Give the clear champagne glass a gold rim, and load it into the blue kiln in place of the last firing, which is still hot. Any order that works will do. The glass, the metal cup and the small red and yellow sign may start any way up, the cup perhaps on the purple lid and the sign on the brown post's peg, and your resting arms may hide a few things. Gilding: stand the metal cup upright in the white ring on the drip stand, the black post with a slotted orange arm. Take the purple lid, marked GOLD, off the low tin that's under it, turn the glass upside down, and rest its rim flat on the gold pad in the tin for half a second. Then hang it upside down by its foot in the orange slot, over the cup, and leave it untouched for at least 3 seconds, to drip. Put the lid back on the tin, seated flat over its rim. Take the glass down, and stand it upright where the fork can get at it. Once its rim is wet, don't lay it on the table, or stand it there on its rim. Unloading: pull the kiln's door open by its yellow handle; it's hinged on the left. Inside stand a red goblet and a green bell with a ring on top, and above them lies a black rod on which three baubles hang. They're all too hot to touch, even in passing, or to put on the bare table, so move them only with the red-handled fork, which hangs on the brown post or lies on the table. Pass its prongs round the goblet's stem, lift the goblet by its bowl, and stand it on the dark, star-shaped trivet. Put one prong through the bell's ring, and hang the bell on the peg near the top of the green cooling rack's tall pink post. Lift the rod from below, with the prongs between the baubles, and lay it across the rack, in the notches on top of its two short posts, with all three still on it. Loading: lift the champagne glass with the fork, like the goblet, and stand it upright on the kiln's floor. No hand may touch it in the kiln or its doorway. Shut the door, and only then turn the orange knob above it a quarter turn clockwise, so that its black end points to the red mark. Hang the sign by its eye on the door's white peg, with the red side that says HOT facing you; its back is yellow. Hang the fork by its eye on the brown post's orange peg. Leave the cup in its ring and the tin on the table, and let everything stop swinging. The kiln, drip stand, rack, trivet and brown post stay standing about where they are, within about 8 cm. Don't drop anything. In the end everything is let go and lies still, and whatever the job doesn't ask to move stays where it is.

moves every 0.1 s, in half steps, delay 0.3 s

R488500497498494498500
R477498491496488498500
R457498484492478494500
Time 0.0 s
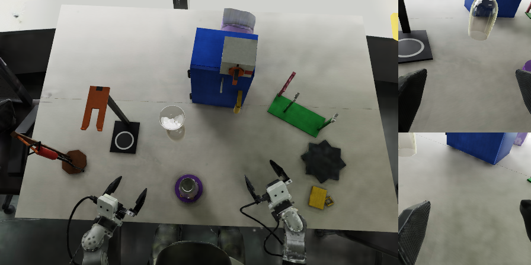C573 R541703279456522587587486547082e554688194 L450701272544523587590487458082e440684186

R447496479488470495500
R436496473486464493500
R430494470484462493500
R426492470484462493500
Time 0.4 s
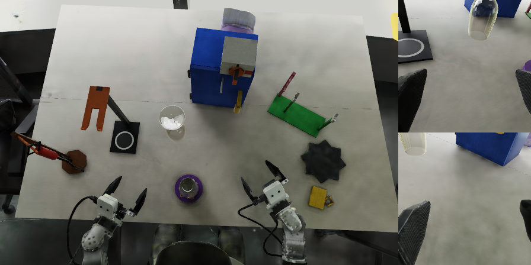C573 R537702277450526583583486555082e556687195 L450701272544523587590487458082e440684186

R426492468484462493500
R428494468484462495500
R430498466482462495500
R432498468482462493500
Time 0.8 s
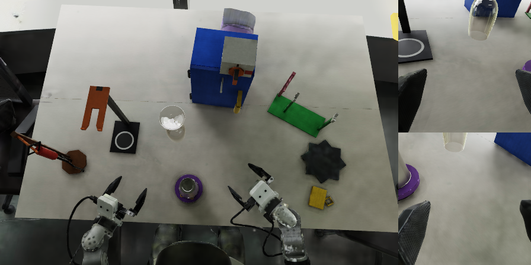C573 R524701272433536565565487575082e561685199 L450701272544523587590487458082e440684186

R438500469482466493500
R454502472486474495500
R465504476486480497500
R471502482490482497500
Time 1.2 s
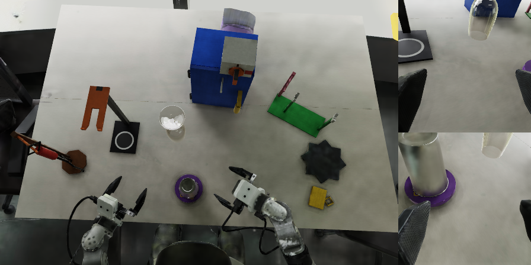C573 R513699268422543545546491588082e563684207 L450701272544523587590487458082e440684186

R473500485492484496500
R479502487492486496500
R481500489492490496500
R490500493494494498500
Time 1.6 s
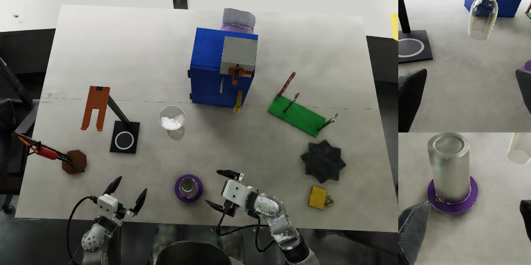C573 R507699265418547534536496593082e564684213 L450701272544523587590487458082e440684186

R490500493496494498500
R488500495496492498500
R486498495496490498500
R488500495496492498500
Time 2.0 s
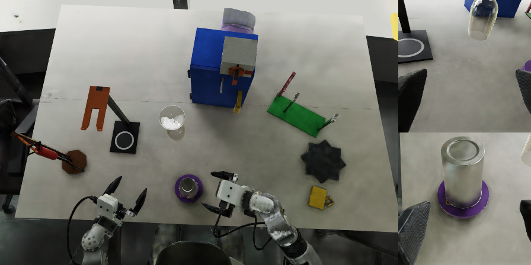C573 R505699264418549528531498595082e564684217 L450701272544523587590487458082e440684186

R494502496
hold
hold
hold
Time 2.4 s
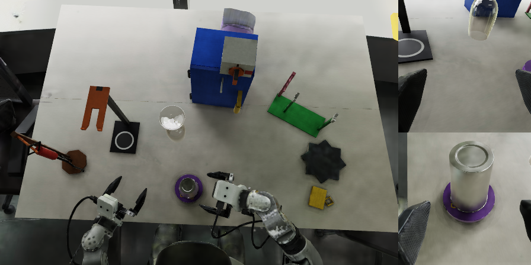C573 R503698263417550524527499596082e564684219 L450701272544523587590487458082e440684186

hold
R490504505 L502500500
R478512507 L504502500
R463522512
R457532516
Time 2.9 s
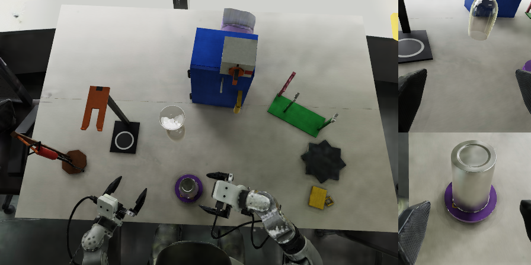C573 R502698263417550523526500597082e563684219 L450701272544523587590487458082e440684186

R457534516
R459534514
R467528512
R473522512
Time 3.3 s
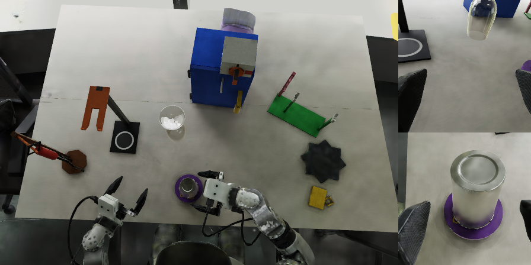C573 R494702264416550522525501597082e559687223 L450701272544523587590486458082e440684186

R484512507502502498460
R494504504502502500460
R500500504502502500460
R500500504502500500460
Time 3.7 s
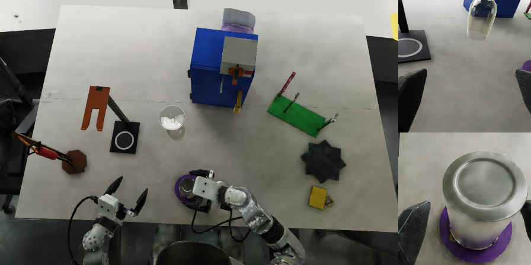C573 R489706266416550522526501597068e555689225 L450701272544523587590486458082e440684186

R500500504502500500460
R500500504502500500460
hold
hold
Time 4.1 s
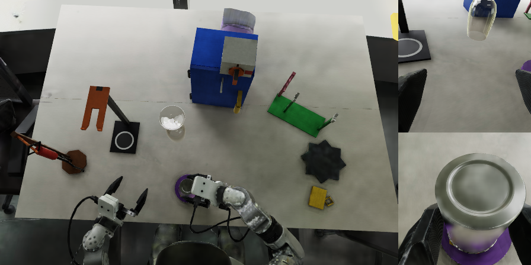C573 R489706266416550522526501597054e554689225 L450701272544523587590486458082e440684186

hold
hold
hold
hold
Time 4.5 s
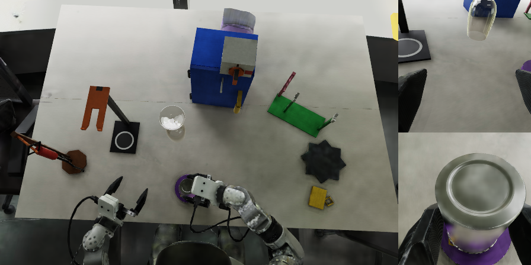C573 R489706267416550522526500597054e554689226 L450701272544523587590486458082e440684186

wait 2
R500494500
R500488498
R500474498
R500462498
R498452498
R498450496
R498450500498500506490 L508496500504504504500
R500454504498502508490 L516492499508506506500
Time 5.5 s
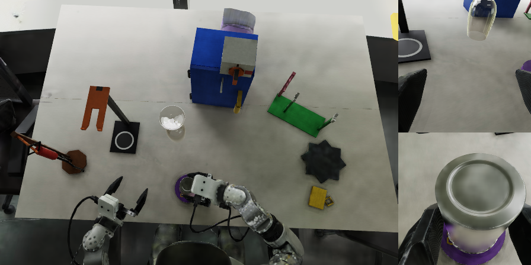C573 R490702267417551523527499596054e554688228 L450701272544523587590486458082e440684186

R503460510499502514490 L532484500517510513500
R503462514501502520490 L546478499525512519500
R503464518501502526490 L556474499529514522500
R505464522500504528490 L562470499533516524500
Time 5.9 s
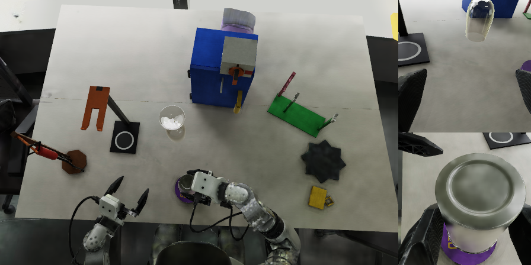C573 R490694268416548525528500596054e553688231 L453700272546521587589491455082e441685186

R505468522500504530490 L564470498533518526500
R505468520500504530490 L564470498535518526500
R507470520498504532490 L566470498535518526500
R509470520498504534490 L566470498535518526500
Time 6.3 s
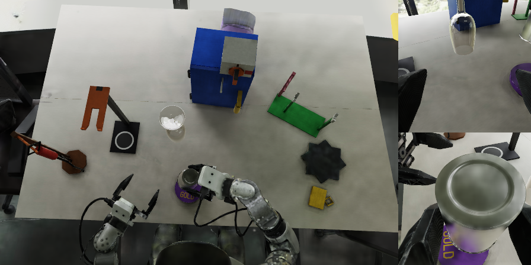C573 R490690271411538527530504595054e552688229 L461695271550513586585509449082e444686186

R511474519496506538490 L566470498533518524500
R511476517496508538490 L560472497531516522500
R509478512498506530490 L546480497523512515500
R509480510498504528490 L540484498519510513500
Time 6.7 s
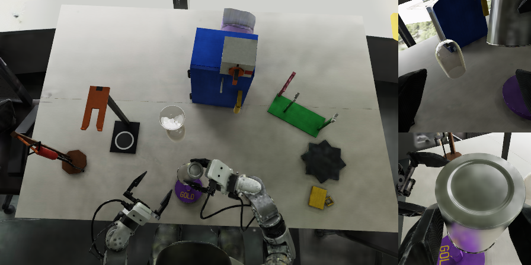C573 R492687276407520531533513593054e550691226 L473689271558503581575537445082e446688188

R506484506497504526490 L536484498517510511500
R506486504497504526490 L532484498515508509500
R506486502499504522490 L528488496512508507500
R504488502499502516490 L522490497508506504500
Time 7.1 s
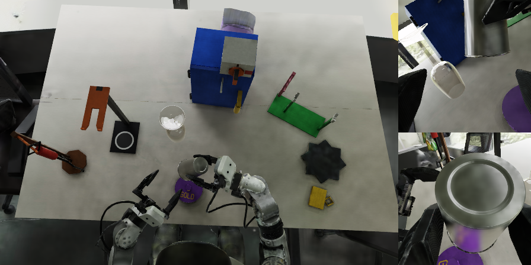C573 R493685278406505535535521591054e548693223 L480686271563499578567551446082e446690190

R504488502497504520490 L520492497508506504500
R504488502497506524490 L520490499508506504500
R506488502496506528490 L522490499510506505500
R506488502497506526490 L516492499506504504500
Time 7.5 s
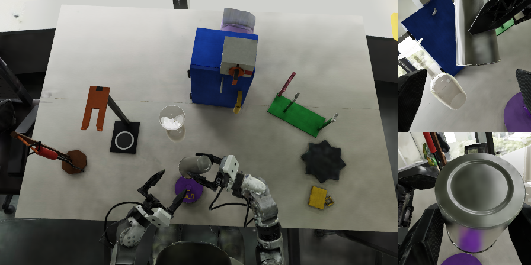C573 R494685279408498539537526589054e545694220 L483685271565498576563557447082e447691191

R506488502497506524490 L510494497
R502488498499502516490 L506496498
R500488496500500508490 L506498500
R498490494502498506490 L506498500
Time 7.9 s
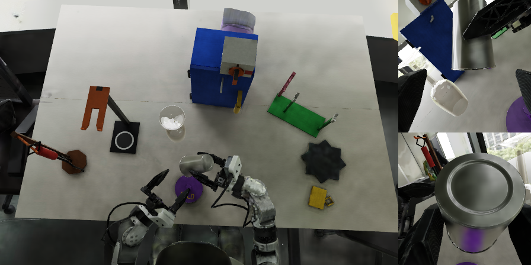C573 R495684280411488543538533587054e543695218 L485684271567497574560561448082e447691192

R498490494 L506498500
R498490494 L504498500
R498492494
R498492496
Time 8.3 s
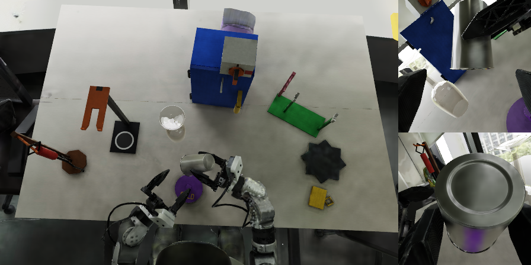C573 R495684280412485545538535586054e542696217 L486684271567497574560561448082e447691192

R498494496
R498496498
hold
hold
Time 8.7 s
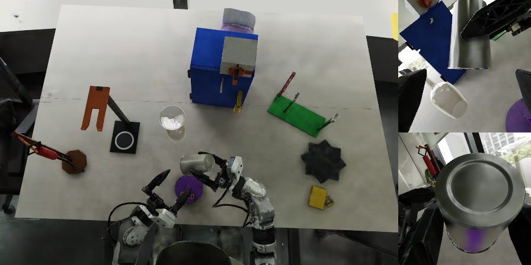C573 R495683280412483545537535586054e542696217 L486684271567496574560561448082e447691192

hold
L509500510
L517500521
L528502533502500498500
L530508534
L526508529
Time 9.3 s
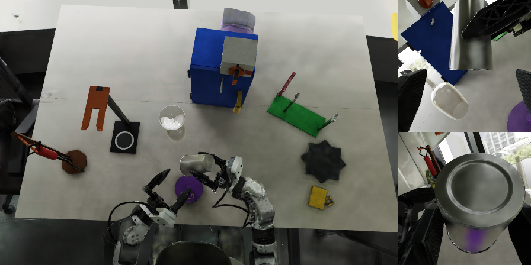C573 R495683280412483544537535586054e542696217 L487682272567495574561561449082e448693194

L521508523
L519506521
L517504519
L515506515
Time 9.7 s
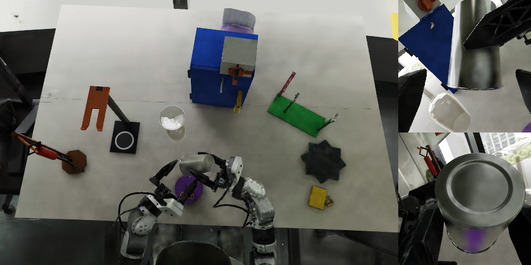C573 R495683280412483544536535586054e541696217 L491682278567494574561561450082e450696200

L511506511
L511504511
L513502511
L513502513
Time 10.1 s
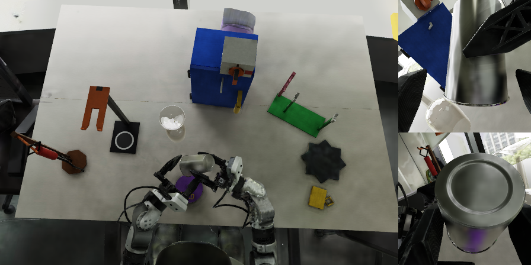C573 R495683280412483544536535586054e541696217 L494682280567494574562560449082e452697203

L511504509
L506504506500502500460
L504502502500502500460
L502500500502500500460
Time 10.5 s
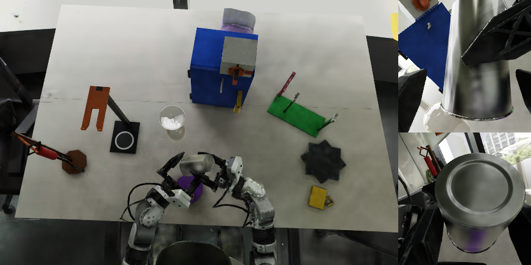C573 R495683280412483544536535586054e541696217 L495682282567494574562560449082e453697205

L502498500502500502460
L502498500502500502460
L502498500500500500460
hold
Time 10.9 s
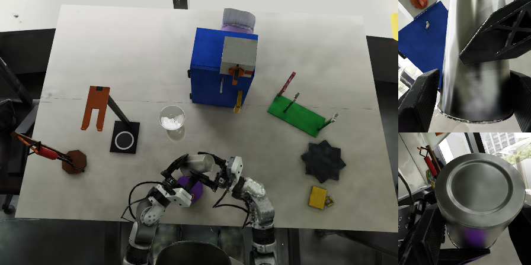C573 R495683280412483544536535586054e541696217 L496683283567495574562560449058e453698206

hold
hold
hold
R498502498500500498528
R498502498500500498528
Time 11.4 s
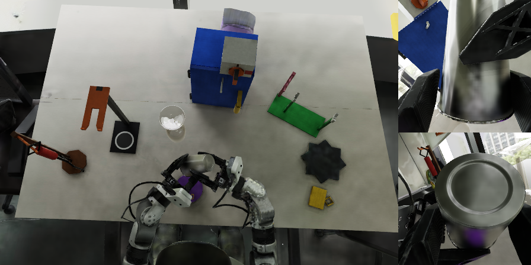C573 R495683280412482544536535586054e541696217 L496683283567495574562560449058e453698206

R521506487500500498524
R545514478498500498506
R566514468
R574510468
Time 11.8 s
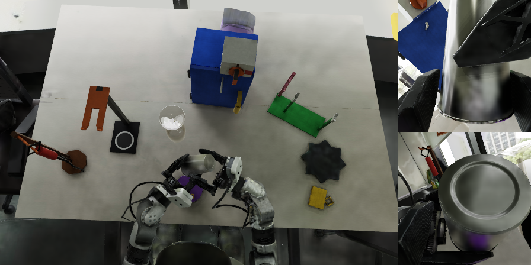C573 R495683279412483544536534587080e543696215 L496683283567495574561560449058e453698206

R559504477
R557504479 L494502502502500506490
R561508475 L488502505503500514490
R547510483 L474504507505500526490
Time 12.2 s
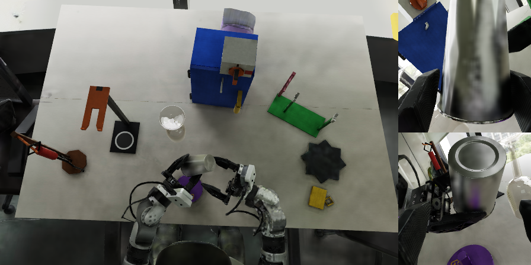C573 R506686273411484543536536586081e547694210 L496683283567495574561560449058e453698206

R526504495 L465504512506500536490
R512500501 L455506515506498544490
R510502501 L451506517507498546490
R508502502 L449508517507496548490
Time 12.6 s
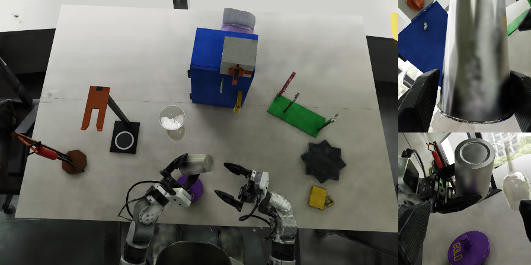C573 R512686270411482543535535587081e550693206 L494683283569501573552569449058e450697208

R506504502 L449506519509498548490
R504502500 L449506519509498548490
L447506519507498548490
L447504517507496548490
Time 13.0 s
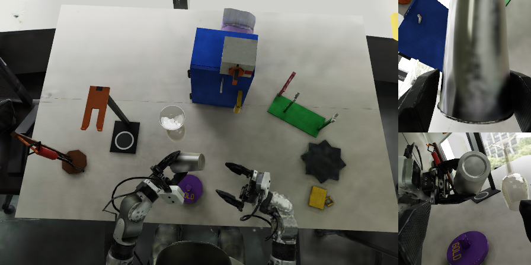C573 R513686270412482543536535587081e550693206 L488684285568515572534581452058e443695211

L445502519509496548490
L443504519509496548490
L443504521509498548490
L443504521509498548490
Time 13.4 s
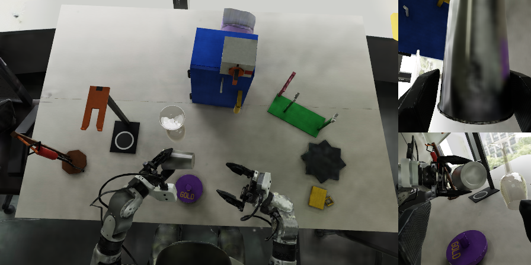C573 R513687270412483544536535586081e550693206 L481685287561532572506589455058e435691216

L443502523509498548490
L441502523509496548490
L439500525509496548490
L439500525511498547490
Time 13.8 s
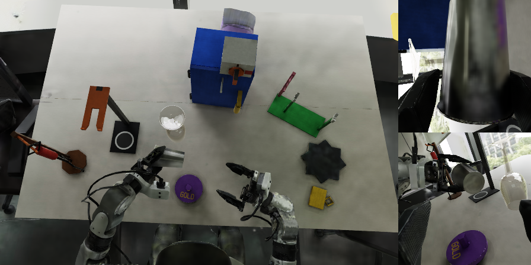C573 R513686270412483544536535586081e550693206 L474687289552545572479589459058e429685219

L439498527511498547490
L439498527511496549490
L441498527511496549490
L441500527511498549490
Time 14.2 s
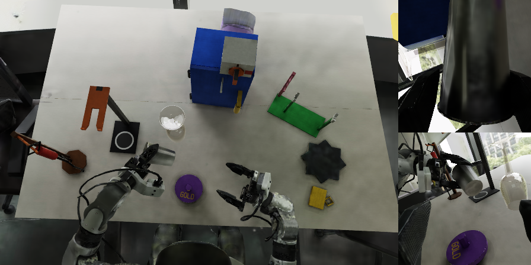C573 R513686270412483544536535586081e550693206 L467688292540555573454581464058e425680222

L442500529511498547490
L440498531513498547490
L442496533513496547490
L440494535513496549490
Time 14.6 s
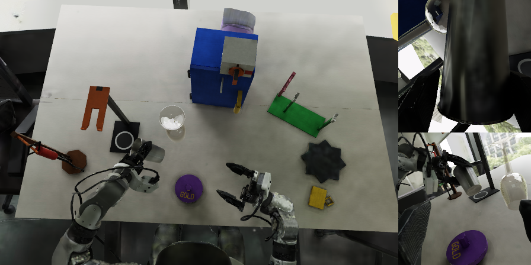C573 R513687270412483544536535586081e550693206 L461690294527561575434568468058e422675224

L440494535515496549490
L436496536513494551490
L438494537515494549490
L438492539515494549490
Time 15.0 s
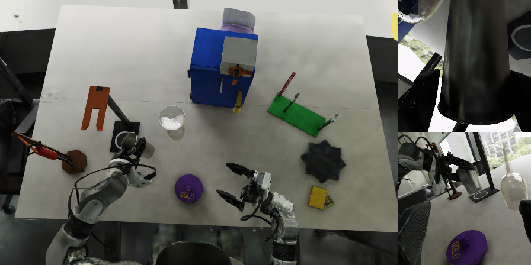C573 R513687270412483544536535586081e550693206 L454691298512562578417549473058e421671227

L438492539515494549490
L440492539515494547490
L446492535512492541490
L453492527510492530490
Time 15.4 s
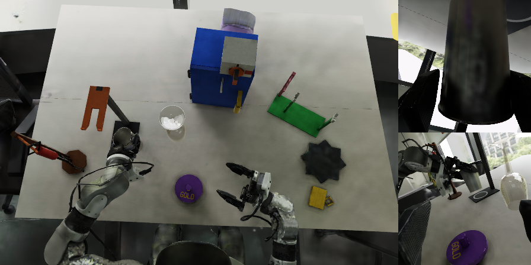C573 R513687270412483544536535586081e550693206 L446694304494558581406523476058e421670230

L465494522509494520490
L469496518509494514490
L471494518511494511490
L473488518511492509490
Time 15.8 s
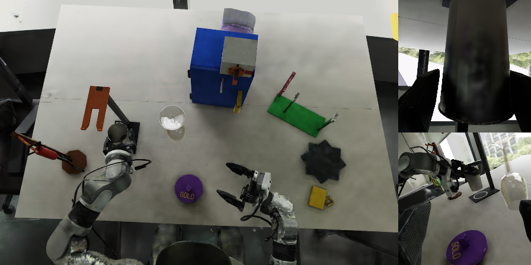C573 R513687270412483544536535586081e550693206 L442696307484554583403507477058e422670232

L475490515510492507490
L479494513508492504490
L477492513508494504490
L478490509506494504490
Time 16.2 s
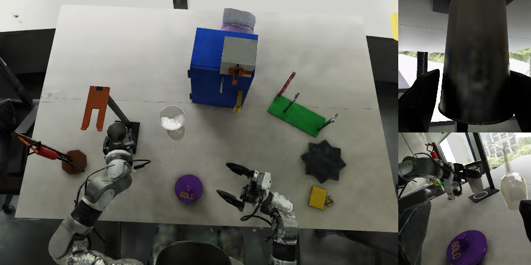C573 R513687270412483544536535586081e550693206 L440699308481552583403501477058e423671232

L476486509506494504490
L478480509508492502490
L478480509508492502490
L478480509508492502490
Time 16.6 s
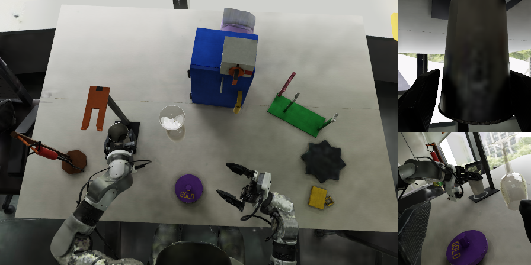C573 R513687270412483544536535586081e550693206 L440701308481551584403500477058e423672232

L481480511508494502490
L482482509506494502490
L488488505
L492490504
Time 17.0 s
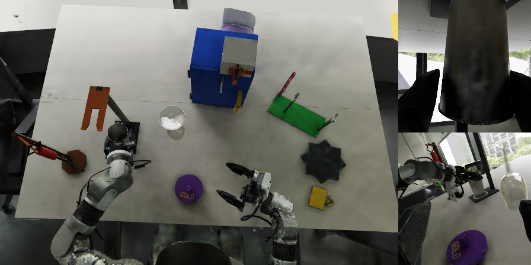C573 R513687270412483544536535586081e550693206 L439700309479550584403501476058e423672232

L496494502
L498496502
hold
hold
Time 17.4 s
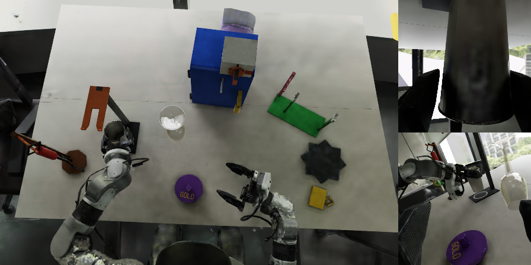C573 R513687270412483544536535586081e550693206 L438699310478549584403501474058e423672232

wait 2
L502510498
L504518496498500498490
L506528494
L508536494
L506532496
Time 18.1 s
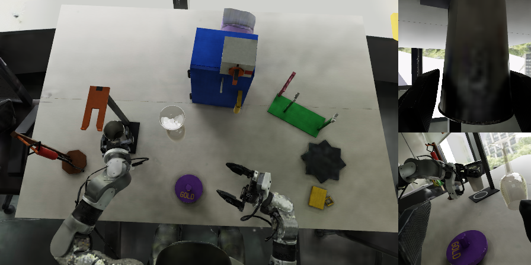C573 R513687270412483544536535586081e550693206 L437698310477548585404501474058e423672232

L504526496
L504518496e496494500
L504514496e496492500
L506512496
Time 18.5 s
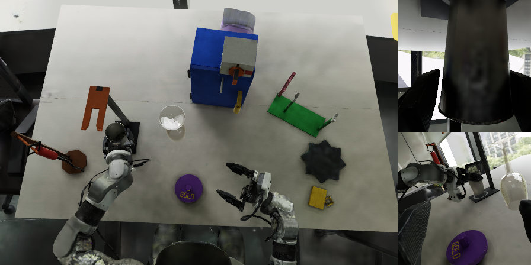C573 R513687270412483544536535586081e550693206 L438702309477548585404501474058e424673232

L506510496
L504508498498502498524
L504506498500502498524
L502506498500500498520
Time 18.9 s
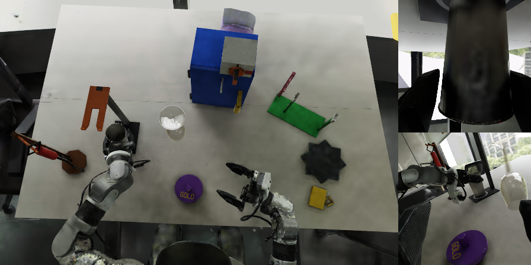C573 R513687270412483544536535586081e550693206 L438703309477548585403500474058e424673232

L502506498
L502506498
L502506498
hold
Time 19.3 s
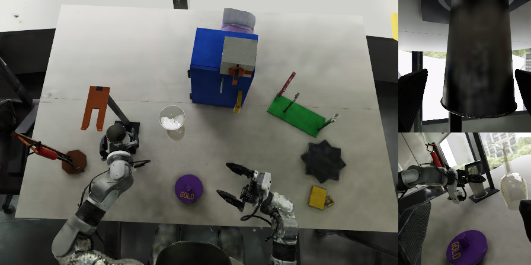C573 R513686270412483544536535586081e550693206 L438703309478548585403501474080e424673232

L503496486
L507488474
L513470453
L517454443502500498500
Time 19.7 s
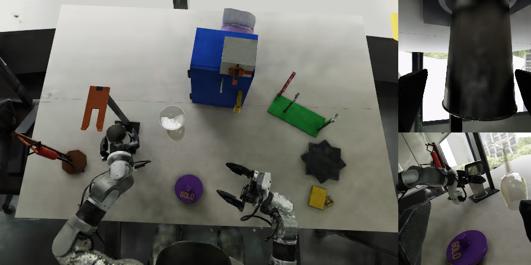C573 R513686270412483544536535586081e550693206 L438704309478549585403501474080e423673231

L523454445501500490500
L525458453501498482500
L520474471498492470500
L515482485498490462500
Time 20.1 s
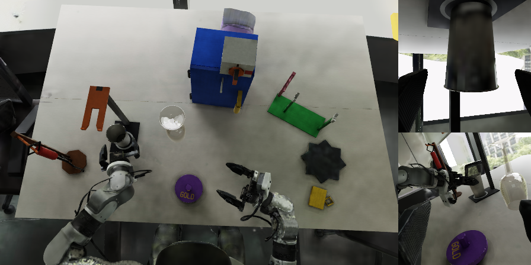C573 R513686270412483544536535586081e550693206 L440700299478550584403501474080e420670226

L512492495496486456500
L512498495493486454500
L514500499493488454500
L510504497493488454500
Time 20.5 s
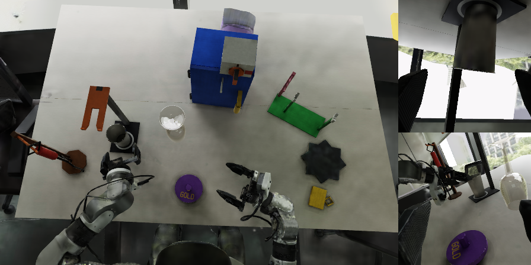C573 R513686270412483544536535586081e550693206 L443697295483556581407519468080e419668223

L512504499493486454500
L512502497493486454500
L512502499493486454500e502506494
L512502499494486456500
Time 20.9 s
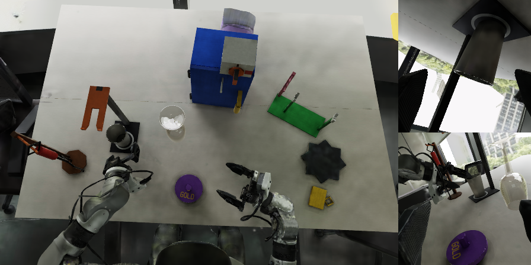C573 R513686270412483544536535586081e550693206 L445697294492562578416539461080e419669222

L512504499493486454500
L512506499493486454500
L512506499493486454500
L514504499493488454500
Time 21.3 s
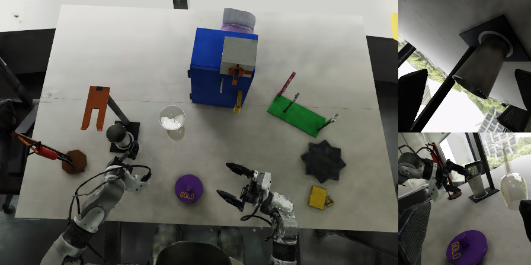C573 R513686270412483544536535586081e550693206 L448697294503566575433557453080e420671221

L514504499493488454500
L514504499493488454500
L516504499493486454500
L516506499493488454500
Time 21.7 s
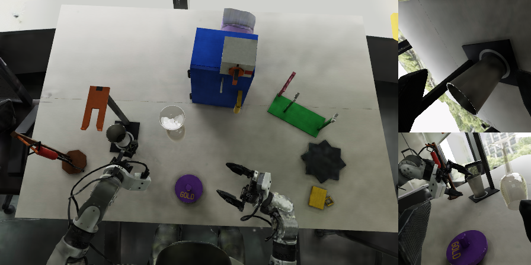C573 R513686270412483544536535586081e550693206 L450699294516567573454570445080e421674219

L516506499494488456500
L518506499494488456500
L520504499493488454500
L518506499493488454500
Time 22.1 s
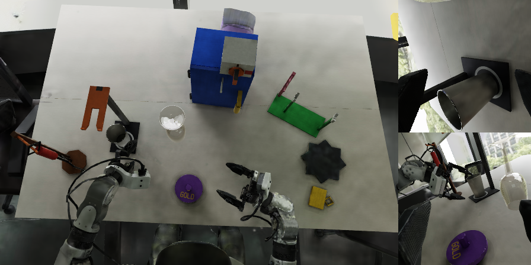C573 R513686270412483544536535586081e550693206 L452700294528564572479577440080e423678217

L518506501493488454500
L520506501493488454500
L522506501493488454500
L520504501493488454500
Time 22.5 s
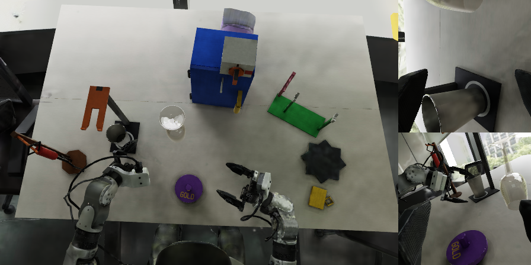C573 R513686270412483544536535586081e550693206 L455701294538558572505577436080e426682216

L520504501495488454500
L522504501495488454500
L524504501495490454500
L524504503495490454500
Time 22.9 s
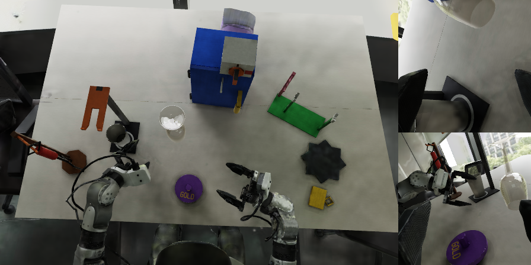C573 R513686270412483544536535586081e550693206 L458702295546549574530569435080e430687215

L524504503495490454500
L528500504495490454500
L528498504497490454500
L528498506497490454500
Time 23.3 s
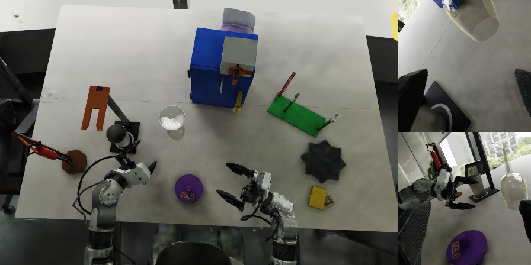C573 R513686270412483544536535586081e550693206 L461704296553537577555553436080e436691214

L530498506499490454500
L532496508499490454500
L532494508501492454500
L531492508502494458500
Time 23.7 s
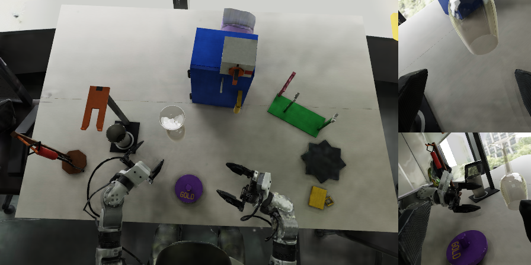C573 R513686270412483544536535586081e550693206 L464705297554526580571537440080e441694213

L524492507502496470500
L522492505503496474500
L524492505503496474500
L526490507502496472500
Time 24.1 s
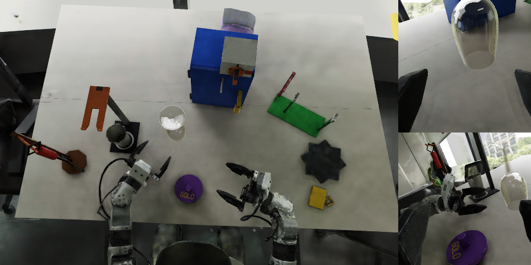C573 R513686270412483544536535586081e550693206 L467706298554513583582515445080e447697214

L520490503503500482500
L518490503503500484500
L520490503503500484500
L520490503503500486500
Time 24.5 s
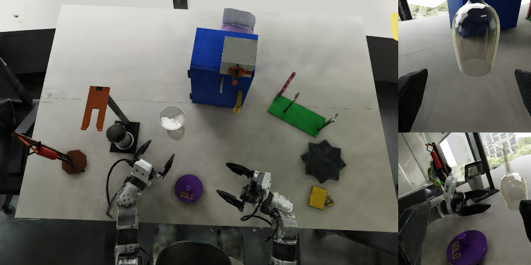C573 R513686270412483544536535586081e550693206 L469706299552507585585505448080e451698214

L516490499504502492500
L514490499504504496500
L514490497504504498500
L514490497
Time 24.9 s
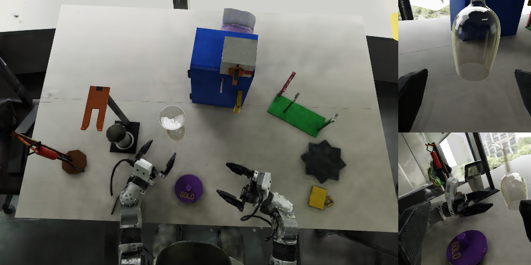C573 R513686270412483544536535586081e550693206 L470706300550503586587499450080e452698215

L514490497
L514492497
L510496497
L506498500
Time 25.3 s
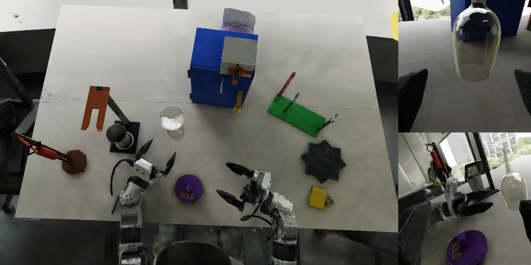C573 R513686270412483544536535586081e550693206 L470706300550502586586499450080e452698215

hold
hold
hold
R496508498500500494466 L509500514
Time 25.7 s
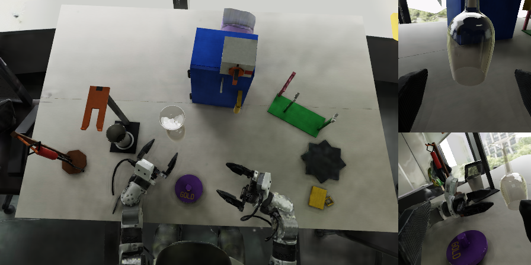C573 R513686270412483544536535586081e550693206 L472705300552501586586499448080e453698215

R492514494499500488466 L518500527
R481526489501500476479 L526502543
R473532485502500468500 L531508550
R467538482504500462500 L531510550
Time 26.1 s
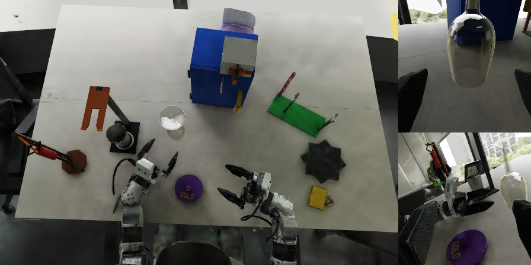C573 R513687270412485544537534586051e550693205 L473704302551499586586498449080e453698217

R465542480504500460500 L529508548
R463542480504500458500 L524508539
R463544482504500456500 L520506531
R463544480502500456500 L513506517498500502460
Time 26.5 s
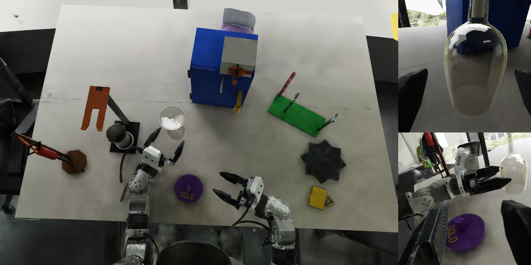C573 R509694267411503545544526586048e551692203 L478704311551500586586498449080e456697225

R465546480502500458500 L506504508500500502460
R467544480502500460500 L504500502500502502460
R469542480502502462500 L504500502500502502460
R475534483502500468500 L504500502500502502460
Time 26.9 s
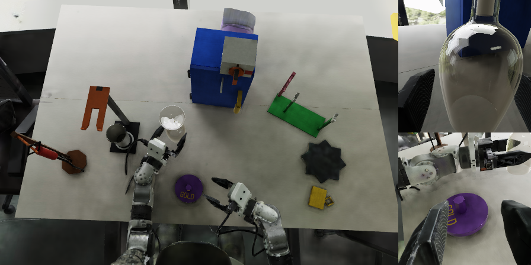C573 R503701264414525545549512586048e552691201 L480705315551501586586497449060e457696230

R479524487503500476500 L502500502500500502460
R488514493501500486500
R494506496500500494500
hold
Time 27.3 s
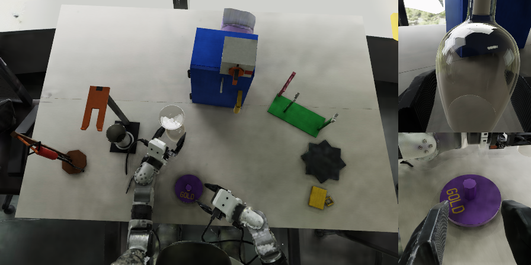C573 R499706261421541545550502586048e552691201 L480705315551500586586498449061e457696230

hold
L502492500
L502484500
L497472490500502500490
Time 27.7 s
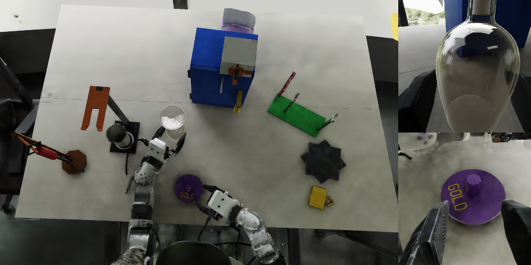C573 R499707261422543545550501586048e552691201 L480705315551501586586498449061e457696230

L493460480502504500490
L484458457504508498490
L477462437506510498490
L483470451506508498490
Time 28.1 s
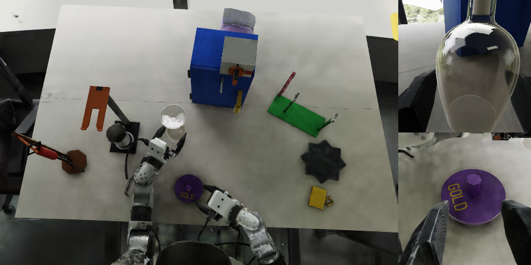C573 R499707261422543545550500586048e552691201 L480703313551504586586499449061e456697227

L481468449506508498490
L477472441506510496490
L468476428504510498490
L472472435506510498490
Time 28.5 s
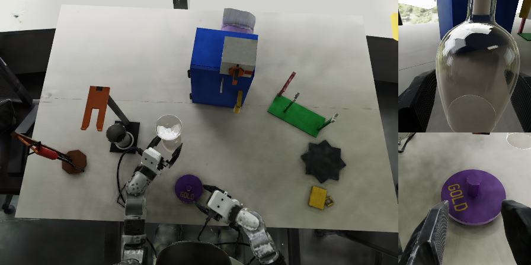C573 R499707261422543545550500586048e552691201 L478700304556504582583499444061e453698218

L475474443506508498490
L477476453506506496490
L480480461506506498490
L482480469506504498490
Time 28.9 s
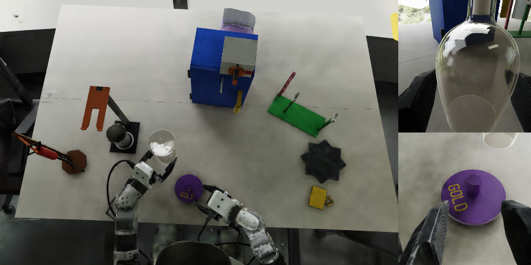C573 R499707261422543545550500586048e552691201 L474698292562504579579498438061e449697210

L485484479
L485486483
L485488483504500500490
L485490483
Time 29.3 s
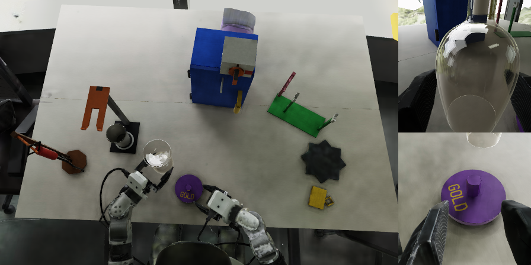C573 R499707261422543545550500586048e552691201 L472697287564503577577497436061e448696205

L487490483504502500490
L487490483
L485490483
L487490489
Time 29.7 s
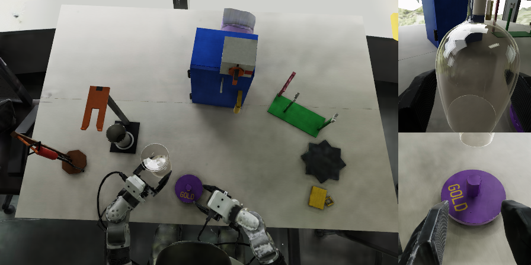C573 R499707261422543545550500586048e552691201 L471696284565503576576497435061e447695203

L490490493
L492492496
L490492497
L490494497
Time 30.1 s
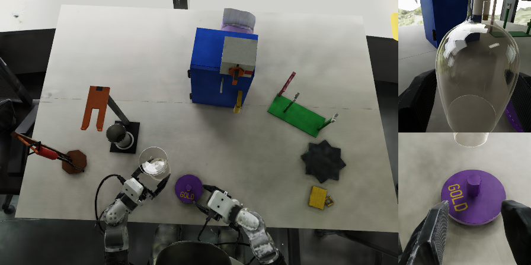C573 R499707261422543545550500586048e552691201 L471696282566503575575497434061e447695201

L490494497
L494494498
L496496498
hold
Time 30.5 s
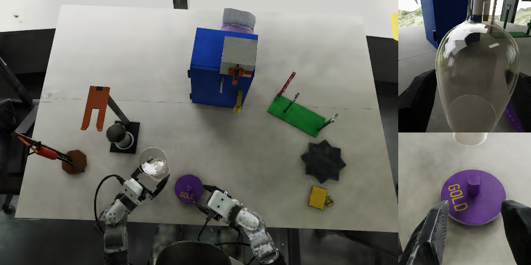C573 R499707261422543545550500586048e552691201 L470696282566502575575498434061e446695201

hold
hold
hold
R492504504 L500502500
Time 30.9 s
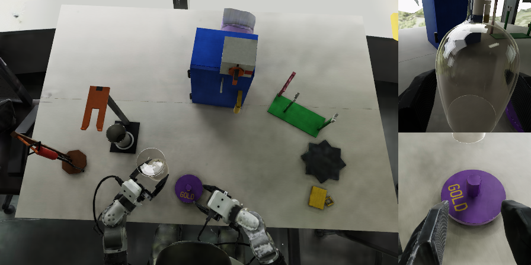C573 R499707261422543545550500586048e552691202 L469695282565501576576498435061e446695200

R485510511
R475518517
R467524520
R465522520
R467522518
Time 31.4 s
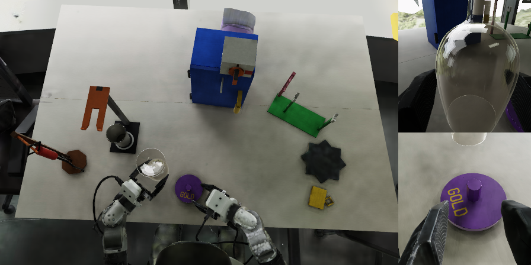C573 R497708262422542545550500587048e551692203 L469695282565501576576498435061e446695200

R475520513
R479518511
R488510507502500500460
R494504504502500500460
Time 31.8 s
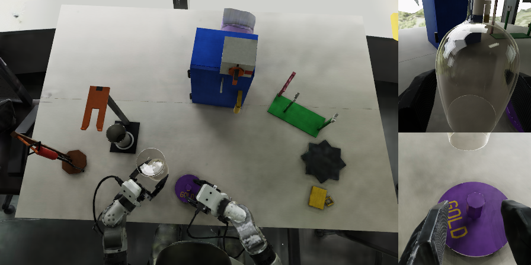C573 R490711266422543545550500587048e547694208 L469695282565501576576498435061e446695200

R498502500502500500466
R500502500500500500484
R500502500500500500484
R500502500498500500484
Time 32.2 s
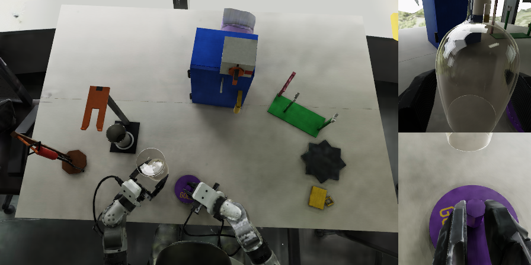C573 R489712267422543546550500586017e546695209 L469695282565501576576498435061e446695200

hold
hold
hold
hold
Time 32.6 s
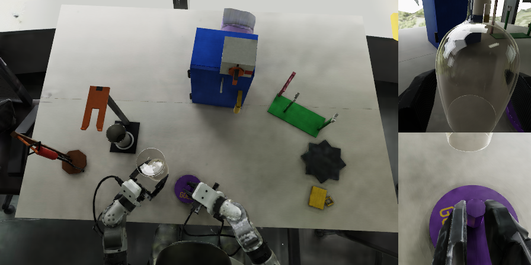C573 R489712267422542546550500586017e546695209 L469695282565501576576498435061e446695200

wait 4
R502498500
R502494500
R500486498
R500478498
R500466498
R498456500
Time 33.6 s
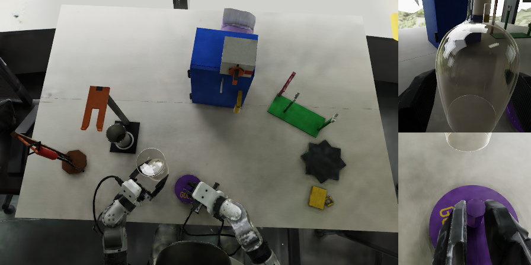C573 R489712267422543545551500586017e546695209 L469695282565501576576498435061e446695200

R508458500504502502490 L514498493500506500490
R520464499504506502490 L525498487500512500490
R544476500504512502490 L551494473500522500490
R564484500504518502490 L566494464500530500490
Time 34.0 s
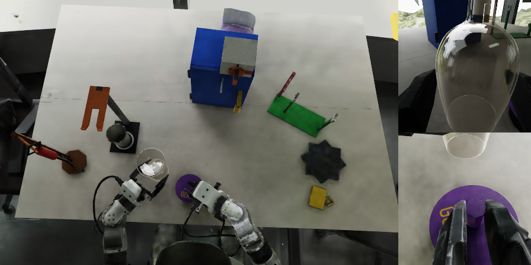C573 R490708267423545546552500586017e546695210 L470695282565501576576498435061e446695200

R548486501504514502490 L551496473500522500490
R550482505508514504490 L545498474498520500490
R560484505506516502490 L547498473498522502490
R568488502506518502490 L550496471498522502490
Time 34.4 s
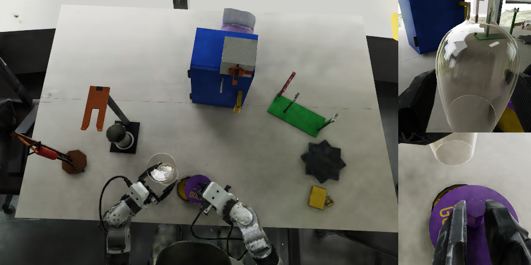C573 R499706266428546553560501580017e548694205 L479694277576500565565498424061e447695200

R564484504508518502490 L545500474498520502490
R560486505508516502490 L537500480500516500490
R554486505506514500490 L531504482500514500490
R546486503506512500490 L525502487500510500490
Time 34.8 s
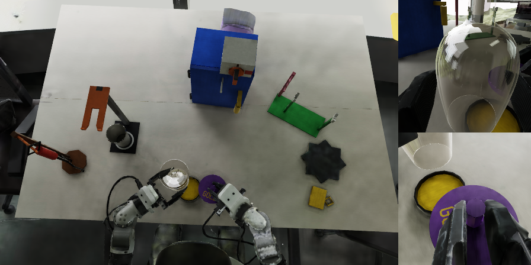C573 R510706266435545561569502573017e550692199 L486693273582501557557498418061e447695200

R528488500506506500490 L516500491500506500490
R522488501506504500490 L512504493500506500490
R520490501506504500490 L512508493
R520492501504506500490 L510510495
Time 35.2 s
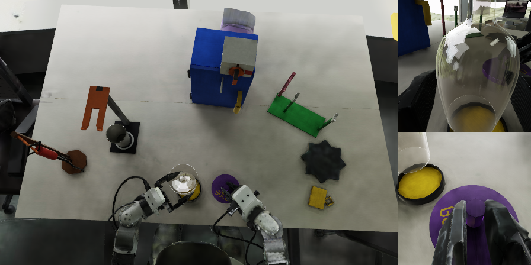C573 R518705266440545566575501567017e551690195 L491694271586502551551498414061e447695200

R518494501 L510510495500504498490
R516492501504502500490 L508508496
R510494501 L506510498
R504494500 L504514498
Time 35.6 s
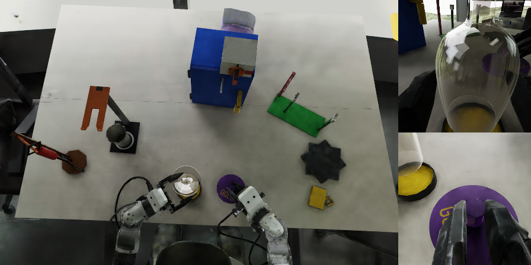C573 R521705266442544569577500564017e551689193 L492695270587502550550498413061e447695200

R500494500 L504512500
R500494500e512492497 L502508500
R500494500e512492497 L502502500
R498494500
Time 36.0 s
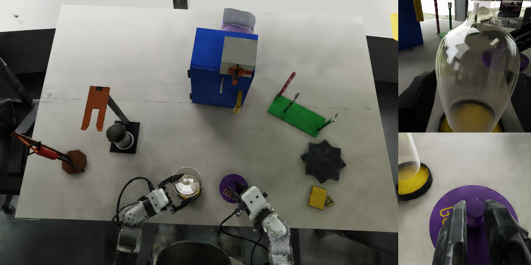C573 R523705266443544569577500563017e551689193 L493698270587501549549498413061e448695201

R496496500
hold
hold
hold
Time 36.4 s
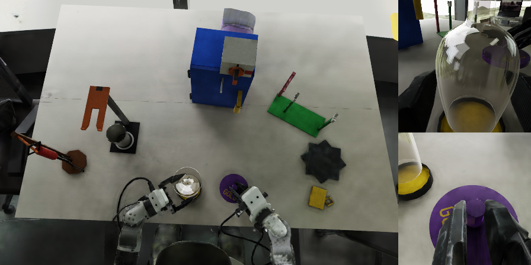C573 R523704266443544569577499564017e552688192 L493698270587501549549498413061e448695201

hold
L500504498
L500510498
L498518498498502500490
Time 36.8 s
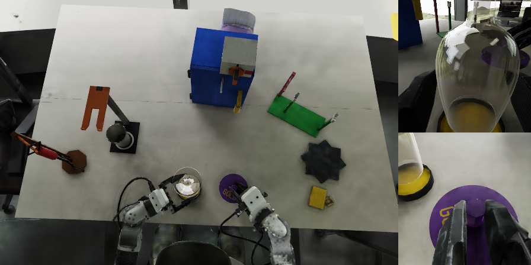C573 R523704266442543569577499564017e552688192 L493698270587501549549498413061e448695201

L496522498
L496520500
L496516500
L498516500
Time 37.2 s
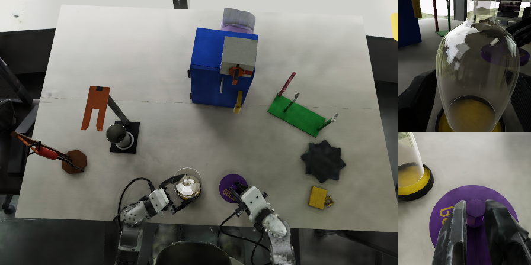C573 R523704266442543569577499564017e552688192 L493700270588501548548497412061e449695201

L498516500
L498514500
L498512500
L498510500
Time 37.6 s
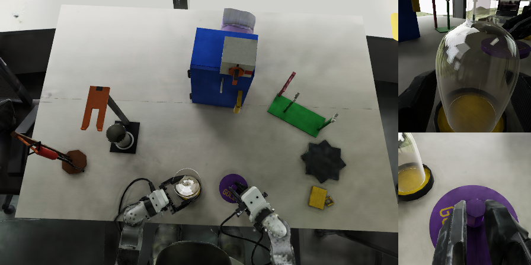C573 R523704266442543569577499564017e552688192 L492703270588501548548497412061e449696202

L498510500
L498510500
L498510500
L498510500
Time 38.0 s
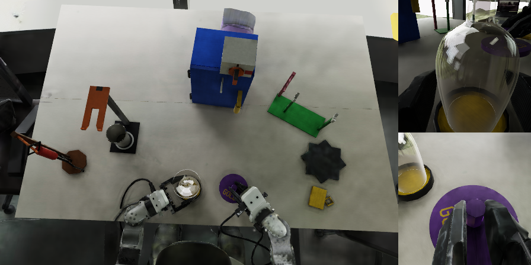C573 R523704266442543569577499564017e552688192 L492703270588500547547498412061e449696202

L498508500
L498508498
L498508500
L498506500
L498506498
L498504498
L498504500
hold
L498504500
L498504498
L498504498
L498504500
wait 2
L498500498
L498494498
L500482500
L500472498
R482502499500496500490 L498460498502500500490
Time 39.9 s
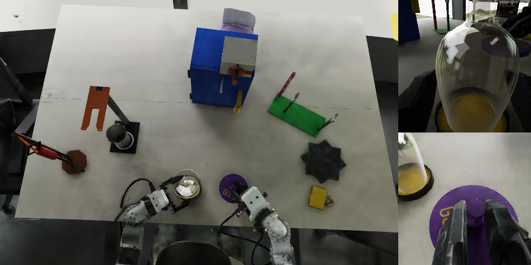C573 R523704266442543569577499564017e552688192 L493703270588500548548497412061e449696202

R464504500500490500490 L496448500506498498490
R440508499500482500490 L486440505510492495490
R426512500500480500490 L476442507510488495490
R432514498498482498490 L476452507510488495490
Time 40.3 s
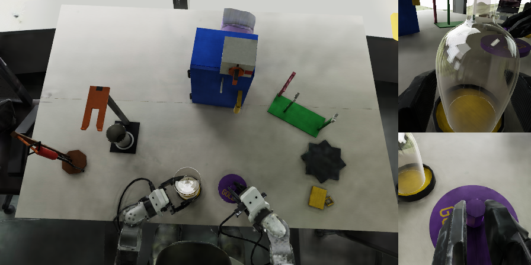C573 R521704266441543568576500566017e552689193 L492702269588505548548494413061e448695200

R430516498498480498490 L465454512512484495490
R426518498498478498490 L453454515512478495490
R428516500498480500490 L449456515510476497490
R430516498498480500490 L441454517510472497490
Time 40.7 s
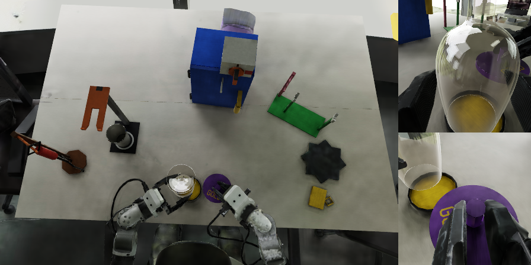C573 R508705266432542560566499575017e551691199 L487697271583505555556494417061e446694198

R428514498498480500490 L433452520512466497490
R446512497498486498490 L447456517512474497490
R460510496498490498490 L445454517512472499490
R470510498498492498490 L435454518510470499490
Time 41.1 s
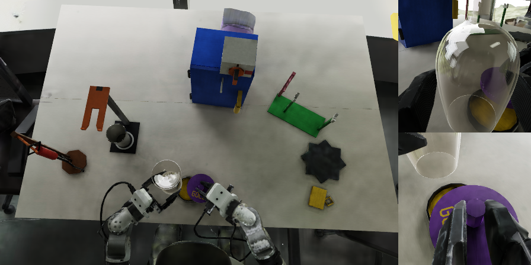C573 R497707267425542552557499582017e549693205 L478694273574505567567494426061e446692195

R476504501500494500490 L447458513510474499490
R486504503 L443456515512474499490
R494500502 L437454515512470499490
R496498504 L445458513510474499490
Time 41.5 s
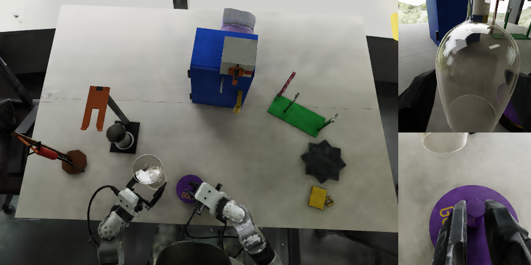C573 R490708266422543546551500586017e547694209 L467690276560505580580495440061e446691193

R496496504 L443458513510472499490
R496496504 L435456516510468499490
L447458513510474501490
L445456513510474501490
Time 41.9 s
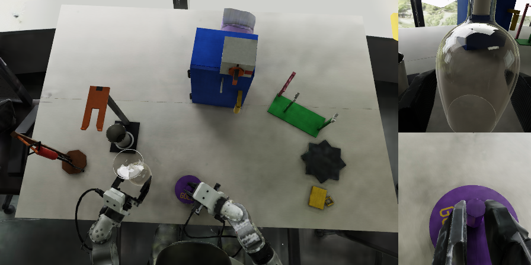C573 R489709266422543545551501586017e547695210 L456687278546505589589495455061e446691192

L443456515510472501490
L451458513510476501490
L461460512510480503490
L465462512510484503490e480496509
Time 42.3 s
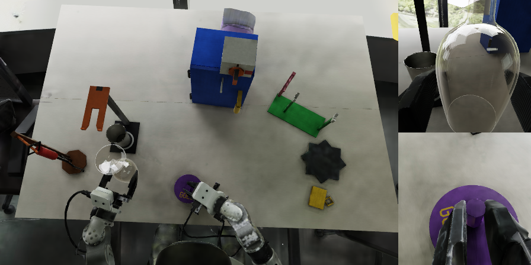C573 R489708266422543546551500586017e546695210 L444684281526505596596495474061e445691193

L465462514510484503490e481496511
L478466509510490501490
L485470511510492501490
L489470515510496503490
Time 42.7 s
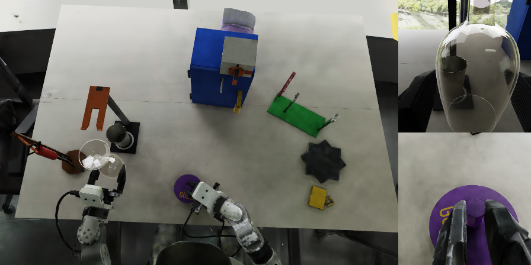C573 R489708266422543546551500586017e546695210 L437681283515506599599496485061e443691194

L491470517510496503490
L491472515510496503490
L494474508510498501490
L499476510510500503490
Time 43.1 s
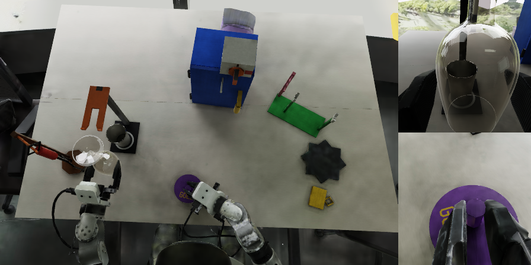C573 R489708266422543546551500586017e546695210 L435680285510506599599496490061e442691196

Re508498506 L501474514510500503490
Re508498506 L503474514510500503490
L505476510508502504490
L502478504508502504490
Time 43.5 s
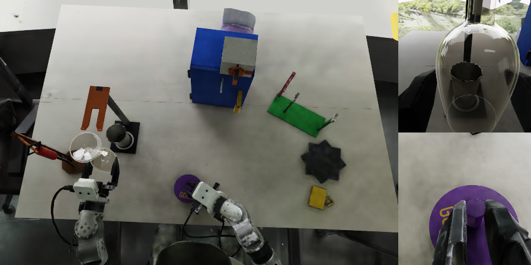C573 R489708267422543546551500586017e546695210 L434680287509505599600496491061e441692198

L502476502510502503490
L502474502510500503490
L504472502512500503490
L504472502512502503490
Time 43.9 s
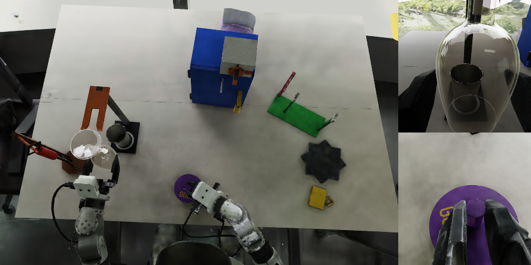C573 R489708267422543546551500586017e547694211 L433680288509506599600496492061e441692200

L504476500510502503490e494496498
L502486500
L500492500
hold
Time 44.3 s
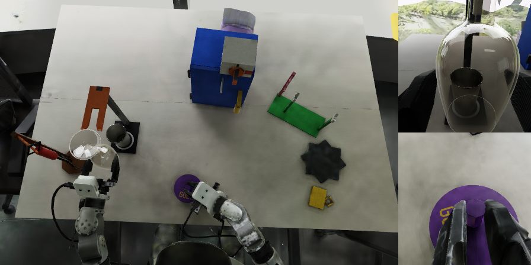C573 R489708267422542546551500586017e547694211 L434678288509503600600497491061e441692200

hold
hold
hold
hold
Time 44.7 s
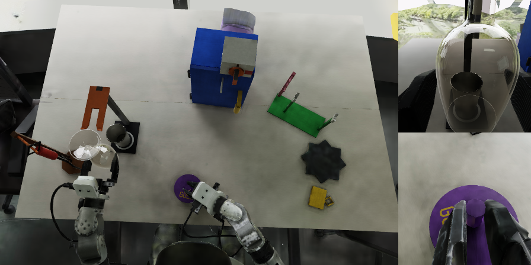C573 R489708267422543546551500586017e547694211 L434677288509501600600498491061e440691200

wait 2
R502506500 L500502508
R502512500 L501500518498502498490
R502518500 L504500532
R500520502500498500490 L506504540
R500516502 L504508544
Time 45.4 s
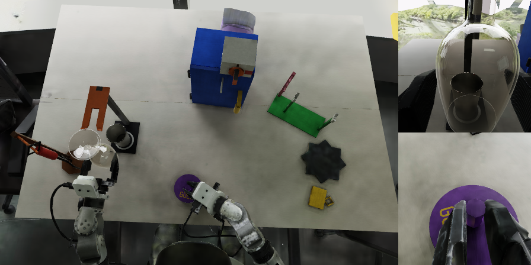C573 R489709267422542546551500586017e547694211 L434676289509500600600498491061e439692202

R500514502 L505508546
R500508500 L503508546
R502504500 L505508546
L503508546
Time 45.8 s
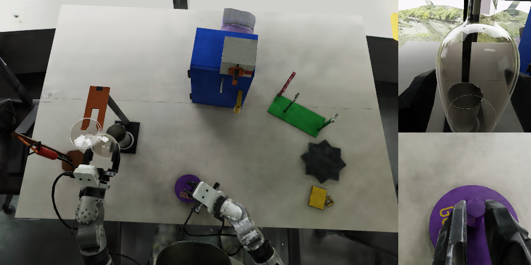C573 R489712267422542546550500586017e548694210 L435676297511500599599496489061e438692208

L505506546
R502502500500500498531 L502508540
R502502500500500498530 L504508534
R502502500500500498524 L501512522
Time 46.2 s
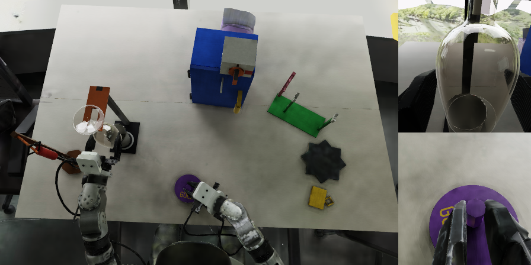C573 R489712267421542546550500586017e548694210 L435676304511501599599496489061e437692215

R500500500500500500506 L503512514
L502512506
L504510504
R510494493 L504504504
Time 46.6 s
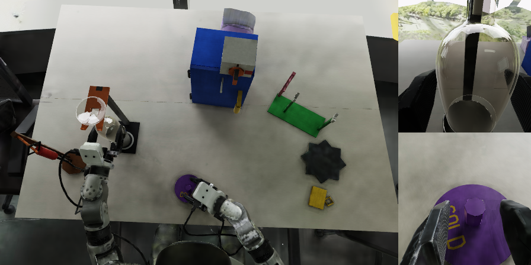C573 R489712267422543545550500587046e548694210 L435679308510503599599496490061e438692219

R521490489 L504502504
R539480480 L504500502
R547474475 L504498502
R541470476 L504496502502500502521
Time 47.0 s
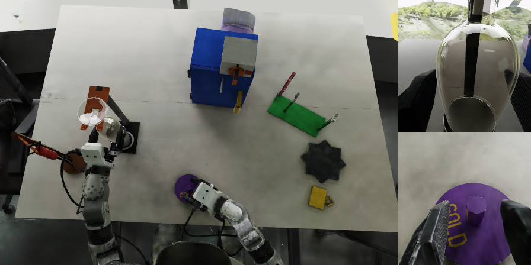C573 R491712266422543545550499587046e549693208 L435680309510502599599497490061e438692219

R531472482 L504496502502500502521
R518482491 L504498502502502500518
R510492497 L504502502
R502496500 L502504502
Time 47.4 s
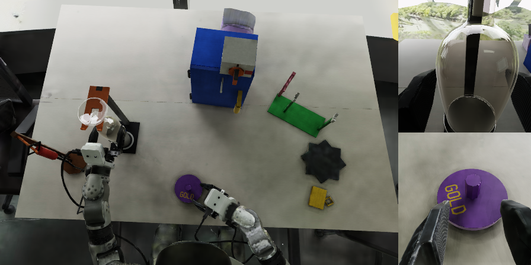C573 R497709262422543545550500587046e553691204 L435680309510502600599497490070e438692219

hold
L499504490
L499502478
L496500456
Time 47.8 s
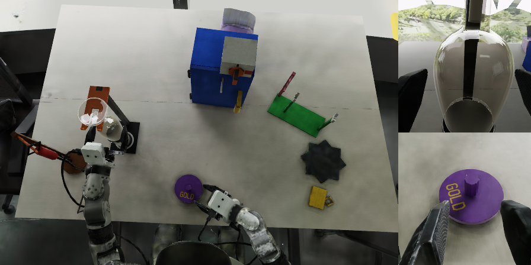C573 R499707261422542546550499587046e554690202 L435680309510501599599497490080e438693219

L493498442
L492494434
L494492434
L495490446
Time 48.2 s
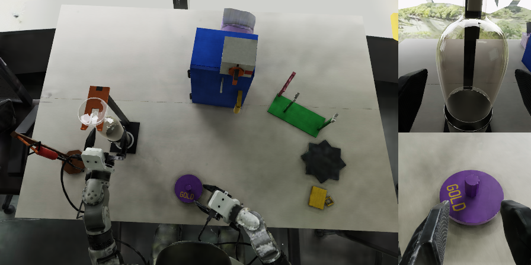C573 R499707261422542546550500587046e554690202 L435681303510502599599498490080e439693213

L496488458
L490482468504494502470
L486476471504486504470
L478462459504476506482
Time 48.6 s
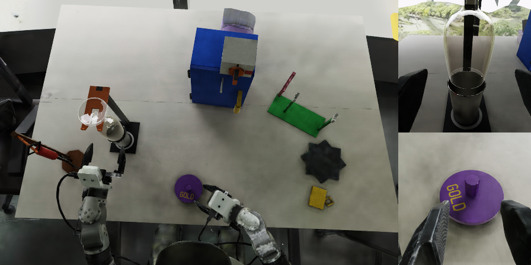C573 R499707261422542546550500587046e554690202 L434681293510502599599498490080e440692204

L471458448504466506500
L465456442506460506500
L463460442508456506500
L457476450508454506500
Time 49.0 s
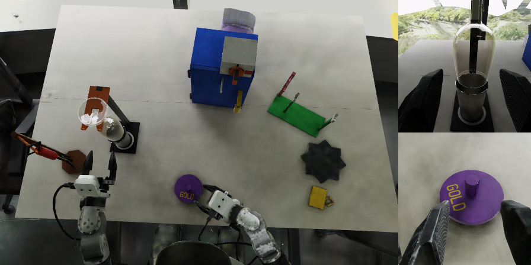C573 R499707261422542546550500587046e554690202 L431675287498499600600501502051e442692198

L456490456508452504500e528496470
L454504472508454504500e525502485
L459512482508456504500
L458520494510454503500
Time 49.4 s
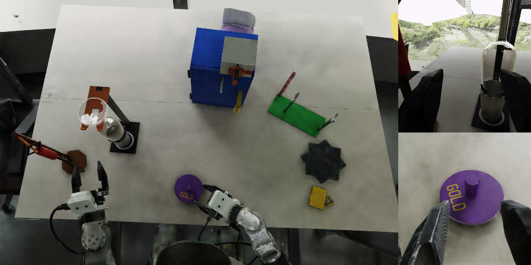C573 R499707261422542546550500587046e554690202 L426670278475494597597501525051e447692194

L458524502508454506500
L460524510508456508500
L465520512506460508500
L474518509504470506500
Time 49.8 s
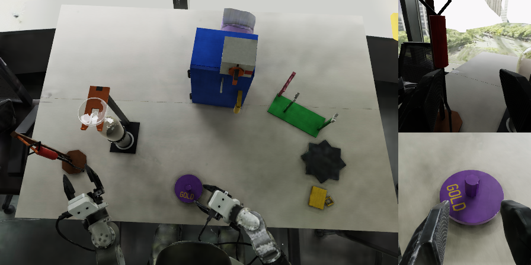C573 R499707261422542546550500587046e554690202 L418671275450487585586500551051e452694195

Re508496506 L480516507502476506500
Re508496506 L484514507502480506500
L486510507502482504500
R496498500 L488510507502484504500
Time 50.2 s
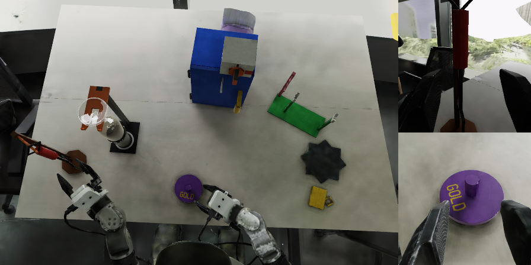C573 R499707261422542545550500587046e554690202 L412674277433480571573499569051e455697203

L492508504500488502500
L492508504500488504500
L490506507502486504500
L492508506502488504500
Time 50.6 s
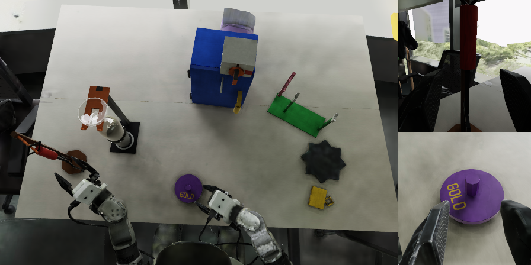C573 R499707261421542545550500587046e555690202 L409675279425477562564499577051e456698208

L496506502500494502500
L500504498
hold
hold
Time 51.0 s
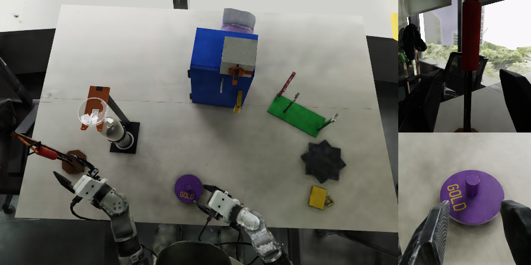C573 R499707261421542545550500587046e555690203 L408675280422475557559499580051e456699211

hold
hold
hold
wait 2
R510494501504504502500 L494500506500494500500
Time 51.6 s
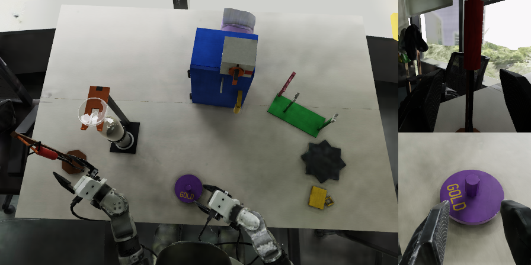C573 R499707261421542545550500587046e556690202 L408675279422475557559499581051e456699211

R520490505506508504500 L489498513500488498500
R541480510513516509500 L475496521498482498500
R555470513519522513500 L465494524496480498500
R567464516519528517500 L459490522496484500500
R571456520521532519500 L459492520496492500500
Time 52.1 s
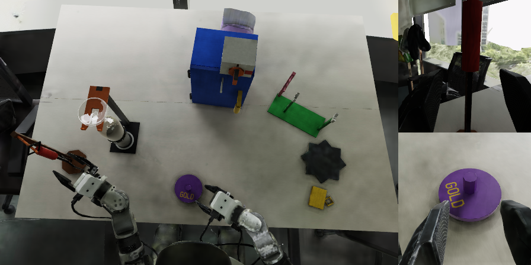C573 R502706261422539549553499585046e556688199 L407675282419475553555498583051e456699215

R565450522519534521500 L465494516
R561444523517536521500 L471496514
R547434525517536519500 L482498509502500498460
R536422528519534519500 L490496505502500498460
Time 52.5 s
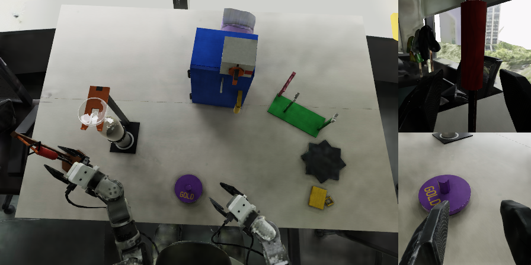C573 R513701263430526566568498573046e554686190 L401673285416475547549501587051e454698221

R518416529519530515500 L496496502502500500463
R508418530517526513500 L498494502502500500480
R501446518510516507500e505506516 L498494502502500500480
R499464512506510506500e509502514 L498494502502500500480
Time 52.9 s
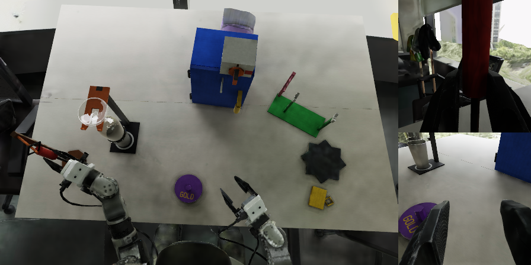C573 R518689269443510581582499558046e551686187 L399673286415476548549500587021e452698222

R494472508506506504500 L498494502
R492478506504506504500 L498496502
R496492502
hold
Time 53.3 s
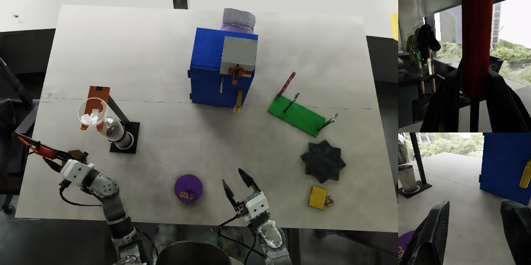C573 R518680272449502586586498551046e551688190 L399673286415476547549500587021e452697223

hold
L500496500
L500492500
L502484498
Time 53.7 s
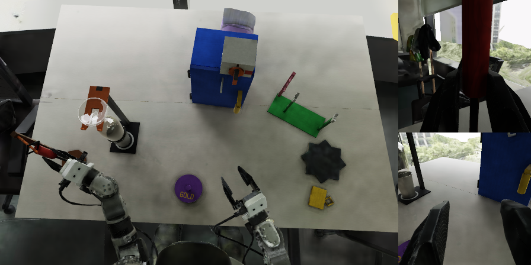C573 R518679273450502587587498550046e551688191 L398673286415476547549500587021e452697223

Re514492499 L504478498
Re518490499 L510480493
L514486491
L521492487
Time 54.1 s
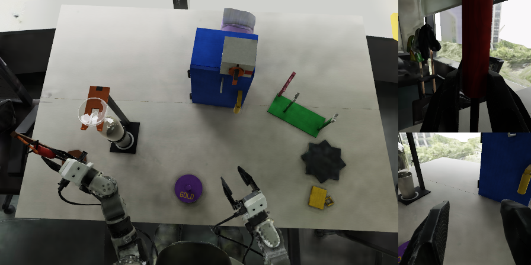C573 R518679273451502587587498549046e551688191 L398671286415476547549500587021e452697223

L525500485
L527500482
L527500482
Re520488501 L529498482
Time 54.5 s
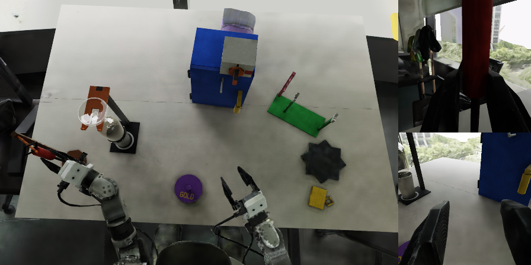C573 R518679272451501587587499550046e553687191 L401669284415476547549499587021e453698222

Re522488501 L533498480
L539490478500502506490
L545484478501504510490
L555466481501510520490
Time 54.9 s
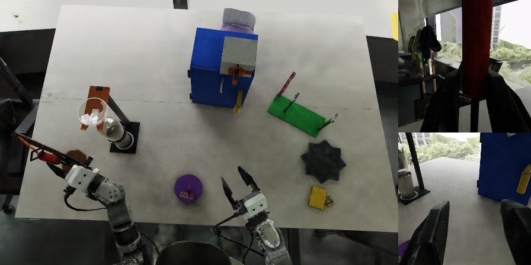C573 R518679272450502587587498550046e554687192 L405669281415476547549499587021e455698219

L563456485502514528490
L569450488500518534490
Re518488503 L574446490502520536490
Re520488503 L556460493502514528490
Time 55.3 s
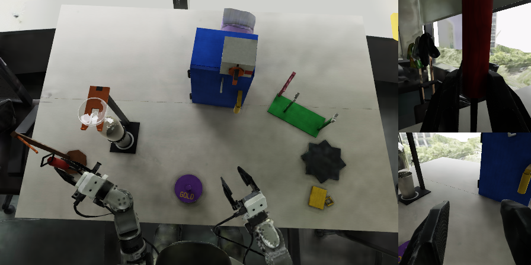C573 R518679272451502587587499549046e556686192 L413664277420468551552504585021e456699214

L558464493502516528490
L566464492502518530490
L554470491501514524490
L560472493501516526490
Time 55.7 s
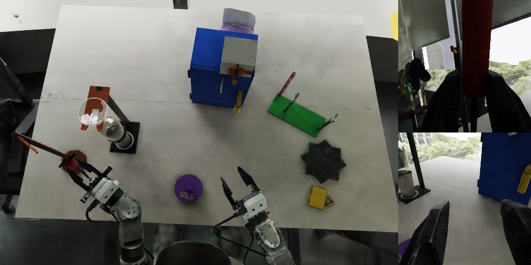C573 R518679272451502587587499549046e558685192 L424657277433454558559514579021e454698209

Re516488503 L568470494502520530490
Re518488503 L556478495501516524490
L558480495501518524490e501498486
L566482496500520528490e499496486
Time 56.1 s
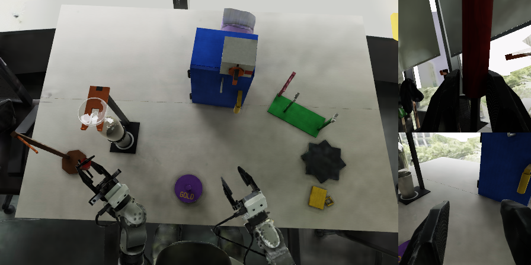C573 R518679272451502587587498549046e558685192 L433652276446445564564523574021e452698206

L554484495499516524490
L560486497499518526490
L568488498500522528490
Re516488505 L554492499501518522490
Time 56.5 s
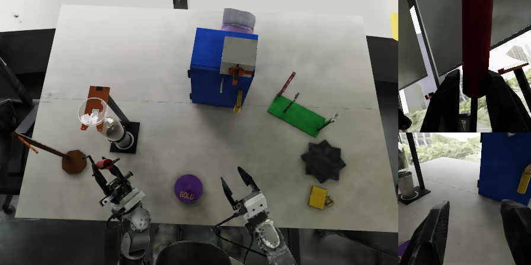C573 R518679272451502587587499549046e560683193 L444648276463438569568533566021e450697204

Re518486505 L556496499501518522490
L566498502499522526490e496500502
L584500505500528534490e492498508
L586504505500530534490
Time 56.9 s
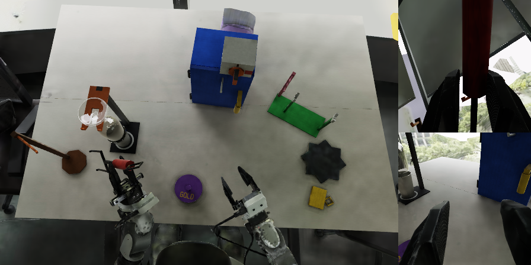C573 R518679272451502587587498549046e560683193 L454645276481433572570543558021e447696205

L587510507500530534490
L583514509498530534490
Re516488505 L581520510498530534490
Re516486505 L579524512498530534490
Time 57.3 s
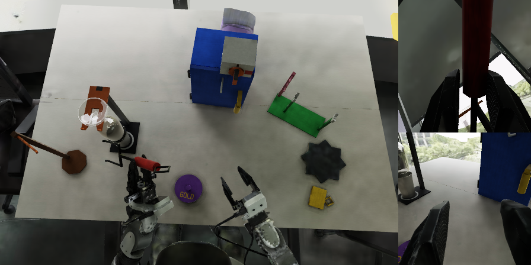C573 R518679272451502587587498549046e562682193 L470645277510432572568557545021e444695208

L575530514498530534490
L573532514498530534490
L569538516498530532490
L565540516496530530490
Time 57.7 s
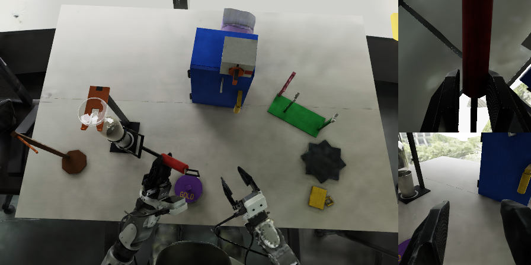C573 R518679272450502587587498550046e564680194 L482647279535436568563570534021e441694214

L559544519494530532490
Re514488505 L555544519494530532490
Re516486507 L551546521494528532490
L547548521494528532490
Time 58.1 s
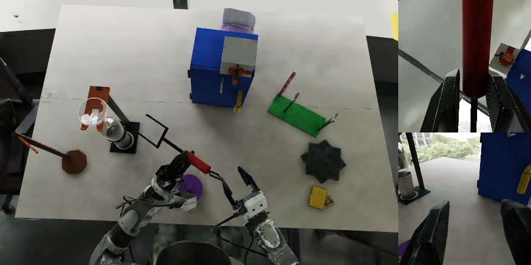C573 R518679272451502587587498549046e564680194 L497653282563448558549584522021e437691224

L539548522492526532490
L535550522490526533490
L519532517491516521490
L513530515491514519490
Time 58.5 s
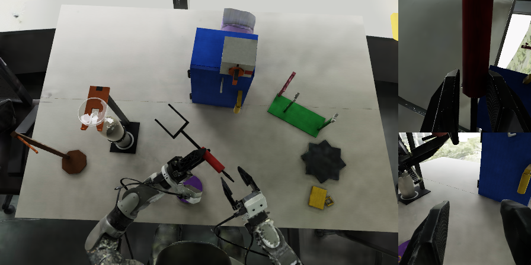C573 R518679272451502587587498549046e565679195 L505660285580463547535593514021e436687232

Re512488505 L511526515493514518490
Re512486507 L511522517493514518490
L507520516493512516490
L505516514493508512490
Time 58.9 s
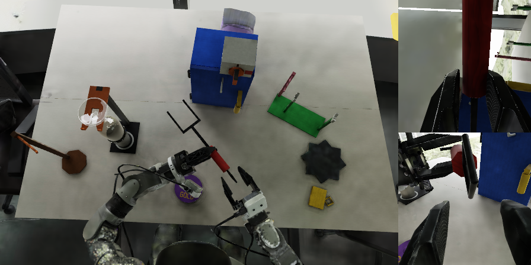C573 R518679272451502587587498549046e566679195 L510668287590479538520598507021e436683239

L503512514495506510490
L501506514494506508490
L501500514496506506490
Re510488505 L501500514496504504490
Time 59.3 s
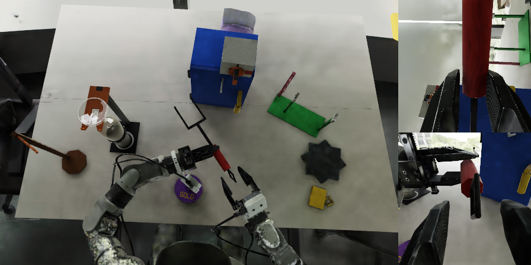C573 R518679272451502587587498549046e567677196 L512673288595493530507600502021e437679244

Re512486507 L501502512494504506490
L501496512496504502490
L500490508
L498486508
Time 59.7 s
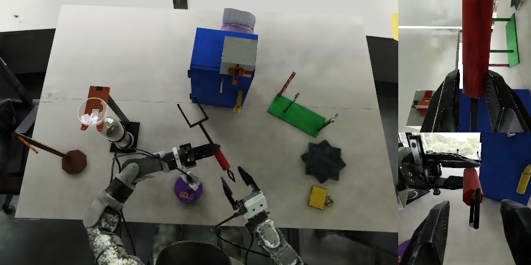C573 R518679272450502587587498550046e568677196 L513676290596501527499600499020e438677247

L498482506500498494490
L498480508500498494490
L498480508500498494490
L498482508502498494490
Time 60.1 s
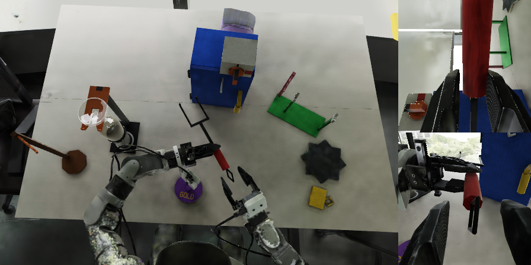C573 R518679272451502587587498549046e568676197 L513678290597504525497600498020e438676248

L498488506
L500492504
L500496502
hold
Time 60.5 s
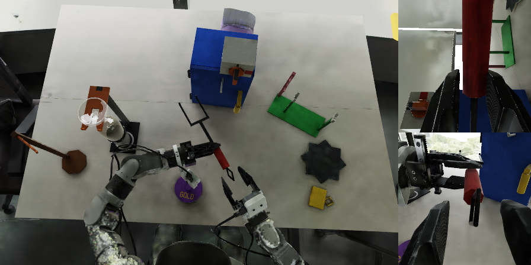C573 R518679272451502587587498549046e568676197 L513676290597502525499600498020e439676248

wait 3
R496498506498500506500
R493498510495500512500
R487500521489502517500
R485506527485502517500
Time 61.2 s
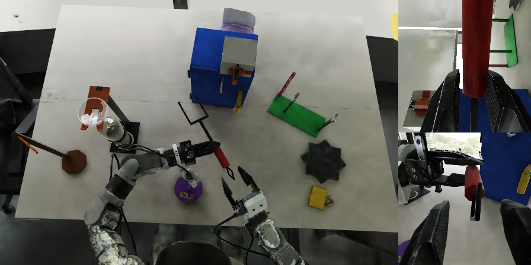C573 R518678273451501587587499549046e568677198 L513675291597501526500600498020e439676248

R489506521489502513500
R491510517490502507500
R491508517e501504526
R489504517e502504528
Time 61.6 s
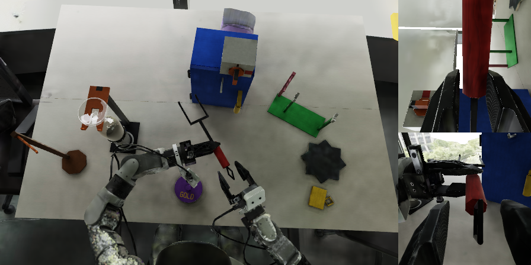C573 R515677276451500587587508549046e567679202 L513675291597501526500600498020e439676248

R493506514
R497502510
R495502512
R493502514
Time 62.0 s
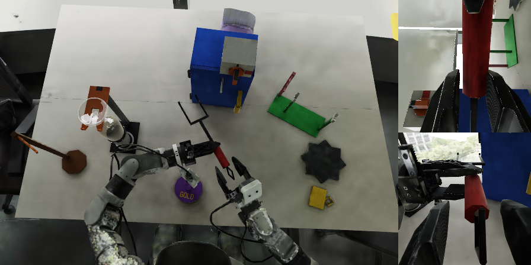C573 R514678279452502588587511547046e567681207 L513675291597501526500600498020e439676248

R493502514
R496504508498500500460
R498502504500500500460
R500500502500500500467
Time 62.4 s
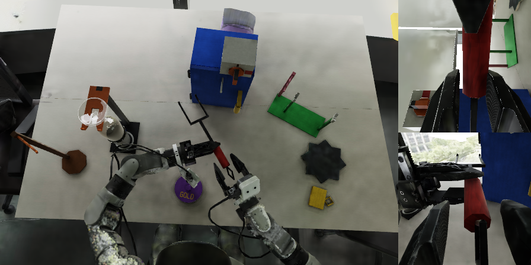C573 R513678281452502588587511547046e567681209 L513675291597501526500600498020e439676248

R498498500500500500481
R500498500500500500481
R500498500500500500480
hold
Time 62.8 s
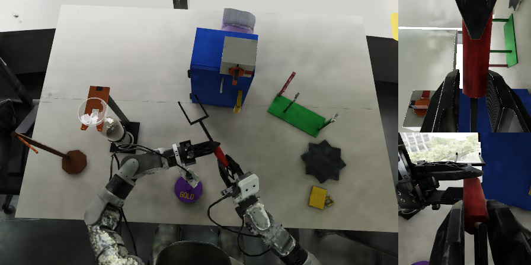C573 R513679282452503588587512547020e566682210 L513675291597501526500600498020e439676248

hold
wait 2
L500500500500500500531
L500500498500500500531
L476502493500500500525
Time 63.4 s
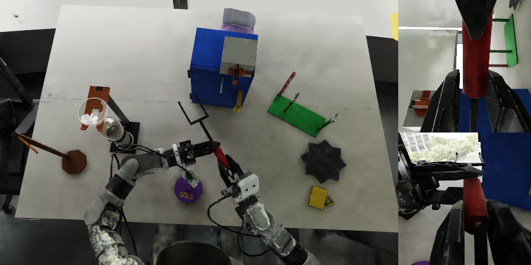C573 R513679282452503588587511547020e566682210 L513675291597501526500600498020e439676248

L451502487500500500506
L427502482
L421496478
L441494483
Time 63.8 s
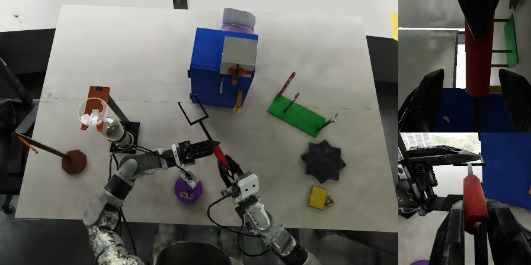C573 R512679282452503588587511547020e566682210 L509676290597502526499600499050e436675246

R508506492 L447494483
R515516481 L441496483
R532528466502504500490 L456502494492496498500
R544534458504508498490 L484502503488494495500
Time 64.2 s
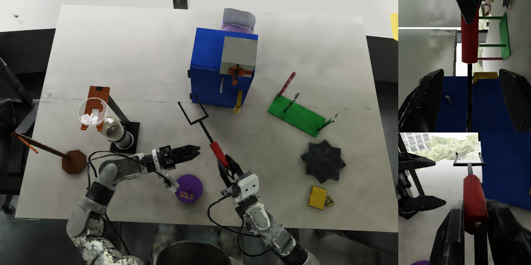C573 R513679282452503588587513547020e566681207 L498675286597501525499600499050e429673242

R536526466504506498490e509472447 L500502508488492495500
R538522468506508498490e507470454 L507508512484490493500
R544526462504512498490 L511510515477488491500
R548532459500514500490 L511512517475488489500
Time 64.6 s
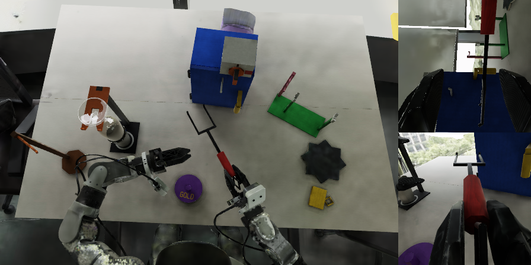C573 R519685275456504590589514544020e566678198 L494674286597500526501600496050e427672240

R552524463502518498490 L513514519469484488500
R562520467504524498490 L517516523465482486500
R553518473502522498490 L513512519471484490500
R555520483502526498490 L515514521469484488500
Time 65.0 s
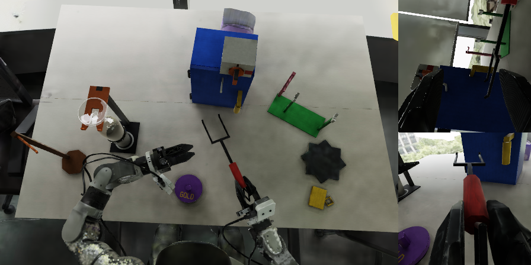C573 R527689269463503593592513536020e566674189 L496675289594498533508599485050e428674239

R563524489500532498490 L517516525463482486500
R574532492498536498490 L524518529457480484500
R572534496498536498490 L524520529457478484500
R558532499498528498490 L524522529457478484500
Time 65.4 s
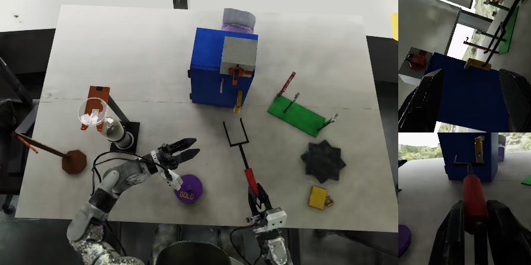C573 R537692265480501598597513520020e563673183 L499676293590496543519593469050e431677239

R544530500498522498490 L525522527457478484500
R524520499498510498490 L524522527457480484500
R512514497496506498490 L524524527457480484500
R502510496 L526522529457480486500
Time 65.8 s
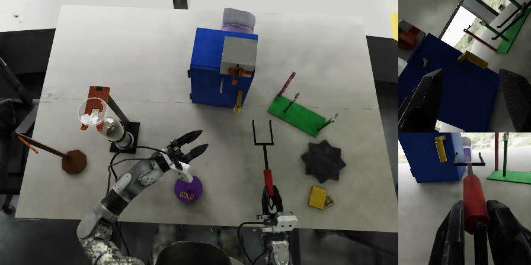C573 R548696266498501600599513502020e559675181 L504678299584498555534581452050e435681240

R500508496 L527520527457480486500
R498508496 L525520527459478486500
R498508496 L525520525459478484500
R498506496 L524518529459478486500
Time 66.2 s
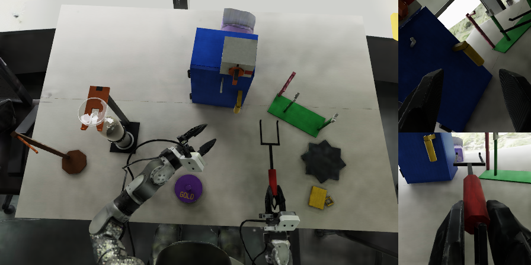C573 R549697266501501600599513499020e559676181 L509680304577504564548563439050e441684242

R498506496 L522518529459480486500
R498504498 L524520527459480486500
L524522527459478484500e561506511
L523522525461480486500
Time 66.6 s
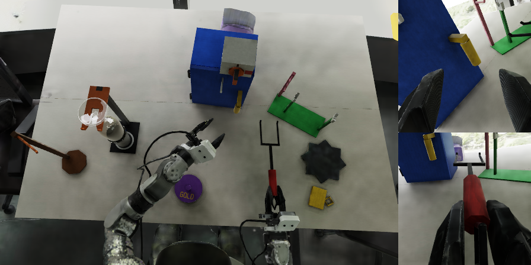C573 R549698266501502600599512499020e559676181 L514682309569512571562541433050e450686244

L521520523465482488500
L513518517474486493500
L515516511478490493500
L513512509482492495500
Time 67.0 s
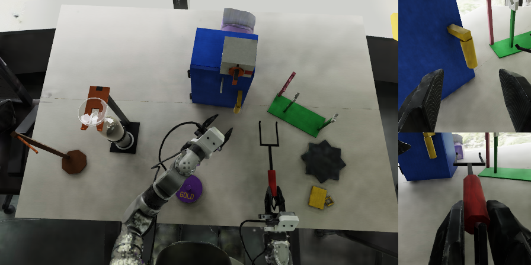C573 R549698265500502600599512499020e559675181 L517684313562521575572521434050e459687246

L517510509482492495500
L514510507484494495500
L514510507484494497500
L514510505484494497500
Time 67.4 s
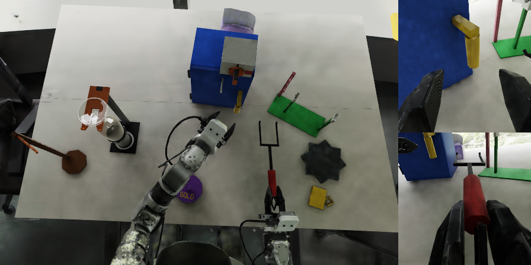C573 R549698265500502600599512499020e559675181 L519686316558527577578508438050e464686248

L514508501490496499500
L508506498
L506504496
L508500494
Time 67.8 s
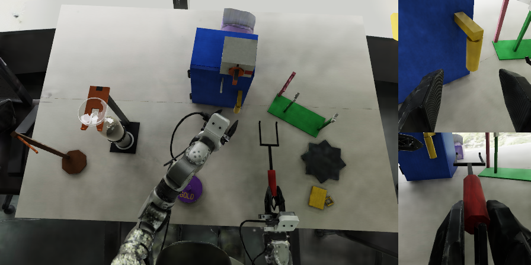C573 R549698265500502600599512499020e559675181 L520687318555533577581499442050e468684249

L510500493
L510500493
L510500493
L506500496
hold
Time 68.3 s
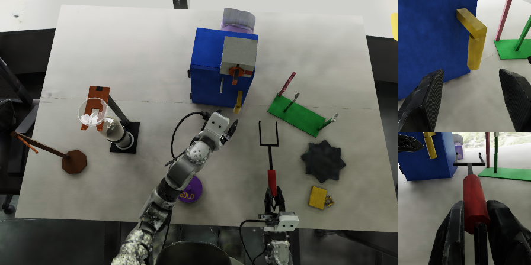C573 R549698265500502600599512499020e559675181 L520687319554534577582498443050e469684249

hold
hold
hold
L506502508
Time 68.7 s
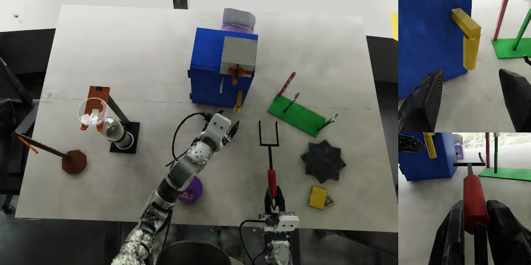C573 R549698265500502600599512499020e559675181 L521687318555534576581499442050e470683250

R500502500 L513506517
L520512529
L522516537
L520518537
L516518537
L512516531
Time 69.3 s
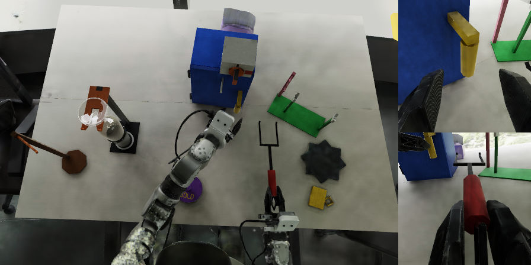C573 R549698265500502600599512499020e559675181 L525688322556534576581499441050e472680251

L508514528
L503510516500498500460
L498504508500500500460
L496500504500500500463
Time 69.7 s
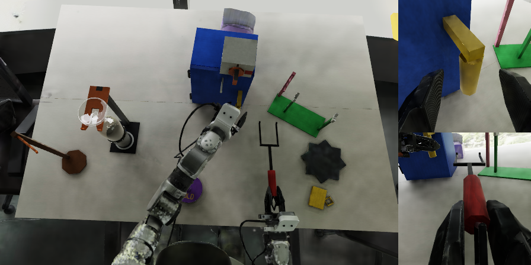C573 R549698265500503600599512499020e559675181 L528690326555534576581499442050e476676254

L500496500502502498482
L500496502502500498482
L502496500502500498482
L498496494504500498490
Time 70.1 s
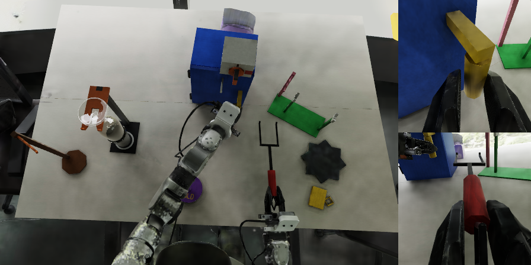C573 R549698265500502600599512499020e559676181 L528692328555534576582499442018e477675254

L495496488508500496490
L493494476512502491490
L486494471515500489490
L478492457521502485490
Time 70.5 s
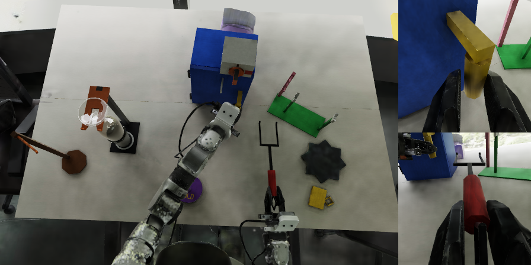C573 R549698265501502600599512499020e559676181 L528691327555532577582498442018e476677253

L467490452525500483490
L459490446523502485490
L449492445517500489490
L443496447510500495490
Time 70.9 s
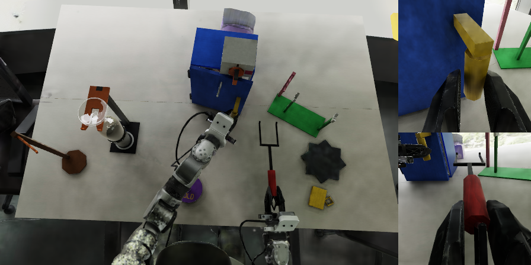C573 R549698265500502600599512499020e559676181 L523691320558519580581498442019e470686246

L439496451
L434496460
L430496464
L426498472
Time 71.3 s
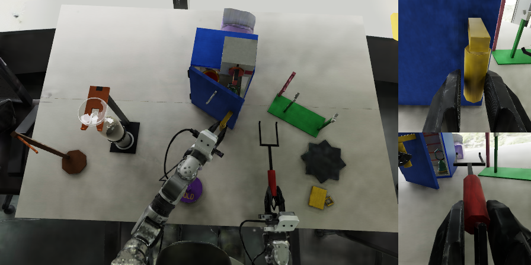C573 R549698265500502600599512499020e559676181 L513691311558510581581499442018e460693237

L423498478
L421498486
L418496495
L416496505
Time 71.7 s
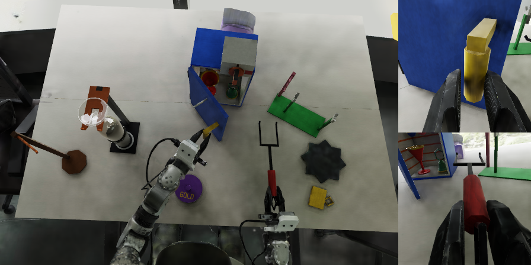C573 R549698265500502600599512499020e559676181 L501691306558510580581499441018e451695230

L414496511
L413496523
L411496529
L422496532500494498490
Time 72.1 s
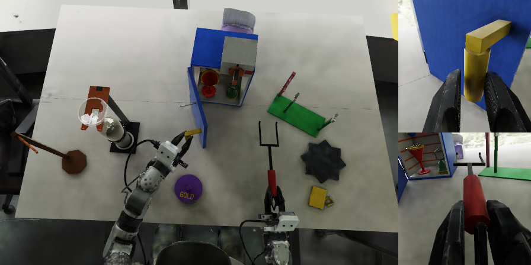C573 R549698265500502600599512499020e559676181 L488691306560511579580499440018e443693227

L432496534500492498490
L457496522502492498490
L471496514502492498490
L482496507502494498490
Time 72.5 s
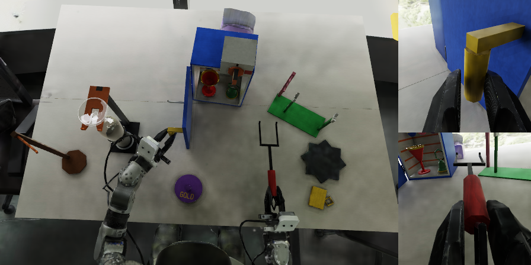C573 R549698265500502600599512499020e559676181 L478691309561511578579499438018e439691228

L486496505
L486496505500494498530
L488496505500496498530
L490498503500496500524
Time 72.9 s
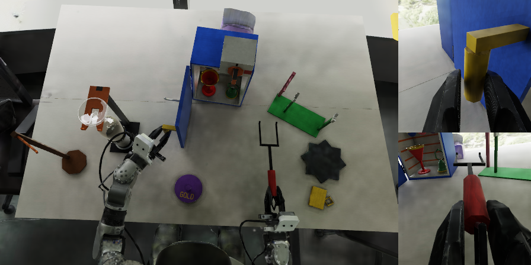C573 R549698265500502600599512499020e559676181 L475691311560510579580499439018e439690228

L496504500498500500505
L496504500
L496504500
L498504500
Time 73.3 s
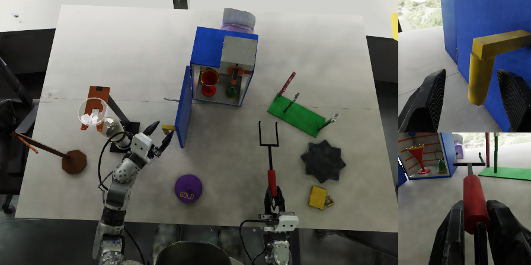C573 R549698265500502600599512499020e559676181 L474690311559509580581498441047e439690228

L491502488
L485500479
L480498469
L480492469
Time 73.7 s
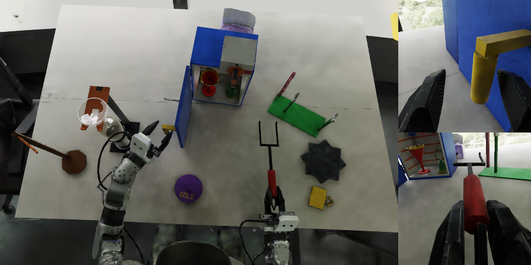C573 R549698265500502600599512499020e559676181 L473690311559510581581498441047e438690227

L482492473
L487492479
L489494485
L489494485
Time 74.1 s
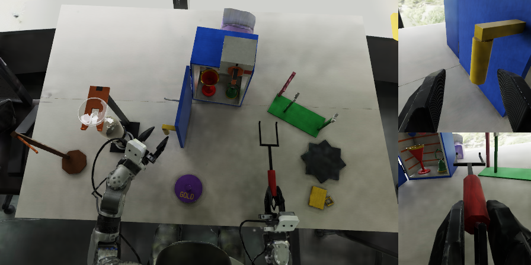C573 R549698265500502600599512499020e559676181 L470690307559510580581498441047e436690224

L491496484
L491496484
L489496487
L491496488
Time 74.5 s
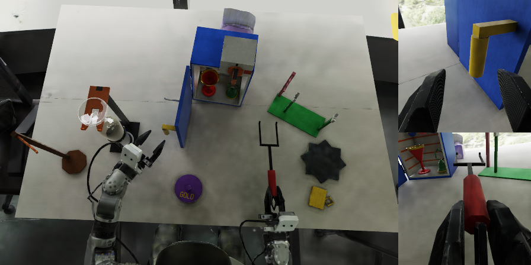C573 R549698265500502600599512499020e559676181 L467690303559510580581498441047e434690220

L496498492
L498498496
hold
hold
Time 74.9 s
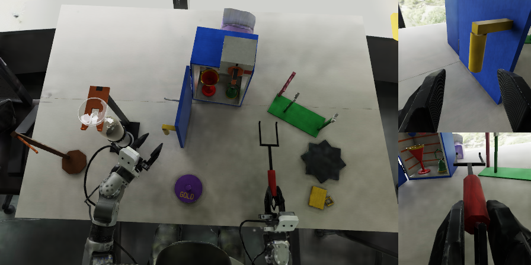C573 R549698265500502600599512499020e559676181 L466689302559510580581498441047e433689218

hold
hold
hold
hold
R486502507500496498490
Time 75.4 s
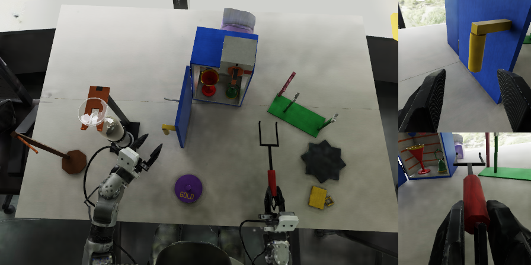C573 R549698265500502600599512499020e559676182 L466689301559510580581498441047e433689218

R473504514500494498490
R449510525500490494490
R434512532500486492490
R441512527498488494490
R441512527498490494490
R436512532500492494490
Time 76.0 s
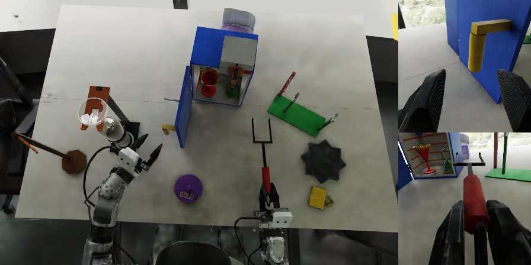C573 R542699269495501600599510505020e558679185 L466689301559510580581498441047e433689218

R434512534500492492490
R434518536497494490490
R434518540497498490490
R436516540498498492490
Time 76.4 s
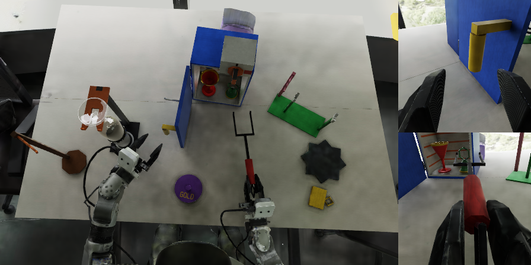C573 R532700276490500599599506510020e555686191 L466689301559510580581498441047e433689218

R444514535498500494490
R454514531498500494490
R461510526
R467508522
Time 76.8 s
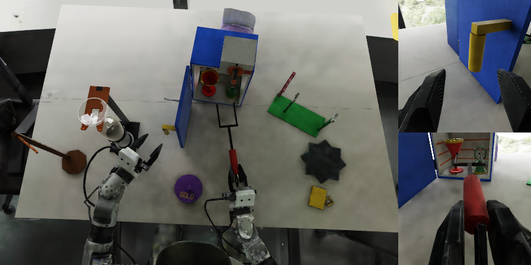C573 R523701282489500599599502511020e550691197 L466689301559510580581498441047e433689218

R473506518498500496490
R479502511
R482502509
R483500511
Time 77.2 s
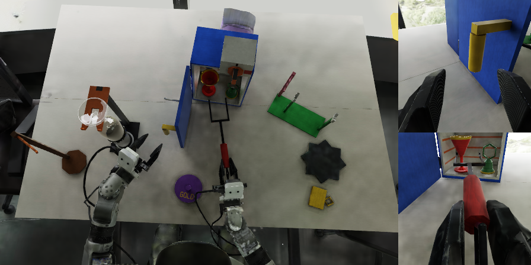C573 R516703287490501599599500510020e546694203 L466689301559510580581498441047e433689218

R481498513
R481498513
R481498511500500500490
R482498509
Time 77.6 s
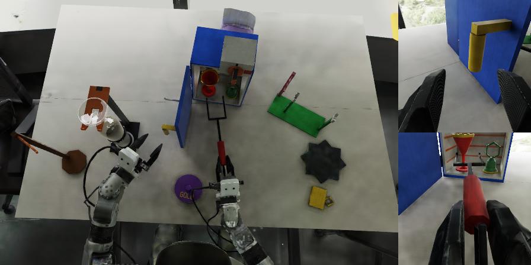C573 R515704289490501600600499510020e544695205 L466689301559510580581498441047e433689218

R486498505
R490498503
R490496501
R490494501
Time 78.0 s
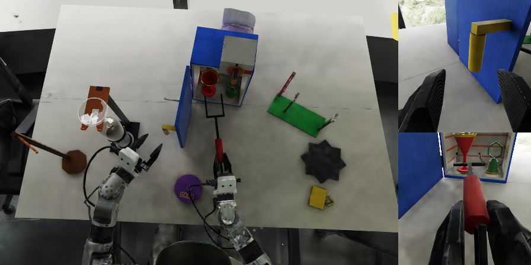C573 R513704290491502600600499509020e543696207 L466689301559510580581498441047e433689218

R494494500
R496496500
R498496500
hold
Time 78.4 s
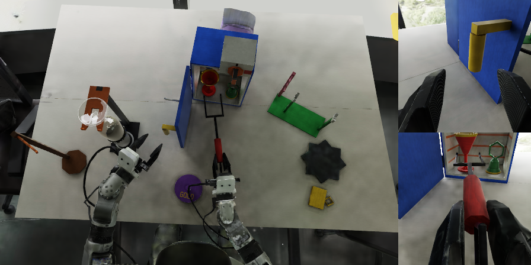C573 R513704291491502600600499509020e542696207 L466689301559510580581498441047e433689218

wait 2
R496496502502500500490e506500508
R492492502504498502490e521496521
R490494501e538490536
R496506496e548482543
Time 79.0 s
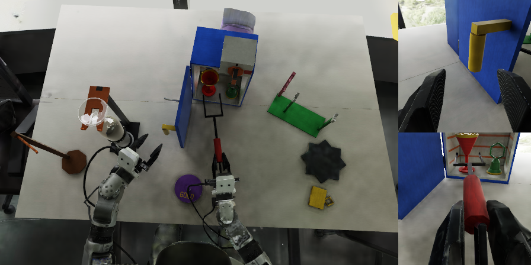C573 R512703291491501600600499509020e544695209 L466689301559510580581498441047e433689218

R506516496494502500490e546480544
R512518495492504500490e534482530
R512518497492504500490e517490513
R508512500
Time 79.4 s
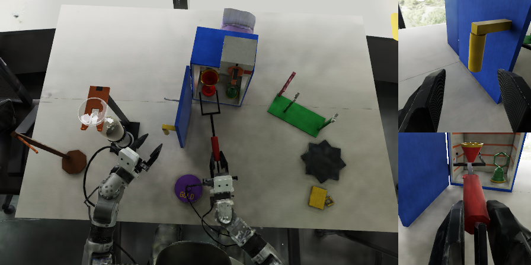C573 R511701291489498599599497511020e549694214 L466689301559510580581498441047e433689218

R508504502
R508504504
R508502504
R508502504
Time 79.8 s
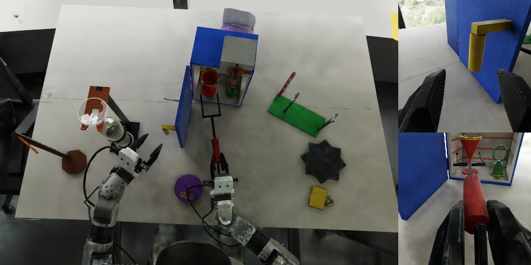C573 R511703290489501599599498511020e552692217 L466689301559510580581498441047e433689218

R508502504
R506500504
R504500502
hold
hold
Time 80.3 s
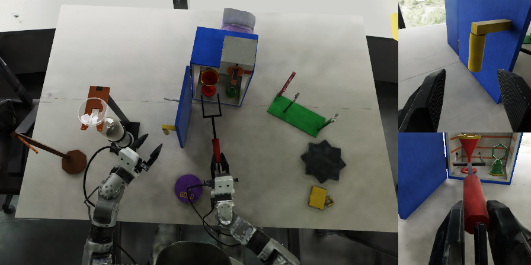C573 R511703290490501599599498510020e552692217 L466689301559510580581498441047e433689218

hold
R499502514
R495502526
R495502546
R493502556
R493502562
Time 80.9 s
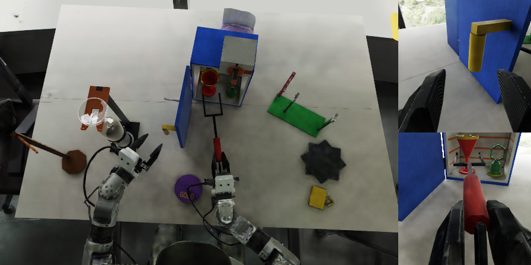C573 R512703292491501600600498509020e551692218 L466689301559510580581498441047e433689218

R497502562
R499492552
R498484542
R498478528
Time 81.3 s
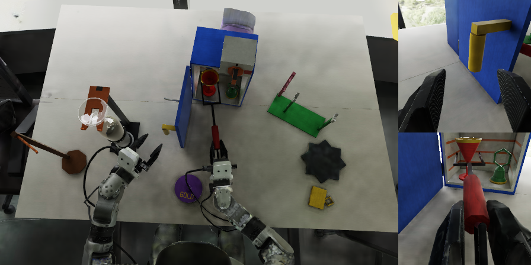C573 R511703303491500600600498509020e548692226 L466689301559510580581498441047e433689218

R497474520
R497472510
R498470504
R498470502
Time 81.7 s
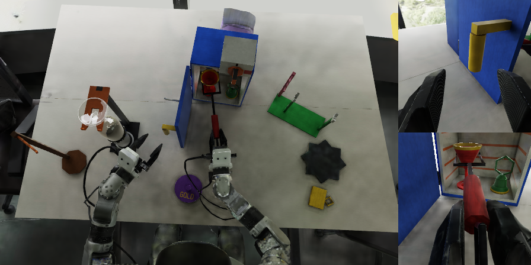C573 R510700309491501600600498509020e546690231 L466689301559510580581498441047e433689218

R498470502
R498472502
R498474502
R496480494
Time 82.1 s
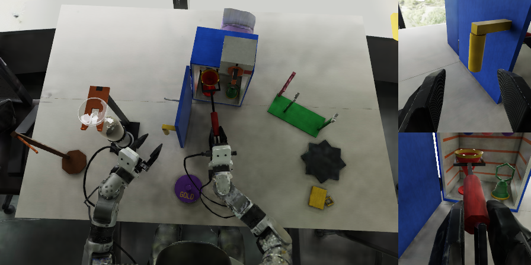C573 R510696309491502600600498509020e547690232 L466689301559510580581498441047e433689218

R495486486
R492490468
R489494453
R487492443
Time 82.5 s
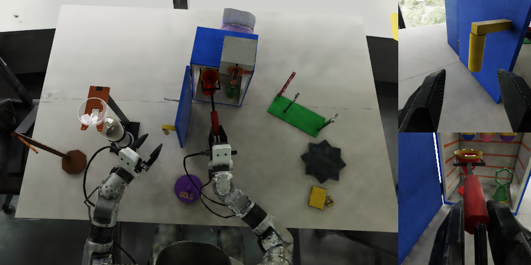C573 R510693308491502600600498509020e548689231 L466689301559510580581498441047e433689218

R483490439506496498490
R485488437506498500490
R491488436
R509488441504506500490
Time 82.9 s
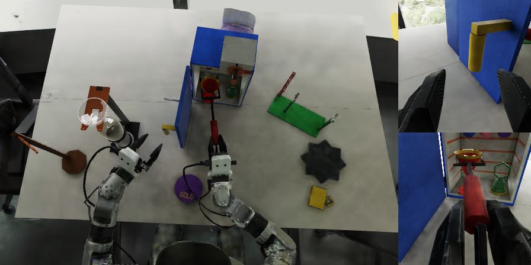C573 R509694301491503600600499509020e550690227 L466689301559510580581498441047e433689218

R527488444504510500490
R547486451502516500490
R560484457504518500490
R547484471504514502490
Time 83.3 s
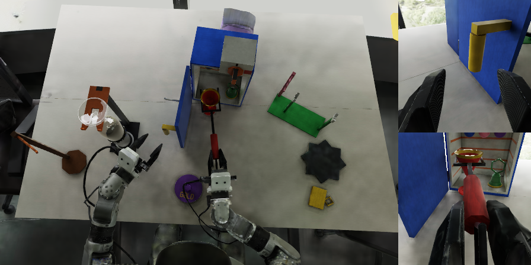C573 R511694289495503600600498505020e553691219 L466689301559510580581498441047e433689218

R553482473506516502490
R560482469504518502490
R554486471504516500490
R554482471506516502490
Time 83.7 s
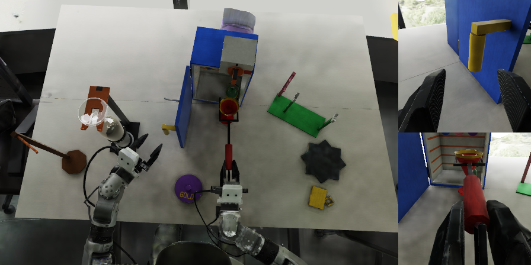C573 R520693283505503600600497496020e558689212 L466689301559510580581498441047e433689218

R560484469506520502490
R554486471504516502490
R554484471504516502490
R562486469504518502490
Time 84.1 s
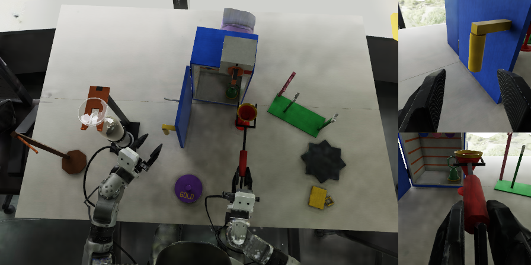C573 R530692278514503599599497486020e562686207 L466689301559510580581498441047e433689218

R555488473504518500490
R557486473504518502490
R562486467504518500490
R554488471504516500490
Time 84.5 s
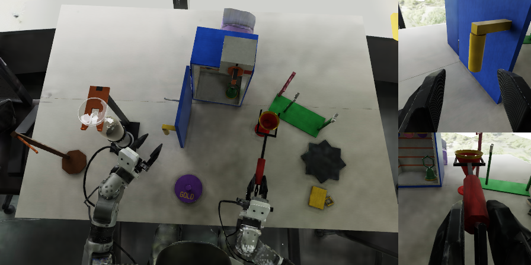C573 R542691272527503596596497473020e566680200 L466689301559510580581498441047e433689218

R554488471504518502490
R562490469502520502490
R556494471500516500490
R558492471502518500490
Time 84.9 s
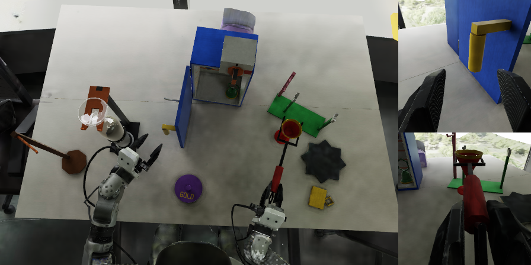C573 R551689267536501593593498464020e568675195 L466689301559510580581498441047e433689218

R560492471502518500490
R555496473500516500490
R549498477500514500490
R543498478500512500490
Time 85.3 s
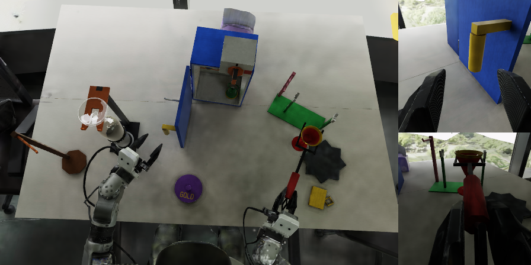C573 R560689262545501589589498455020e570670192 L466689301559510580581498441047e433689218

R541500478500512500490
R531500484500510500490e495490482
R525504487500508498490e491498482
R521508489500506498490
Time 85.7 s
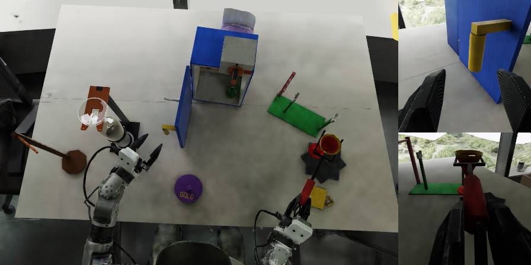C573 R569688258553501585585498447020e571665189 L466689301559510580581498441047e433689218

R518512491
R517512489498504498490
R512510491
R508512492
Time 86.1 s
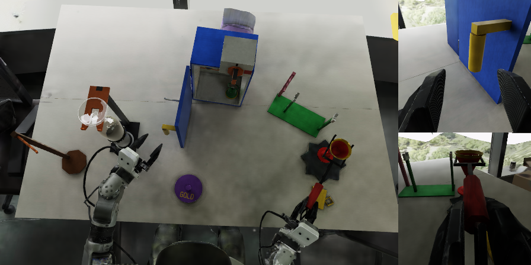C573 R572688257556500583583499444020e570665187 L466689301559510580581498441047e433689218

R506516494
R506516494
R502512496
R500508496
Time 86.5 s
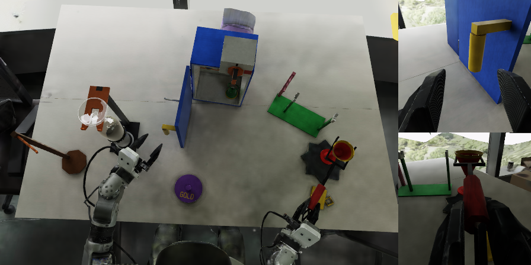C573 R574690256558500582582498442020e570665187 L466689301559510580581498441047e433689218

R500506496
R500506494
R500506494
R500504496
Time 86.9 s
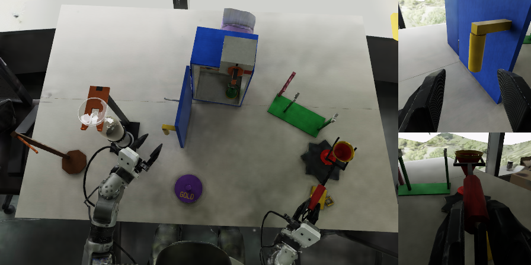C573 R574691256558500582582498442020e569666187 L466689301559510580581498441047e433689218

hold
hold
hold
hold
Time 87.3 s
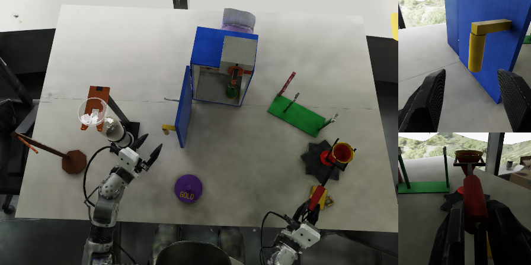C573 R574691255557501582582498443020e569666186 L466689301559510580581498441047e433689218

hold
R500506500
R500512498500502502490
R500520500
R500524500
R500524500
R500522500
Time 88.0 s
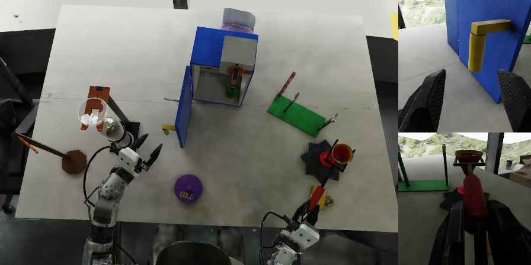C573 R574693255558501581581498442020e568667186 L466689301559510580581498441047e433689218

R500522502
R500524502
R500530500
R500536500
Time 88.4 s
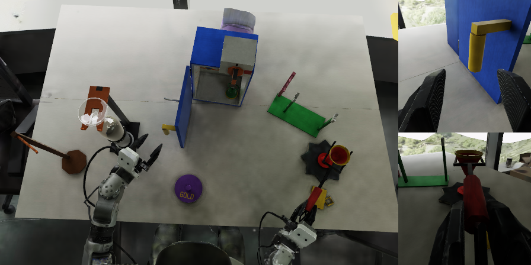C573 R574697255558501581581498442020e567670186 L466689301559510580581498441047e433689218

R500534500
R500528500
R495516490
R489508483
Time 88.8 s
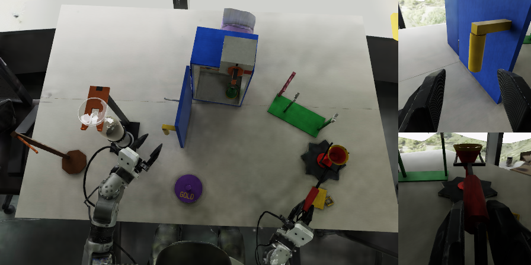C573 R574702255558501581581499442020e565674187 L466689301559510580581498441047e433689218

R478502469
R468500458
R459498450
R455496450502496500490
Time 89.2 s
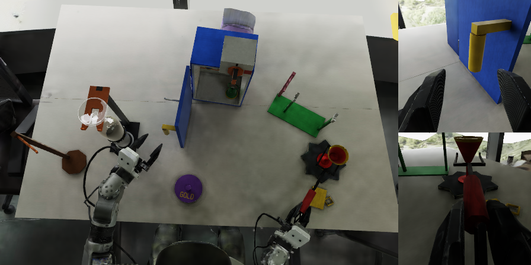C573 R572705252558501582582498442020e562675185 L466689301559510580581498441047e433689218

R450496469502488500490
R445496487500482502490
R437498515500472502490
R428498534498464502490
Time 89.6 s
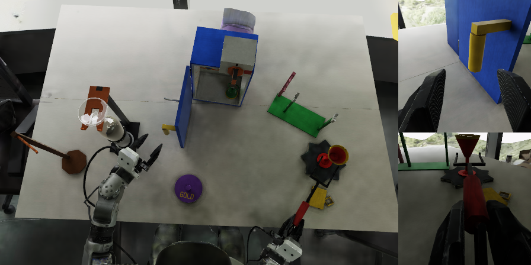C573 R566705245557501582582498443020e559674180 L466689301559510580581498441047e433689218

R448500529498472500490
R450502531496472500490
R442504537498470502490
R442502539498470502490
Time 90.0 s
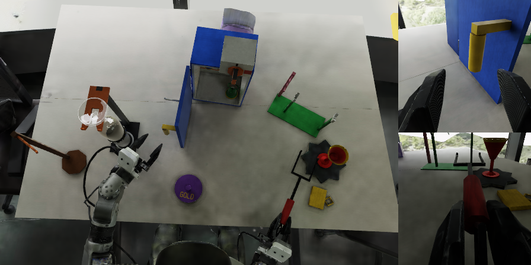C573 R555704248541500591591498459020e559675181 L466689301559510580581498441047e433689218

R442506539496472502490
R438506543496472502490
R434506546496472502490
R437508550494474502490
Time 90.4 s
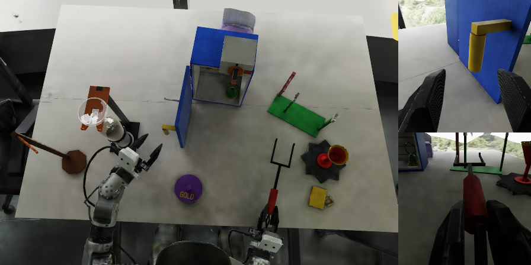C573 R546703255525499597597498475020e560677185 L466689301559510580581498441047e433689218

R437508554494476502490
R435508556494476502490
R456506534496484502490
R462506540496488502490
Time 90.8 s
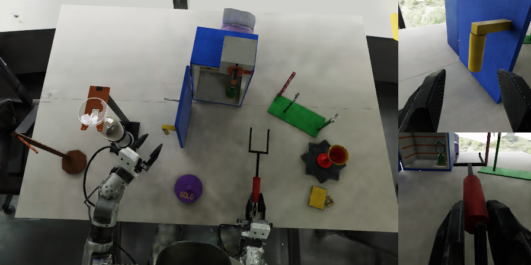C573 R537703263510499599599497490020e561680190 L466689301559510580581498441047e433689218

R461502552496490502490
R455504565496488502490
R468508542494492502490
R480508537496496502490
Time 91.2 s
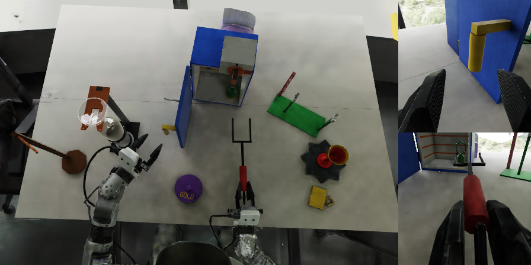C573 R529703271500499600600497500020e560685196 L466689301559510580581498441047e433689218

R484502537
R484498541
R490500535
R494500528
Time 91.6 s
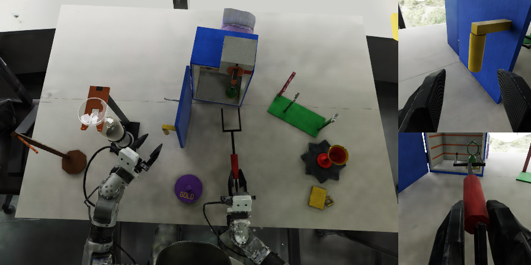C573 R524704279495500600600497505020e558688203 L466689301559510580581498441047e433689218

R495498522
R495496520
R495494520
R497494522
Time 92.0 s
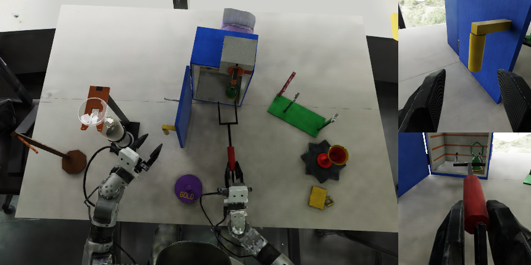C573 R522704285495501600600497505020e556690208 L466689301559510580581498441047e433689218

R497494522
R497494520
R497494512
R498494508
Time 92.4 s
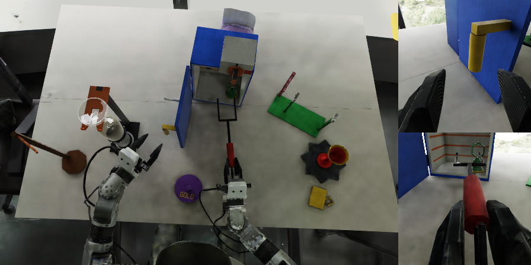C573 R522704287495501600600497505020e555691210 L466689301559510580581498441047e433689218

R498494506
R498494506
R498492506
R498492506
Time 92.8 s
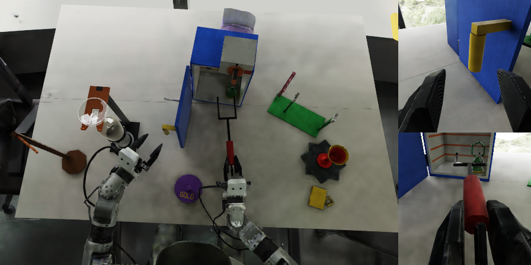C573 R522704289495501600600497505020e555691211 L466689301559510580581498441047e433689218

R498494504
R498494502
R498496500
hold
hold
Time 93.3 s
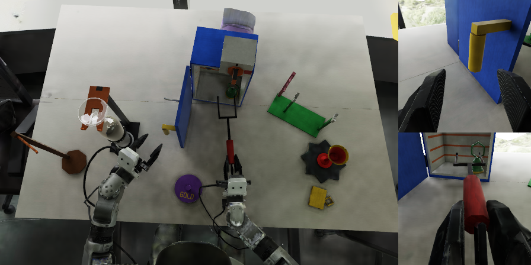C573 R521704289496501600600498504020e555691211 L466689301559510580581498441047e433689218

hold
R499500510
R499500522
R500502536
R502506544
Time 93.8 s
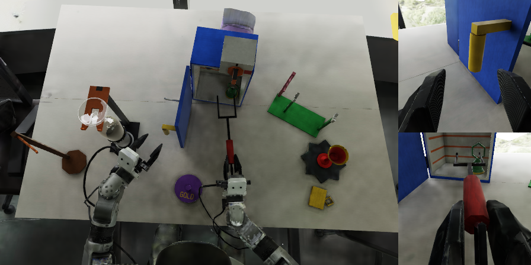C573 R521703290495501600600498505020e554691213 L466689301559510580581498441047e433689218

R501506548
R503508550
R504502540
R506492528
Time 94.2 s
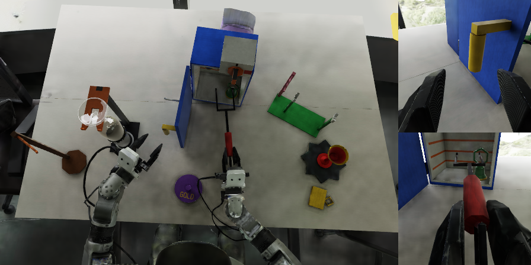C573 R520702297495500600600499505020e553692217 L466689301559510580581498441047e433689218

R505484514
R502478506
R504474502
R504472502
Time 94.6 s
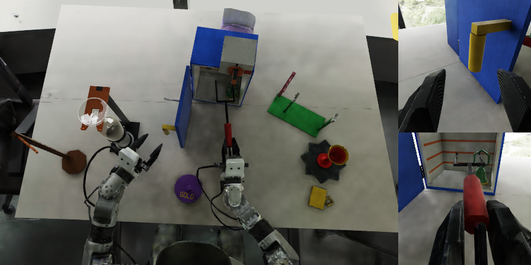C573 R520701302495501600600498505020e552691222 L466689301559510580581498441047e433689218

R504474504
R504478504
R504486496
R501490486
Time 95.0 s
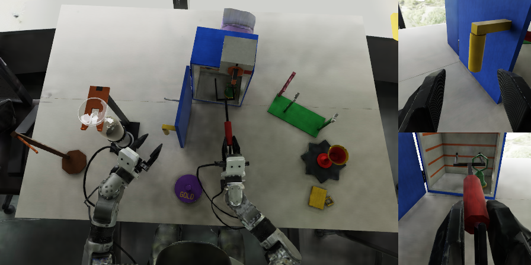C573 R520698302495502600600499505020e553691222 L466689301559510580581498441047e433689218

R498494470
R494496458
R491496450
R489494447
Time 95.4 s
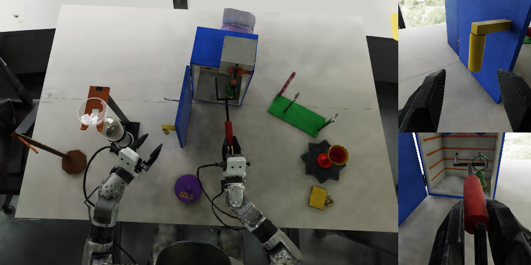C573 R520696300495502600600500505020e554690221 L466689301559510580581498441047e433689218

R491492444
R491488444504500498490
R501478450502506498490
R512470455502510498490
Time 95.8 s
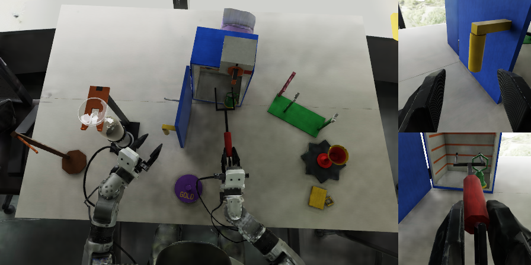C573 R519697291496503600600499504020e555690215 L466689301559510580581498441047e433689218

R530454464502520498490
R544446470502526498490
R553440483502534498490
R556444493502540498490
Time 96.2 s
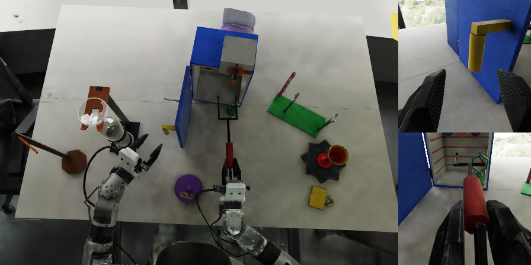C573 R520693284501502600600499499020e556690210 L466689301559510580581498441047e433689218

R543454510500540498490
R531462522498538498490
R522478527496526496490
R517492521496516496490
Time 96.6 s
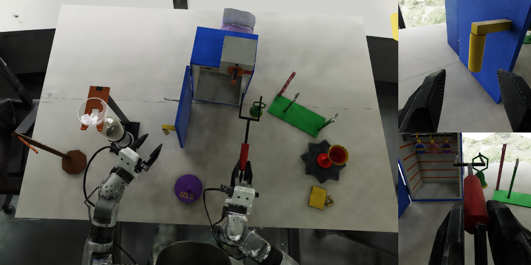C573 R529681282524500597597500476020e555691212 L466689301559510580581498441047e433689218

R515502517496510496490
R509502516498508498490
R507502514498506498490
R509502514e486506501
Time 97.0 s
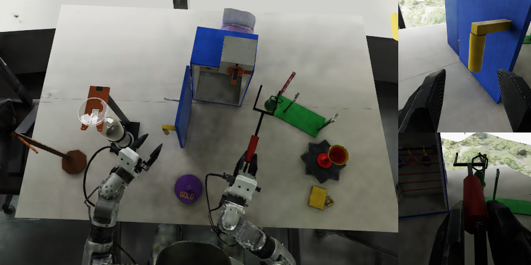C573 R531678286535500594594499465020e549693219 L466689301559510580581498441047e433689218

R509502514e488504499
R511500513
R508500508
R504500504
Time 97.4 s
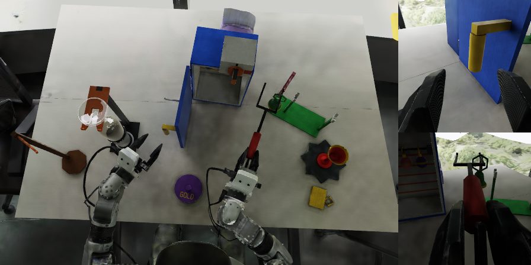C573 R532678288537501593593500463020e548693220 L466689301559510580581498441047e433689218

hold
hold
hold
hold
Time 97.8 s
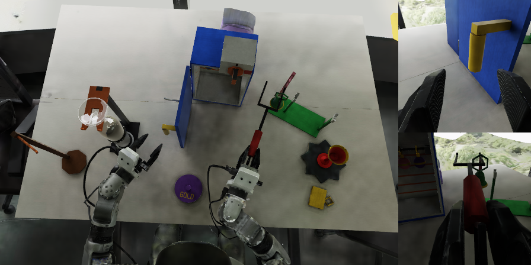C573 R533678290538501593593500462020e547694220 L466689301559510580581498441047e433689218

hold
hold
hold
hold
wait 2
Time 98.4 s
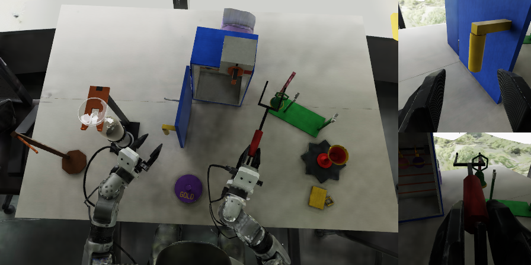C573 R533678290538501592592499462020e548693221 L466689301559510580581498441047e433689218

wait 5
Re523488515
Re544472530
R498504500
R498510498496500504490
R500506500
R506498502
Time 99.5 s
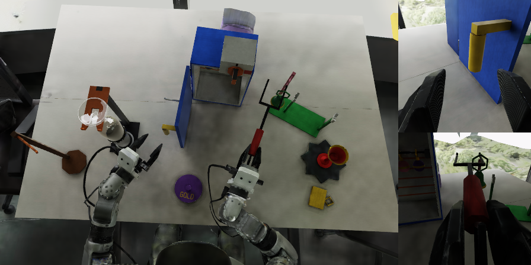C573 R534677290538499593592497462020e551691223 L466689301559510580581498441047e433689218

R506498502
hold
hold
hold
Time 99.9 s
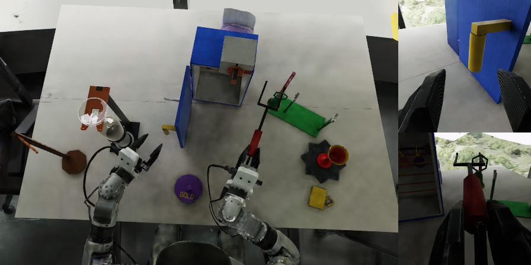C573 R533678290538501593593498462020e552691224 L466689301559510580581498441047e433689218

R504500508
R509502514500498500490
R515504523
R520502529e498502498
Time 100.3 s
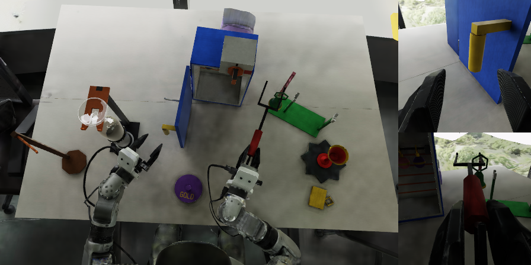C573 R533678290538501593592498462020e553690224 L466689301559510580581498441047e433689218

R522500531e494502502
R524496531
R528496529
R524498527
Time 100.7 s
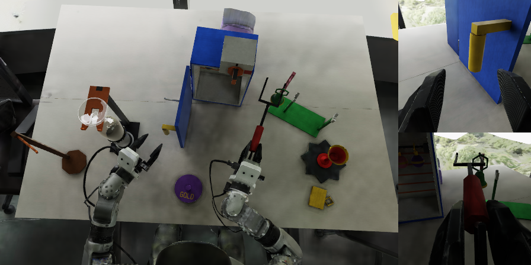C573 R535679294536502593593499464020e553690225 L466689301559510580581498441047e433689218

R521504515
R518506505
R514510499
R512512497
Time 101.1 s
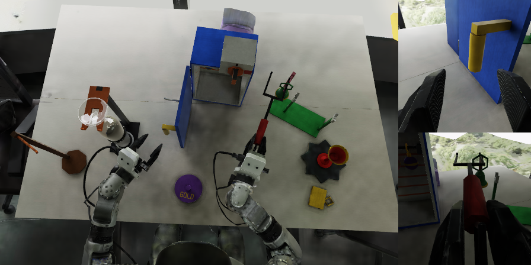C573 R539679299537502593593498463020e554689225 L466689301559510580581498441047e433689218

R510514499
R506520500
R504524500
R500528498
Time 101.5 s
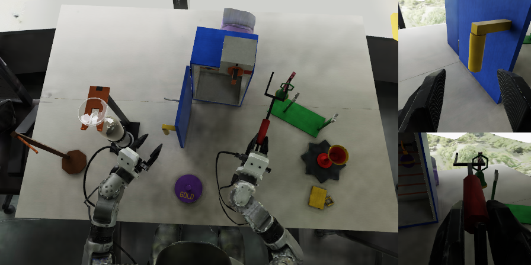C573 R540681298537501593593499463020e554689224 L466689301559510580581498441047e433689218

R498516500
R498514502
R498508502
R500504500
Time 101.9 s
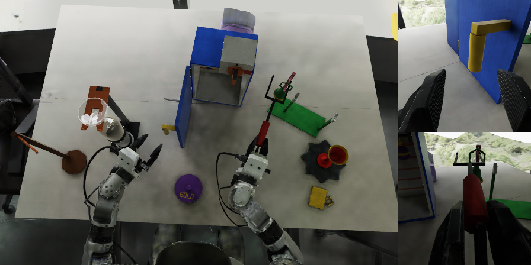C573 R541685298538502593593498462020e554690222 L466689301559510580581498441047e433689218

R496498492
R493498486
R484496473
R480496465
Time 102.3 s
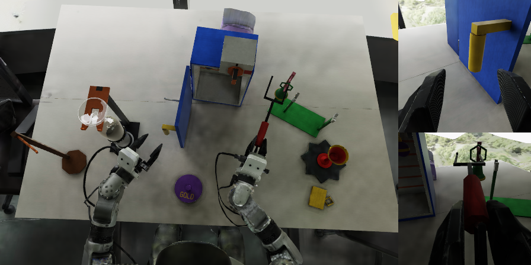C573 R540687298537502593593498463020e553691221 L466689301559510580581498441047e433689218

R476496457502498500490
R475496453502494500490
R477498451502484500490
R479496453502476498490
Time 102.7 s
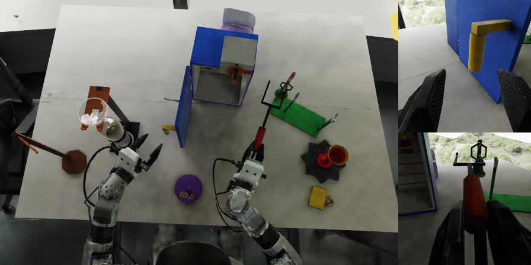C573 R538687294537502593593499463020e553691219 L466689301559510580581498441047e433689218

R476488455504466500490
R468482458504460502490
R450468469504458502490
R435460480502460504490
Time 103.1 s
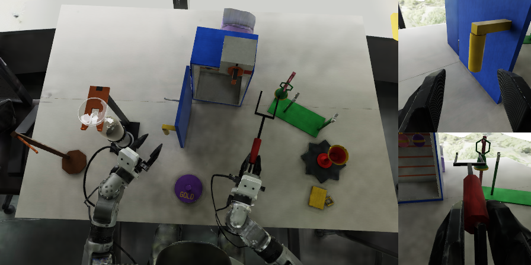C573 R535688286529503596596497472020e557690212 L466689301559510580581498441047e433689218

R424458496500470504490
R424464508498480500490
R435472512498488500490
R441484521496500498490
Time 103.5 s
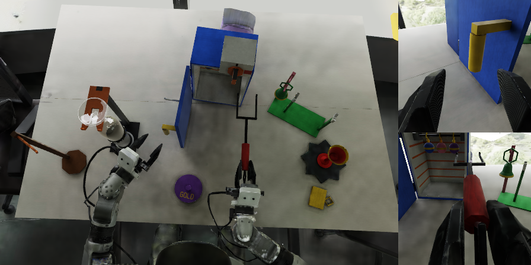C573 R527683281506500600600498494020e561686210 L466689301559510580581498441047e433689218

R448492529494506498490e436518574
R450496535494510496490e434510568
R473508522492506494490
R481514519494508496490
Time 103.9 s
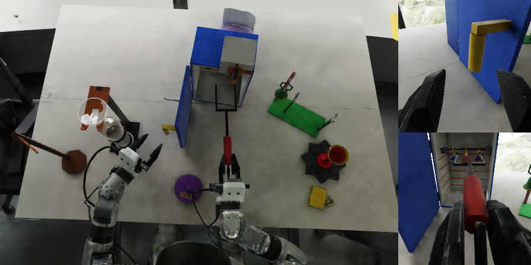C573 R513675286500498600600501500020e553690222 L466689301559510580581498441047e433689218

R485514521496512498490
R481508525500512498490
R487506521500512498490
R491504517500510498490e468506502
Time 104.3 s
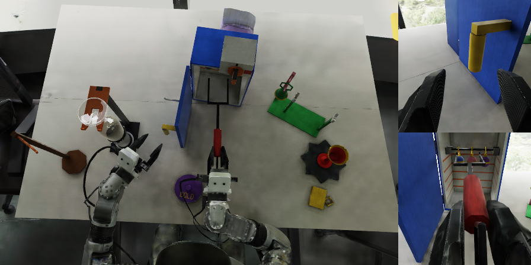C573 R509676290504501600600499496020e546691229 L466689301559510580581498441047e433689218

R493502512500506500490e472508496
R499504512502508498490
R501506514502508498490
R497508514502510500490
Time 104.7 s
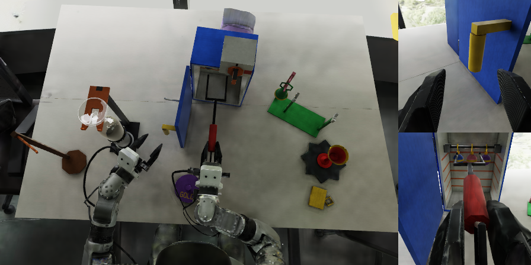C573 R506677293510502599599499490020e540692232 L466689301559510580581498441047e433689218

R495504512502508500490
R496500506
hold
R498496498
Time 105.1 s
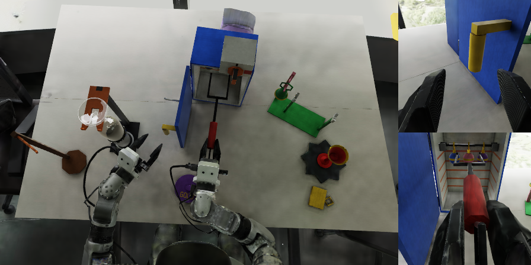C573 R506678296515502599599498485020e537692232 L466689301559510580581498441047e433689218

R498496498
R498496498
R498498500
hold
hold
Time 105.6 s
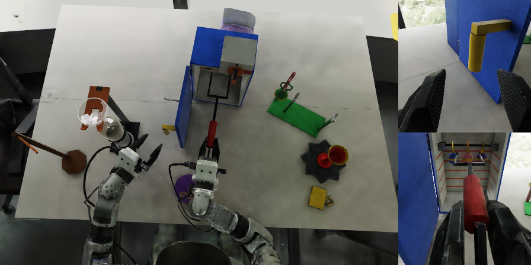C573 R506678296516501599599498484020e536692232 L466689301559510580581498441047e433689218

hold
hold
R500500508 L500506498502498506500
R501500518 L500510494503498512500
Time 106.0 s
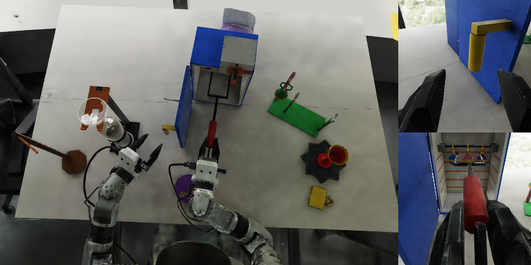C573 R506678296516501599599498484020e536692232 L466689301559510580581498441047e433689218

R504498532 L497518490505496526500
R508500542498500502490 L495524486506494534500
R511504545 L491528484508492542500
R511504547 L487530485508492544500
R511502545 L483528485511492545500
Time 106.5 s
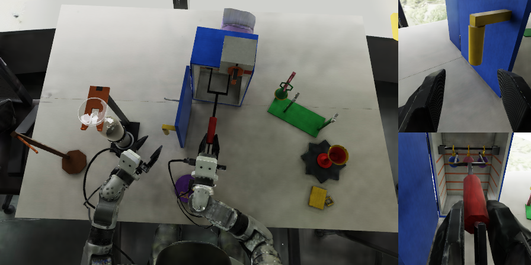C573 R506678300516500599599497484020e536691234 L465692300556515582582508443047e432688216

R512500543 L479526483511492545500
R512494529 L473522483513492545500
R509488518 L469520484515492545500
R506484508 L465516484516492545500
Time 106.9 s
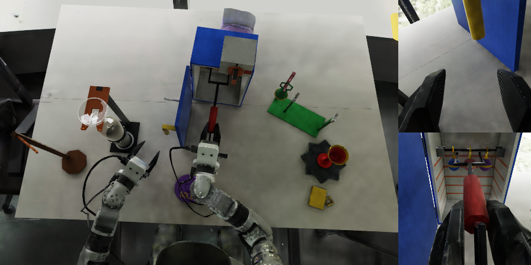C573 R507678308516501599599498484020e535689238 L462697297546525585579532448047e430686212

R504482504 L463514482516492543500
R504478502 L459508482518492543500
R502476502 L455504484518490543500
R502478502 L453498487520492543500
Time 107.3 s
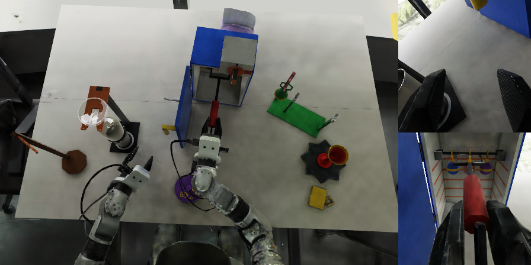C573 R507676310516501599599498484020e535688240 L456700293534529589570555455047e428684208

R502482500 L449494487520492543500
R502488494 L445490487522492543500
R501492488 L443488487522490543500
R497494476 L443482487524492543500
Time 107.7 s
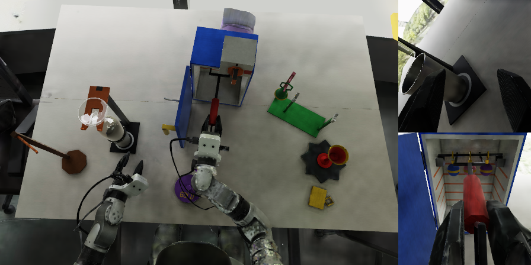C573 R507673310516502599599497484020e535687241 L449701290523526594556575465047e426681203

R494498466 L443478489524492543500
R492500456 L443472489524494543500
R491498452 L443468491524494543500
R491498450 L445464491524494543500
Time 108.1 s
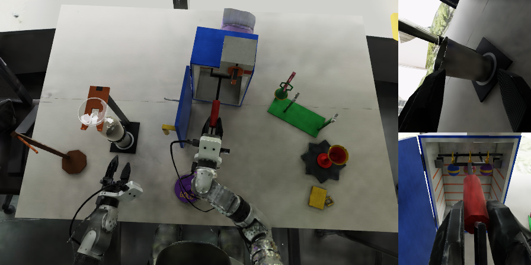C573 R507672307517501599599498484020e535688240 L441699288514519597540589477047e425678200

R489496451 L448464493524494543500
R493498452e484518469 L450460493526496543500
R497498452e482518465 L450458495526496543500
R514502457 L454454495526498541500
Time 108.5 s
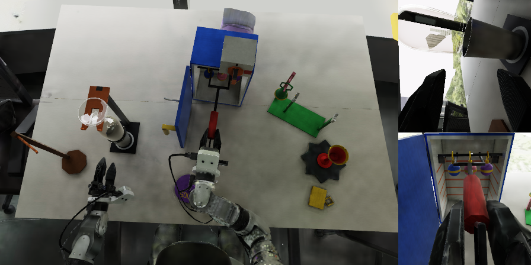C573 R506672298516502599599498484020e534690236 L432693286507506600515599493047e423674198

R524502461 L458452496526498541500
R540508464 L464452498526498541500
R554512465 L468452500526498543500
R562512467e555508445 L474452501524500543500
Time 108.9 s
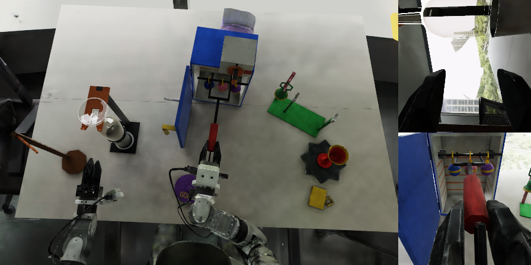C573 R507673291516502599599499484020e534693231 L426686285507493600494600507047e422672197

R562508469500500504490e557502441 L474448503524500543500
R569502472 L480448505526500543500
R569498474 L484450507526500543500
R567500474502502502490 L490454509526500543500
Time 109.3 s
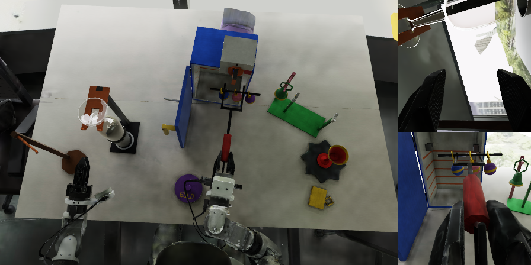C573 R518676284517503599599497483020e544694221 L423677285513479597470592524047e421670199

R567494476 L493458510524500543500
R569488480502504504490 L497462510522502545500
R569482480502504506490 L501468512520502545500
R567476482503508512490 L507474512518502545500
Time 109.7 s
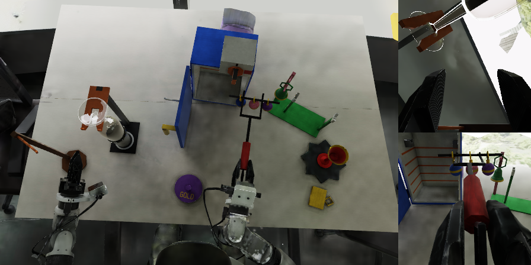C573 R530678280519503598598495481020e556689212 L423670287521467592451578539047e420669202

R567474484503510512490 L509476514518502545500
R568464492504512508490 L511482515516502545500
R566458496504514506490 L513486517516502545500
R562456507504518506490 L515494517515502547500
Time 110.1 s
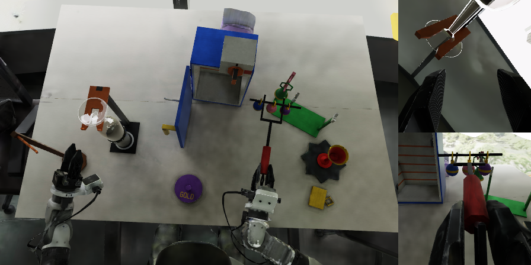C573 R543677277524504597597495476020e570676207 L425665289533463587435558549047e419668206

R561458515504522504490 L515498517513502549500
R555476525504526502490 L513504517509500550500
R556494533502530500490 L513510517507498548500
R542526534498528498490e488528537 L511512517507498546500
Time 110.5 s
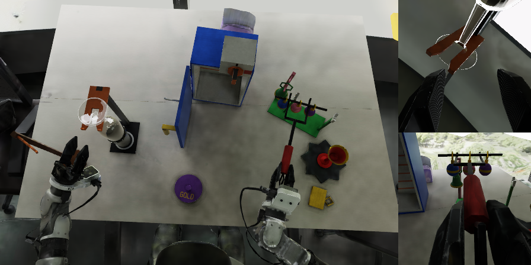C573 R553670278533503594594499467020e574669206 L429663292545465582425534556047e418667211

R530550530494524496490 L509512518504498544500
R519560521494518494490 L503512514502498536500
R513550511498512494490 L500508508501498526500
R510538505500508494490 L496504506503496518500
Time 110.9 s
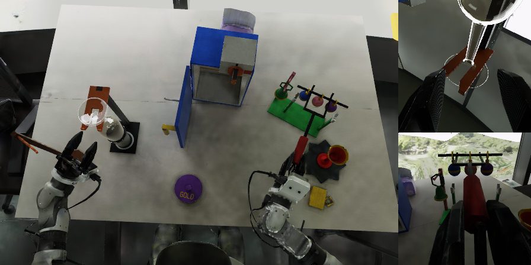C573 R559671284545502589589501455020e573671211 L432665295553474581420515558047e417666214

R508526504502504496490 L494500504503496510500
R508522504e485522489 L492496504502496506500
R508520502e485520489 L490494503e496484504
R510514501502504496490 L492492502e496482504
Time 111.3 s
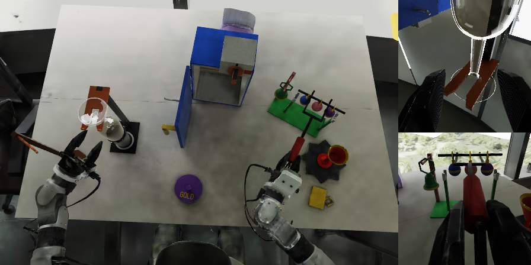C573 R560681286551503586586500449020e569678213 L433668296557482580419503558047e417665216

R512506501502504494490 L490490503
R510508499 L490494503
R508512500 L492494500
R508512500 L494496500
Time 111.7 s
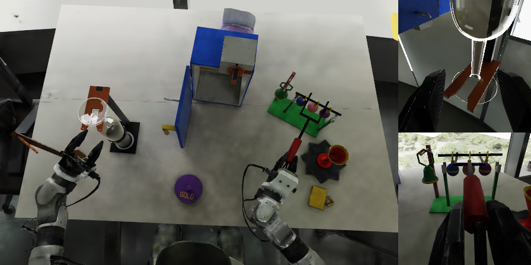C573 R560684286551503586586500449020e567681211 L433668296557483580419502558047e417664217

R508506500 L496496500
R508500498 L498496500
R508498498
R508498498
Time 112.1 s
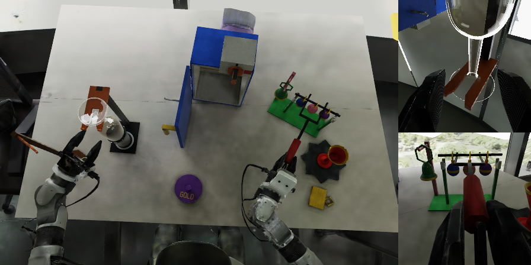C573 R560687286551503586586499449020e566682211 L432668296556482581418501557047e417664217

R508496498
R508496498
R506496500
R506496500
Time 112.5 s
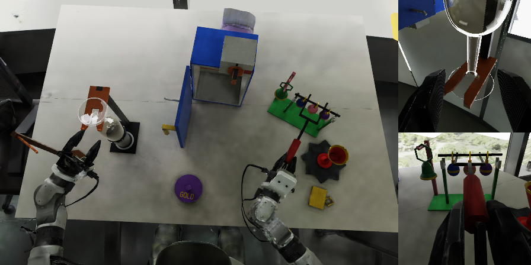C573 R560687286551503586586499449020e566682211 L432667296556482581418501557047e417663217

R504496500
hold
hold
hold
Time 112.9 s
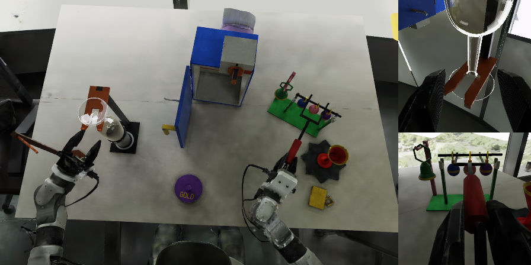C573 R561687286552503585585498448020e566682211 L432667296556482581418501557047e417663217

hold
R496504502500502500490 L505496512
R492508504 L511494523
R490516505502502500490 L520494537
R490522505 L524502543
R492516502 L518508529
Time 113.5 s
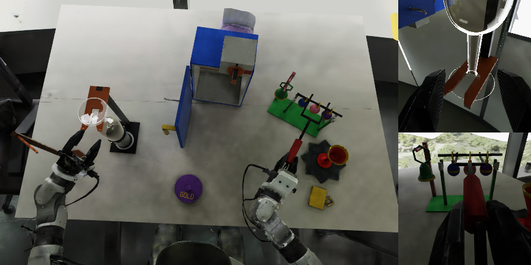C573 R561686287552502585585499448020e566682211 L433665298556480581418501557047e417663218

R494512502 L517512525
R494514500 L517508525
R496514500 L520502527
R496516500 L517506521e503492522
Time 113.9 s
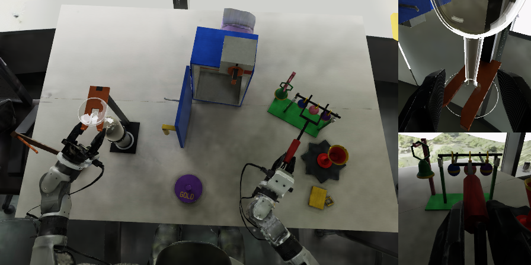C573 R560689287554501584584499446020e564684211 L436664304556481581418501557047e418664223

R496518500 L515508517e503490518
R494518500 L511508513
R496518500 L505502510500500498460
R494518500 L502502504500500498460
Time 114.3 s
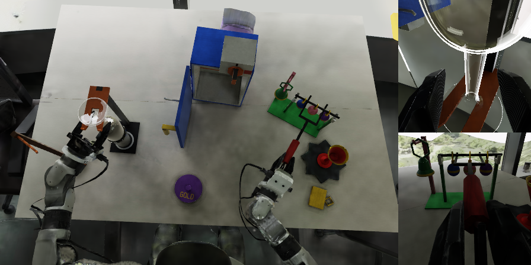C573 R560691287554501584584499446020e564685211 L440664308556482581418500557047e418664226

R496514498 L502502502500500498467
R494510498 L502500502500500498485
R494506498 L502500502500500498485
R494506500 L502500502500500498485
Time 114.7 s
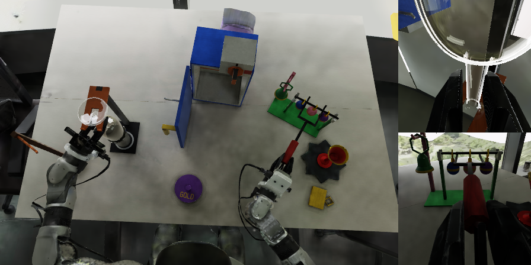C573 R560693287554501584584499446020e563685211 L440664309556482581418500557015e419664227

R492506494
R489506491
R491504490
R492502496 Le498490504
R494502498 Le498490502
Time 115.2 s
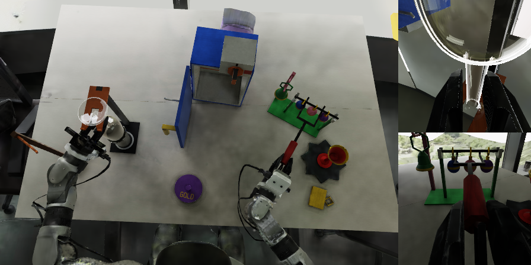C573 R560694287553501585585498447020e563685211 L440664309556482581418501557015e419664227

R496502498
R496500498
R496500498
hold
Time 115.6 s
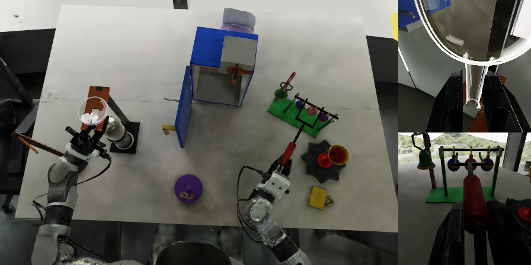C573 R559694286553501585585498447020e562685210 L440664309556482581418502557015e419663228

hold
hold
R493502488
R487502479
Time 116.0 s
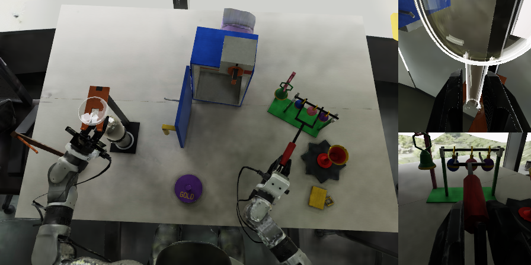C573 R559694286553501585585499447020e562686210 L440664309556482581418502557015e419663228

R480500469500502500490 L500496500
R476498467 L500492500
R476498467 L502482498
R478498469 L504474498
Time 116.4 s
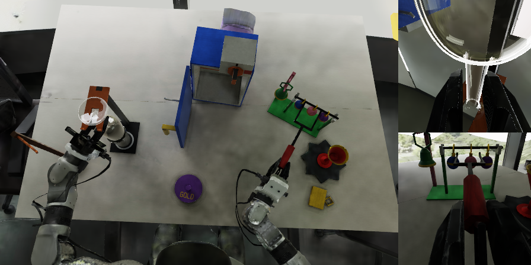C573 R557694283553502585585499447020e562686208 L440664309556482581418501557015e418663227

R483498475 L506468494
R485500481e483510475 L506464492506502498490
R491500490e481510479 L503468486506506500490
R498500496 L503474482506508498490
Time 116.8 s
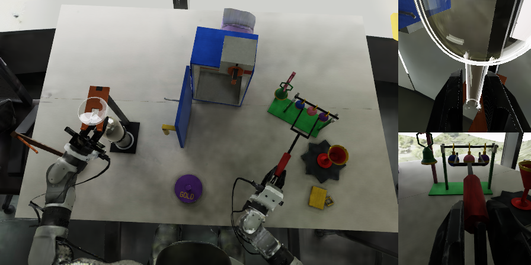C573 R554694278554501584584499446020e561686205 L440663309556484581418502557015e418661227

R502496502 L501478474506512500490
L502478470506512498490
L500478468508514500490
L502478466508514498490
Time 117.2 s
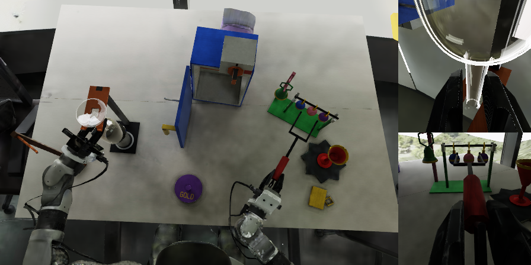C573 R553694276554501584584499446020e559687202 L440662305559485579420503560015e417658225

L500478464508516500490
Re489506491 L500480464508516500490
Re489506491 L500480462508516500490
L498482458508516498490
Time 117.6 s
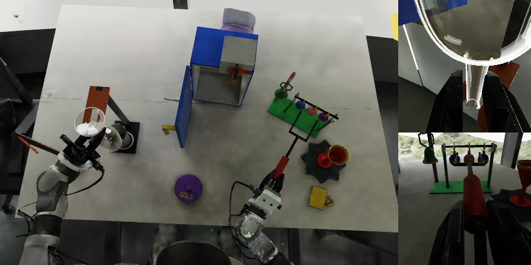C573 R553694276554501584584499446020e559687202 L440662300564485575424503565015e416656222

R498496502 L496480458508516496490
L496478458509516489490
L490476462509512479490
L486478463508508471490
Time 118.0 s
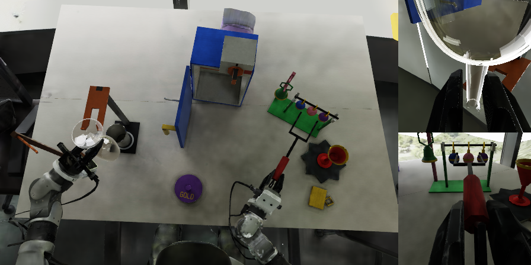C573 R553694276554502584584499446020e558688201 L440661291572484567432504573015e416653219

L486482465506506462490
L486486467504504456490
L490490468497502452490
L494494468491504452490e501508476
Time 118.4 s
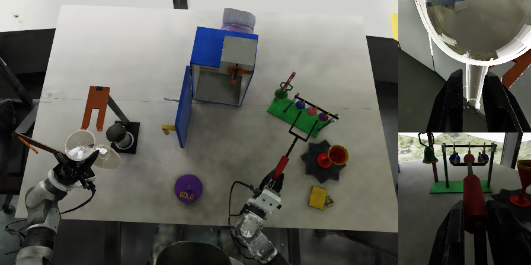C573 R553694276554501584584499446020e557688201 L438660285573475563437510577015e416653216

L502498470487504455490
L505500474486504457490
L513506475482504457490
L517508477478504459490
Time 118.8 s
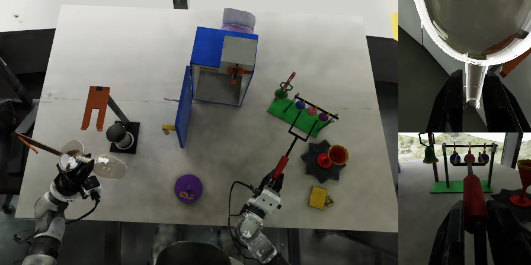C573 R553694276554502584584499446020e557688201 L437660279564458564445533576015e416656211

L523514479474504461490
L527516480470504464490
L535518484468504468490
L539520484466506470490
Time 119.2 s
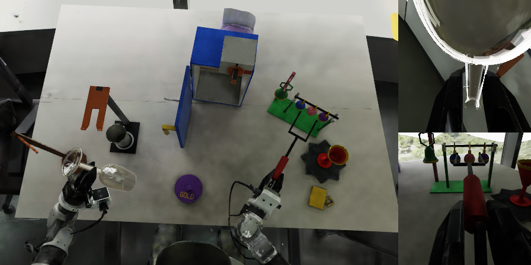C573 R553694276554502584584499446020e557688201 L439662275554454571456556570015e416655207

L545522487464506472490
L547526489463506474490
L554526491461506476490
L556528491459506478490
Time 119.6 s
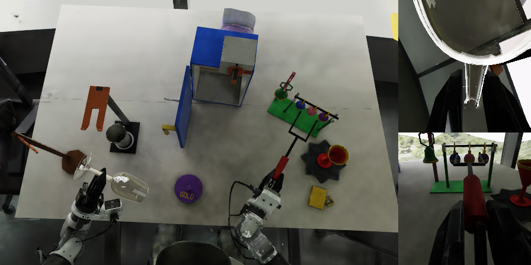C573 R553694276554502584584499446020e557688201 L444665273548460578467574558015e416653205

L560530493457508478490
L560532495457506480490e500506498
L562534497455506480490e500512502
L566532496457506480490
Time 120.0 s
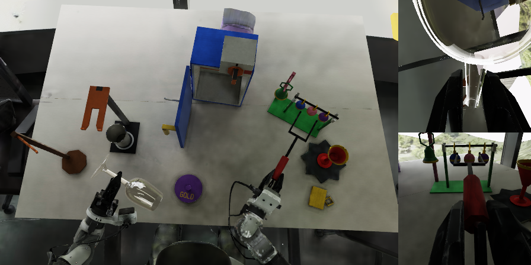C573 R553694276554502584584499446020e557688201 L453671272546476585480591536015e416651204

L570534496453508483490
L570536496453506483490
L568536496451506483490
L570534496451508483490
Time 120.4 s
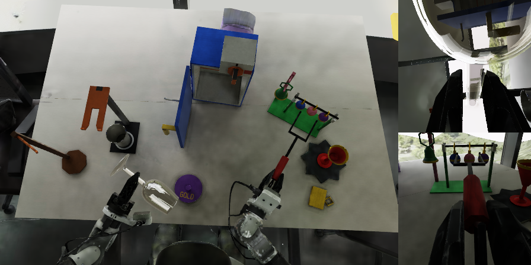C573 R553694276554502584584499446020e557688201 L462675274547492588489598515015e416652206

L570540496449508483490
L572536498451508481490e528608504
L574536498451508481490
L574528498455512484490
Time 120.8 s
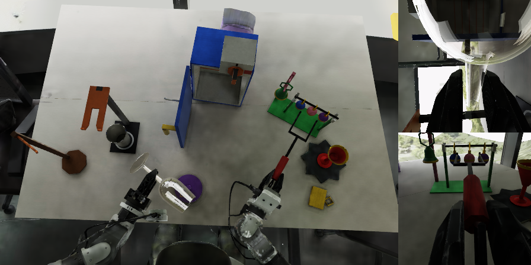C573 R553694276554502584584499446020e557688201 L473680276549511586497599489015e416660211

L574524500457514484490
L574524500455512482490
L572526504455512480490e561560557
L570526506455510478490e567552552
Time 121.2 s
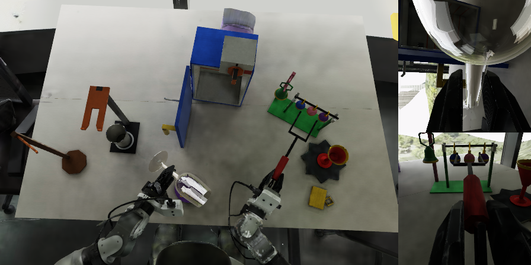C573 R553694276554502584584499446020e557688201 L484685279554529579507592461015e423677216

L569522508457510478490
L567514514461510478490
L569514512461512474490
L567510514460512472490
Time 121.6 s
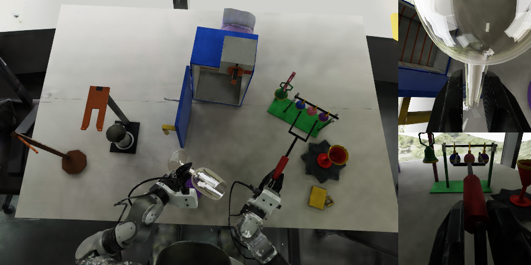C573 R553694276554502584584499446020e557688201 L496690282562542566515577437015e433686226

L567504518464510470490
L569498518468512470490
L569496518468512468490
L569492518470512466490
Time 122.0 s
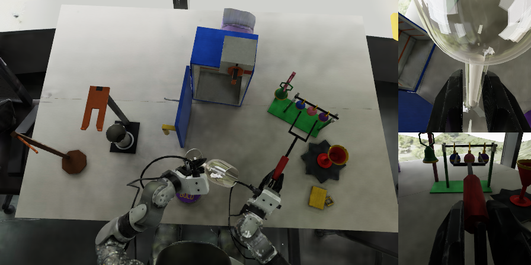C573 R553694276554502584584499446020e557688201 L507694286572548551523553418015e443690234

L569488516472512461490
L569486516474514461490
L565482518478514461490
L561478519480512461490
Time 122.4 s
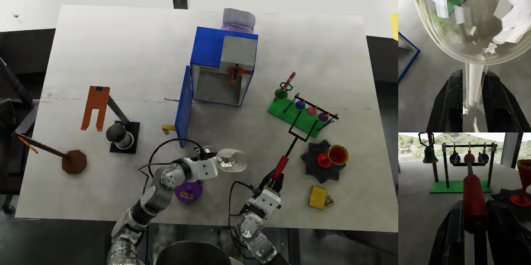C573 R553694276554502584584499446020e557688201 L517696290582543538527529408015e452691239

L545480510488508473490
L542478506493508474490
L542478506495510476490
L542476502497510476490
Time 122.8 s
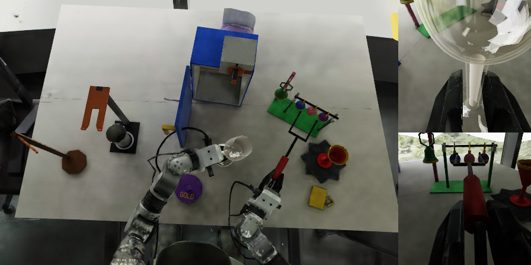C573 R553694276554502584584499446020e557688201 L524697294590533530528510405015e459691241

L534482498499508482490
Re494502492 L532484496503508484490
Re494502492 L532484496503508486490
L530482494505508488490
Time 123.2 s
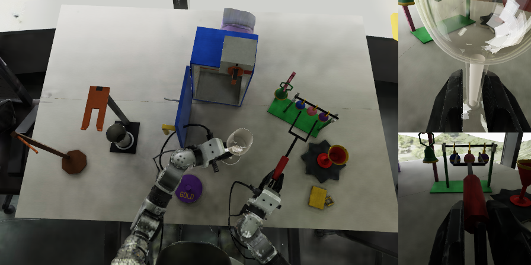C573 R553694276554502584584499446020e557688201 L528699297593525527528499404015e463690243

L526484493508508492490
L524484491510508491490
L524484491510508493490
L525480489510508493490
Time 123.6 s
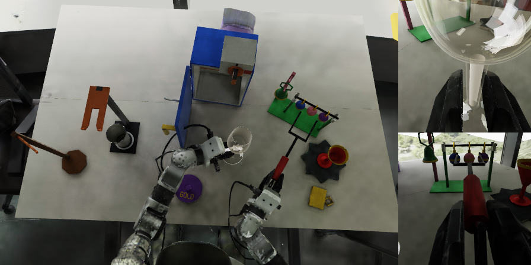C573 R553694276554502584584499446020e556689200 L529701298594522526528495404015e465690243

L525476489508508494490
L525470489510508493490
L524470491510508495490
L524470491510508495490
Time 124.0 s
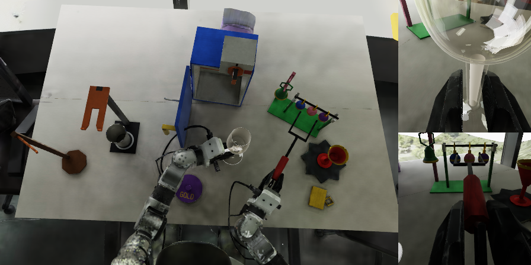C573 R553694276554502584584499446020e556689200 L529703298594521526528495404015e465689243

L524470491510508495490
L518478491508506496490
L512486493506504498490
L506492496
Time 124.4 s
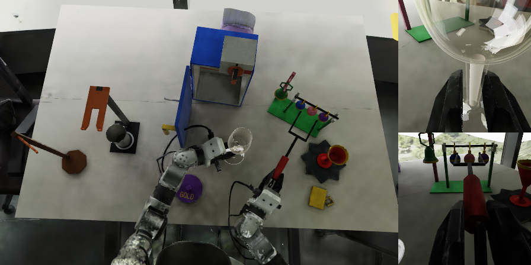C573 R553694276554502584584499446020e556689200 L530701298595519525526496404015e466689244

L504496498
hold
hold
hold
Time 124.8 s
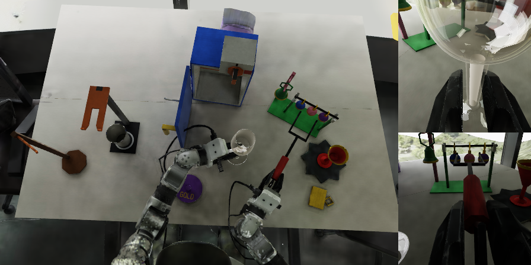C573 R553694276554502584584499446020e556689200 L532699297596518524524498403015e466689244

hold
R502500498 L500510502
L500516502
L498524502
L496528502
L496524502
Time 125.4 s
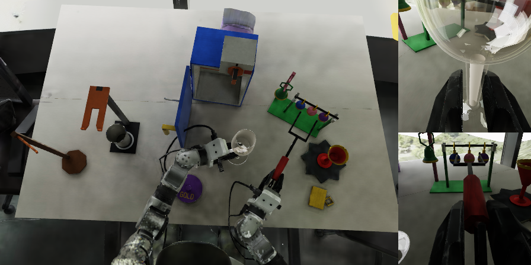C573 R553694276554502584584499446020e556689200 L532700297596518524524498403015e466689244

L496518502
L498508502
L498508502
L496508502
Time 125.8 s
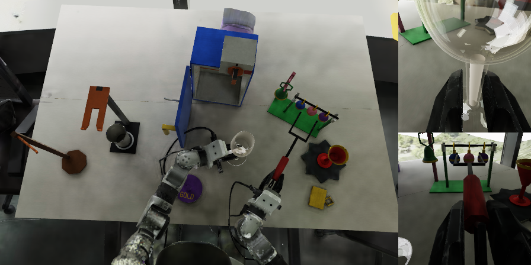C573 R553694276554502584584499446020e556689200 L532704297596518523524499403015e467688244

L496508502
R499500486500494500490 L496508500498498500531
R496500472500488500490 L496508500498498500531
R493504448500480500490 L496506500498498500524
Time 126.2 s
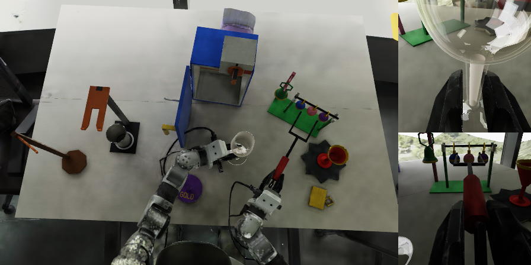C573 R553694276554502584584499446020e557688199 L532704297596517523524499403015e468688245

R484506435502472502490 L496506500498500500506
R485504445504476502490 L498504500
R481506447504476504490
R481516439502472502490
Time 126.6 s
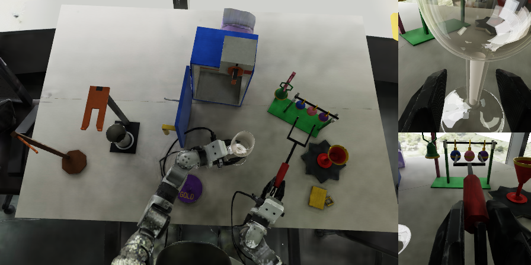C573 R553695267545503589589497455020e560682192 L532704297596517523524499403045e468688245

R480524429500470500490
R474526431502468502490 L490496499
R470530430502468502490 L478494495
R472532435500470502490 L476494493
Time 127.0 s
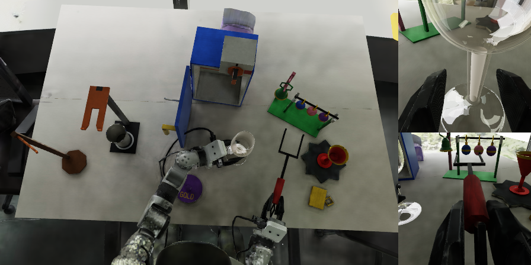C573 R551697257531502595595498469020e562674184 L532705297596517523524498403045e467688244

R466532434498466502490 L457490488
R458534430496460500490 L441488483498498500500
R469528446496472500490 L451486489
R467518454496472500490 L463482480496496500500
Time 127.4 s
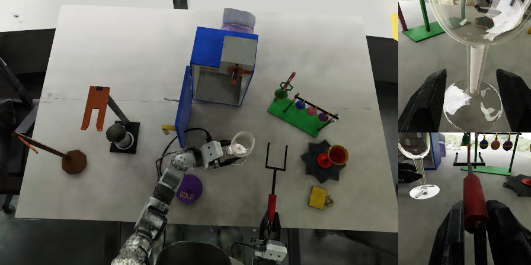C573 R546701247513499599599499487020e563670181 L527704296596517523524499403045e464690242

R464512456494470502490 L464482472494494500500
R464510462494470500490 L458480462492486502500
R470508470492476500490 L464472460492482500500
R483508479494488500490 L450476465496476498500
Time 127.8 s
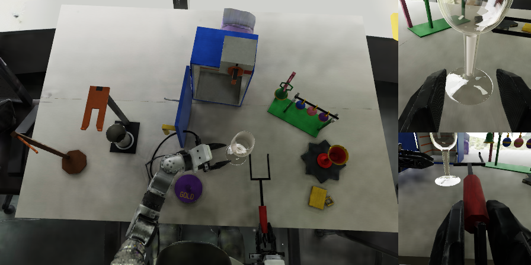C573 R542703240496498600600498504020e563669180 L520703293595518525525498403045e458693238

R491508484494496500490 L432478472502474496500
R497508488494500502490 L443484483504480496500
R499510488492500502490 L440488495506482496500
R499510490492500502490 L430496504504484496500
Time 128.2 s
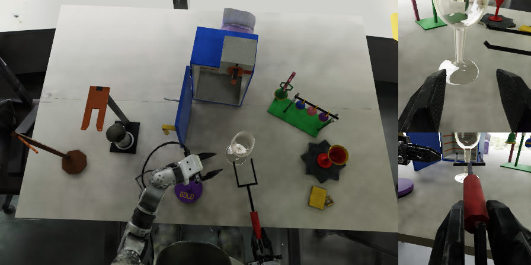C573 R537703237483499599599497517020e564668181 L512700286592520534536495407045e452696227

R499510490494502500490 L414502507504482496500
R502508492 L415502515504486496500
R502506496 L415506521504486498500
R500504498 L413512525502488500500
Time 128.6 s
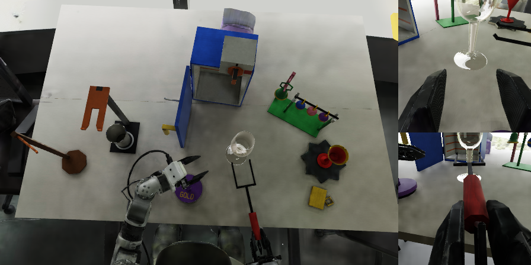C573 R537703236482499598598498518020e564668181 L500698285588517545546496411045e448697220

L441512515500492500500
L447514515498492500500
L451512517498494502500
L445512521498494502500
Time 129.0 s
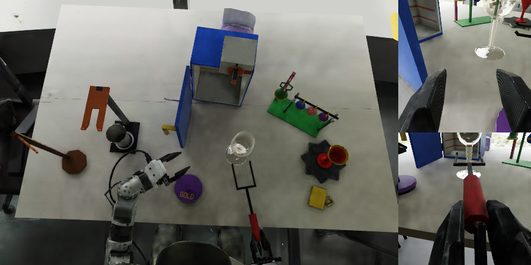C573 R537704235483501599599498517020e563668180 L487699288585515551552498414045e444695218

L453510519
L461510514
L470508508498496502500
L474508505
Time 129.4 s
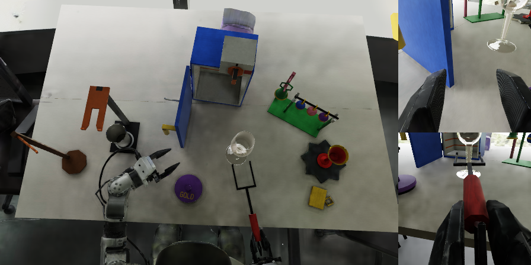C573 R537704235483501599599498517020e563668180 L480700292583515553554499416045e442694220

L476506505
L474508507
L474506507498496502500
L474506507
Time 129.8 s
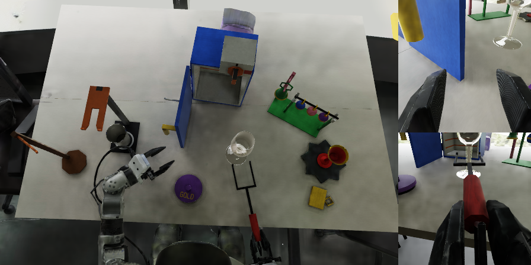C573 R537704235483501599599498517020e563668180 L476701293583516554554499416045e441694221

L476506507
L482504505
L486504501
L488502501
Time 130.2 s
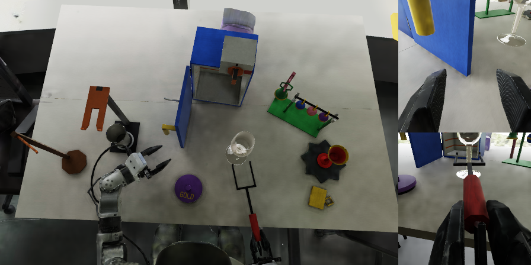C573 R537704235483501599599498517020e563668180 L473702295583517554555499416045e440693222

L488502501
L490502501
L490502501
L492502498
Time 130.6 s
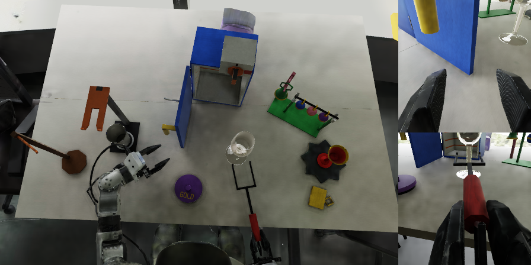C573 R537704235483501599599498517020e563668180 L473702295583517554555499416045e440693223

L494502498
hold
hold
hold
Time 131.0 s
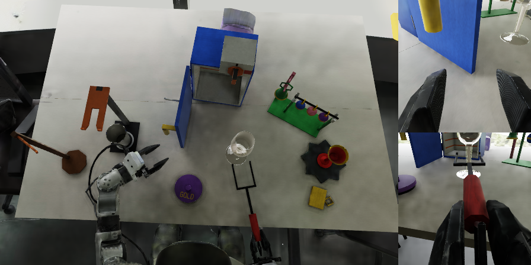C573 R537704235483501599599498517020e563668180 L471702295582517555556499417045e440693223

hold
R499500512 L498486506502494498500
R497500526 L495472512502488498500
R497498548 L487450525506480494500
R493498560 L484438533508476492500
R494496564 L482442533507478490500
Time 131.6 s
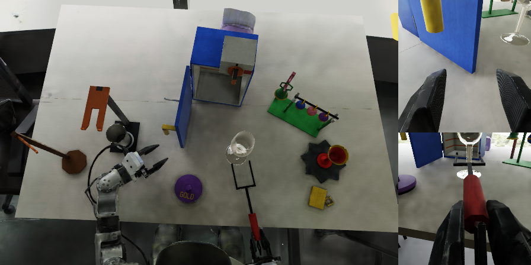C573 R537704237483501599599498517020e564669182 L471700296580516557558499419045e439693223

R493496562 L486450531506484492500
R495484550 L493470518502490494500
R496474538 L499488510
R497466524 L500496504
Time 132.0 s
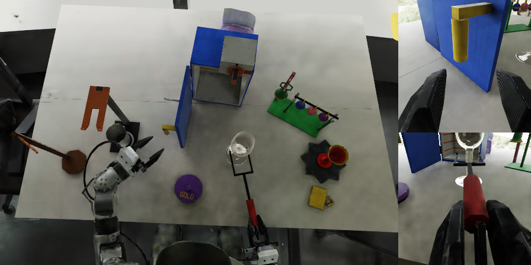C573 R535704248483500599599498517020e566670186 L468691301573510567568499426045e439692223

R499464520
R501464514
R503466510
R502466506
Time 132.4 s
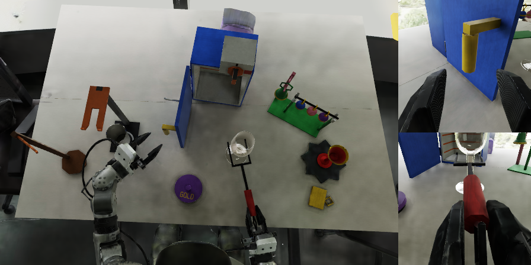C573 R534701252482503598598499518020e569669188 L467689302572509569569499428045e439692224

R502464506
R500462506
R500464506
R500464508
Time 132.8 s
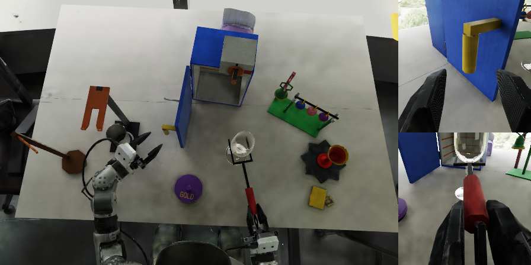C573 R534696253483503599599499517020e570666189 L467689302572509569569499428045e439692224

R501466510506500504490
R495474518506500504490
R487478527506502504490
R475482547506504502490
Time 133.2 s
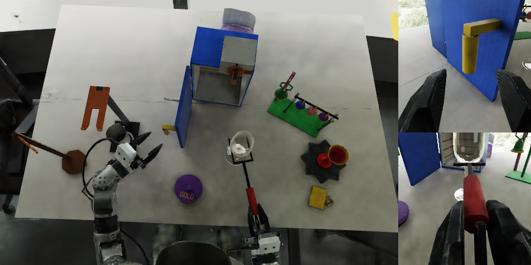C573 R534693252483505598599498517020e572663189 L467689302572509569569498428045e439692224

R463482560506504504490
R458486570
R456488571502502502490
R465488554
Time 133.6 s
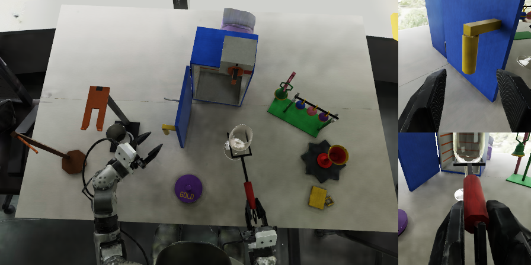C573 R531691259486503599599498515020e571668192 L467689302572509569569498428045e439692224

R465488552502502500490
R467486556504504500490
R469482554506504502490
R476490545
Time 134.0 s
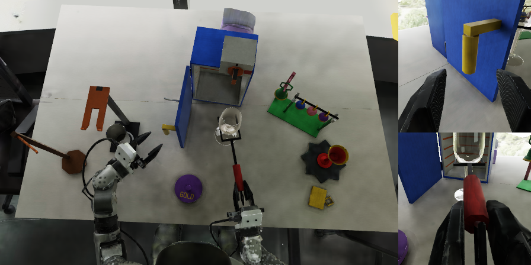C573 R525692269486504599599498514020e567678198 L467689302572509569569498428045e439692224

R480490539
R482482537506504502490
R488482531506504502490
R491480527506504502490
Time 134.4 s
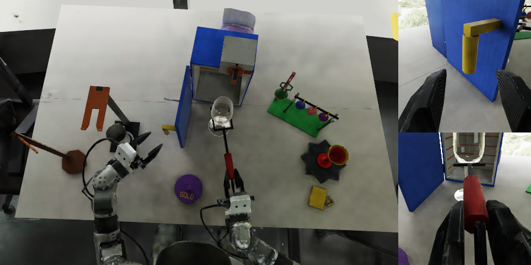C573 R518692278488505599599498513020e562685206 L467689302572509569569498428045e439692224

R495480518508502502490
R495478518508502504490
R495476518508502504490
R493472522510502503490
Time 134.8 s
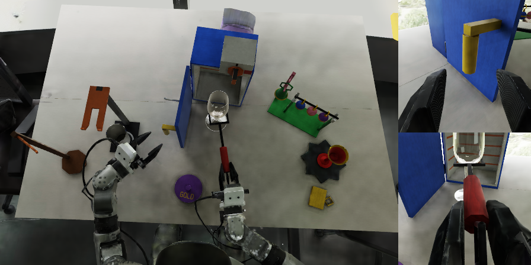C573 R516693281489506599599497511020e559688210 L467689302572509569569498428045e439692224

R493474522508502504490
R495476520508502504490
R499476514508502504490
R503474510510502503490
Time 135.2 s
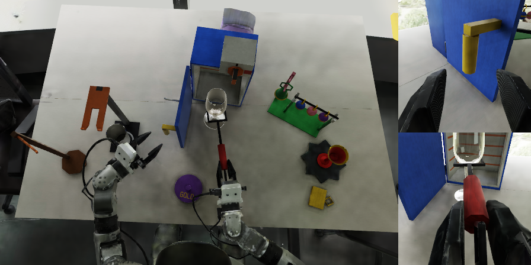C573 R515693283489506599599497511020e558689212 L467689302572509569569498428045e439692224

R503472510510502503490
R503472510510500503490
R503470510510500505490
R502476506508500506490
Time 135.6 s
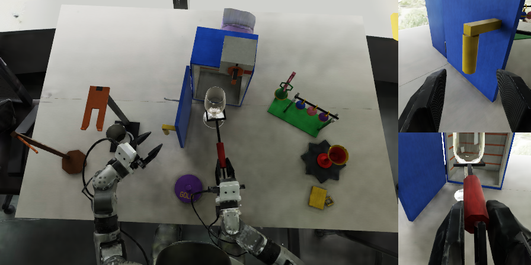C573 R514693284490507599599497511020e557690213 L467689302572509569569498428045e439692224

R502482504506502504490
R500490502
R500496502
hold
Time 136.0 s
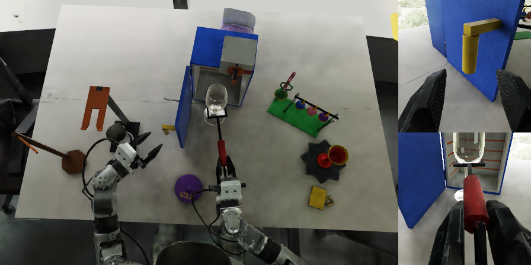C573 R514691285490503599599498510020e557690214 L467689302572509569569498428045e439692224

hold
hold
hold
hold
Le474486495
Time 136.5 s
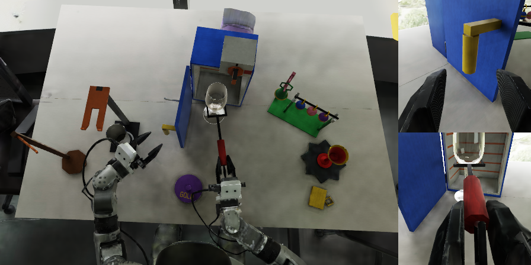C573 R514690286490502599600499510020e557690214 L467689302572509569569498428045e438692224

Le450468495
L506500496e436452496
L504500498e440446501
Le440436507
L496506498e445428515
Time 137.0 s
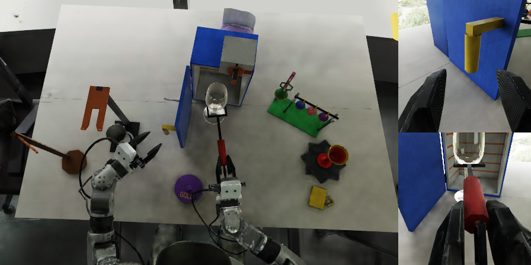C573 R514690286490502600600498510020e557690214 L467689302572510569569500428045e433688224

L488504503e449420523
L486506503498494498500e460418530
L478508505496492500500e468414536
L472508506496490502500
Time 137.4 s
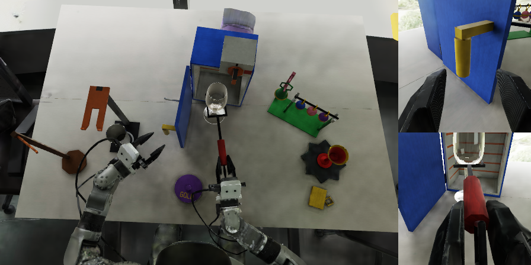C573 R514690286490502600600498510020e557690214 L470688301575508566566500425045e426679226

L468516504494488502500
L470506508498488502500
L476496509502492504500
L486494507
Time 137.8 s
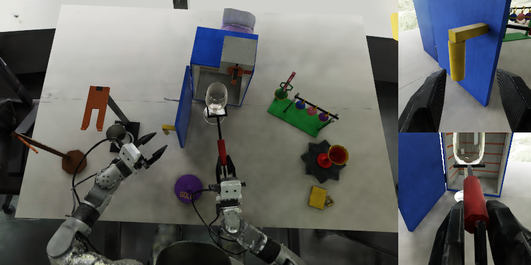C573 R514690286490502600600498510020e557690214 L471689301575508566566498425045e422670230

L494500502
L496504498
L498502498
hold
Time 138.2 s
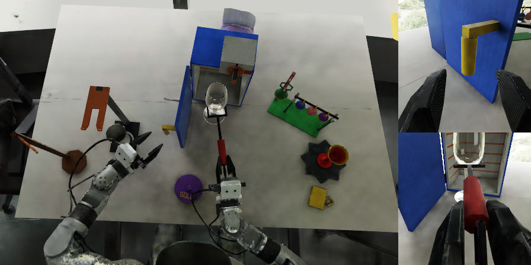C573 R514690286490502600600498510020e557690214 L468689302572508569569499427045e421668230

hold
hold
R503498510 L500500500500498500500
R503498522 L498498502500494500500
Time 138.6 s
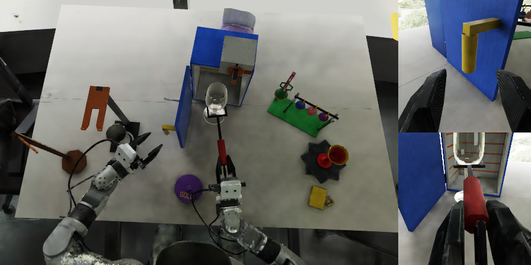C573 R514690286490502600600498510020e557690214 L467689302572509569569499428045e421668230

R508500540 L500500500500490500500
R511506549 L502502496498488500500
R513506555498500500490 L504504494498490500500
R515506557 L504504496500492502500
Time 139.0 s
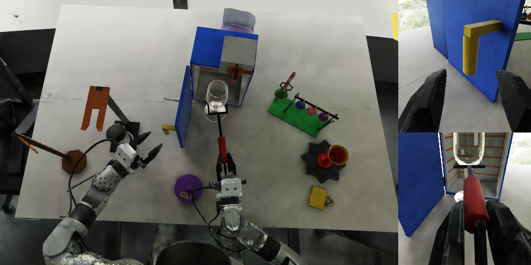C573 R515689288491501600600498509020e556690216 L467688302570508570571499429045e421668230

R515504559 L504506496
R515502559 L502506496
R515504559500502502490 L502506496
R515504557 L502504498
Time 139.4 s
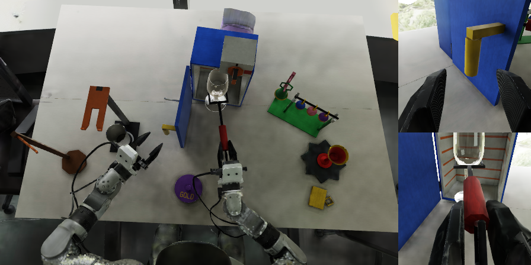C573 R516689299490501599599498510020e555689222 L467688302565508575576499434045e420667229

R515508547 L500504498
R514510535
R509514520
R509514512
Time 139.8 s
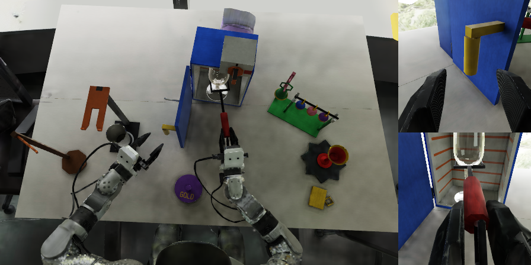C573 R518690308490500599599497510020e553689228 L467689302565508575575499434045e420667229

R506522506
R504528504
R504538502
R504548500
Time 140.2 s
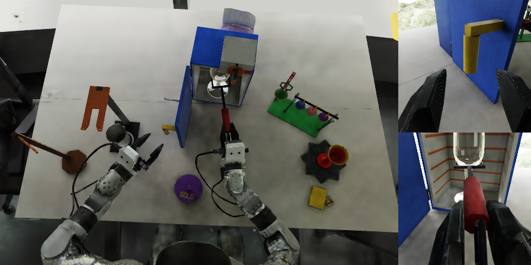C573 R518692310490499599599499510020e551689229 L467689301565509575575499434045e420667229

R504546500
R502538500
R503526490
R505518480
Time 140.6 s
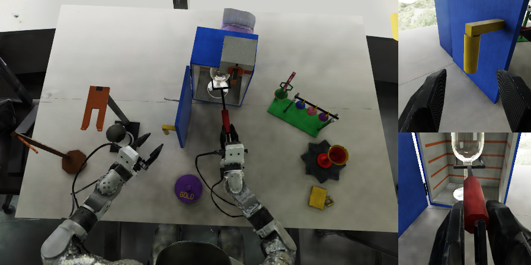C573 R518697311491499600600499509020e550690228 L467689302565509575575499434045e420667229

R506512460
R505506448
R504504436
R504504430
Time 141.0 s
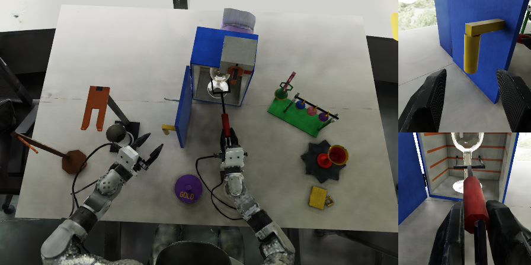C573 R519700308490499600600499510020e550691226 L467689302565509575575499434045e420667229

R504506424498492498490
R504508420498490498490
R503504442498490500490
R505506442498494502490
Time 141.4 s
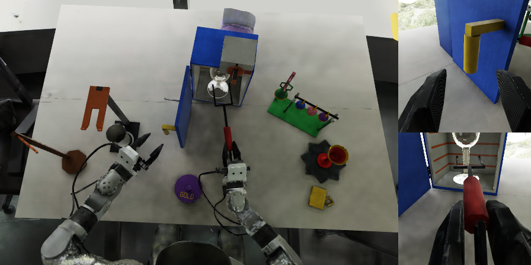C573 R521701295490500599599499510020e554691216 L467689302565509575575499434045e420667229

R512510433
R516516427
R524508433498508500490
R533506438498518500490
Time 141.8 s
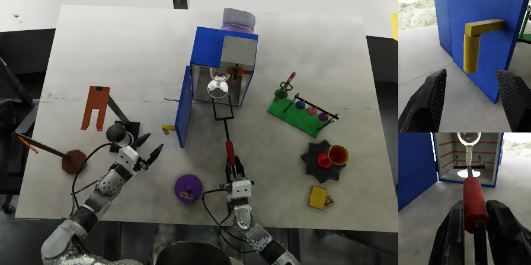C573 R522701286486499599599499514020e558689208 L467689302565509575575499434045e420667229

R527506452496516498490
R533500474498524498490
R537498488496532498490
R534502492494528498490
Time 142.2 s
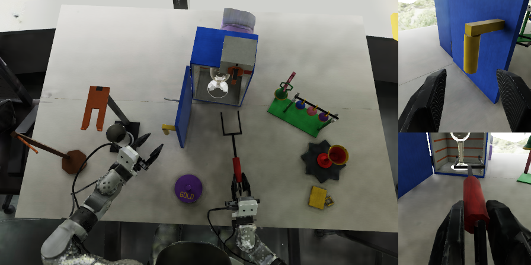C573 R527702274492499600600500508020e560686198 L467689302565509575575499434045e420667229

R528502498494524498490
R524504503494520498490
R522504505492520498490
R520506503492516498490
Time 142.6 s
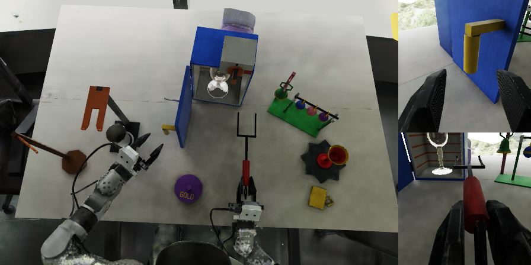C573 R532699273509498600600500491020e558686196 L467689302565509575575499434045e420667229

R516508501492514498490
R514508503492512498490
R512508503492512498490
R514508505492512498490
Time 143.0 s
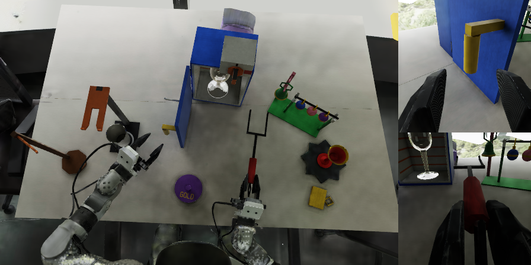C573 R535698274520498598598500480020e557687196 L467689302565509575575499434045e420667229

R510512501492508500490
R506514498492504500490
R502516496492502500490
R502516496492502500490
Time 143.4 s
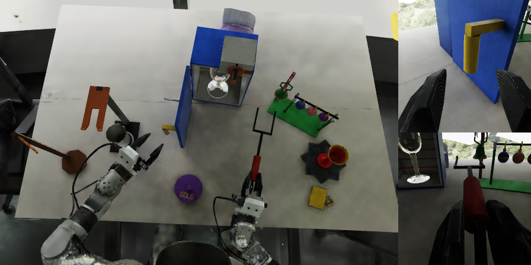C573 R537696276525497597597499475020e556688197 L467689302565509575575499434045e420667229

R502514496492500500490
R502514494492500500490
R502512496
R500508498
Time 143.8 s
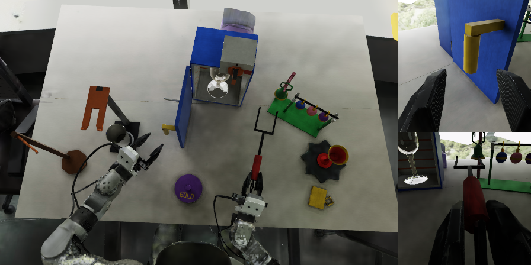C573 R537696276527498596596500473020e555688197 L467689302565509575575499434045e420667229

R500506498
R500504498
hold
hold
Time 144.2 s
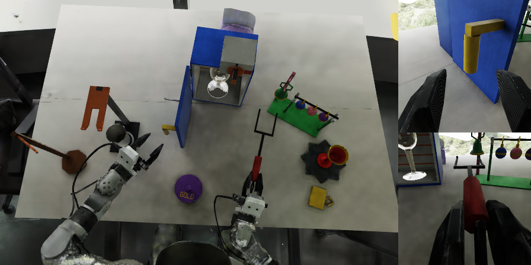C573 R538698276527500596596499473020e555688197 L467689302565509575575499434045e420668229

hold
L508500508
R498502500 L515502515
L524502529
L528506533
L528508535
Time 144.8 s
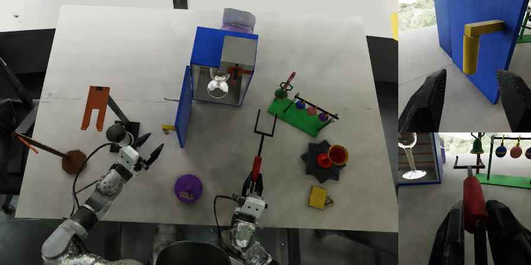C573 R538698275527501596596499473020e555688197 L469688303566507575575499434045e421668230

L526510533
L520510527
L517508519
L509504512498500502460
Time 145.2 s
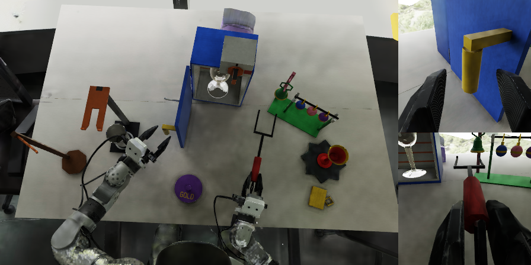C573 R537698275527501596596499473020e555688197 L473689308566507575575498434045e424671234

L504502506500500502460
L502500502500502502468
L502498502500502500482
L502498502500500500482
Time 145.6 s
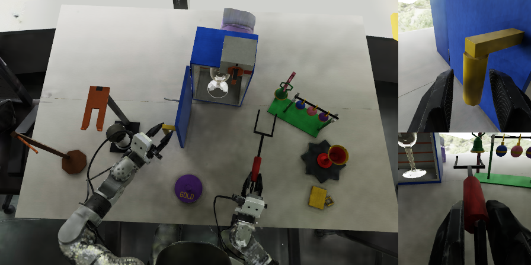C573 R537698275527501596596499473020e555688197 L475690311565508575576498435025e426673237

L502498502500500500482
L518500495
L531500488
L555500481500494500490
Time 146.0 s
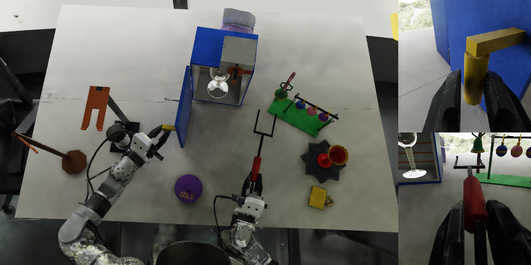C573 R537698275527501596596499473020e555688197 L475690311566509575575499434018e426673237

L569500478500490500490
L579500482500486500490
L579498488500486502490
L582498496500492502490
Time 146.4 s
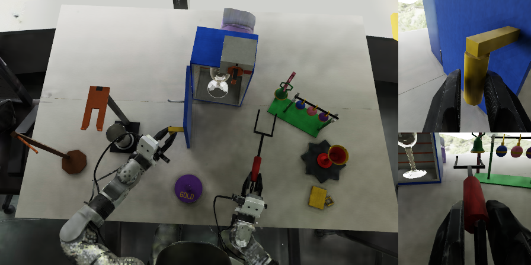C573 R537698275527501596596499473020e555688197 L483690308564508577577499436018e428674238

L582500500
L581500508
L581500514
L579500522
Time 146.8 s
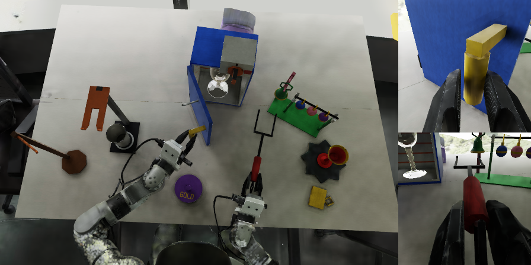C573 R537698275527501596596499473020e555688197 L497690307559509580581498441018e435678242

L576500528
L574498536
L570498542
L559500547
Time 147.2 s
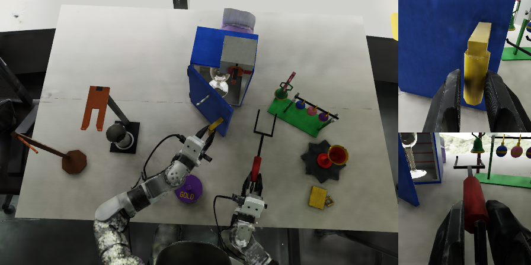C573 R537698275527501596596499473020e555688197 L511690311558509581581499442018e447681248

L546498544
L534498530
L527498525498500502490
L523498523496498504490
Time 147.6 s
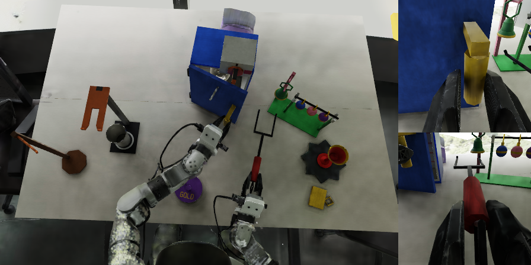C573 R537698275527501596596499473020e555688197 L521690320558509581581499442018e459680253

L519498521494496504490
L515500517494496504490
L515498513494496504490
L513498513492496506490
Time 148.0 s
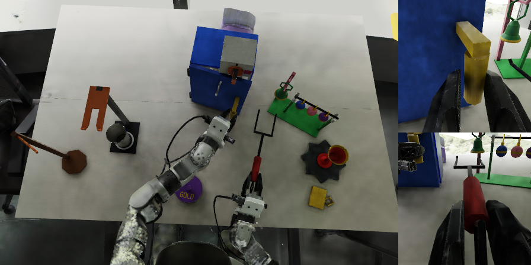C573 R537698275527501596596499473020e555688197 L525690324556512582583499444018e466677255

L513498511492496506490
L513498511494498506490
L513498513494496506490
L511498509
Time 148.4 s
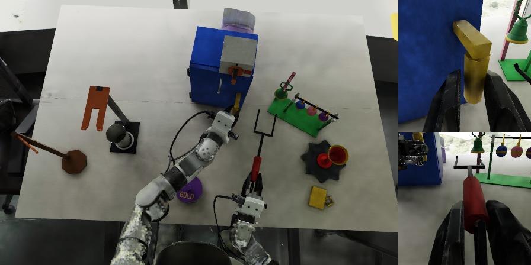C573 R537698275527501596596499473020e555688197 L526690326553516583584499446018e470675256

L506498504
L506496500
L504496500
L504496500
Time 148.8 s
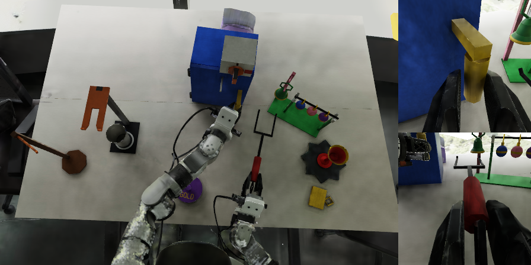C573 R537698275527501596596499473020e555688197 L527690328551520584586499449018e473673256

L504496498
L504496500
L504496500
L504496500
L504496498
L504496498
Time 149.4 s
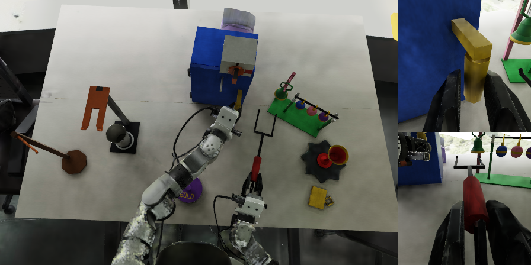C573 R537698275527501596596499473020e555688197 L527690328551521584586499448018e474673256

L504496500
L504498500
L504498498
L504498498
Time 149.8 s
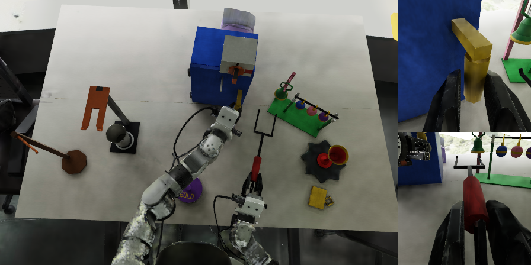C573 R537698275527501596596499473020e555688197 L527690328550521584586499449018e474672257

hold
L502498498
hold
hold
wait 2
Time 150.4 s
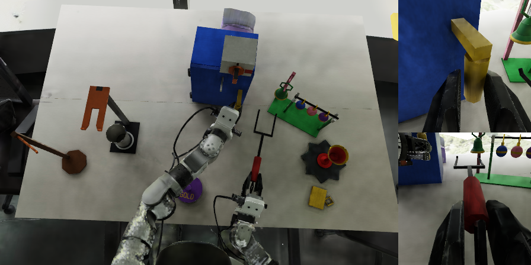C573 R537698275527501596596499473020e555688197 L528690329550521584586499449018e474672257

L502498500500500498530
L502498500500500498530
L500500500500500500524
L500502500498500500505
hold
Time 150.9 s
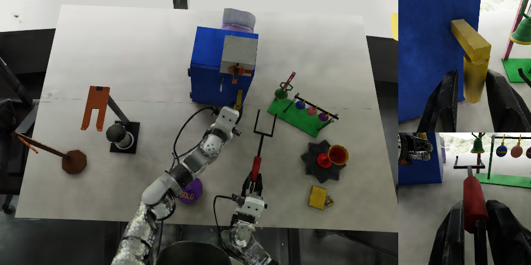C573 R537698275527501596596499473020e555688197 L528690328550520584586500449033e474672257

hold
hold
L491496488
L485494477
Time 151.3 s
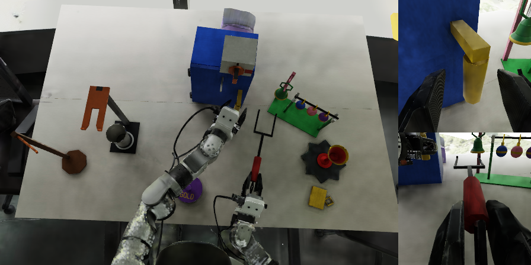C573 R537698275527501596596499473020e555688197 L528690328551521584586500448047e473673257

L478492457
L477496443498498502500
L481504449498492504500
L494510456498490506500
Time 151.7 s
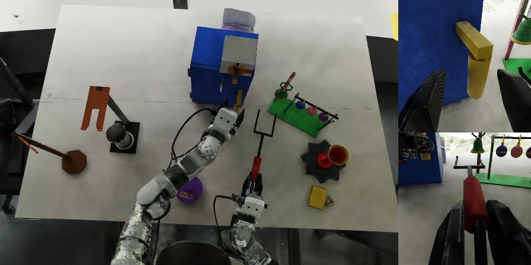C573 R537698275527501596596499473020e555688197 L525689326550520584586500449047e468674256

R500500498496496500490 L497528476497482510500
R498502496490492499490 L495540488497476514500
R494504494480484501490 L491548488499468520500
R492504492474480501490 L481550487501464526500
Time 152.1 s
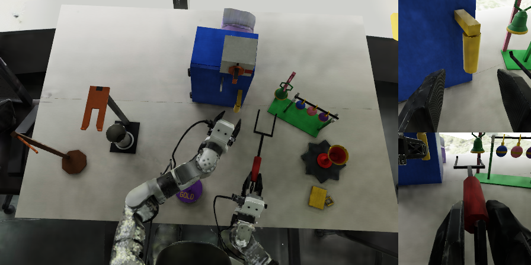C573 R537698275526501596596499474020e556687197 L523690318544523587589503454047e464678255

R488504495472472500490 L473546475508464530500
R486504497474468499490 L464542468512466531500
R484504501476464497490 L456532456516470533500
R482502505480462495490 L453520448520474535500
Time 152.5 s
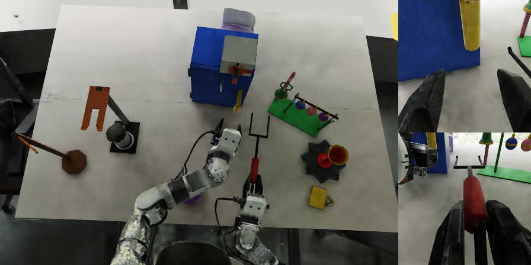C573 R536699274515514598599495486020e561683197 L521697315524526594595515472047e469680252

R480500509486460493490 L449504441524484535500
R481498513490460493490 L444494437526492535500
R489498511494474494490 L461492452519498523500
R491498513498476492490 L467484452519506521500
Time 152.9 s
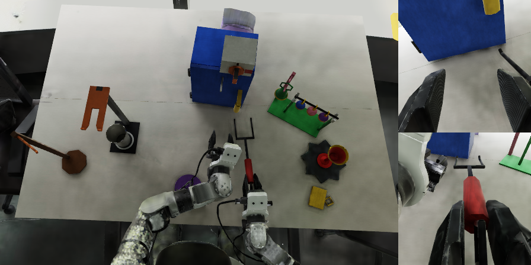C573 R533699274492526596599491510020e568677199 L513701307503519598593536490047e468684249

R489496515499472488490 L457478450521510521500
R493496514499476488490e520472527 L460482456517508519500e447518475
R491492517499474488490 L469474454517518515500e440514471
R485492519499468486490 L464462458521524517500
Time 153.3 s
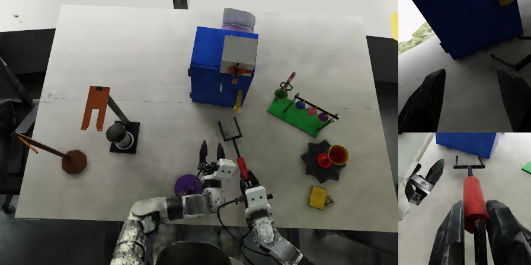C573 R530699276475530592595487530020e572672203 L505698299502506600586551496047e460686247

R479488521503462482490 L454448464525532517500
R481488523503464478490 L466454460521540515500
R481486521503464476490 L478452465516544507500
R479486521503466474490 L480454469516546505500e417442483
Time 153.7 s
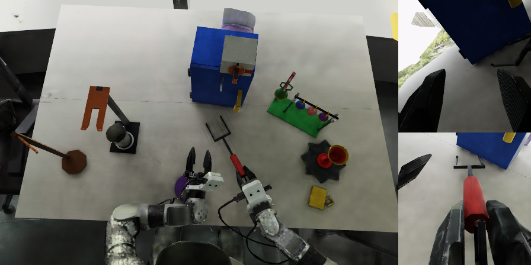C573 R527697278461531587587481546020e575667208 L498693294512496599580560493047e449685245

R479482521504466472490 L489456475512548501500e429440478
R479482521504468472490 L491454478512548501500
R479478521504468468490 L495458482510546499500
R479474521502468468490 L497462484508544498500
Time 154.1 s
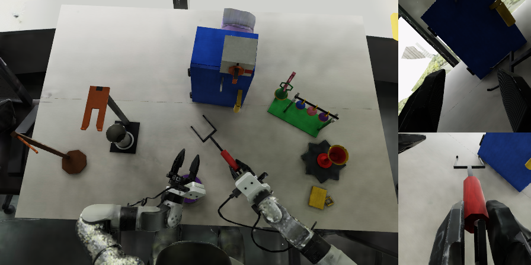C573 R521694282444536575568468566020e576664216 L492684289539487591570568479047e432674243

R479472521502470466490 L495474490506534498500
R479470521502472468490 L494482494504526500500
R477468519502472468490 L496492496502514500500
R475464519500472468490 L494498498
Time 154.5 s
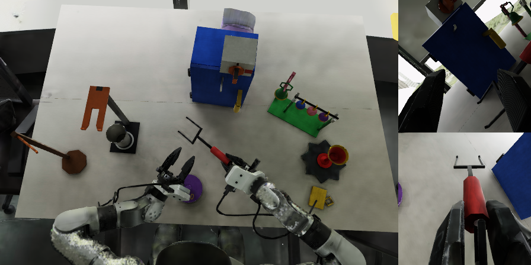C573 R516688285435545562544456578020e575660225 L491677288561483578563570467047e425664240

R475460519500474468490 L494502498
R479462519498480470490 L494502500
R489470517499488478490 L494502500
R493474516499492482490 L494504500
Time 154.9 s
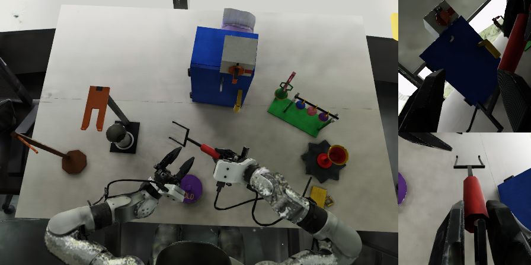C573 R509681287433556548517449584020e572656235 L491675287566482573561570463047e424662240

R493472516499494486490 L494502500
R493468518501494488490 L496502502
R495472518502496492490
R497474518504498494490
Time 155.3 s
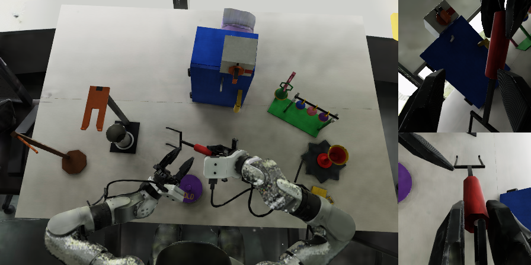C573 R505677288436566540501449586020e568652243 L490676287566482573561571463047e423662239

R495472516504498494490
R495470516504498494490
R495470516504498496490
R499474516504500498490
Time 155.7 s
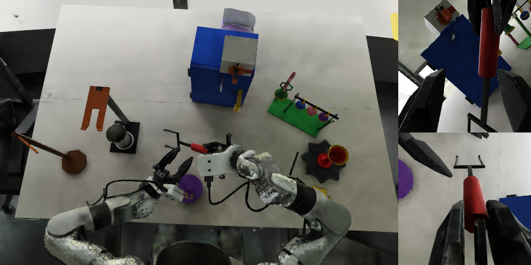C573 R504676288438570536494450587020e565649246 L490676287565482574561571464047e423662239

R501478514
R501478514504504502490
R501478514504504504490
R501478514504504504490
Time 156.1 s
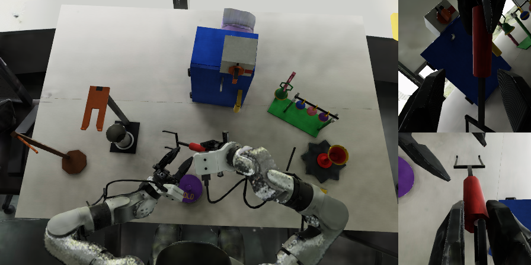C573 R503674288440573533489451587020e563647248 L490676287565482574561571464047e423662239

R503478514506504504490
R501480512506504504490
R500486508
R500492506
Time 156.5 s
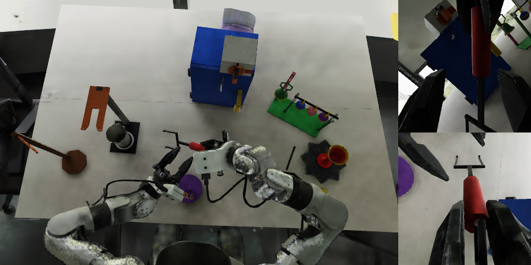C573 R502674289440573533489451587020e563647248 L490676287565482574561571464047e423662239

R500496502
hold
hold
hold
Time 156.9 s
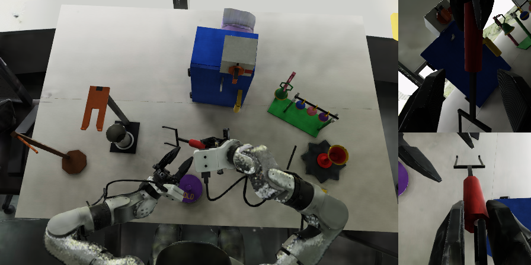C573 R502672290440571536491449586020e563646248 L490676287565482574561571464047e423662239

L506498508500500498500
L513498515
L521494525500502496500
L522492531
L518494527
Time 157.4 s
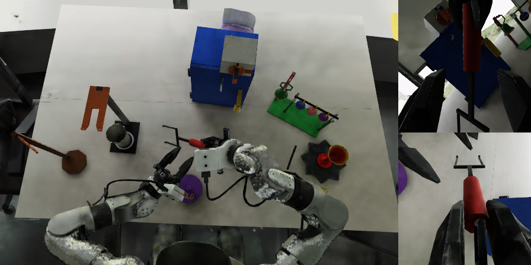C573 R503671290440571536491449586020e563646248 L492676288566481573561570463047e424663240

L513494523
L511494521
L511492521
L509492520
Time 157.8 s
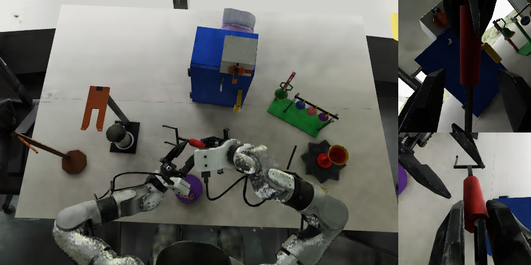C573 R503671290440571536491449586020e563646248 L495675292566481572561569462047e427665243

L505492514
L507492514
L509492514
L509492516
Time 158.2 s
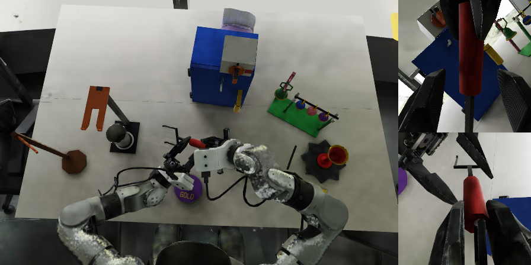C573 R503671290440571536491449586020e563646248 L497675294566481572561569462047e428665245

L503492510502500500460
L500494508502500500460
L500492504502500500466
L502496502502500500480
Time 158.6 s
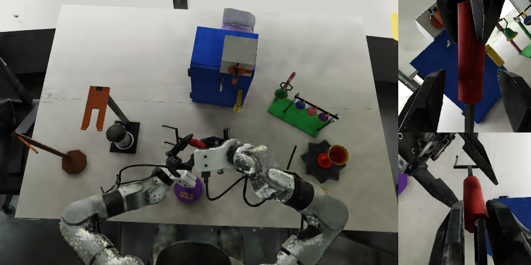C573 R503671290440571536491449586020e563646248 L498675296566481573561569462040e429665246

L502496502502500500480
L502496502502500500480
L502496502
hold
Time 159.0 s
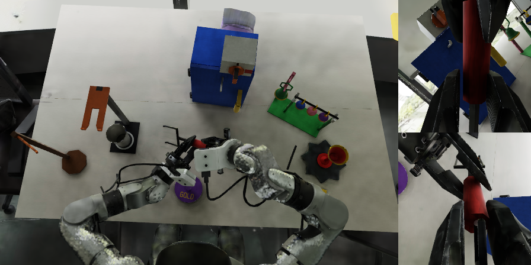C573 R503672290440572536492450586020e563646248 L498674296566480573562569463020e430665246

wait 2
R500500500500500500532
R502498502500500500532
R520482493498500500525
R535466484498502498506 L496498500
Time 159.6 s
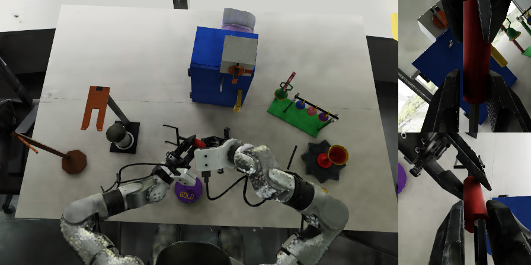C573 R503671290440571537492449586023e563646248 L498674297566480573562569463020e430665246

R547450473 L496498500
R546446467
R537462474
R533464476 L494494502500494498490
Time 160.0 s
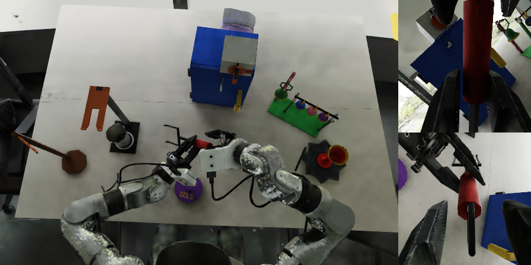C573 R507666288440571537491448585050e566644245 L499674297566480572562569463020e430665246

R537462476 L490490503502488496490
R538472490502498498486 L482480501503478490490
R528490506506496494486 L476474501503470486490
R531504524513490485491 L472468502505464484490
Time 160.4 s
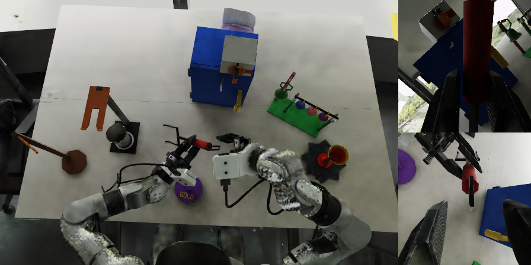C573 R514658284440571537491448585050e569640240 L498672297564479574563569465020e430666246

R544506536519490479500 L470464500505460482490
R550510541523488475500 L464464500505458480490
R550510543527488473500 L460464498505460480490
R548510541528488468500 L456466496507460480490
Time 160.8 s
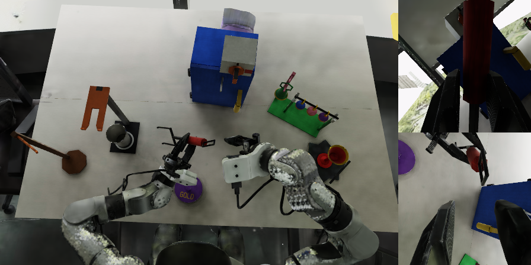C573 R518655286441571538481442580036e571639237 L493666297545470584575563482020e430667246

R546508540528490468500 L454466493507462478490
R542508536528492468500 L449468491507462476490
R538508534528494468500 L445470489507462476490e513538487
R534508532530496466500 L437472485509464473490e509542477
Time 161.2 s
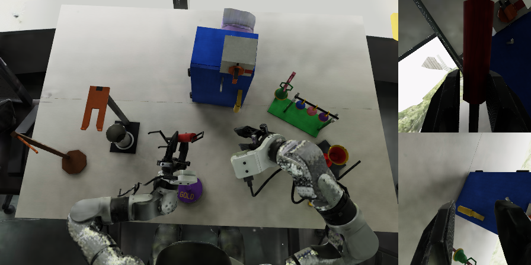C573 R525655293449573546464433565036e571640237 L486660296519462591585552504020e433670247

R532506532530496466500 L429468484510464471490
R530504528528498468500 L421466480512470471490
R525502527526498471500 L421478476510476471490
R521502521519500477500 L435490480507484478490e484524459
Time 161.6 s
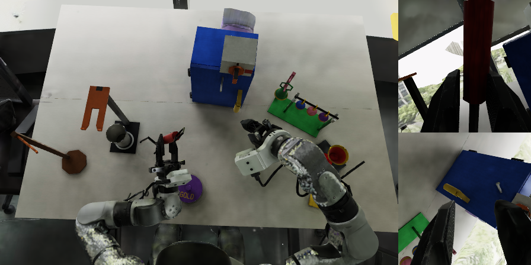C573 R529654298460571557448431550036e571640237 L475655294491457590589538526020e434675244

R517502517519500477500 L439494479505490478490e481524447
R515504517519502479500 L431492476507492478490
R513504517519502477500 L429490476509494477490
R515502519521502477500 L431498476507500478490
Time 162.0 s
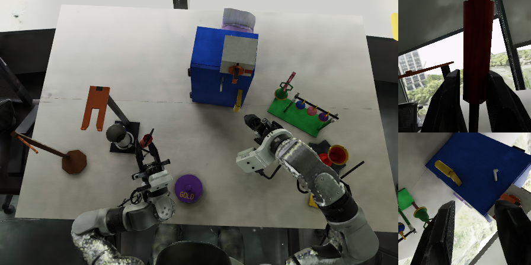C573 R532653301468568566436433538036e571640237 L462654291474458587589524539020e430677237

R515502521521504475500 L429508478503504478490e465490418
R511502517519502477500 L439508479501506482490e474492421
R509502520521504475500 L439506481503508482490
R509500520525504473500 L437504481505512486490
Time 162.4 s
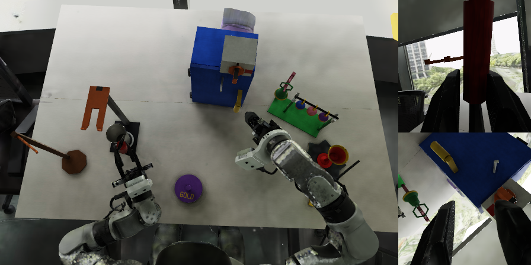C573 R533653304476563574426438528036e571640237 L448656287466461585590513542020e424676226

R507500518521504479500 L449510487501510488490
R507498518521504479500 L449512489501514488490
R505500518521504477500 L443520487497518488490
R503500516519504479500 L445522487496514492490
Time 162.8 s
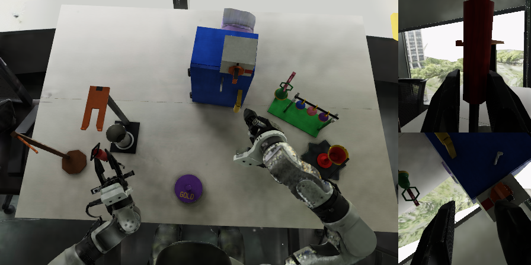C573 R533652306484557581419446522036e571640238 L437658284465464587592506540020e420672214

R503500516521506477500 L445518489500516492490
R501498518523506475500 L439524491498520492490
R501498516519506477500 L445528491494516494490
R501498518523506475500 L446522493496514496490
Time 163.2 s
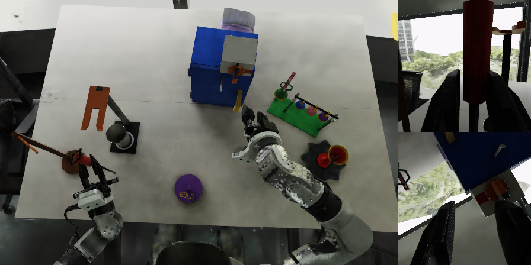C573 R532651308490548587412455516036e570641239 L428662282471468590595502532020e417664206

R497496520526508471500 L444528495494516496490
R489496523530508466500 L440530501492514498490
R487496523532510466500 L444528505492510498490
R485494523534510466500 L456520508494504498490
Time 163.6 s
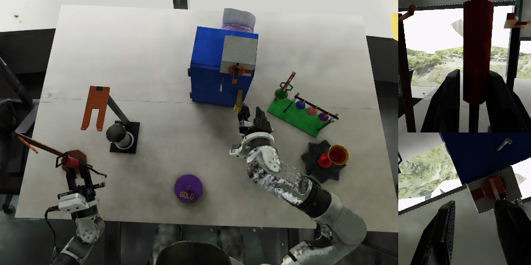C573 R530651311498538592407466512036e568643243 L419665281480470593598499521020e417661204

R485494523532512468500 L466516506
R491494517523510477500 L482512503
R493496514519508483500 L490512499
R495496510517508485500 L496512498
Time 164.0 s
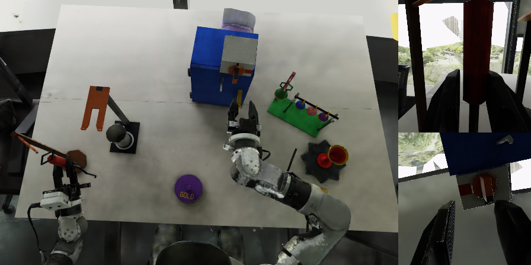C573 R525651314507519598402486510036e563646249 L410668283485472595599498515020e417660205

R489496511515506487500 L498510498
R490496509515506487500 L498510496
R496496506512504491500 L498512496494500502490
R494496506512504491500 L498508496
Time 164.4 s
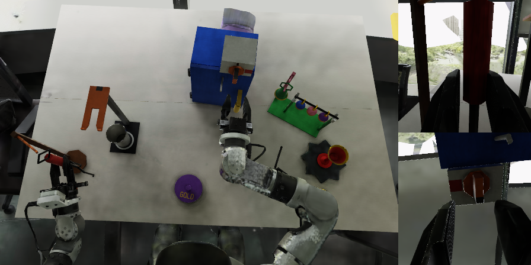C573 R522651316512510599401495512036e559648252 L409668283485472595599497515020e417660205

R492498506512504491500 L498504498
R490498507512504493500
R498496504508504496500
R502496502
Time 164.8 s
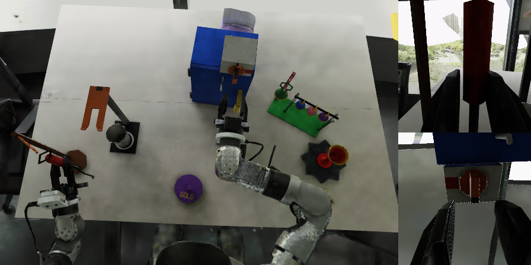C573 R520651317514504599401499514036e556649253 L409669283485474595599499515020e417660205

R502496500
hold
hold
hold
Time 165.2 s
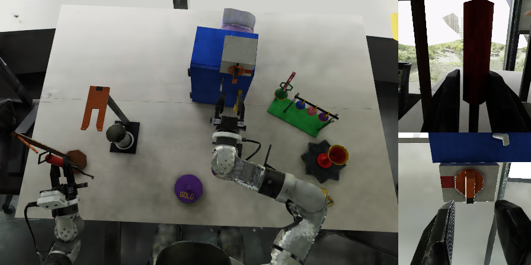C573 R519651318515501599401501515036e555650255 L409669283485474595599499515020e417660205

hold
hold
hold
hold
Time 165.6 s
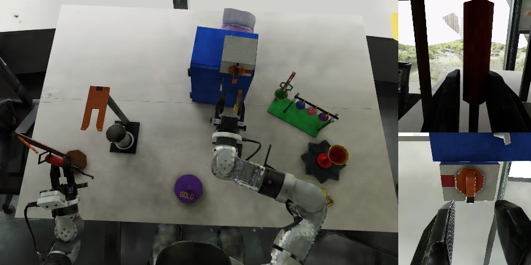C573 R520651318515500599401502515036e555650255 L409669283485475596599499515020e417660205

R503498512 L494498504
R505494522 L486498509
R508496536500500502500 L477496515502500502490
R508498544 L471498518
R506500532 L479502513
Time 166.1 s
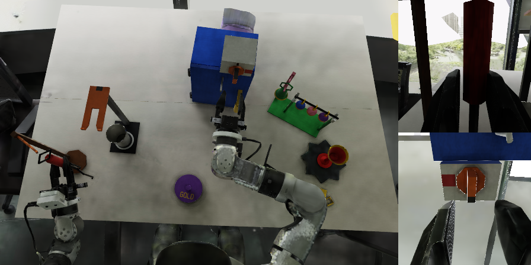C573 R520651319516500599401501516036e554650255 L408669283485475596599499515020e417660205

R508498530 L477508511
R508498528 L479508513
R505498526 L477506513
R505500522 L481508511
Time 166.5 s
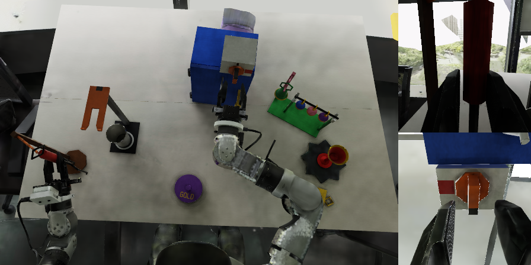C573 R521650325516499599401501516036e553650256 L405668286486473595599500515020e417661207

R505500518 L483510511
R505500514e492488504 L484510509
R502498508500502502464e494486502 L490514505
R502504504498502500464 L494518502
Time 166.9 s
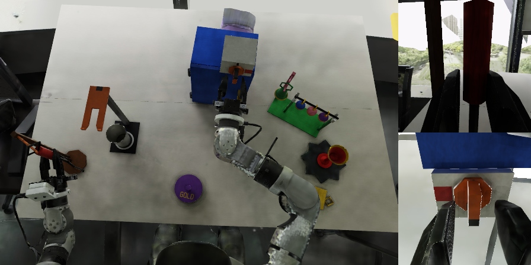C573 R521650329516499599401501516036e551650256 L402669288486473595599500515020e417663208

R506508502498502500478 L498514502
R502506502496500500491 L500512502
R500506502496500500490 L502510502
R500506502496500500490 L502508502
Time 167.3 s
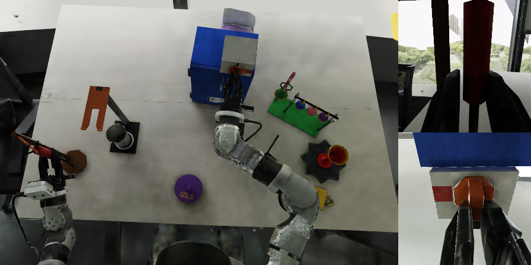C573 R522649330517498599401501517010e550648257 L400671289485473595599499516020e417665209

R500506502 L502506502
R502506502 L502504502
R502506502 L502504502
R502506500 L502504502
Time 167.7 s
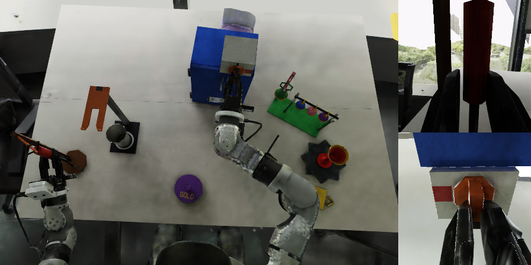C573 R522649330517498599401501517010e550648257 L400672289485473595599499516020e418666209

R502506500 L502504502
R502506500
R502506502
R502506502
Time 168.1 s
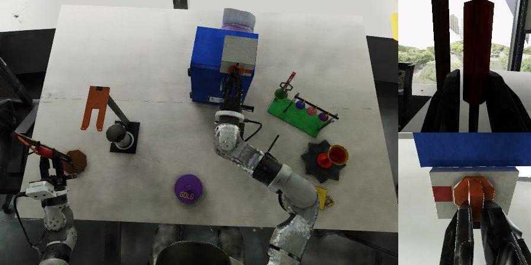C573 R522649330517498599401501517010e550648257 L400672289485473595599499515020e418667209

R502506502
R502506502
R502506502
R502506502
R502506502
R502506502
R500506502
R502506502
R502506502
R502506500
R502506500
R502506500498500508490 L500502498500500500532
R500506502501498518490 L500502498500500500532
R500506502504498532490 L500498498500500500525
R500504500504498542490 L500490500502500502506
R500504500505498546490 L502490500
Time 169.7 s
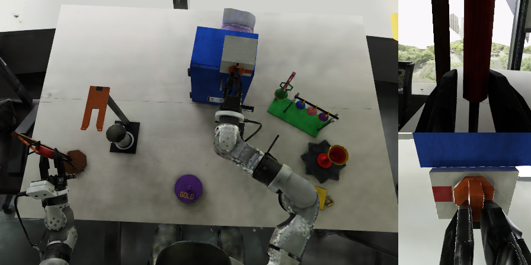C573 R522649330517498599401497517010e550649257 L400674289484475596599499516044e418667209

R500504502505498548490 L500490500
R498504502505498550490 L503496488
R498502502507498550490 L505502476
R496504500507496548490 L508510458
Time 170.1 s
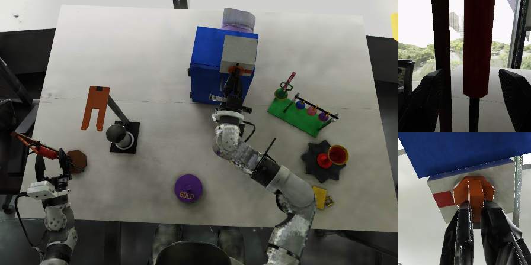C573 R522649330517498599404476516010e550652257 L400673289485475596599499516050e418667209

R498504500507496548490 L509512445
R498502500507496548490 L509512447
R496502502507496548490 L508506458
R498502502507496548490 L505502478
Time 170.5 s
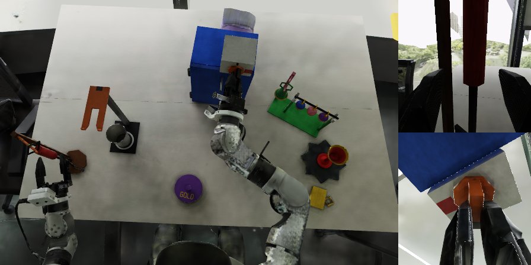C573 R523650330517499598417446514010e548657257 L401675282485475596599500515050e418666206

R498502502507496546490 L503502490
R494500500507496546490 L502504496
R496500500507496546490 L500504496
R494502500507496548490 L500504498
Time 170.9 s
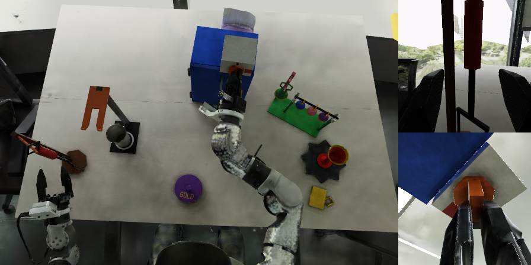C573 R524651330517499598433426511010e546661257 L402675278485474595599500515050e419666202

R496500500507496548490 L500504496
R494498500507496548490 L500504498
R494498500509496546490
R494498500509496546490
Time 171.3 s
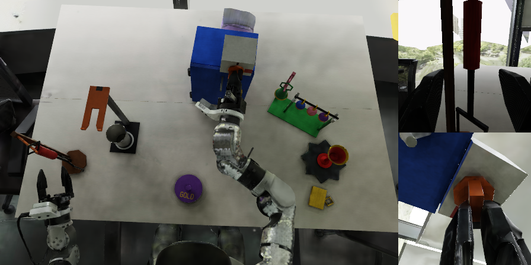C573 R524651330518499598457410507010e543664256 L402675277485474595599500515050e419666202

R494496500509496546490
R496496500506496538490
R494496498506496530490
R494496498505496516490
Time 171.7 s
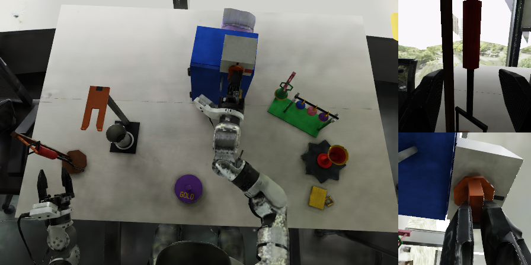C573 R524652330518500598484401503010e539668256 L402676277485474595599499515050e419666202

R492496498502496508490
R492496498
R492496498
R492496498502496500522
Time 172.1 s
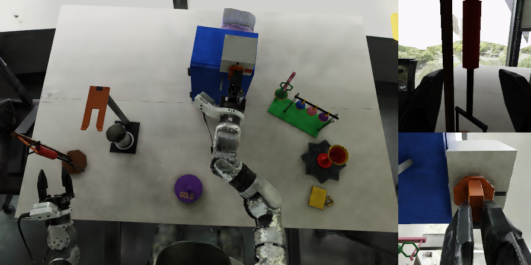C573 R524653330518500598500400500010e537669256 L402676277485474595599499515050e419666202

R492496498502496500522
R494496498502498500517
hold
hold
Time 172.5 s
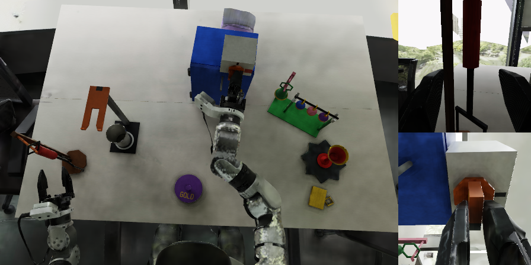C573 R524652330517500599500400500021e537669256 L402676277485474595599499515050e419666202

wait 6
R497500486
R496500472
R501500448498498498540
R508502435496498498540
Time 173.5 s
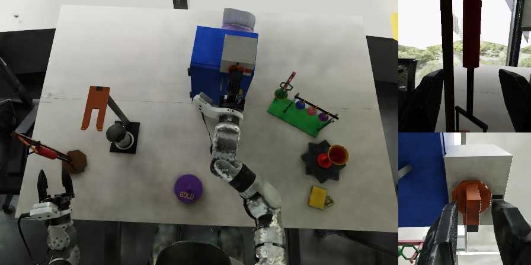C573 R523652330516500599501400500031e538670255 L402676277485474595599499515050e419666202

R524506429490490499529
R534512430482484497510
R542514434476478493500e596484463
R545518439473476491500e596478453
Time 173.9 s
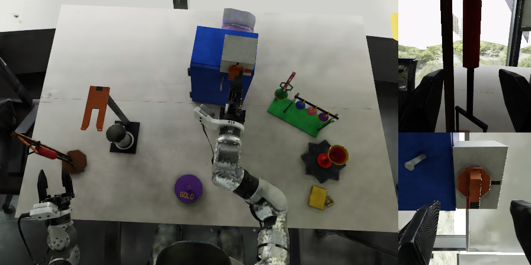C573 R523653321514503599500400503068e543671253 L402676277485474595599499515050e419666202

R532520458478480495500
R532522458478482493500
R540522454477482489500
R542518460481486489500
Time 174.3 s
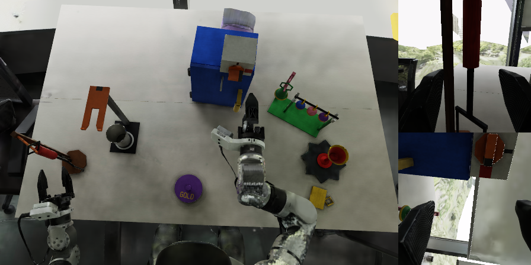C573 R533657310502518598493402518073e559668245 L402676277485474595599499515050e419666202

R534518458481484489500
R538522454481484485500
R538520458483486485500
R534518458485484485500
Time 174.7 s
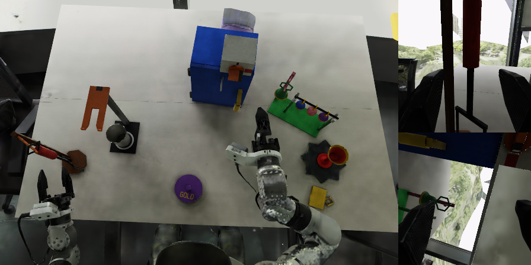C573 R538661303495530595484406529073e569666236 L402676277485474595599499515050e419666202

R538520454485484481500
R532516464487490485500
R526508465491486484500
R536518460489486479500
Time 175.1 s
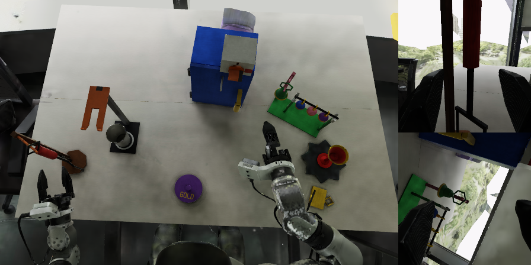C573 R546668294491546589469414541073e576661222 L402676277485474595599499515050e419666202

R536520466489490481500
R532504470495488480500
R540518462489488477500
R538524464487492479500
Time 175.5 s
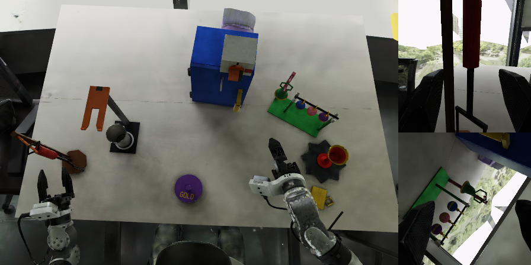C573 R551673286489555583457422546073e578657210 L402676277485474595599499515050e419666202

R540520466489492475500
R546528459486490473500
R542532464485492477500
R544530464487490475500
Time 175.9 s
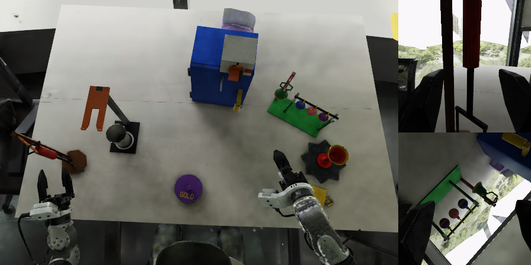C573 R555676281489561579447430547073e577657203 L402676277485474595599499515050e419666202

R548536457484490471500
R544534462485492477500
R546532463485492475500
R550540457482490473500
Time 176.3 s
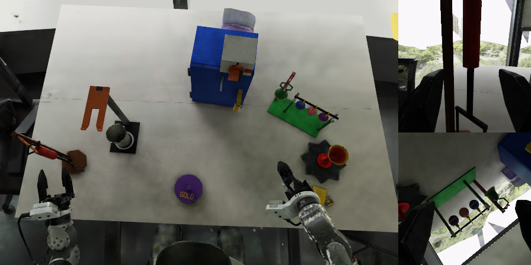C573 R561683273494570571432444548073e576657197 L402676277485474595599499515050e419666202

R546536461485492477500
R548538459485492477500
R552542455482490473500
R548538459483492477500
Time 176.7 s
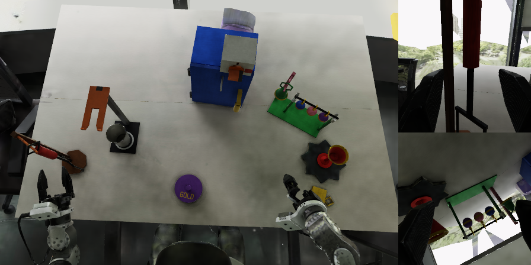C573 R567688267499575566423457548073e575656193 L402676277485474595599499515050e419666202

R550540459481492475500
R552542457481492475500
R550540457483492477500
R544536462483494481500
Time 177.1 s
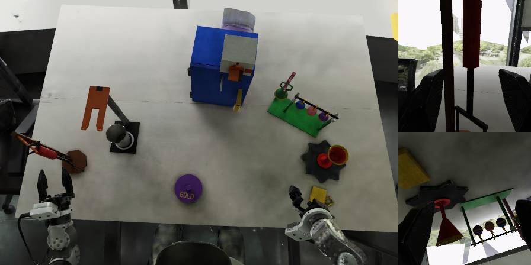C573 R573694262505580560415472544073e574656190 L402676277485474595599499515050e419666202

R540532466485494483500
R536530466485496485500
R532526470487498489500
R527522473487500491500
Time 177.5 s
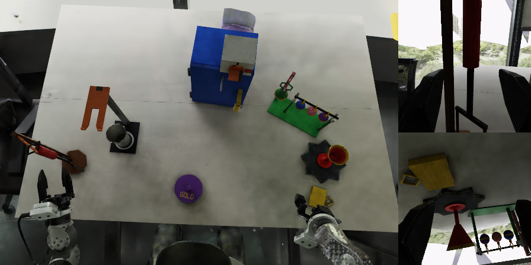C573 R580700257512584554409487540073e573656189 L402676277485474595599499515050e419666202

R521516477492502494500
R519514479492502494500
R519514479492500494500
R519514479490500495500
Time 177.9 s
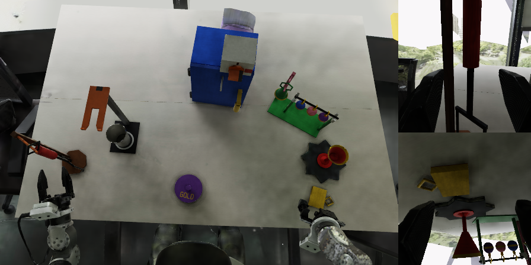C573 R583703254515585551407494537073e573656188 L402676277485474595599499515050e419666202

R521514479492500492500
R519514479492500494500
R517510481492502494500
R513506483494504498500
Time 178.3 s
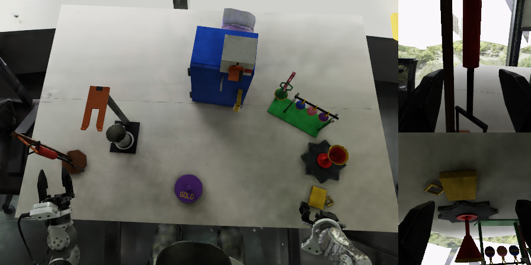C573 R584705253516585549407497536073e573656188 L402676277485474595599499515050e419666202

R511504485494504498500
R509504487496504498500
R511504487496504498500
R509502487
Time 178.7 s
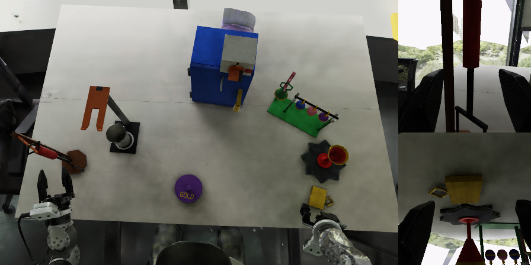C573 R585706252517586548406499535073e573656188 L402676277485474595599499515050e419666202

R508502492
R506498498
hold
hold
hold
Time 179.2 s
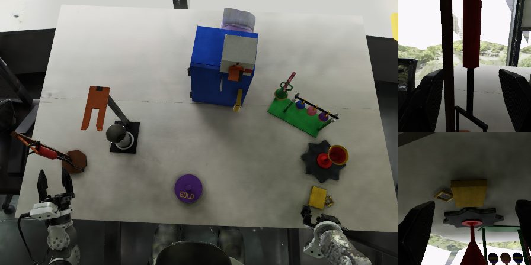C573 R586706250518587546407500536073e573656187 L402676277485474595599499515050e419666202

hold
hold
R504510508500498500500 L514498499500502504531
R509520516502496500500 L528494498503506510531
R511536519500494500500 L558492497505514522519
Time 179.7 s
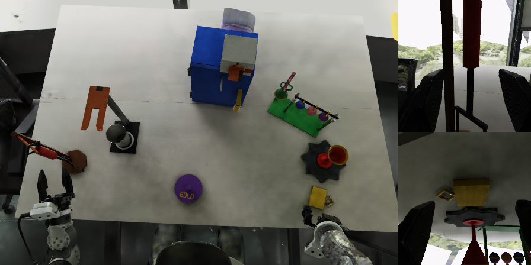C573 R586706250519587546407501536073e573656188 L402676277485474595599499515050e419666202

R511546519498494498500 L578488496510518530500
R509536512 L560492497507514522500
R506530504 L564494496507514524500
R504524504 L572492498509516526500
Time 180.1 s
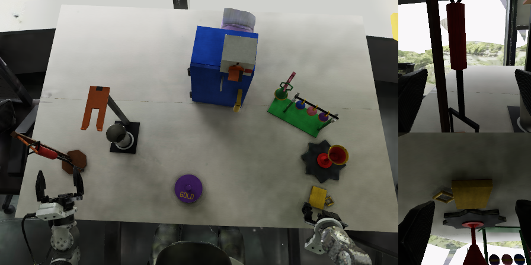C573 R588710254517586548406500534073e574658190 L409675277492471595599509511080e419666201

R502518508 L568492498509516524500
R502512502498500500460 L570494498511518525500
R500506498498500500460 L576496498514520529500
R500502500500498498460 L562496499511516523500
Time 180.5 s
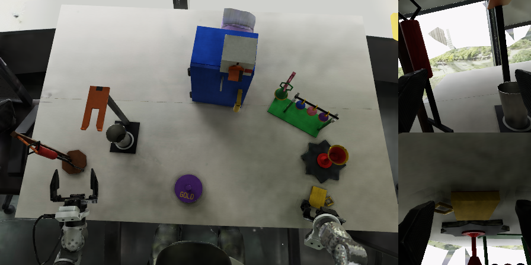C573 R589714256518586547406501534073e574660193 L420674276505467594597523502080e420668201

R498502500500498498460 L564498500511518525500
R498502500500498498460 L570498500516520527500
R498502500500498500460e504490502 L584500499518524535500
Re504488502 L584504497518524537500
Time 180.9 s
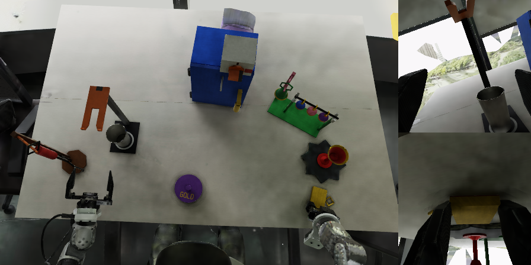C573 R589715255518586547406501534042e574660193 L431674276519463591593537495080e421672201

L580504498518524537500
L580504498520526535500
L576504498520526535500
L572506498520526535500
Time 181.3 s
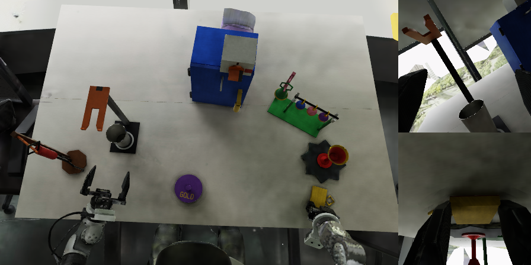C573 R589715256518586547406502533042e575659193 L446675276541461582581557487080e423676203

R498492498 L568508498520524535500
R498484500 L566508500520524533500
R492470504504502504490 L564508500518524533500
R489460511510502507490 L564506500518524533500
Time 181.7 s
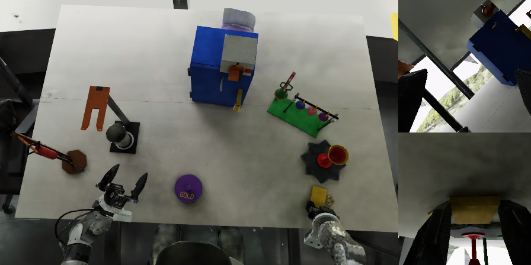C573 R589715256518586547406501533042e575658193 L459676276561462570565574483080e424679208

R475458515521506515490 L562508499518526535500
R467464518525510523490 L562506497520526535500
R457468520530512528490 L558506497518526535500e506504538
R455470522532514528490 L556506497518526535500
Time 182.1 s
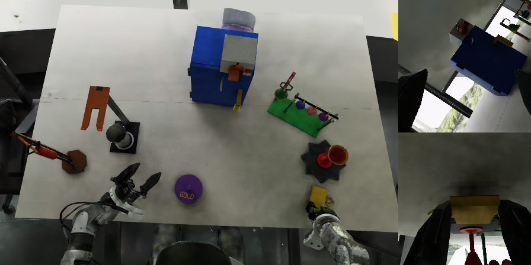C573 R587710255514586550407495535042e574658191 L470677277577469556546587485080e425680214

R453472519530516532490 L554502499518526533500
R453472521530516532490 L552500499520526533500
R451472519526516535490 L548502497516524533500
R449472519524518535490 L544502496516524531500
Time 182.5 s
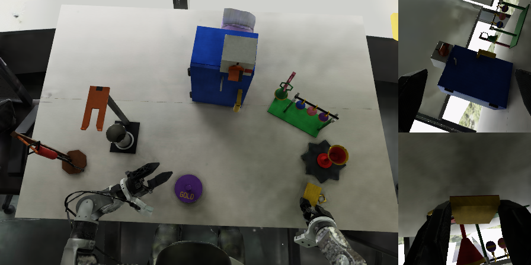C573 R579707258504578563413472541042e571661186 L479679277589483542524597490080e425680221

R447472519522518537490 L534500496513518523500
R445474519520516541490 L528498496511514517500
R443476517516516541490e485516491 L516498497505508510500
R443476517514516543490 L510492497504506504500
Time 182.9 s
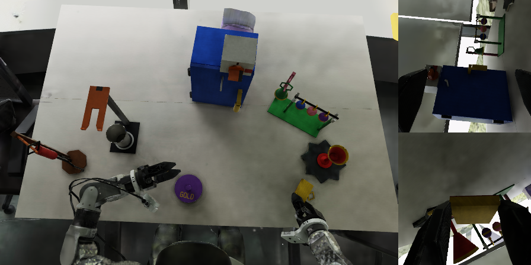C573 R572703260497567574426448544042e567666183 L486680277596497529504600497080e426679227

R441474517511516545490 L504490498
R441476517509516548490 L504488500
R439476517505512546490 L502488500
R439476515501512546490 L504488500
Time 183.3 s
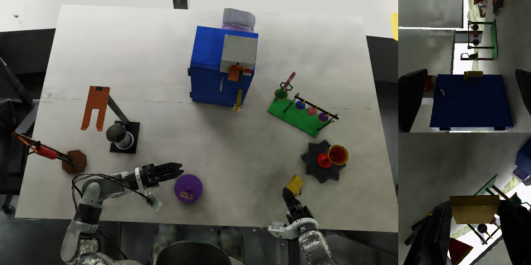C573 R563700263489559580446429545042e563670182 L488681277597502526499600498080e426678229

R435476514497508548490 L502490498
R435476514495508548490 L502492498
R433476514493506548490 L502494500
R433478512489504549490 L502496500
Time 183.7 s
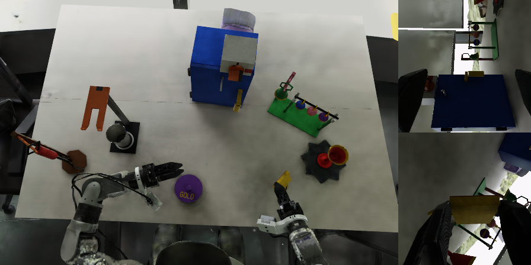C573 R555697265482554582468418547042e561674183 L488681277597502525499600499080e426678230

R433478512485500547490
R434480510481498547490
R434480510478496545490
R434482508474494545490
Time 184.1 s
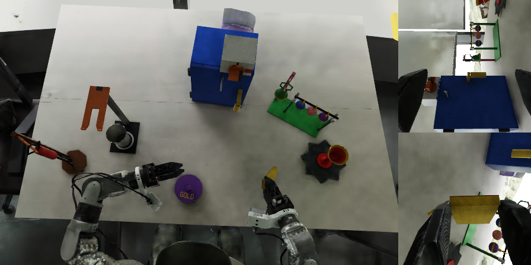C573 R544693269470551581496415553042e560680188 L488680276597501525500600499080e426678230

R432482508472492542490
R434482506470490540490
R434484504468488538490
R436484504466486536490
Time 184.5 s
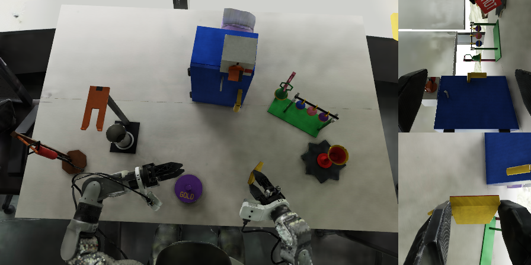C573 R535690272458551575515422561042e560684197 L489680276597500525500600499080e426678230

R438486503464482532490
R438486503462480530490
R440488505461478526490
R442490505459478524490
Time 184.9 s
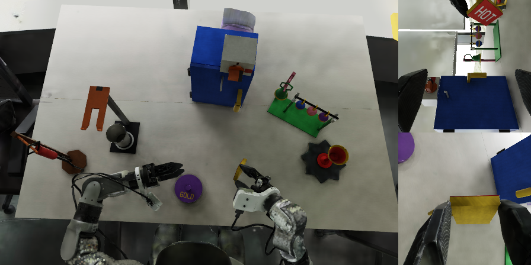C573 R524685275440552561526440576042e560687213 L489680276597500525500600499080e426678230

R442488503459476522490e500470574
R442488503459474520490e500464570
R446488503461474516490
R450488503465476514490
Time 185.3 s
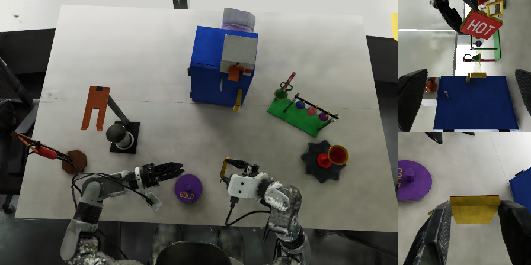C573 R515682277427552544524459588042e559686226 L488680276597501525500600499080e426678230

R462490502474480507490
R468492500478482505490e498470534
R472492500482484503490e504470530
R476492499484486505490
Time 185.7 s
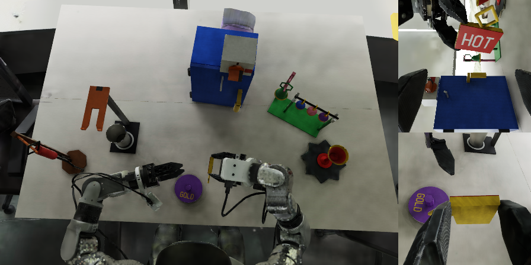C573 R507680278417552523515481597042e558680237 L489680276597501525500600499080e426678230

R476490499488488505490
R482490501492490502490
R480488501492488502490
R480488501492488502490e501474520
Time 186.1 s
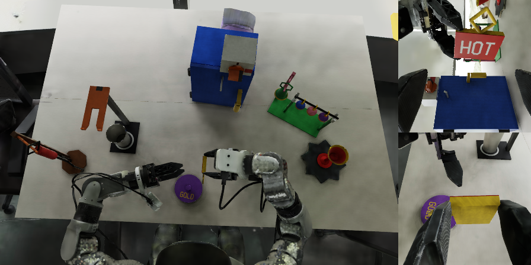C573 R503679279415551511508493599042e557676242 L489680276597501525500600499080e426678230

R482488501494488502490e503472518
R488492497496492500490
R490492497
R494492498
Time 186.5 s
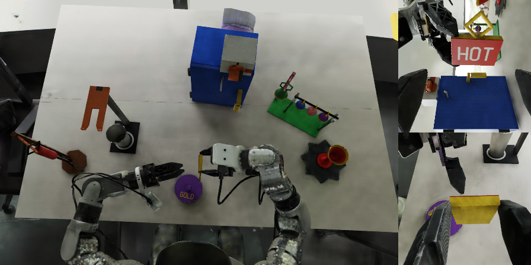C573 R500678279414551502502500600042e556674245 L489680276597501525500600499080e426678230

R496490500
R496490500504496500490
R498492500
R498496500
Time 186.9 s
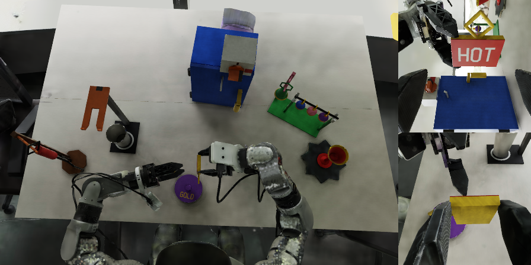C573 R500678279414550501501501600042e557672246 L489680276597501525500600499080e426678230

hold
hold
hold
L512500503
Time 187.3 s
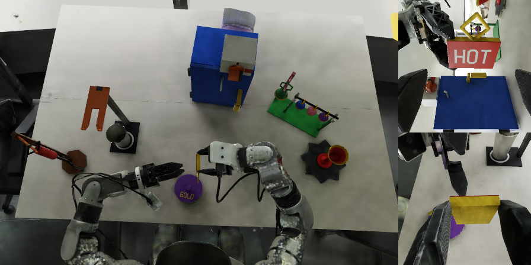C573 R499677279414550500501500600042e557672246 L489680276597501525500600499080e426678230

L525502509504500500500
L533500510
L529504510
L525504509504500502500
L520502507
L516502507
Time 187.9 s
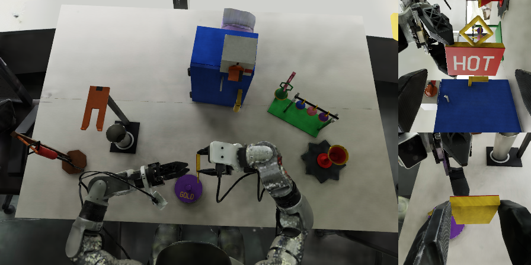C573 R499677279414550500500500600042e557671246 L493680277597499524501600500080e428680231

L516502507
L516500505
L518500505
L514500503
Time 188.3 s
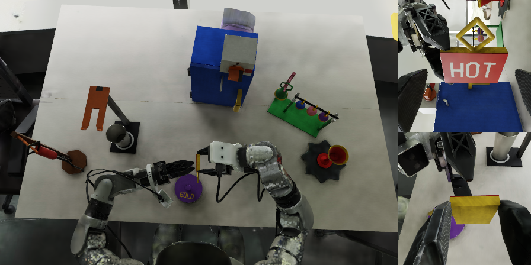C573 R499677279414550500500500600042e557671246 L496680278597499524501600501080e430681233

L508498504502500502460
L502500502502500502460
L502498502502500502460
L502500502502500502460
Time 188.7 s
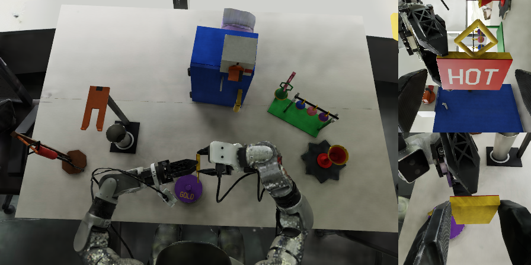C573 R499677279414550500500500600042e557671246 L498680279597499524501600501068e431682234

L502500502502500502460
L502500502502500502460
hold
hold
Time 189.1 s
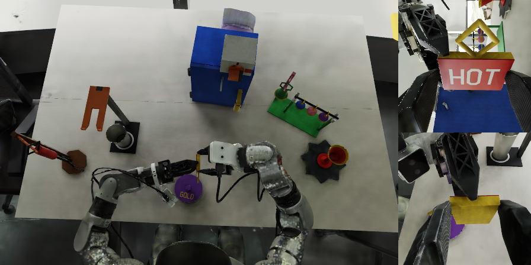C573 R499677279414550500500500600042e557671246 L498680279597499524501600501059e431682234

hold
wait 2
R500500498500500500533
R498500498500500500533
R520488499500500500528
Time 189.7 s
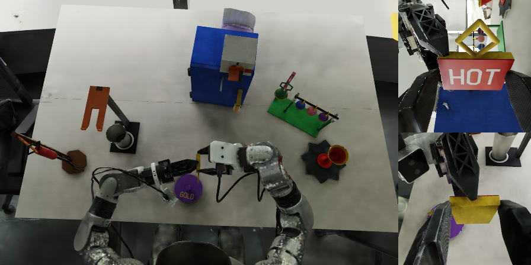C573 R499677280414550501501500600042e557671246 L499680279597499524501600502059e431682234

R546476501500502500509 L496496500
R566462502 L496496500
R572456502e553452477 L496498500
R556466503e545454478
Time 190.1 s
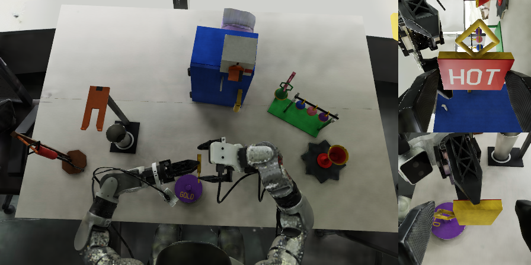C573 R502676279414551499500501600074e559670245 L499680279597500524499600502059e431682234

R550468499 L488496507494500494490
R548470499 L483490513489500491490
R546482491 L471482524481502485490
R531498484e530482464 L466478530475502481490
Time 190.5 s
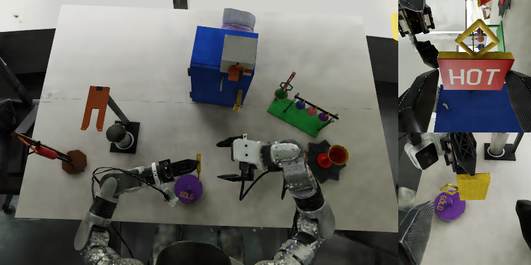C573 R513670279414550500500500600074e566663242 L498680279597499524501600501059e431681235

R526518465e537490444 L464478538467500478490
R527528450 L468478544463498476490
R525530443 L477482547461494476490
R525522447508500502500 L481484549461492478490
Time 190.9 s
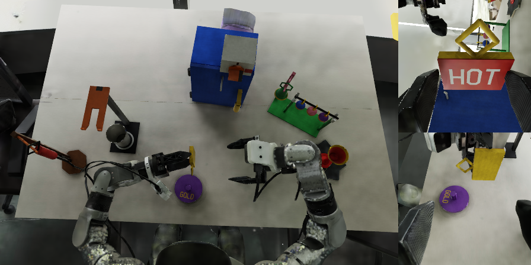C573 R520669275414551500501501600074e570662236 L493676285596492525511599488059e431679238

R520512461508500500500 L491488547459488480490
R517506473508500500500e516482457 L497488548459486480490
R510498491506502500500e511478475 L505490548459484482490
R506498498 L509490546461482484490
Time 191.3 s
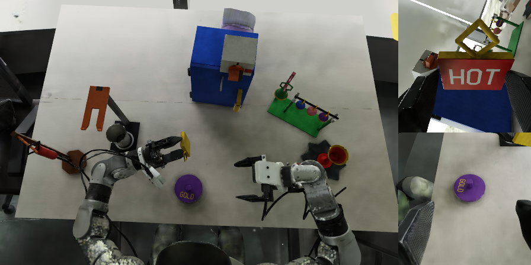C573 R523676266413550498500503600074e575662226 L490673292594486531524592470059e432677242

R500496502 L516492543463482484490
R504502502 L518494541463480484490
R506502502 L520498539463478486490
R506502502 L524498535465476486490
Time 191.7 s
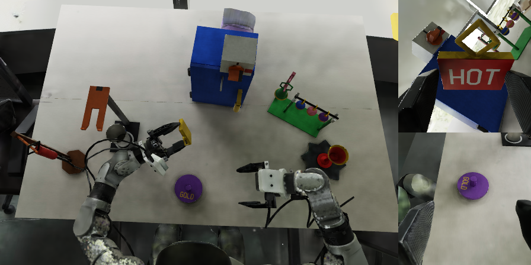C573 R524676263413550499499500600074e576660222 L490671301588484544538579453059e433677242

R504502502e504482496 L526500531465474486490
R502500504e504482496 L528502529465474486490
L527502527467474486490
L529502524467474488490
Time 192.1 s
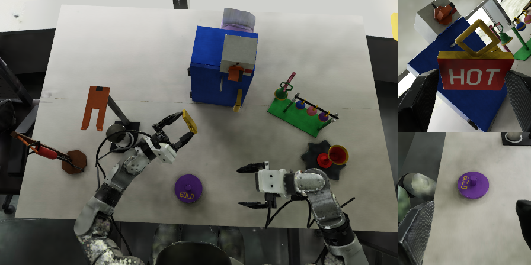C573 R525676263414550500500500600074e577660221 L493670309578488562555562443059e434677242

L529498522469472488490
L531498518471472488490
L529502516471470488490
L527502515473470487490
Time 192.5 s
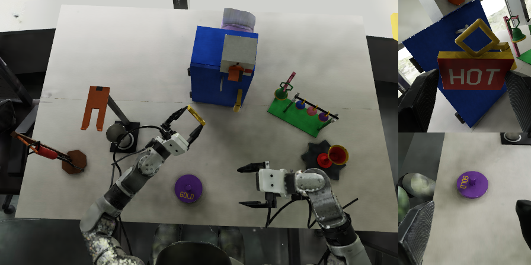C573 R525676263414550500500501600074e577658221 L497671314565495576570543443059e437679244

Re502486498 L527500513473470487490
Re502484496 L525496513475468487490
L523496511475466487490
L523498509475466487490
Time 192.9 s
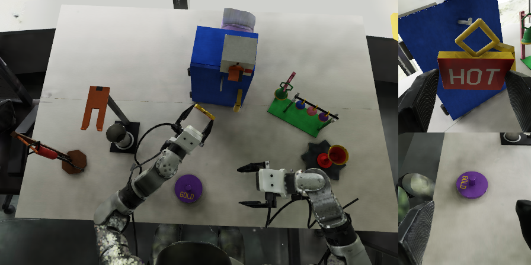C573 R525676264414550500501500600074e577657221 L503673316551504586583526450059e445681248

L520498507477468487490
L518500507477468489490
L518498507481470489490
L518498507483472491490
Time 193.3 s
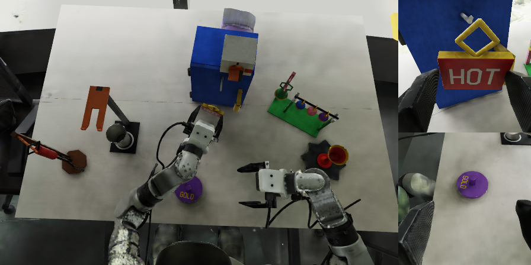C573 R525676263414550500500501600074e577656221 L507673317536514592592512462059e456682250

L513496513490480495490e539482510
L509494516496488498490e523482513
L509492518500492498490
L511492509
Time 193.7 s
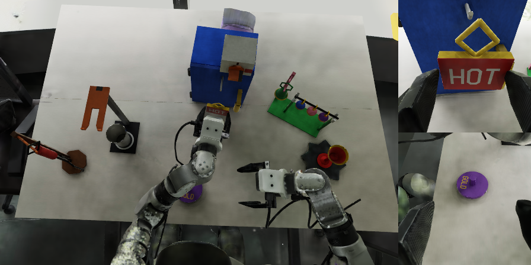C573 R525676263413550500500500600074e577656221 L510674318521524595598500478059e467682251

Re502488498 L513488511
Re502488498 L509486514
L511486513
L508484508506500502490
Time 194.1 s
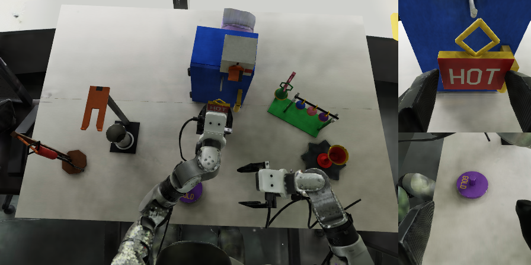C573 R525676263414550500500500600074e577656221 L510675320517528595599498483059e470680253

L508484504506500502490
L508482500506502502490
L508482500508502502490
L508482498508502502490
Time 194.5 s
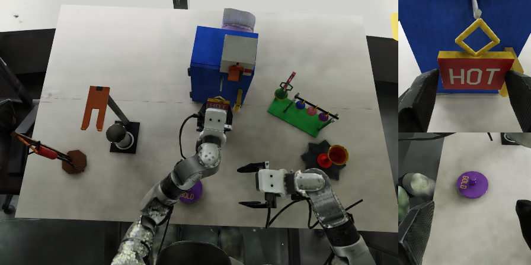C573 R525676263414550500500500600074e577655220 L511676322516528594599498484059e470679253

L508482498508502502490
L508486500506502502490
L506490500
L504496500
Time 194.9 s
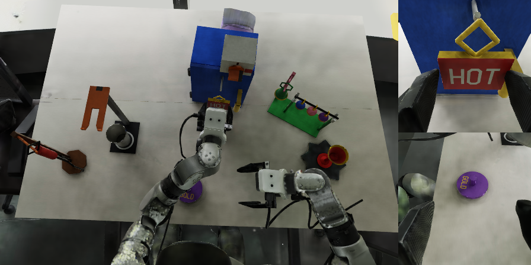C573 R525676263413550500500500600074e577655220 L511675322516527595599498484059e471678254

hold
hold
hold
hold
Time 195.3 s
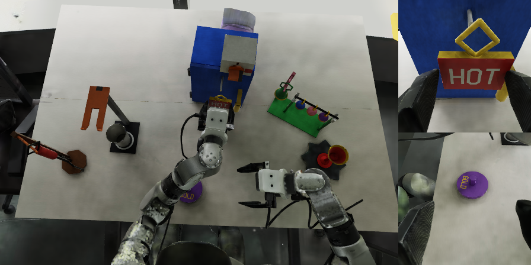C573 R525676263414550500500500600074e577654220 L512673322517526595599499483059e471678254

L498500504
L496500508
L497498516500502500490
L495494522
L496496530
L496498534
L498504538
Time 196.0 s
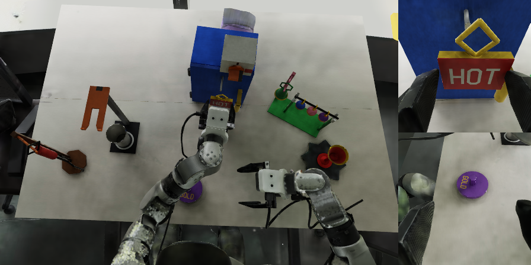C573 R525676263414550500500500600074e577654220 L512673324518526595598499481059e471677254

L500506536
L500508532502498500490
L500508528
L497508518
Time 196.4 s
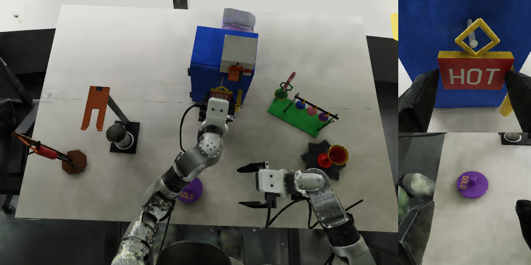C573 R525676263414550500500500600074e577654220 L512673329518526595598499481059e472674256

L499506510
hold
hold
hold
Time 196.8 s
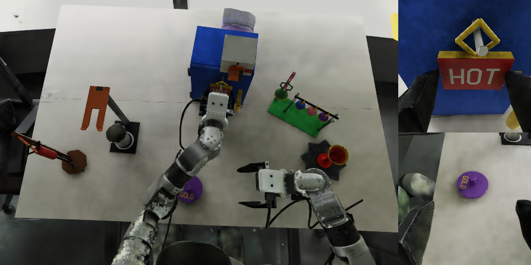C573 R525676263414550500500500600074e577654220 L512675333518525595598499482059e474671257

hold
L500500500500500500523
L502500500500500500523
L502500500500500500519
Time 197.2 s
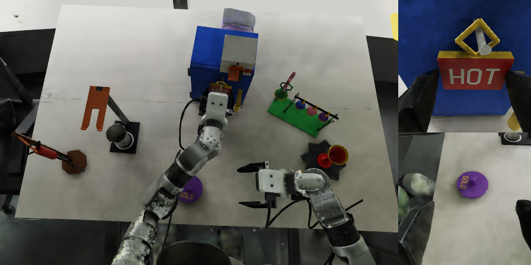C573 R525676263414550500500500600074e577654220 L512675334518525595598499482059e474671257

L500500500
hold
hold
hold
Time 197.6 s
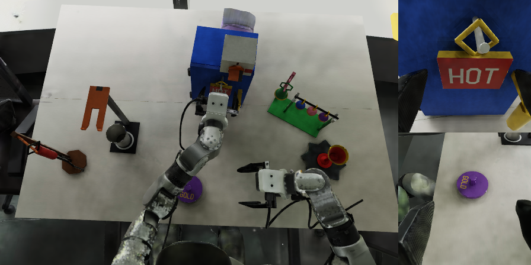C573 R525676263414550500500500600074e577654220 L513676333518525595598499482080e474672257

L497494484
L494492470
L489490445
L486488431
L491486438
L491486446
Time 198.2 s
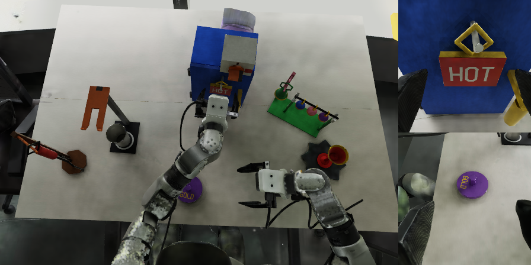C573 R525676263414550500500500600074e577654220 L512674329517524596598499482080e472674256

L487494455
L488496457
L488498465
L490500470
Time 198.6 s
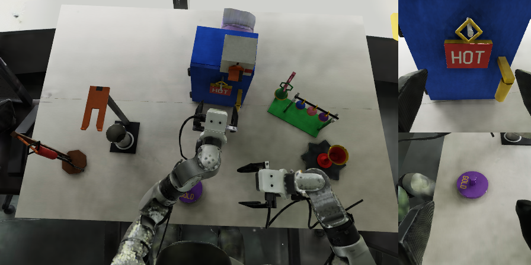C573 R525676263414550500500500600074e577654220 L511671320518523596598500482080e470679254

L493504480
L495508484
L495508486
L495508484494502498500
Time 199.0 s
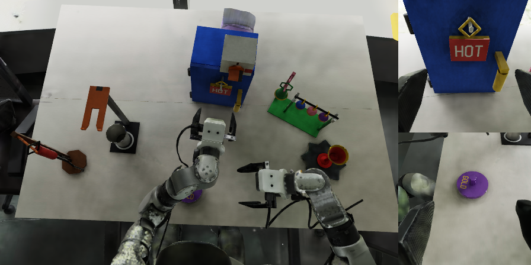C573 R525676263414550500500500600074e577654220 L509668314518523596598500482080e469681252

L495508482494502498500
L495508482
L495510488
L498510492
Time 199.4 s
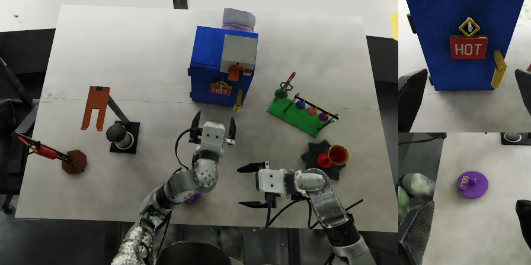C573 R525676263414550500500500600074e577654220 L509668311518523596598500481080e469682251

L498512496
L498514498
L498514500
L498514500
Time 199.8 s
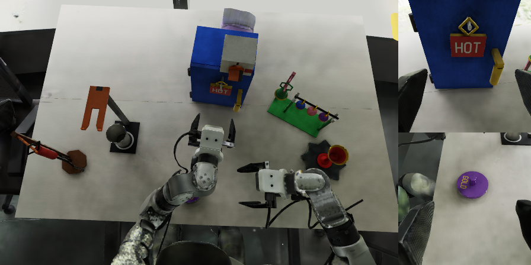C573 R525676263414550500500500600074e577654220 L508667310519523596598499481080e469682251

L498510500
L500508500
L500504500
hold
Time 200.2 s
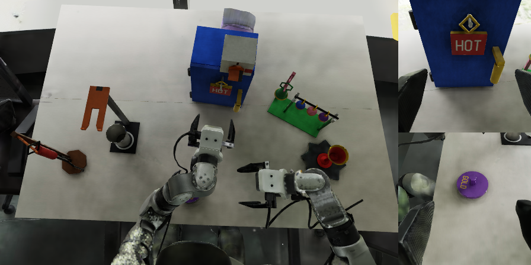C573 R525676263414550500500500600074e577654220 L508668310518524595598499481080e469683250

hold
hold
hold
hold
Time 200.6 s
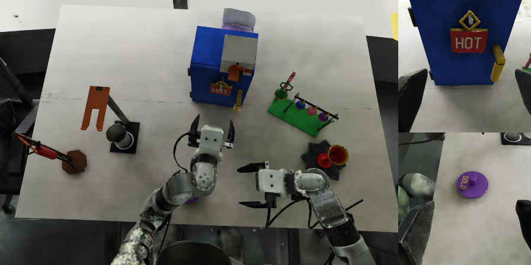C573 R525676263414550500500500600074e577654220 L508669310518525595598499481080e469683250

hold
hold
hold
hold
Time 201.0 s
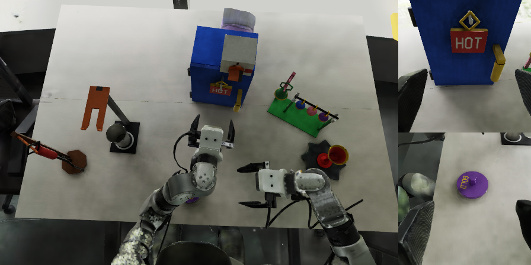C573 R525676263414550500500500600074e577654220 L508669310518525595598499481080e469683250

hold
hold
hold
hold
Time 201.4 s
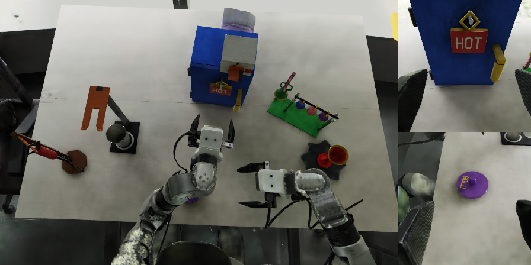C573 R525676263414550500500500600074e577654220 L508669310518525595598499481080e469683250

hold
hold
hold
hold
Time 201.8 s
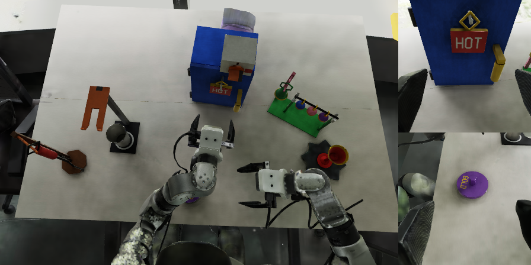C573 R525676263414550500500500600074e577654220 L508669310518525595598499481080e469683250

done
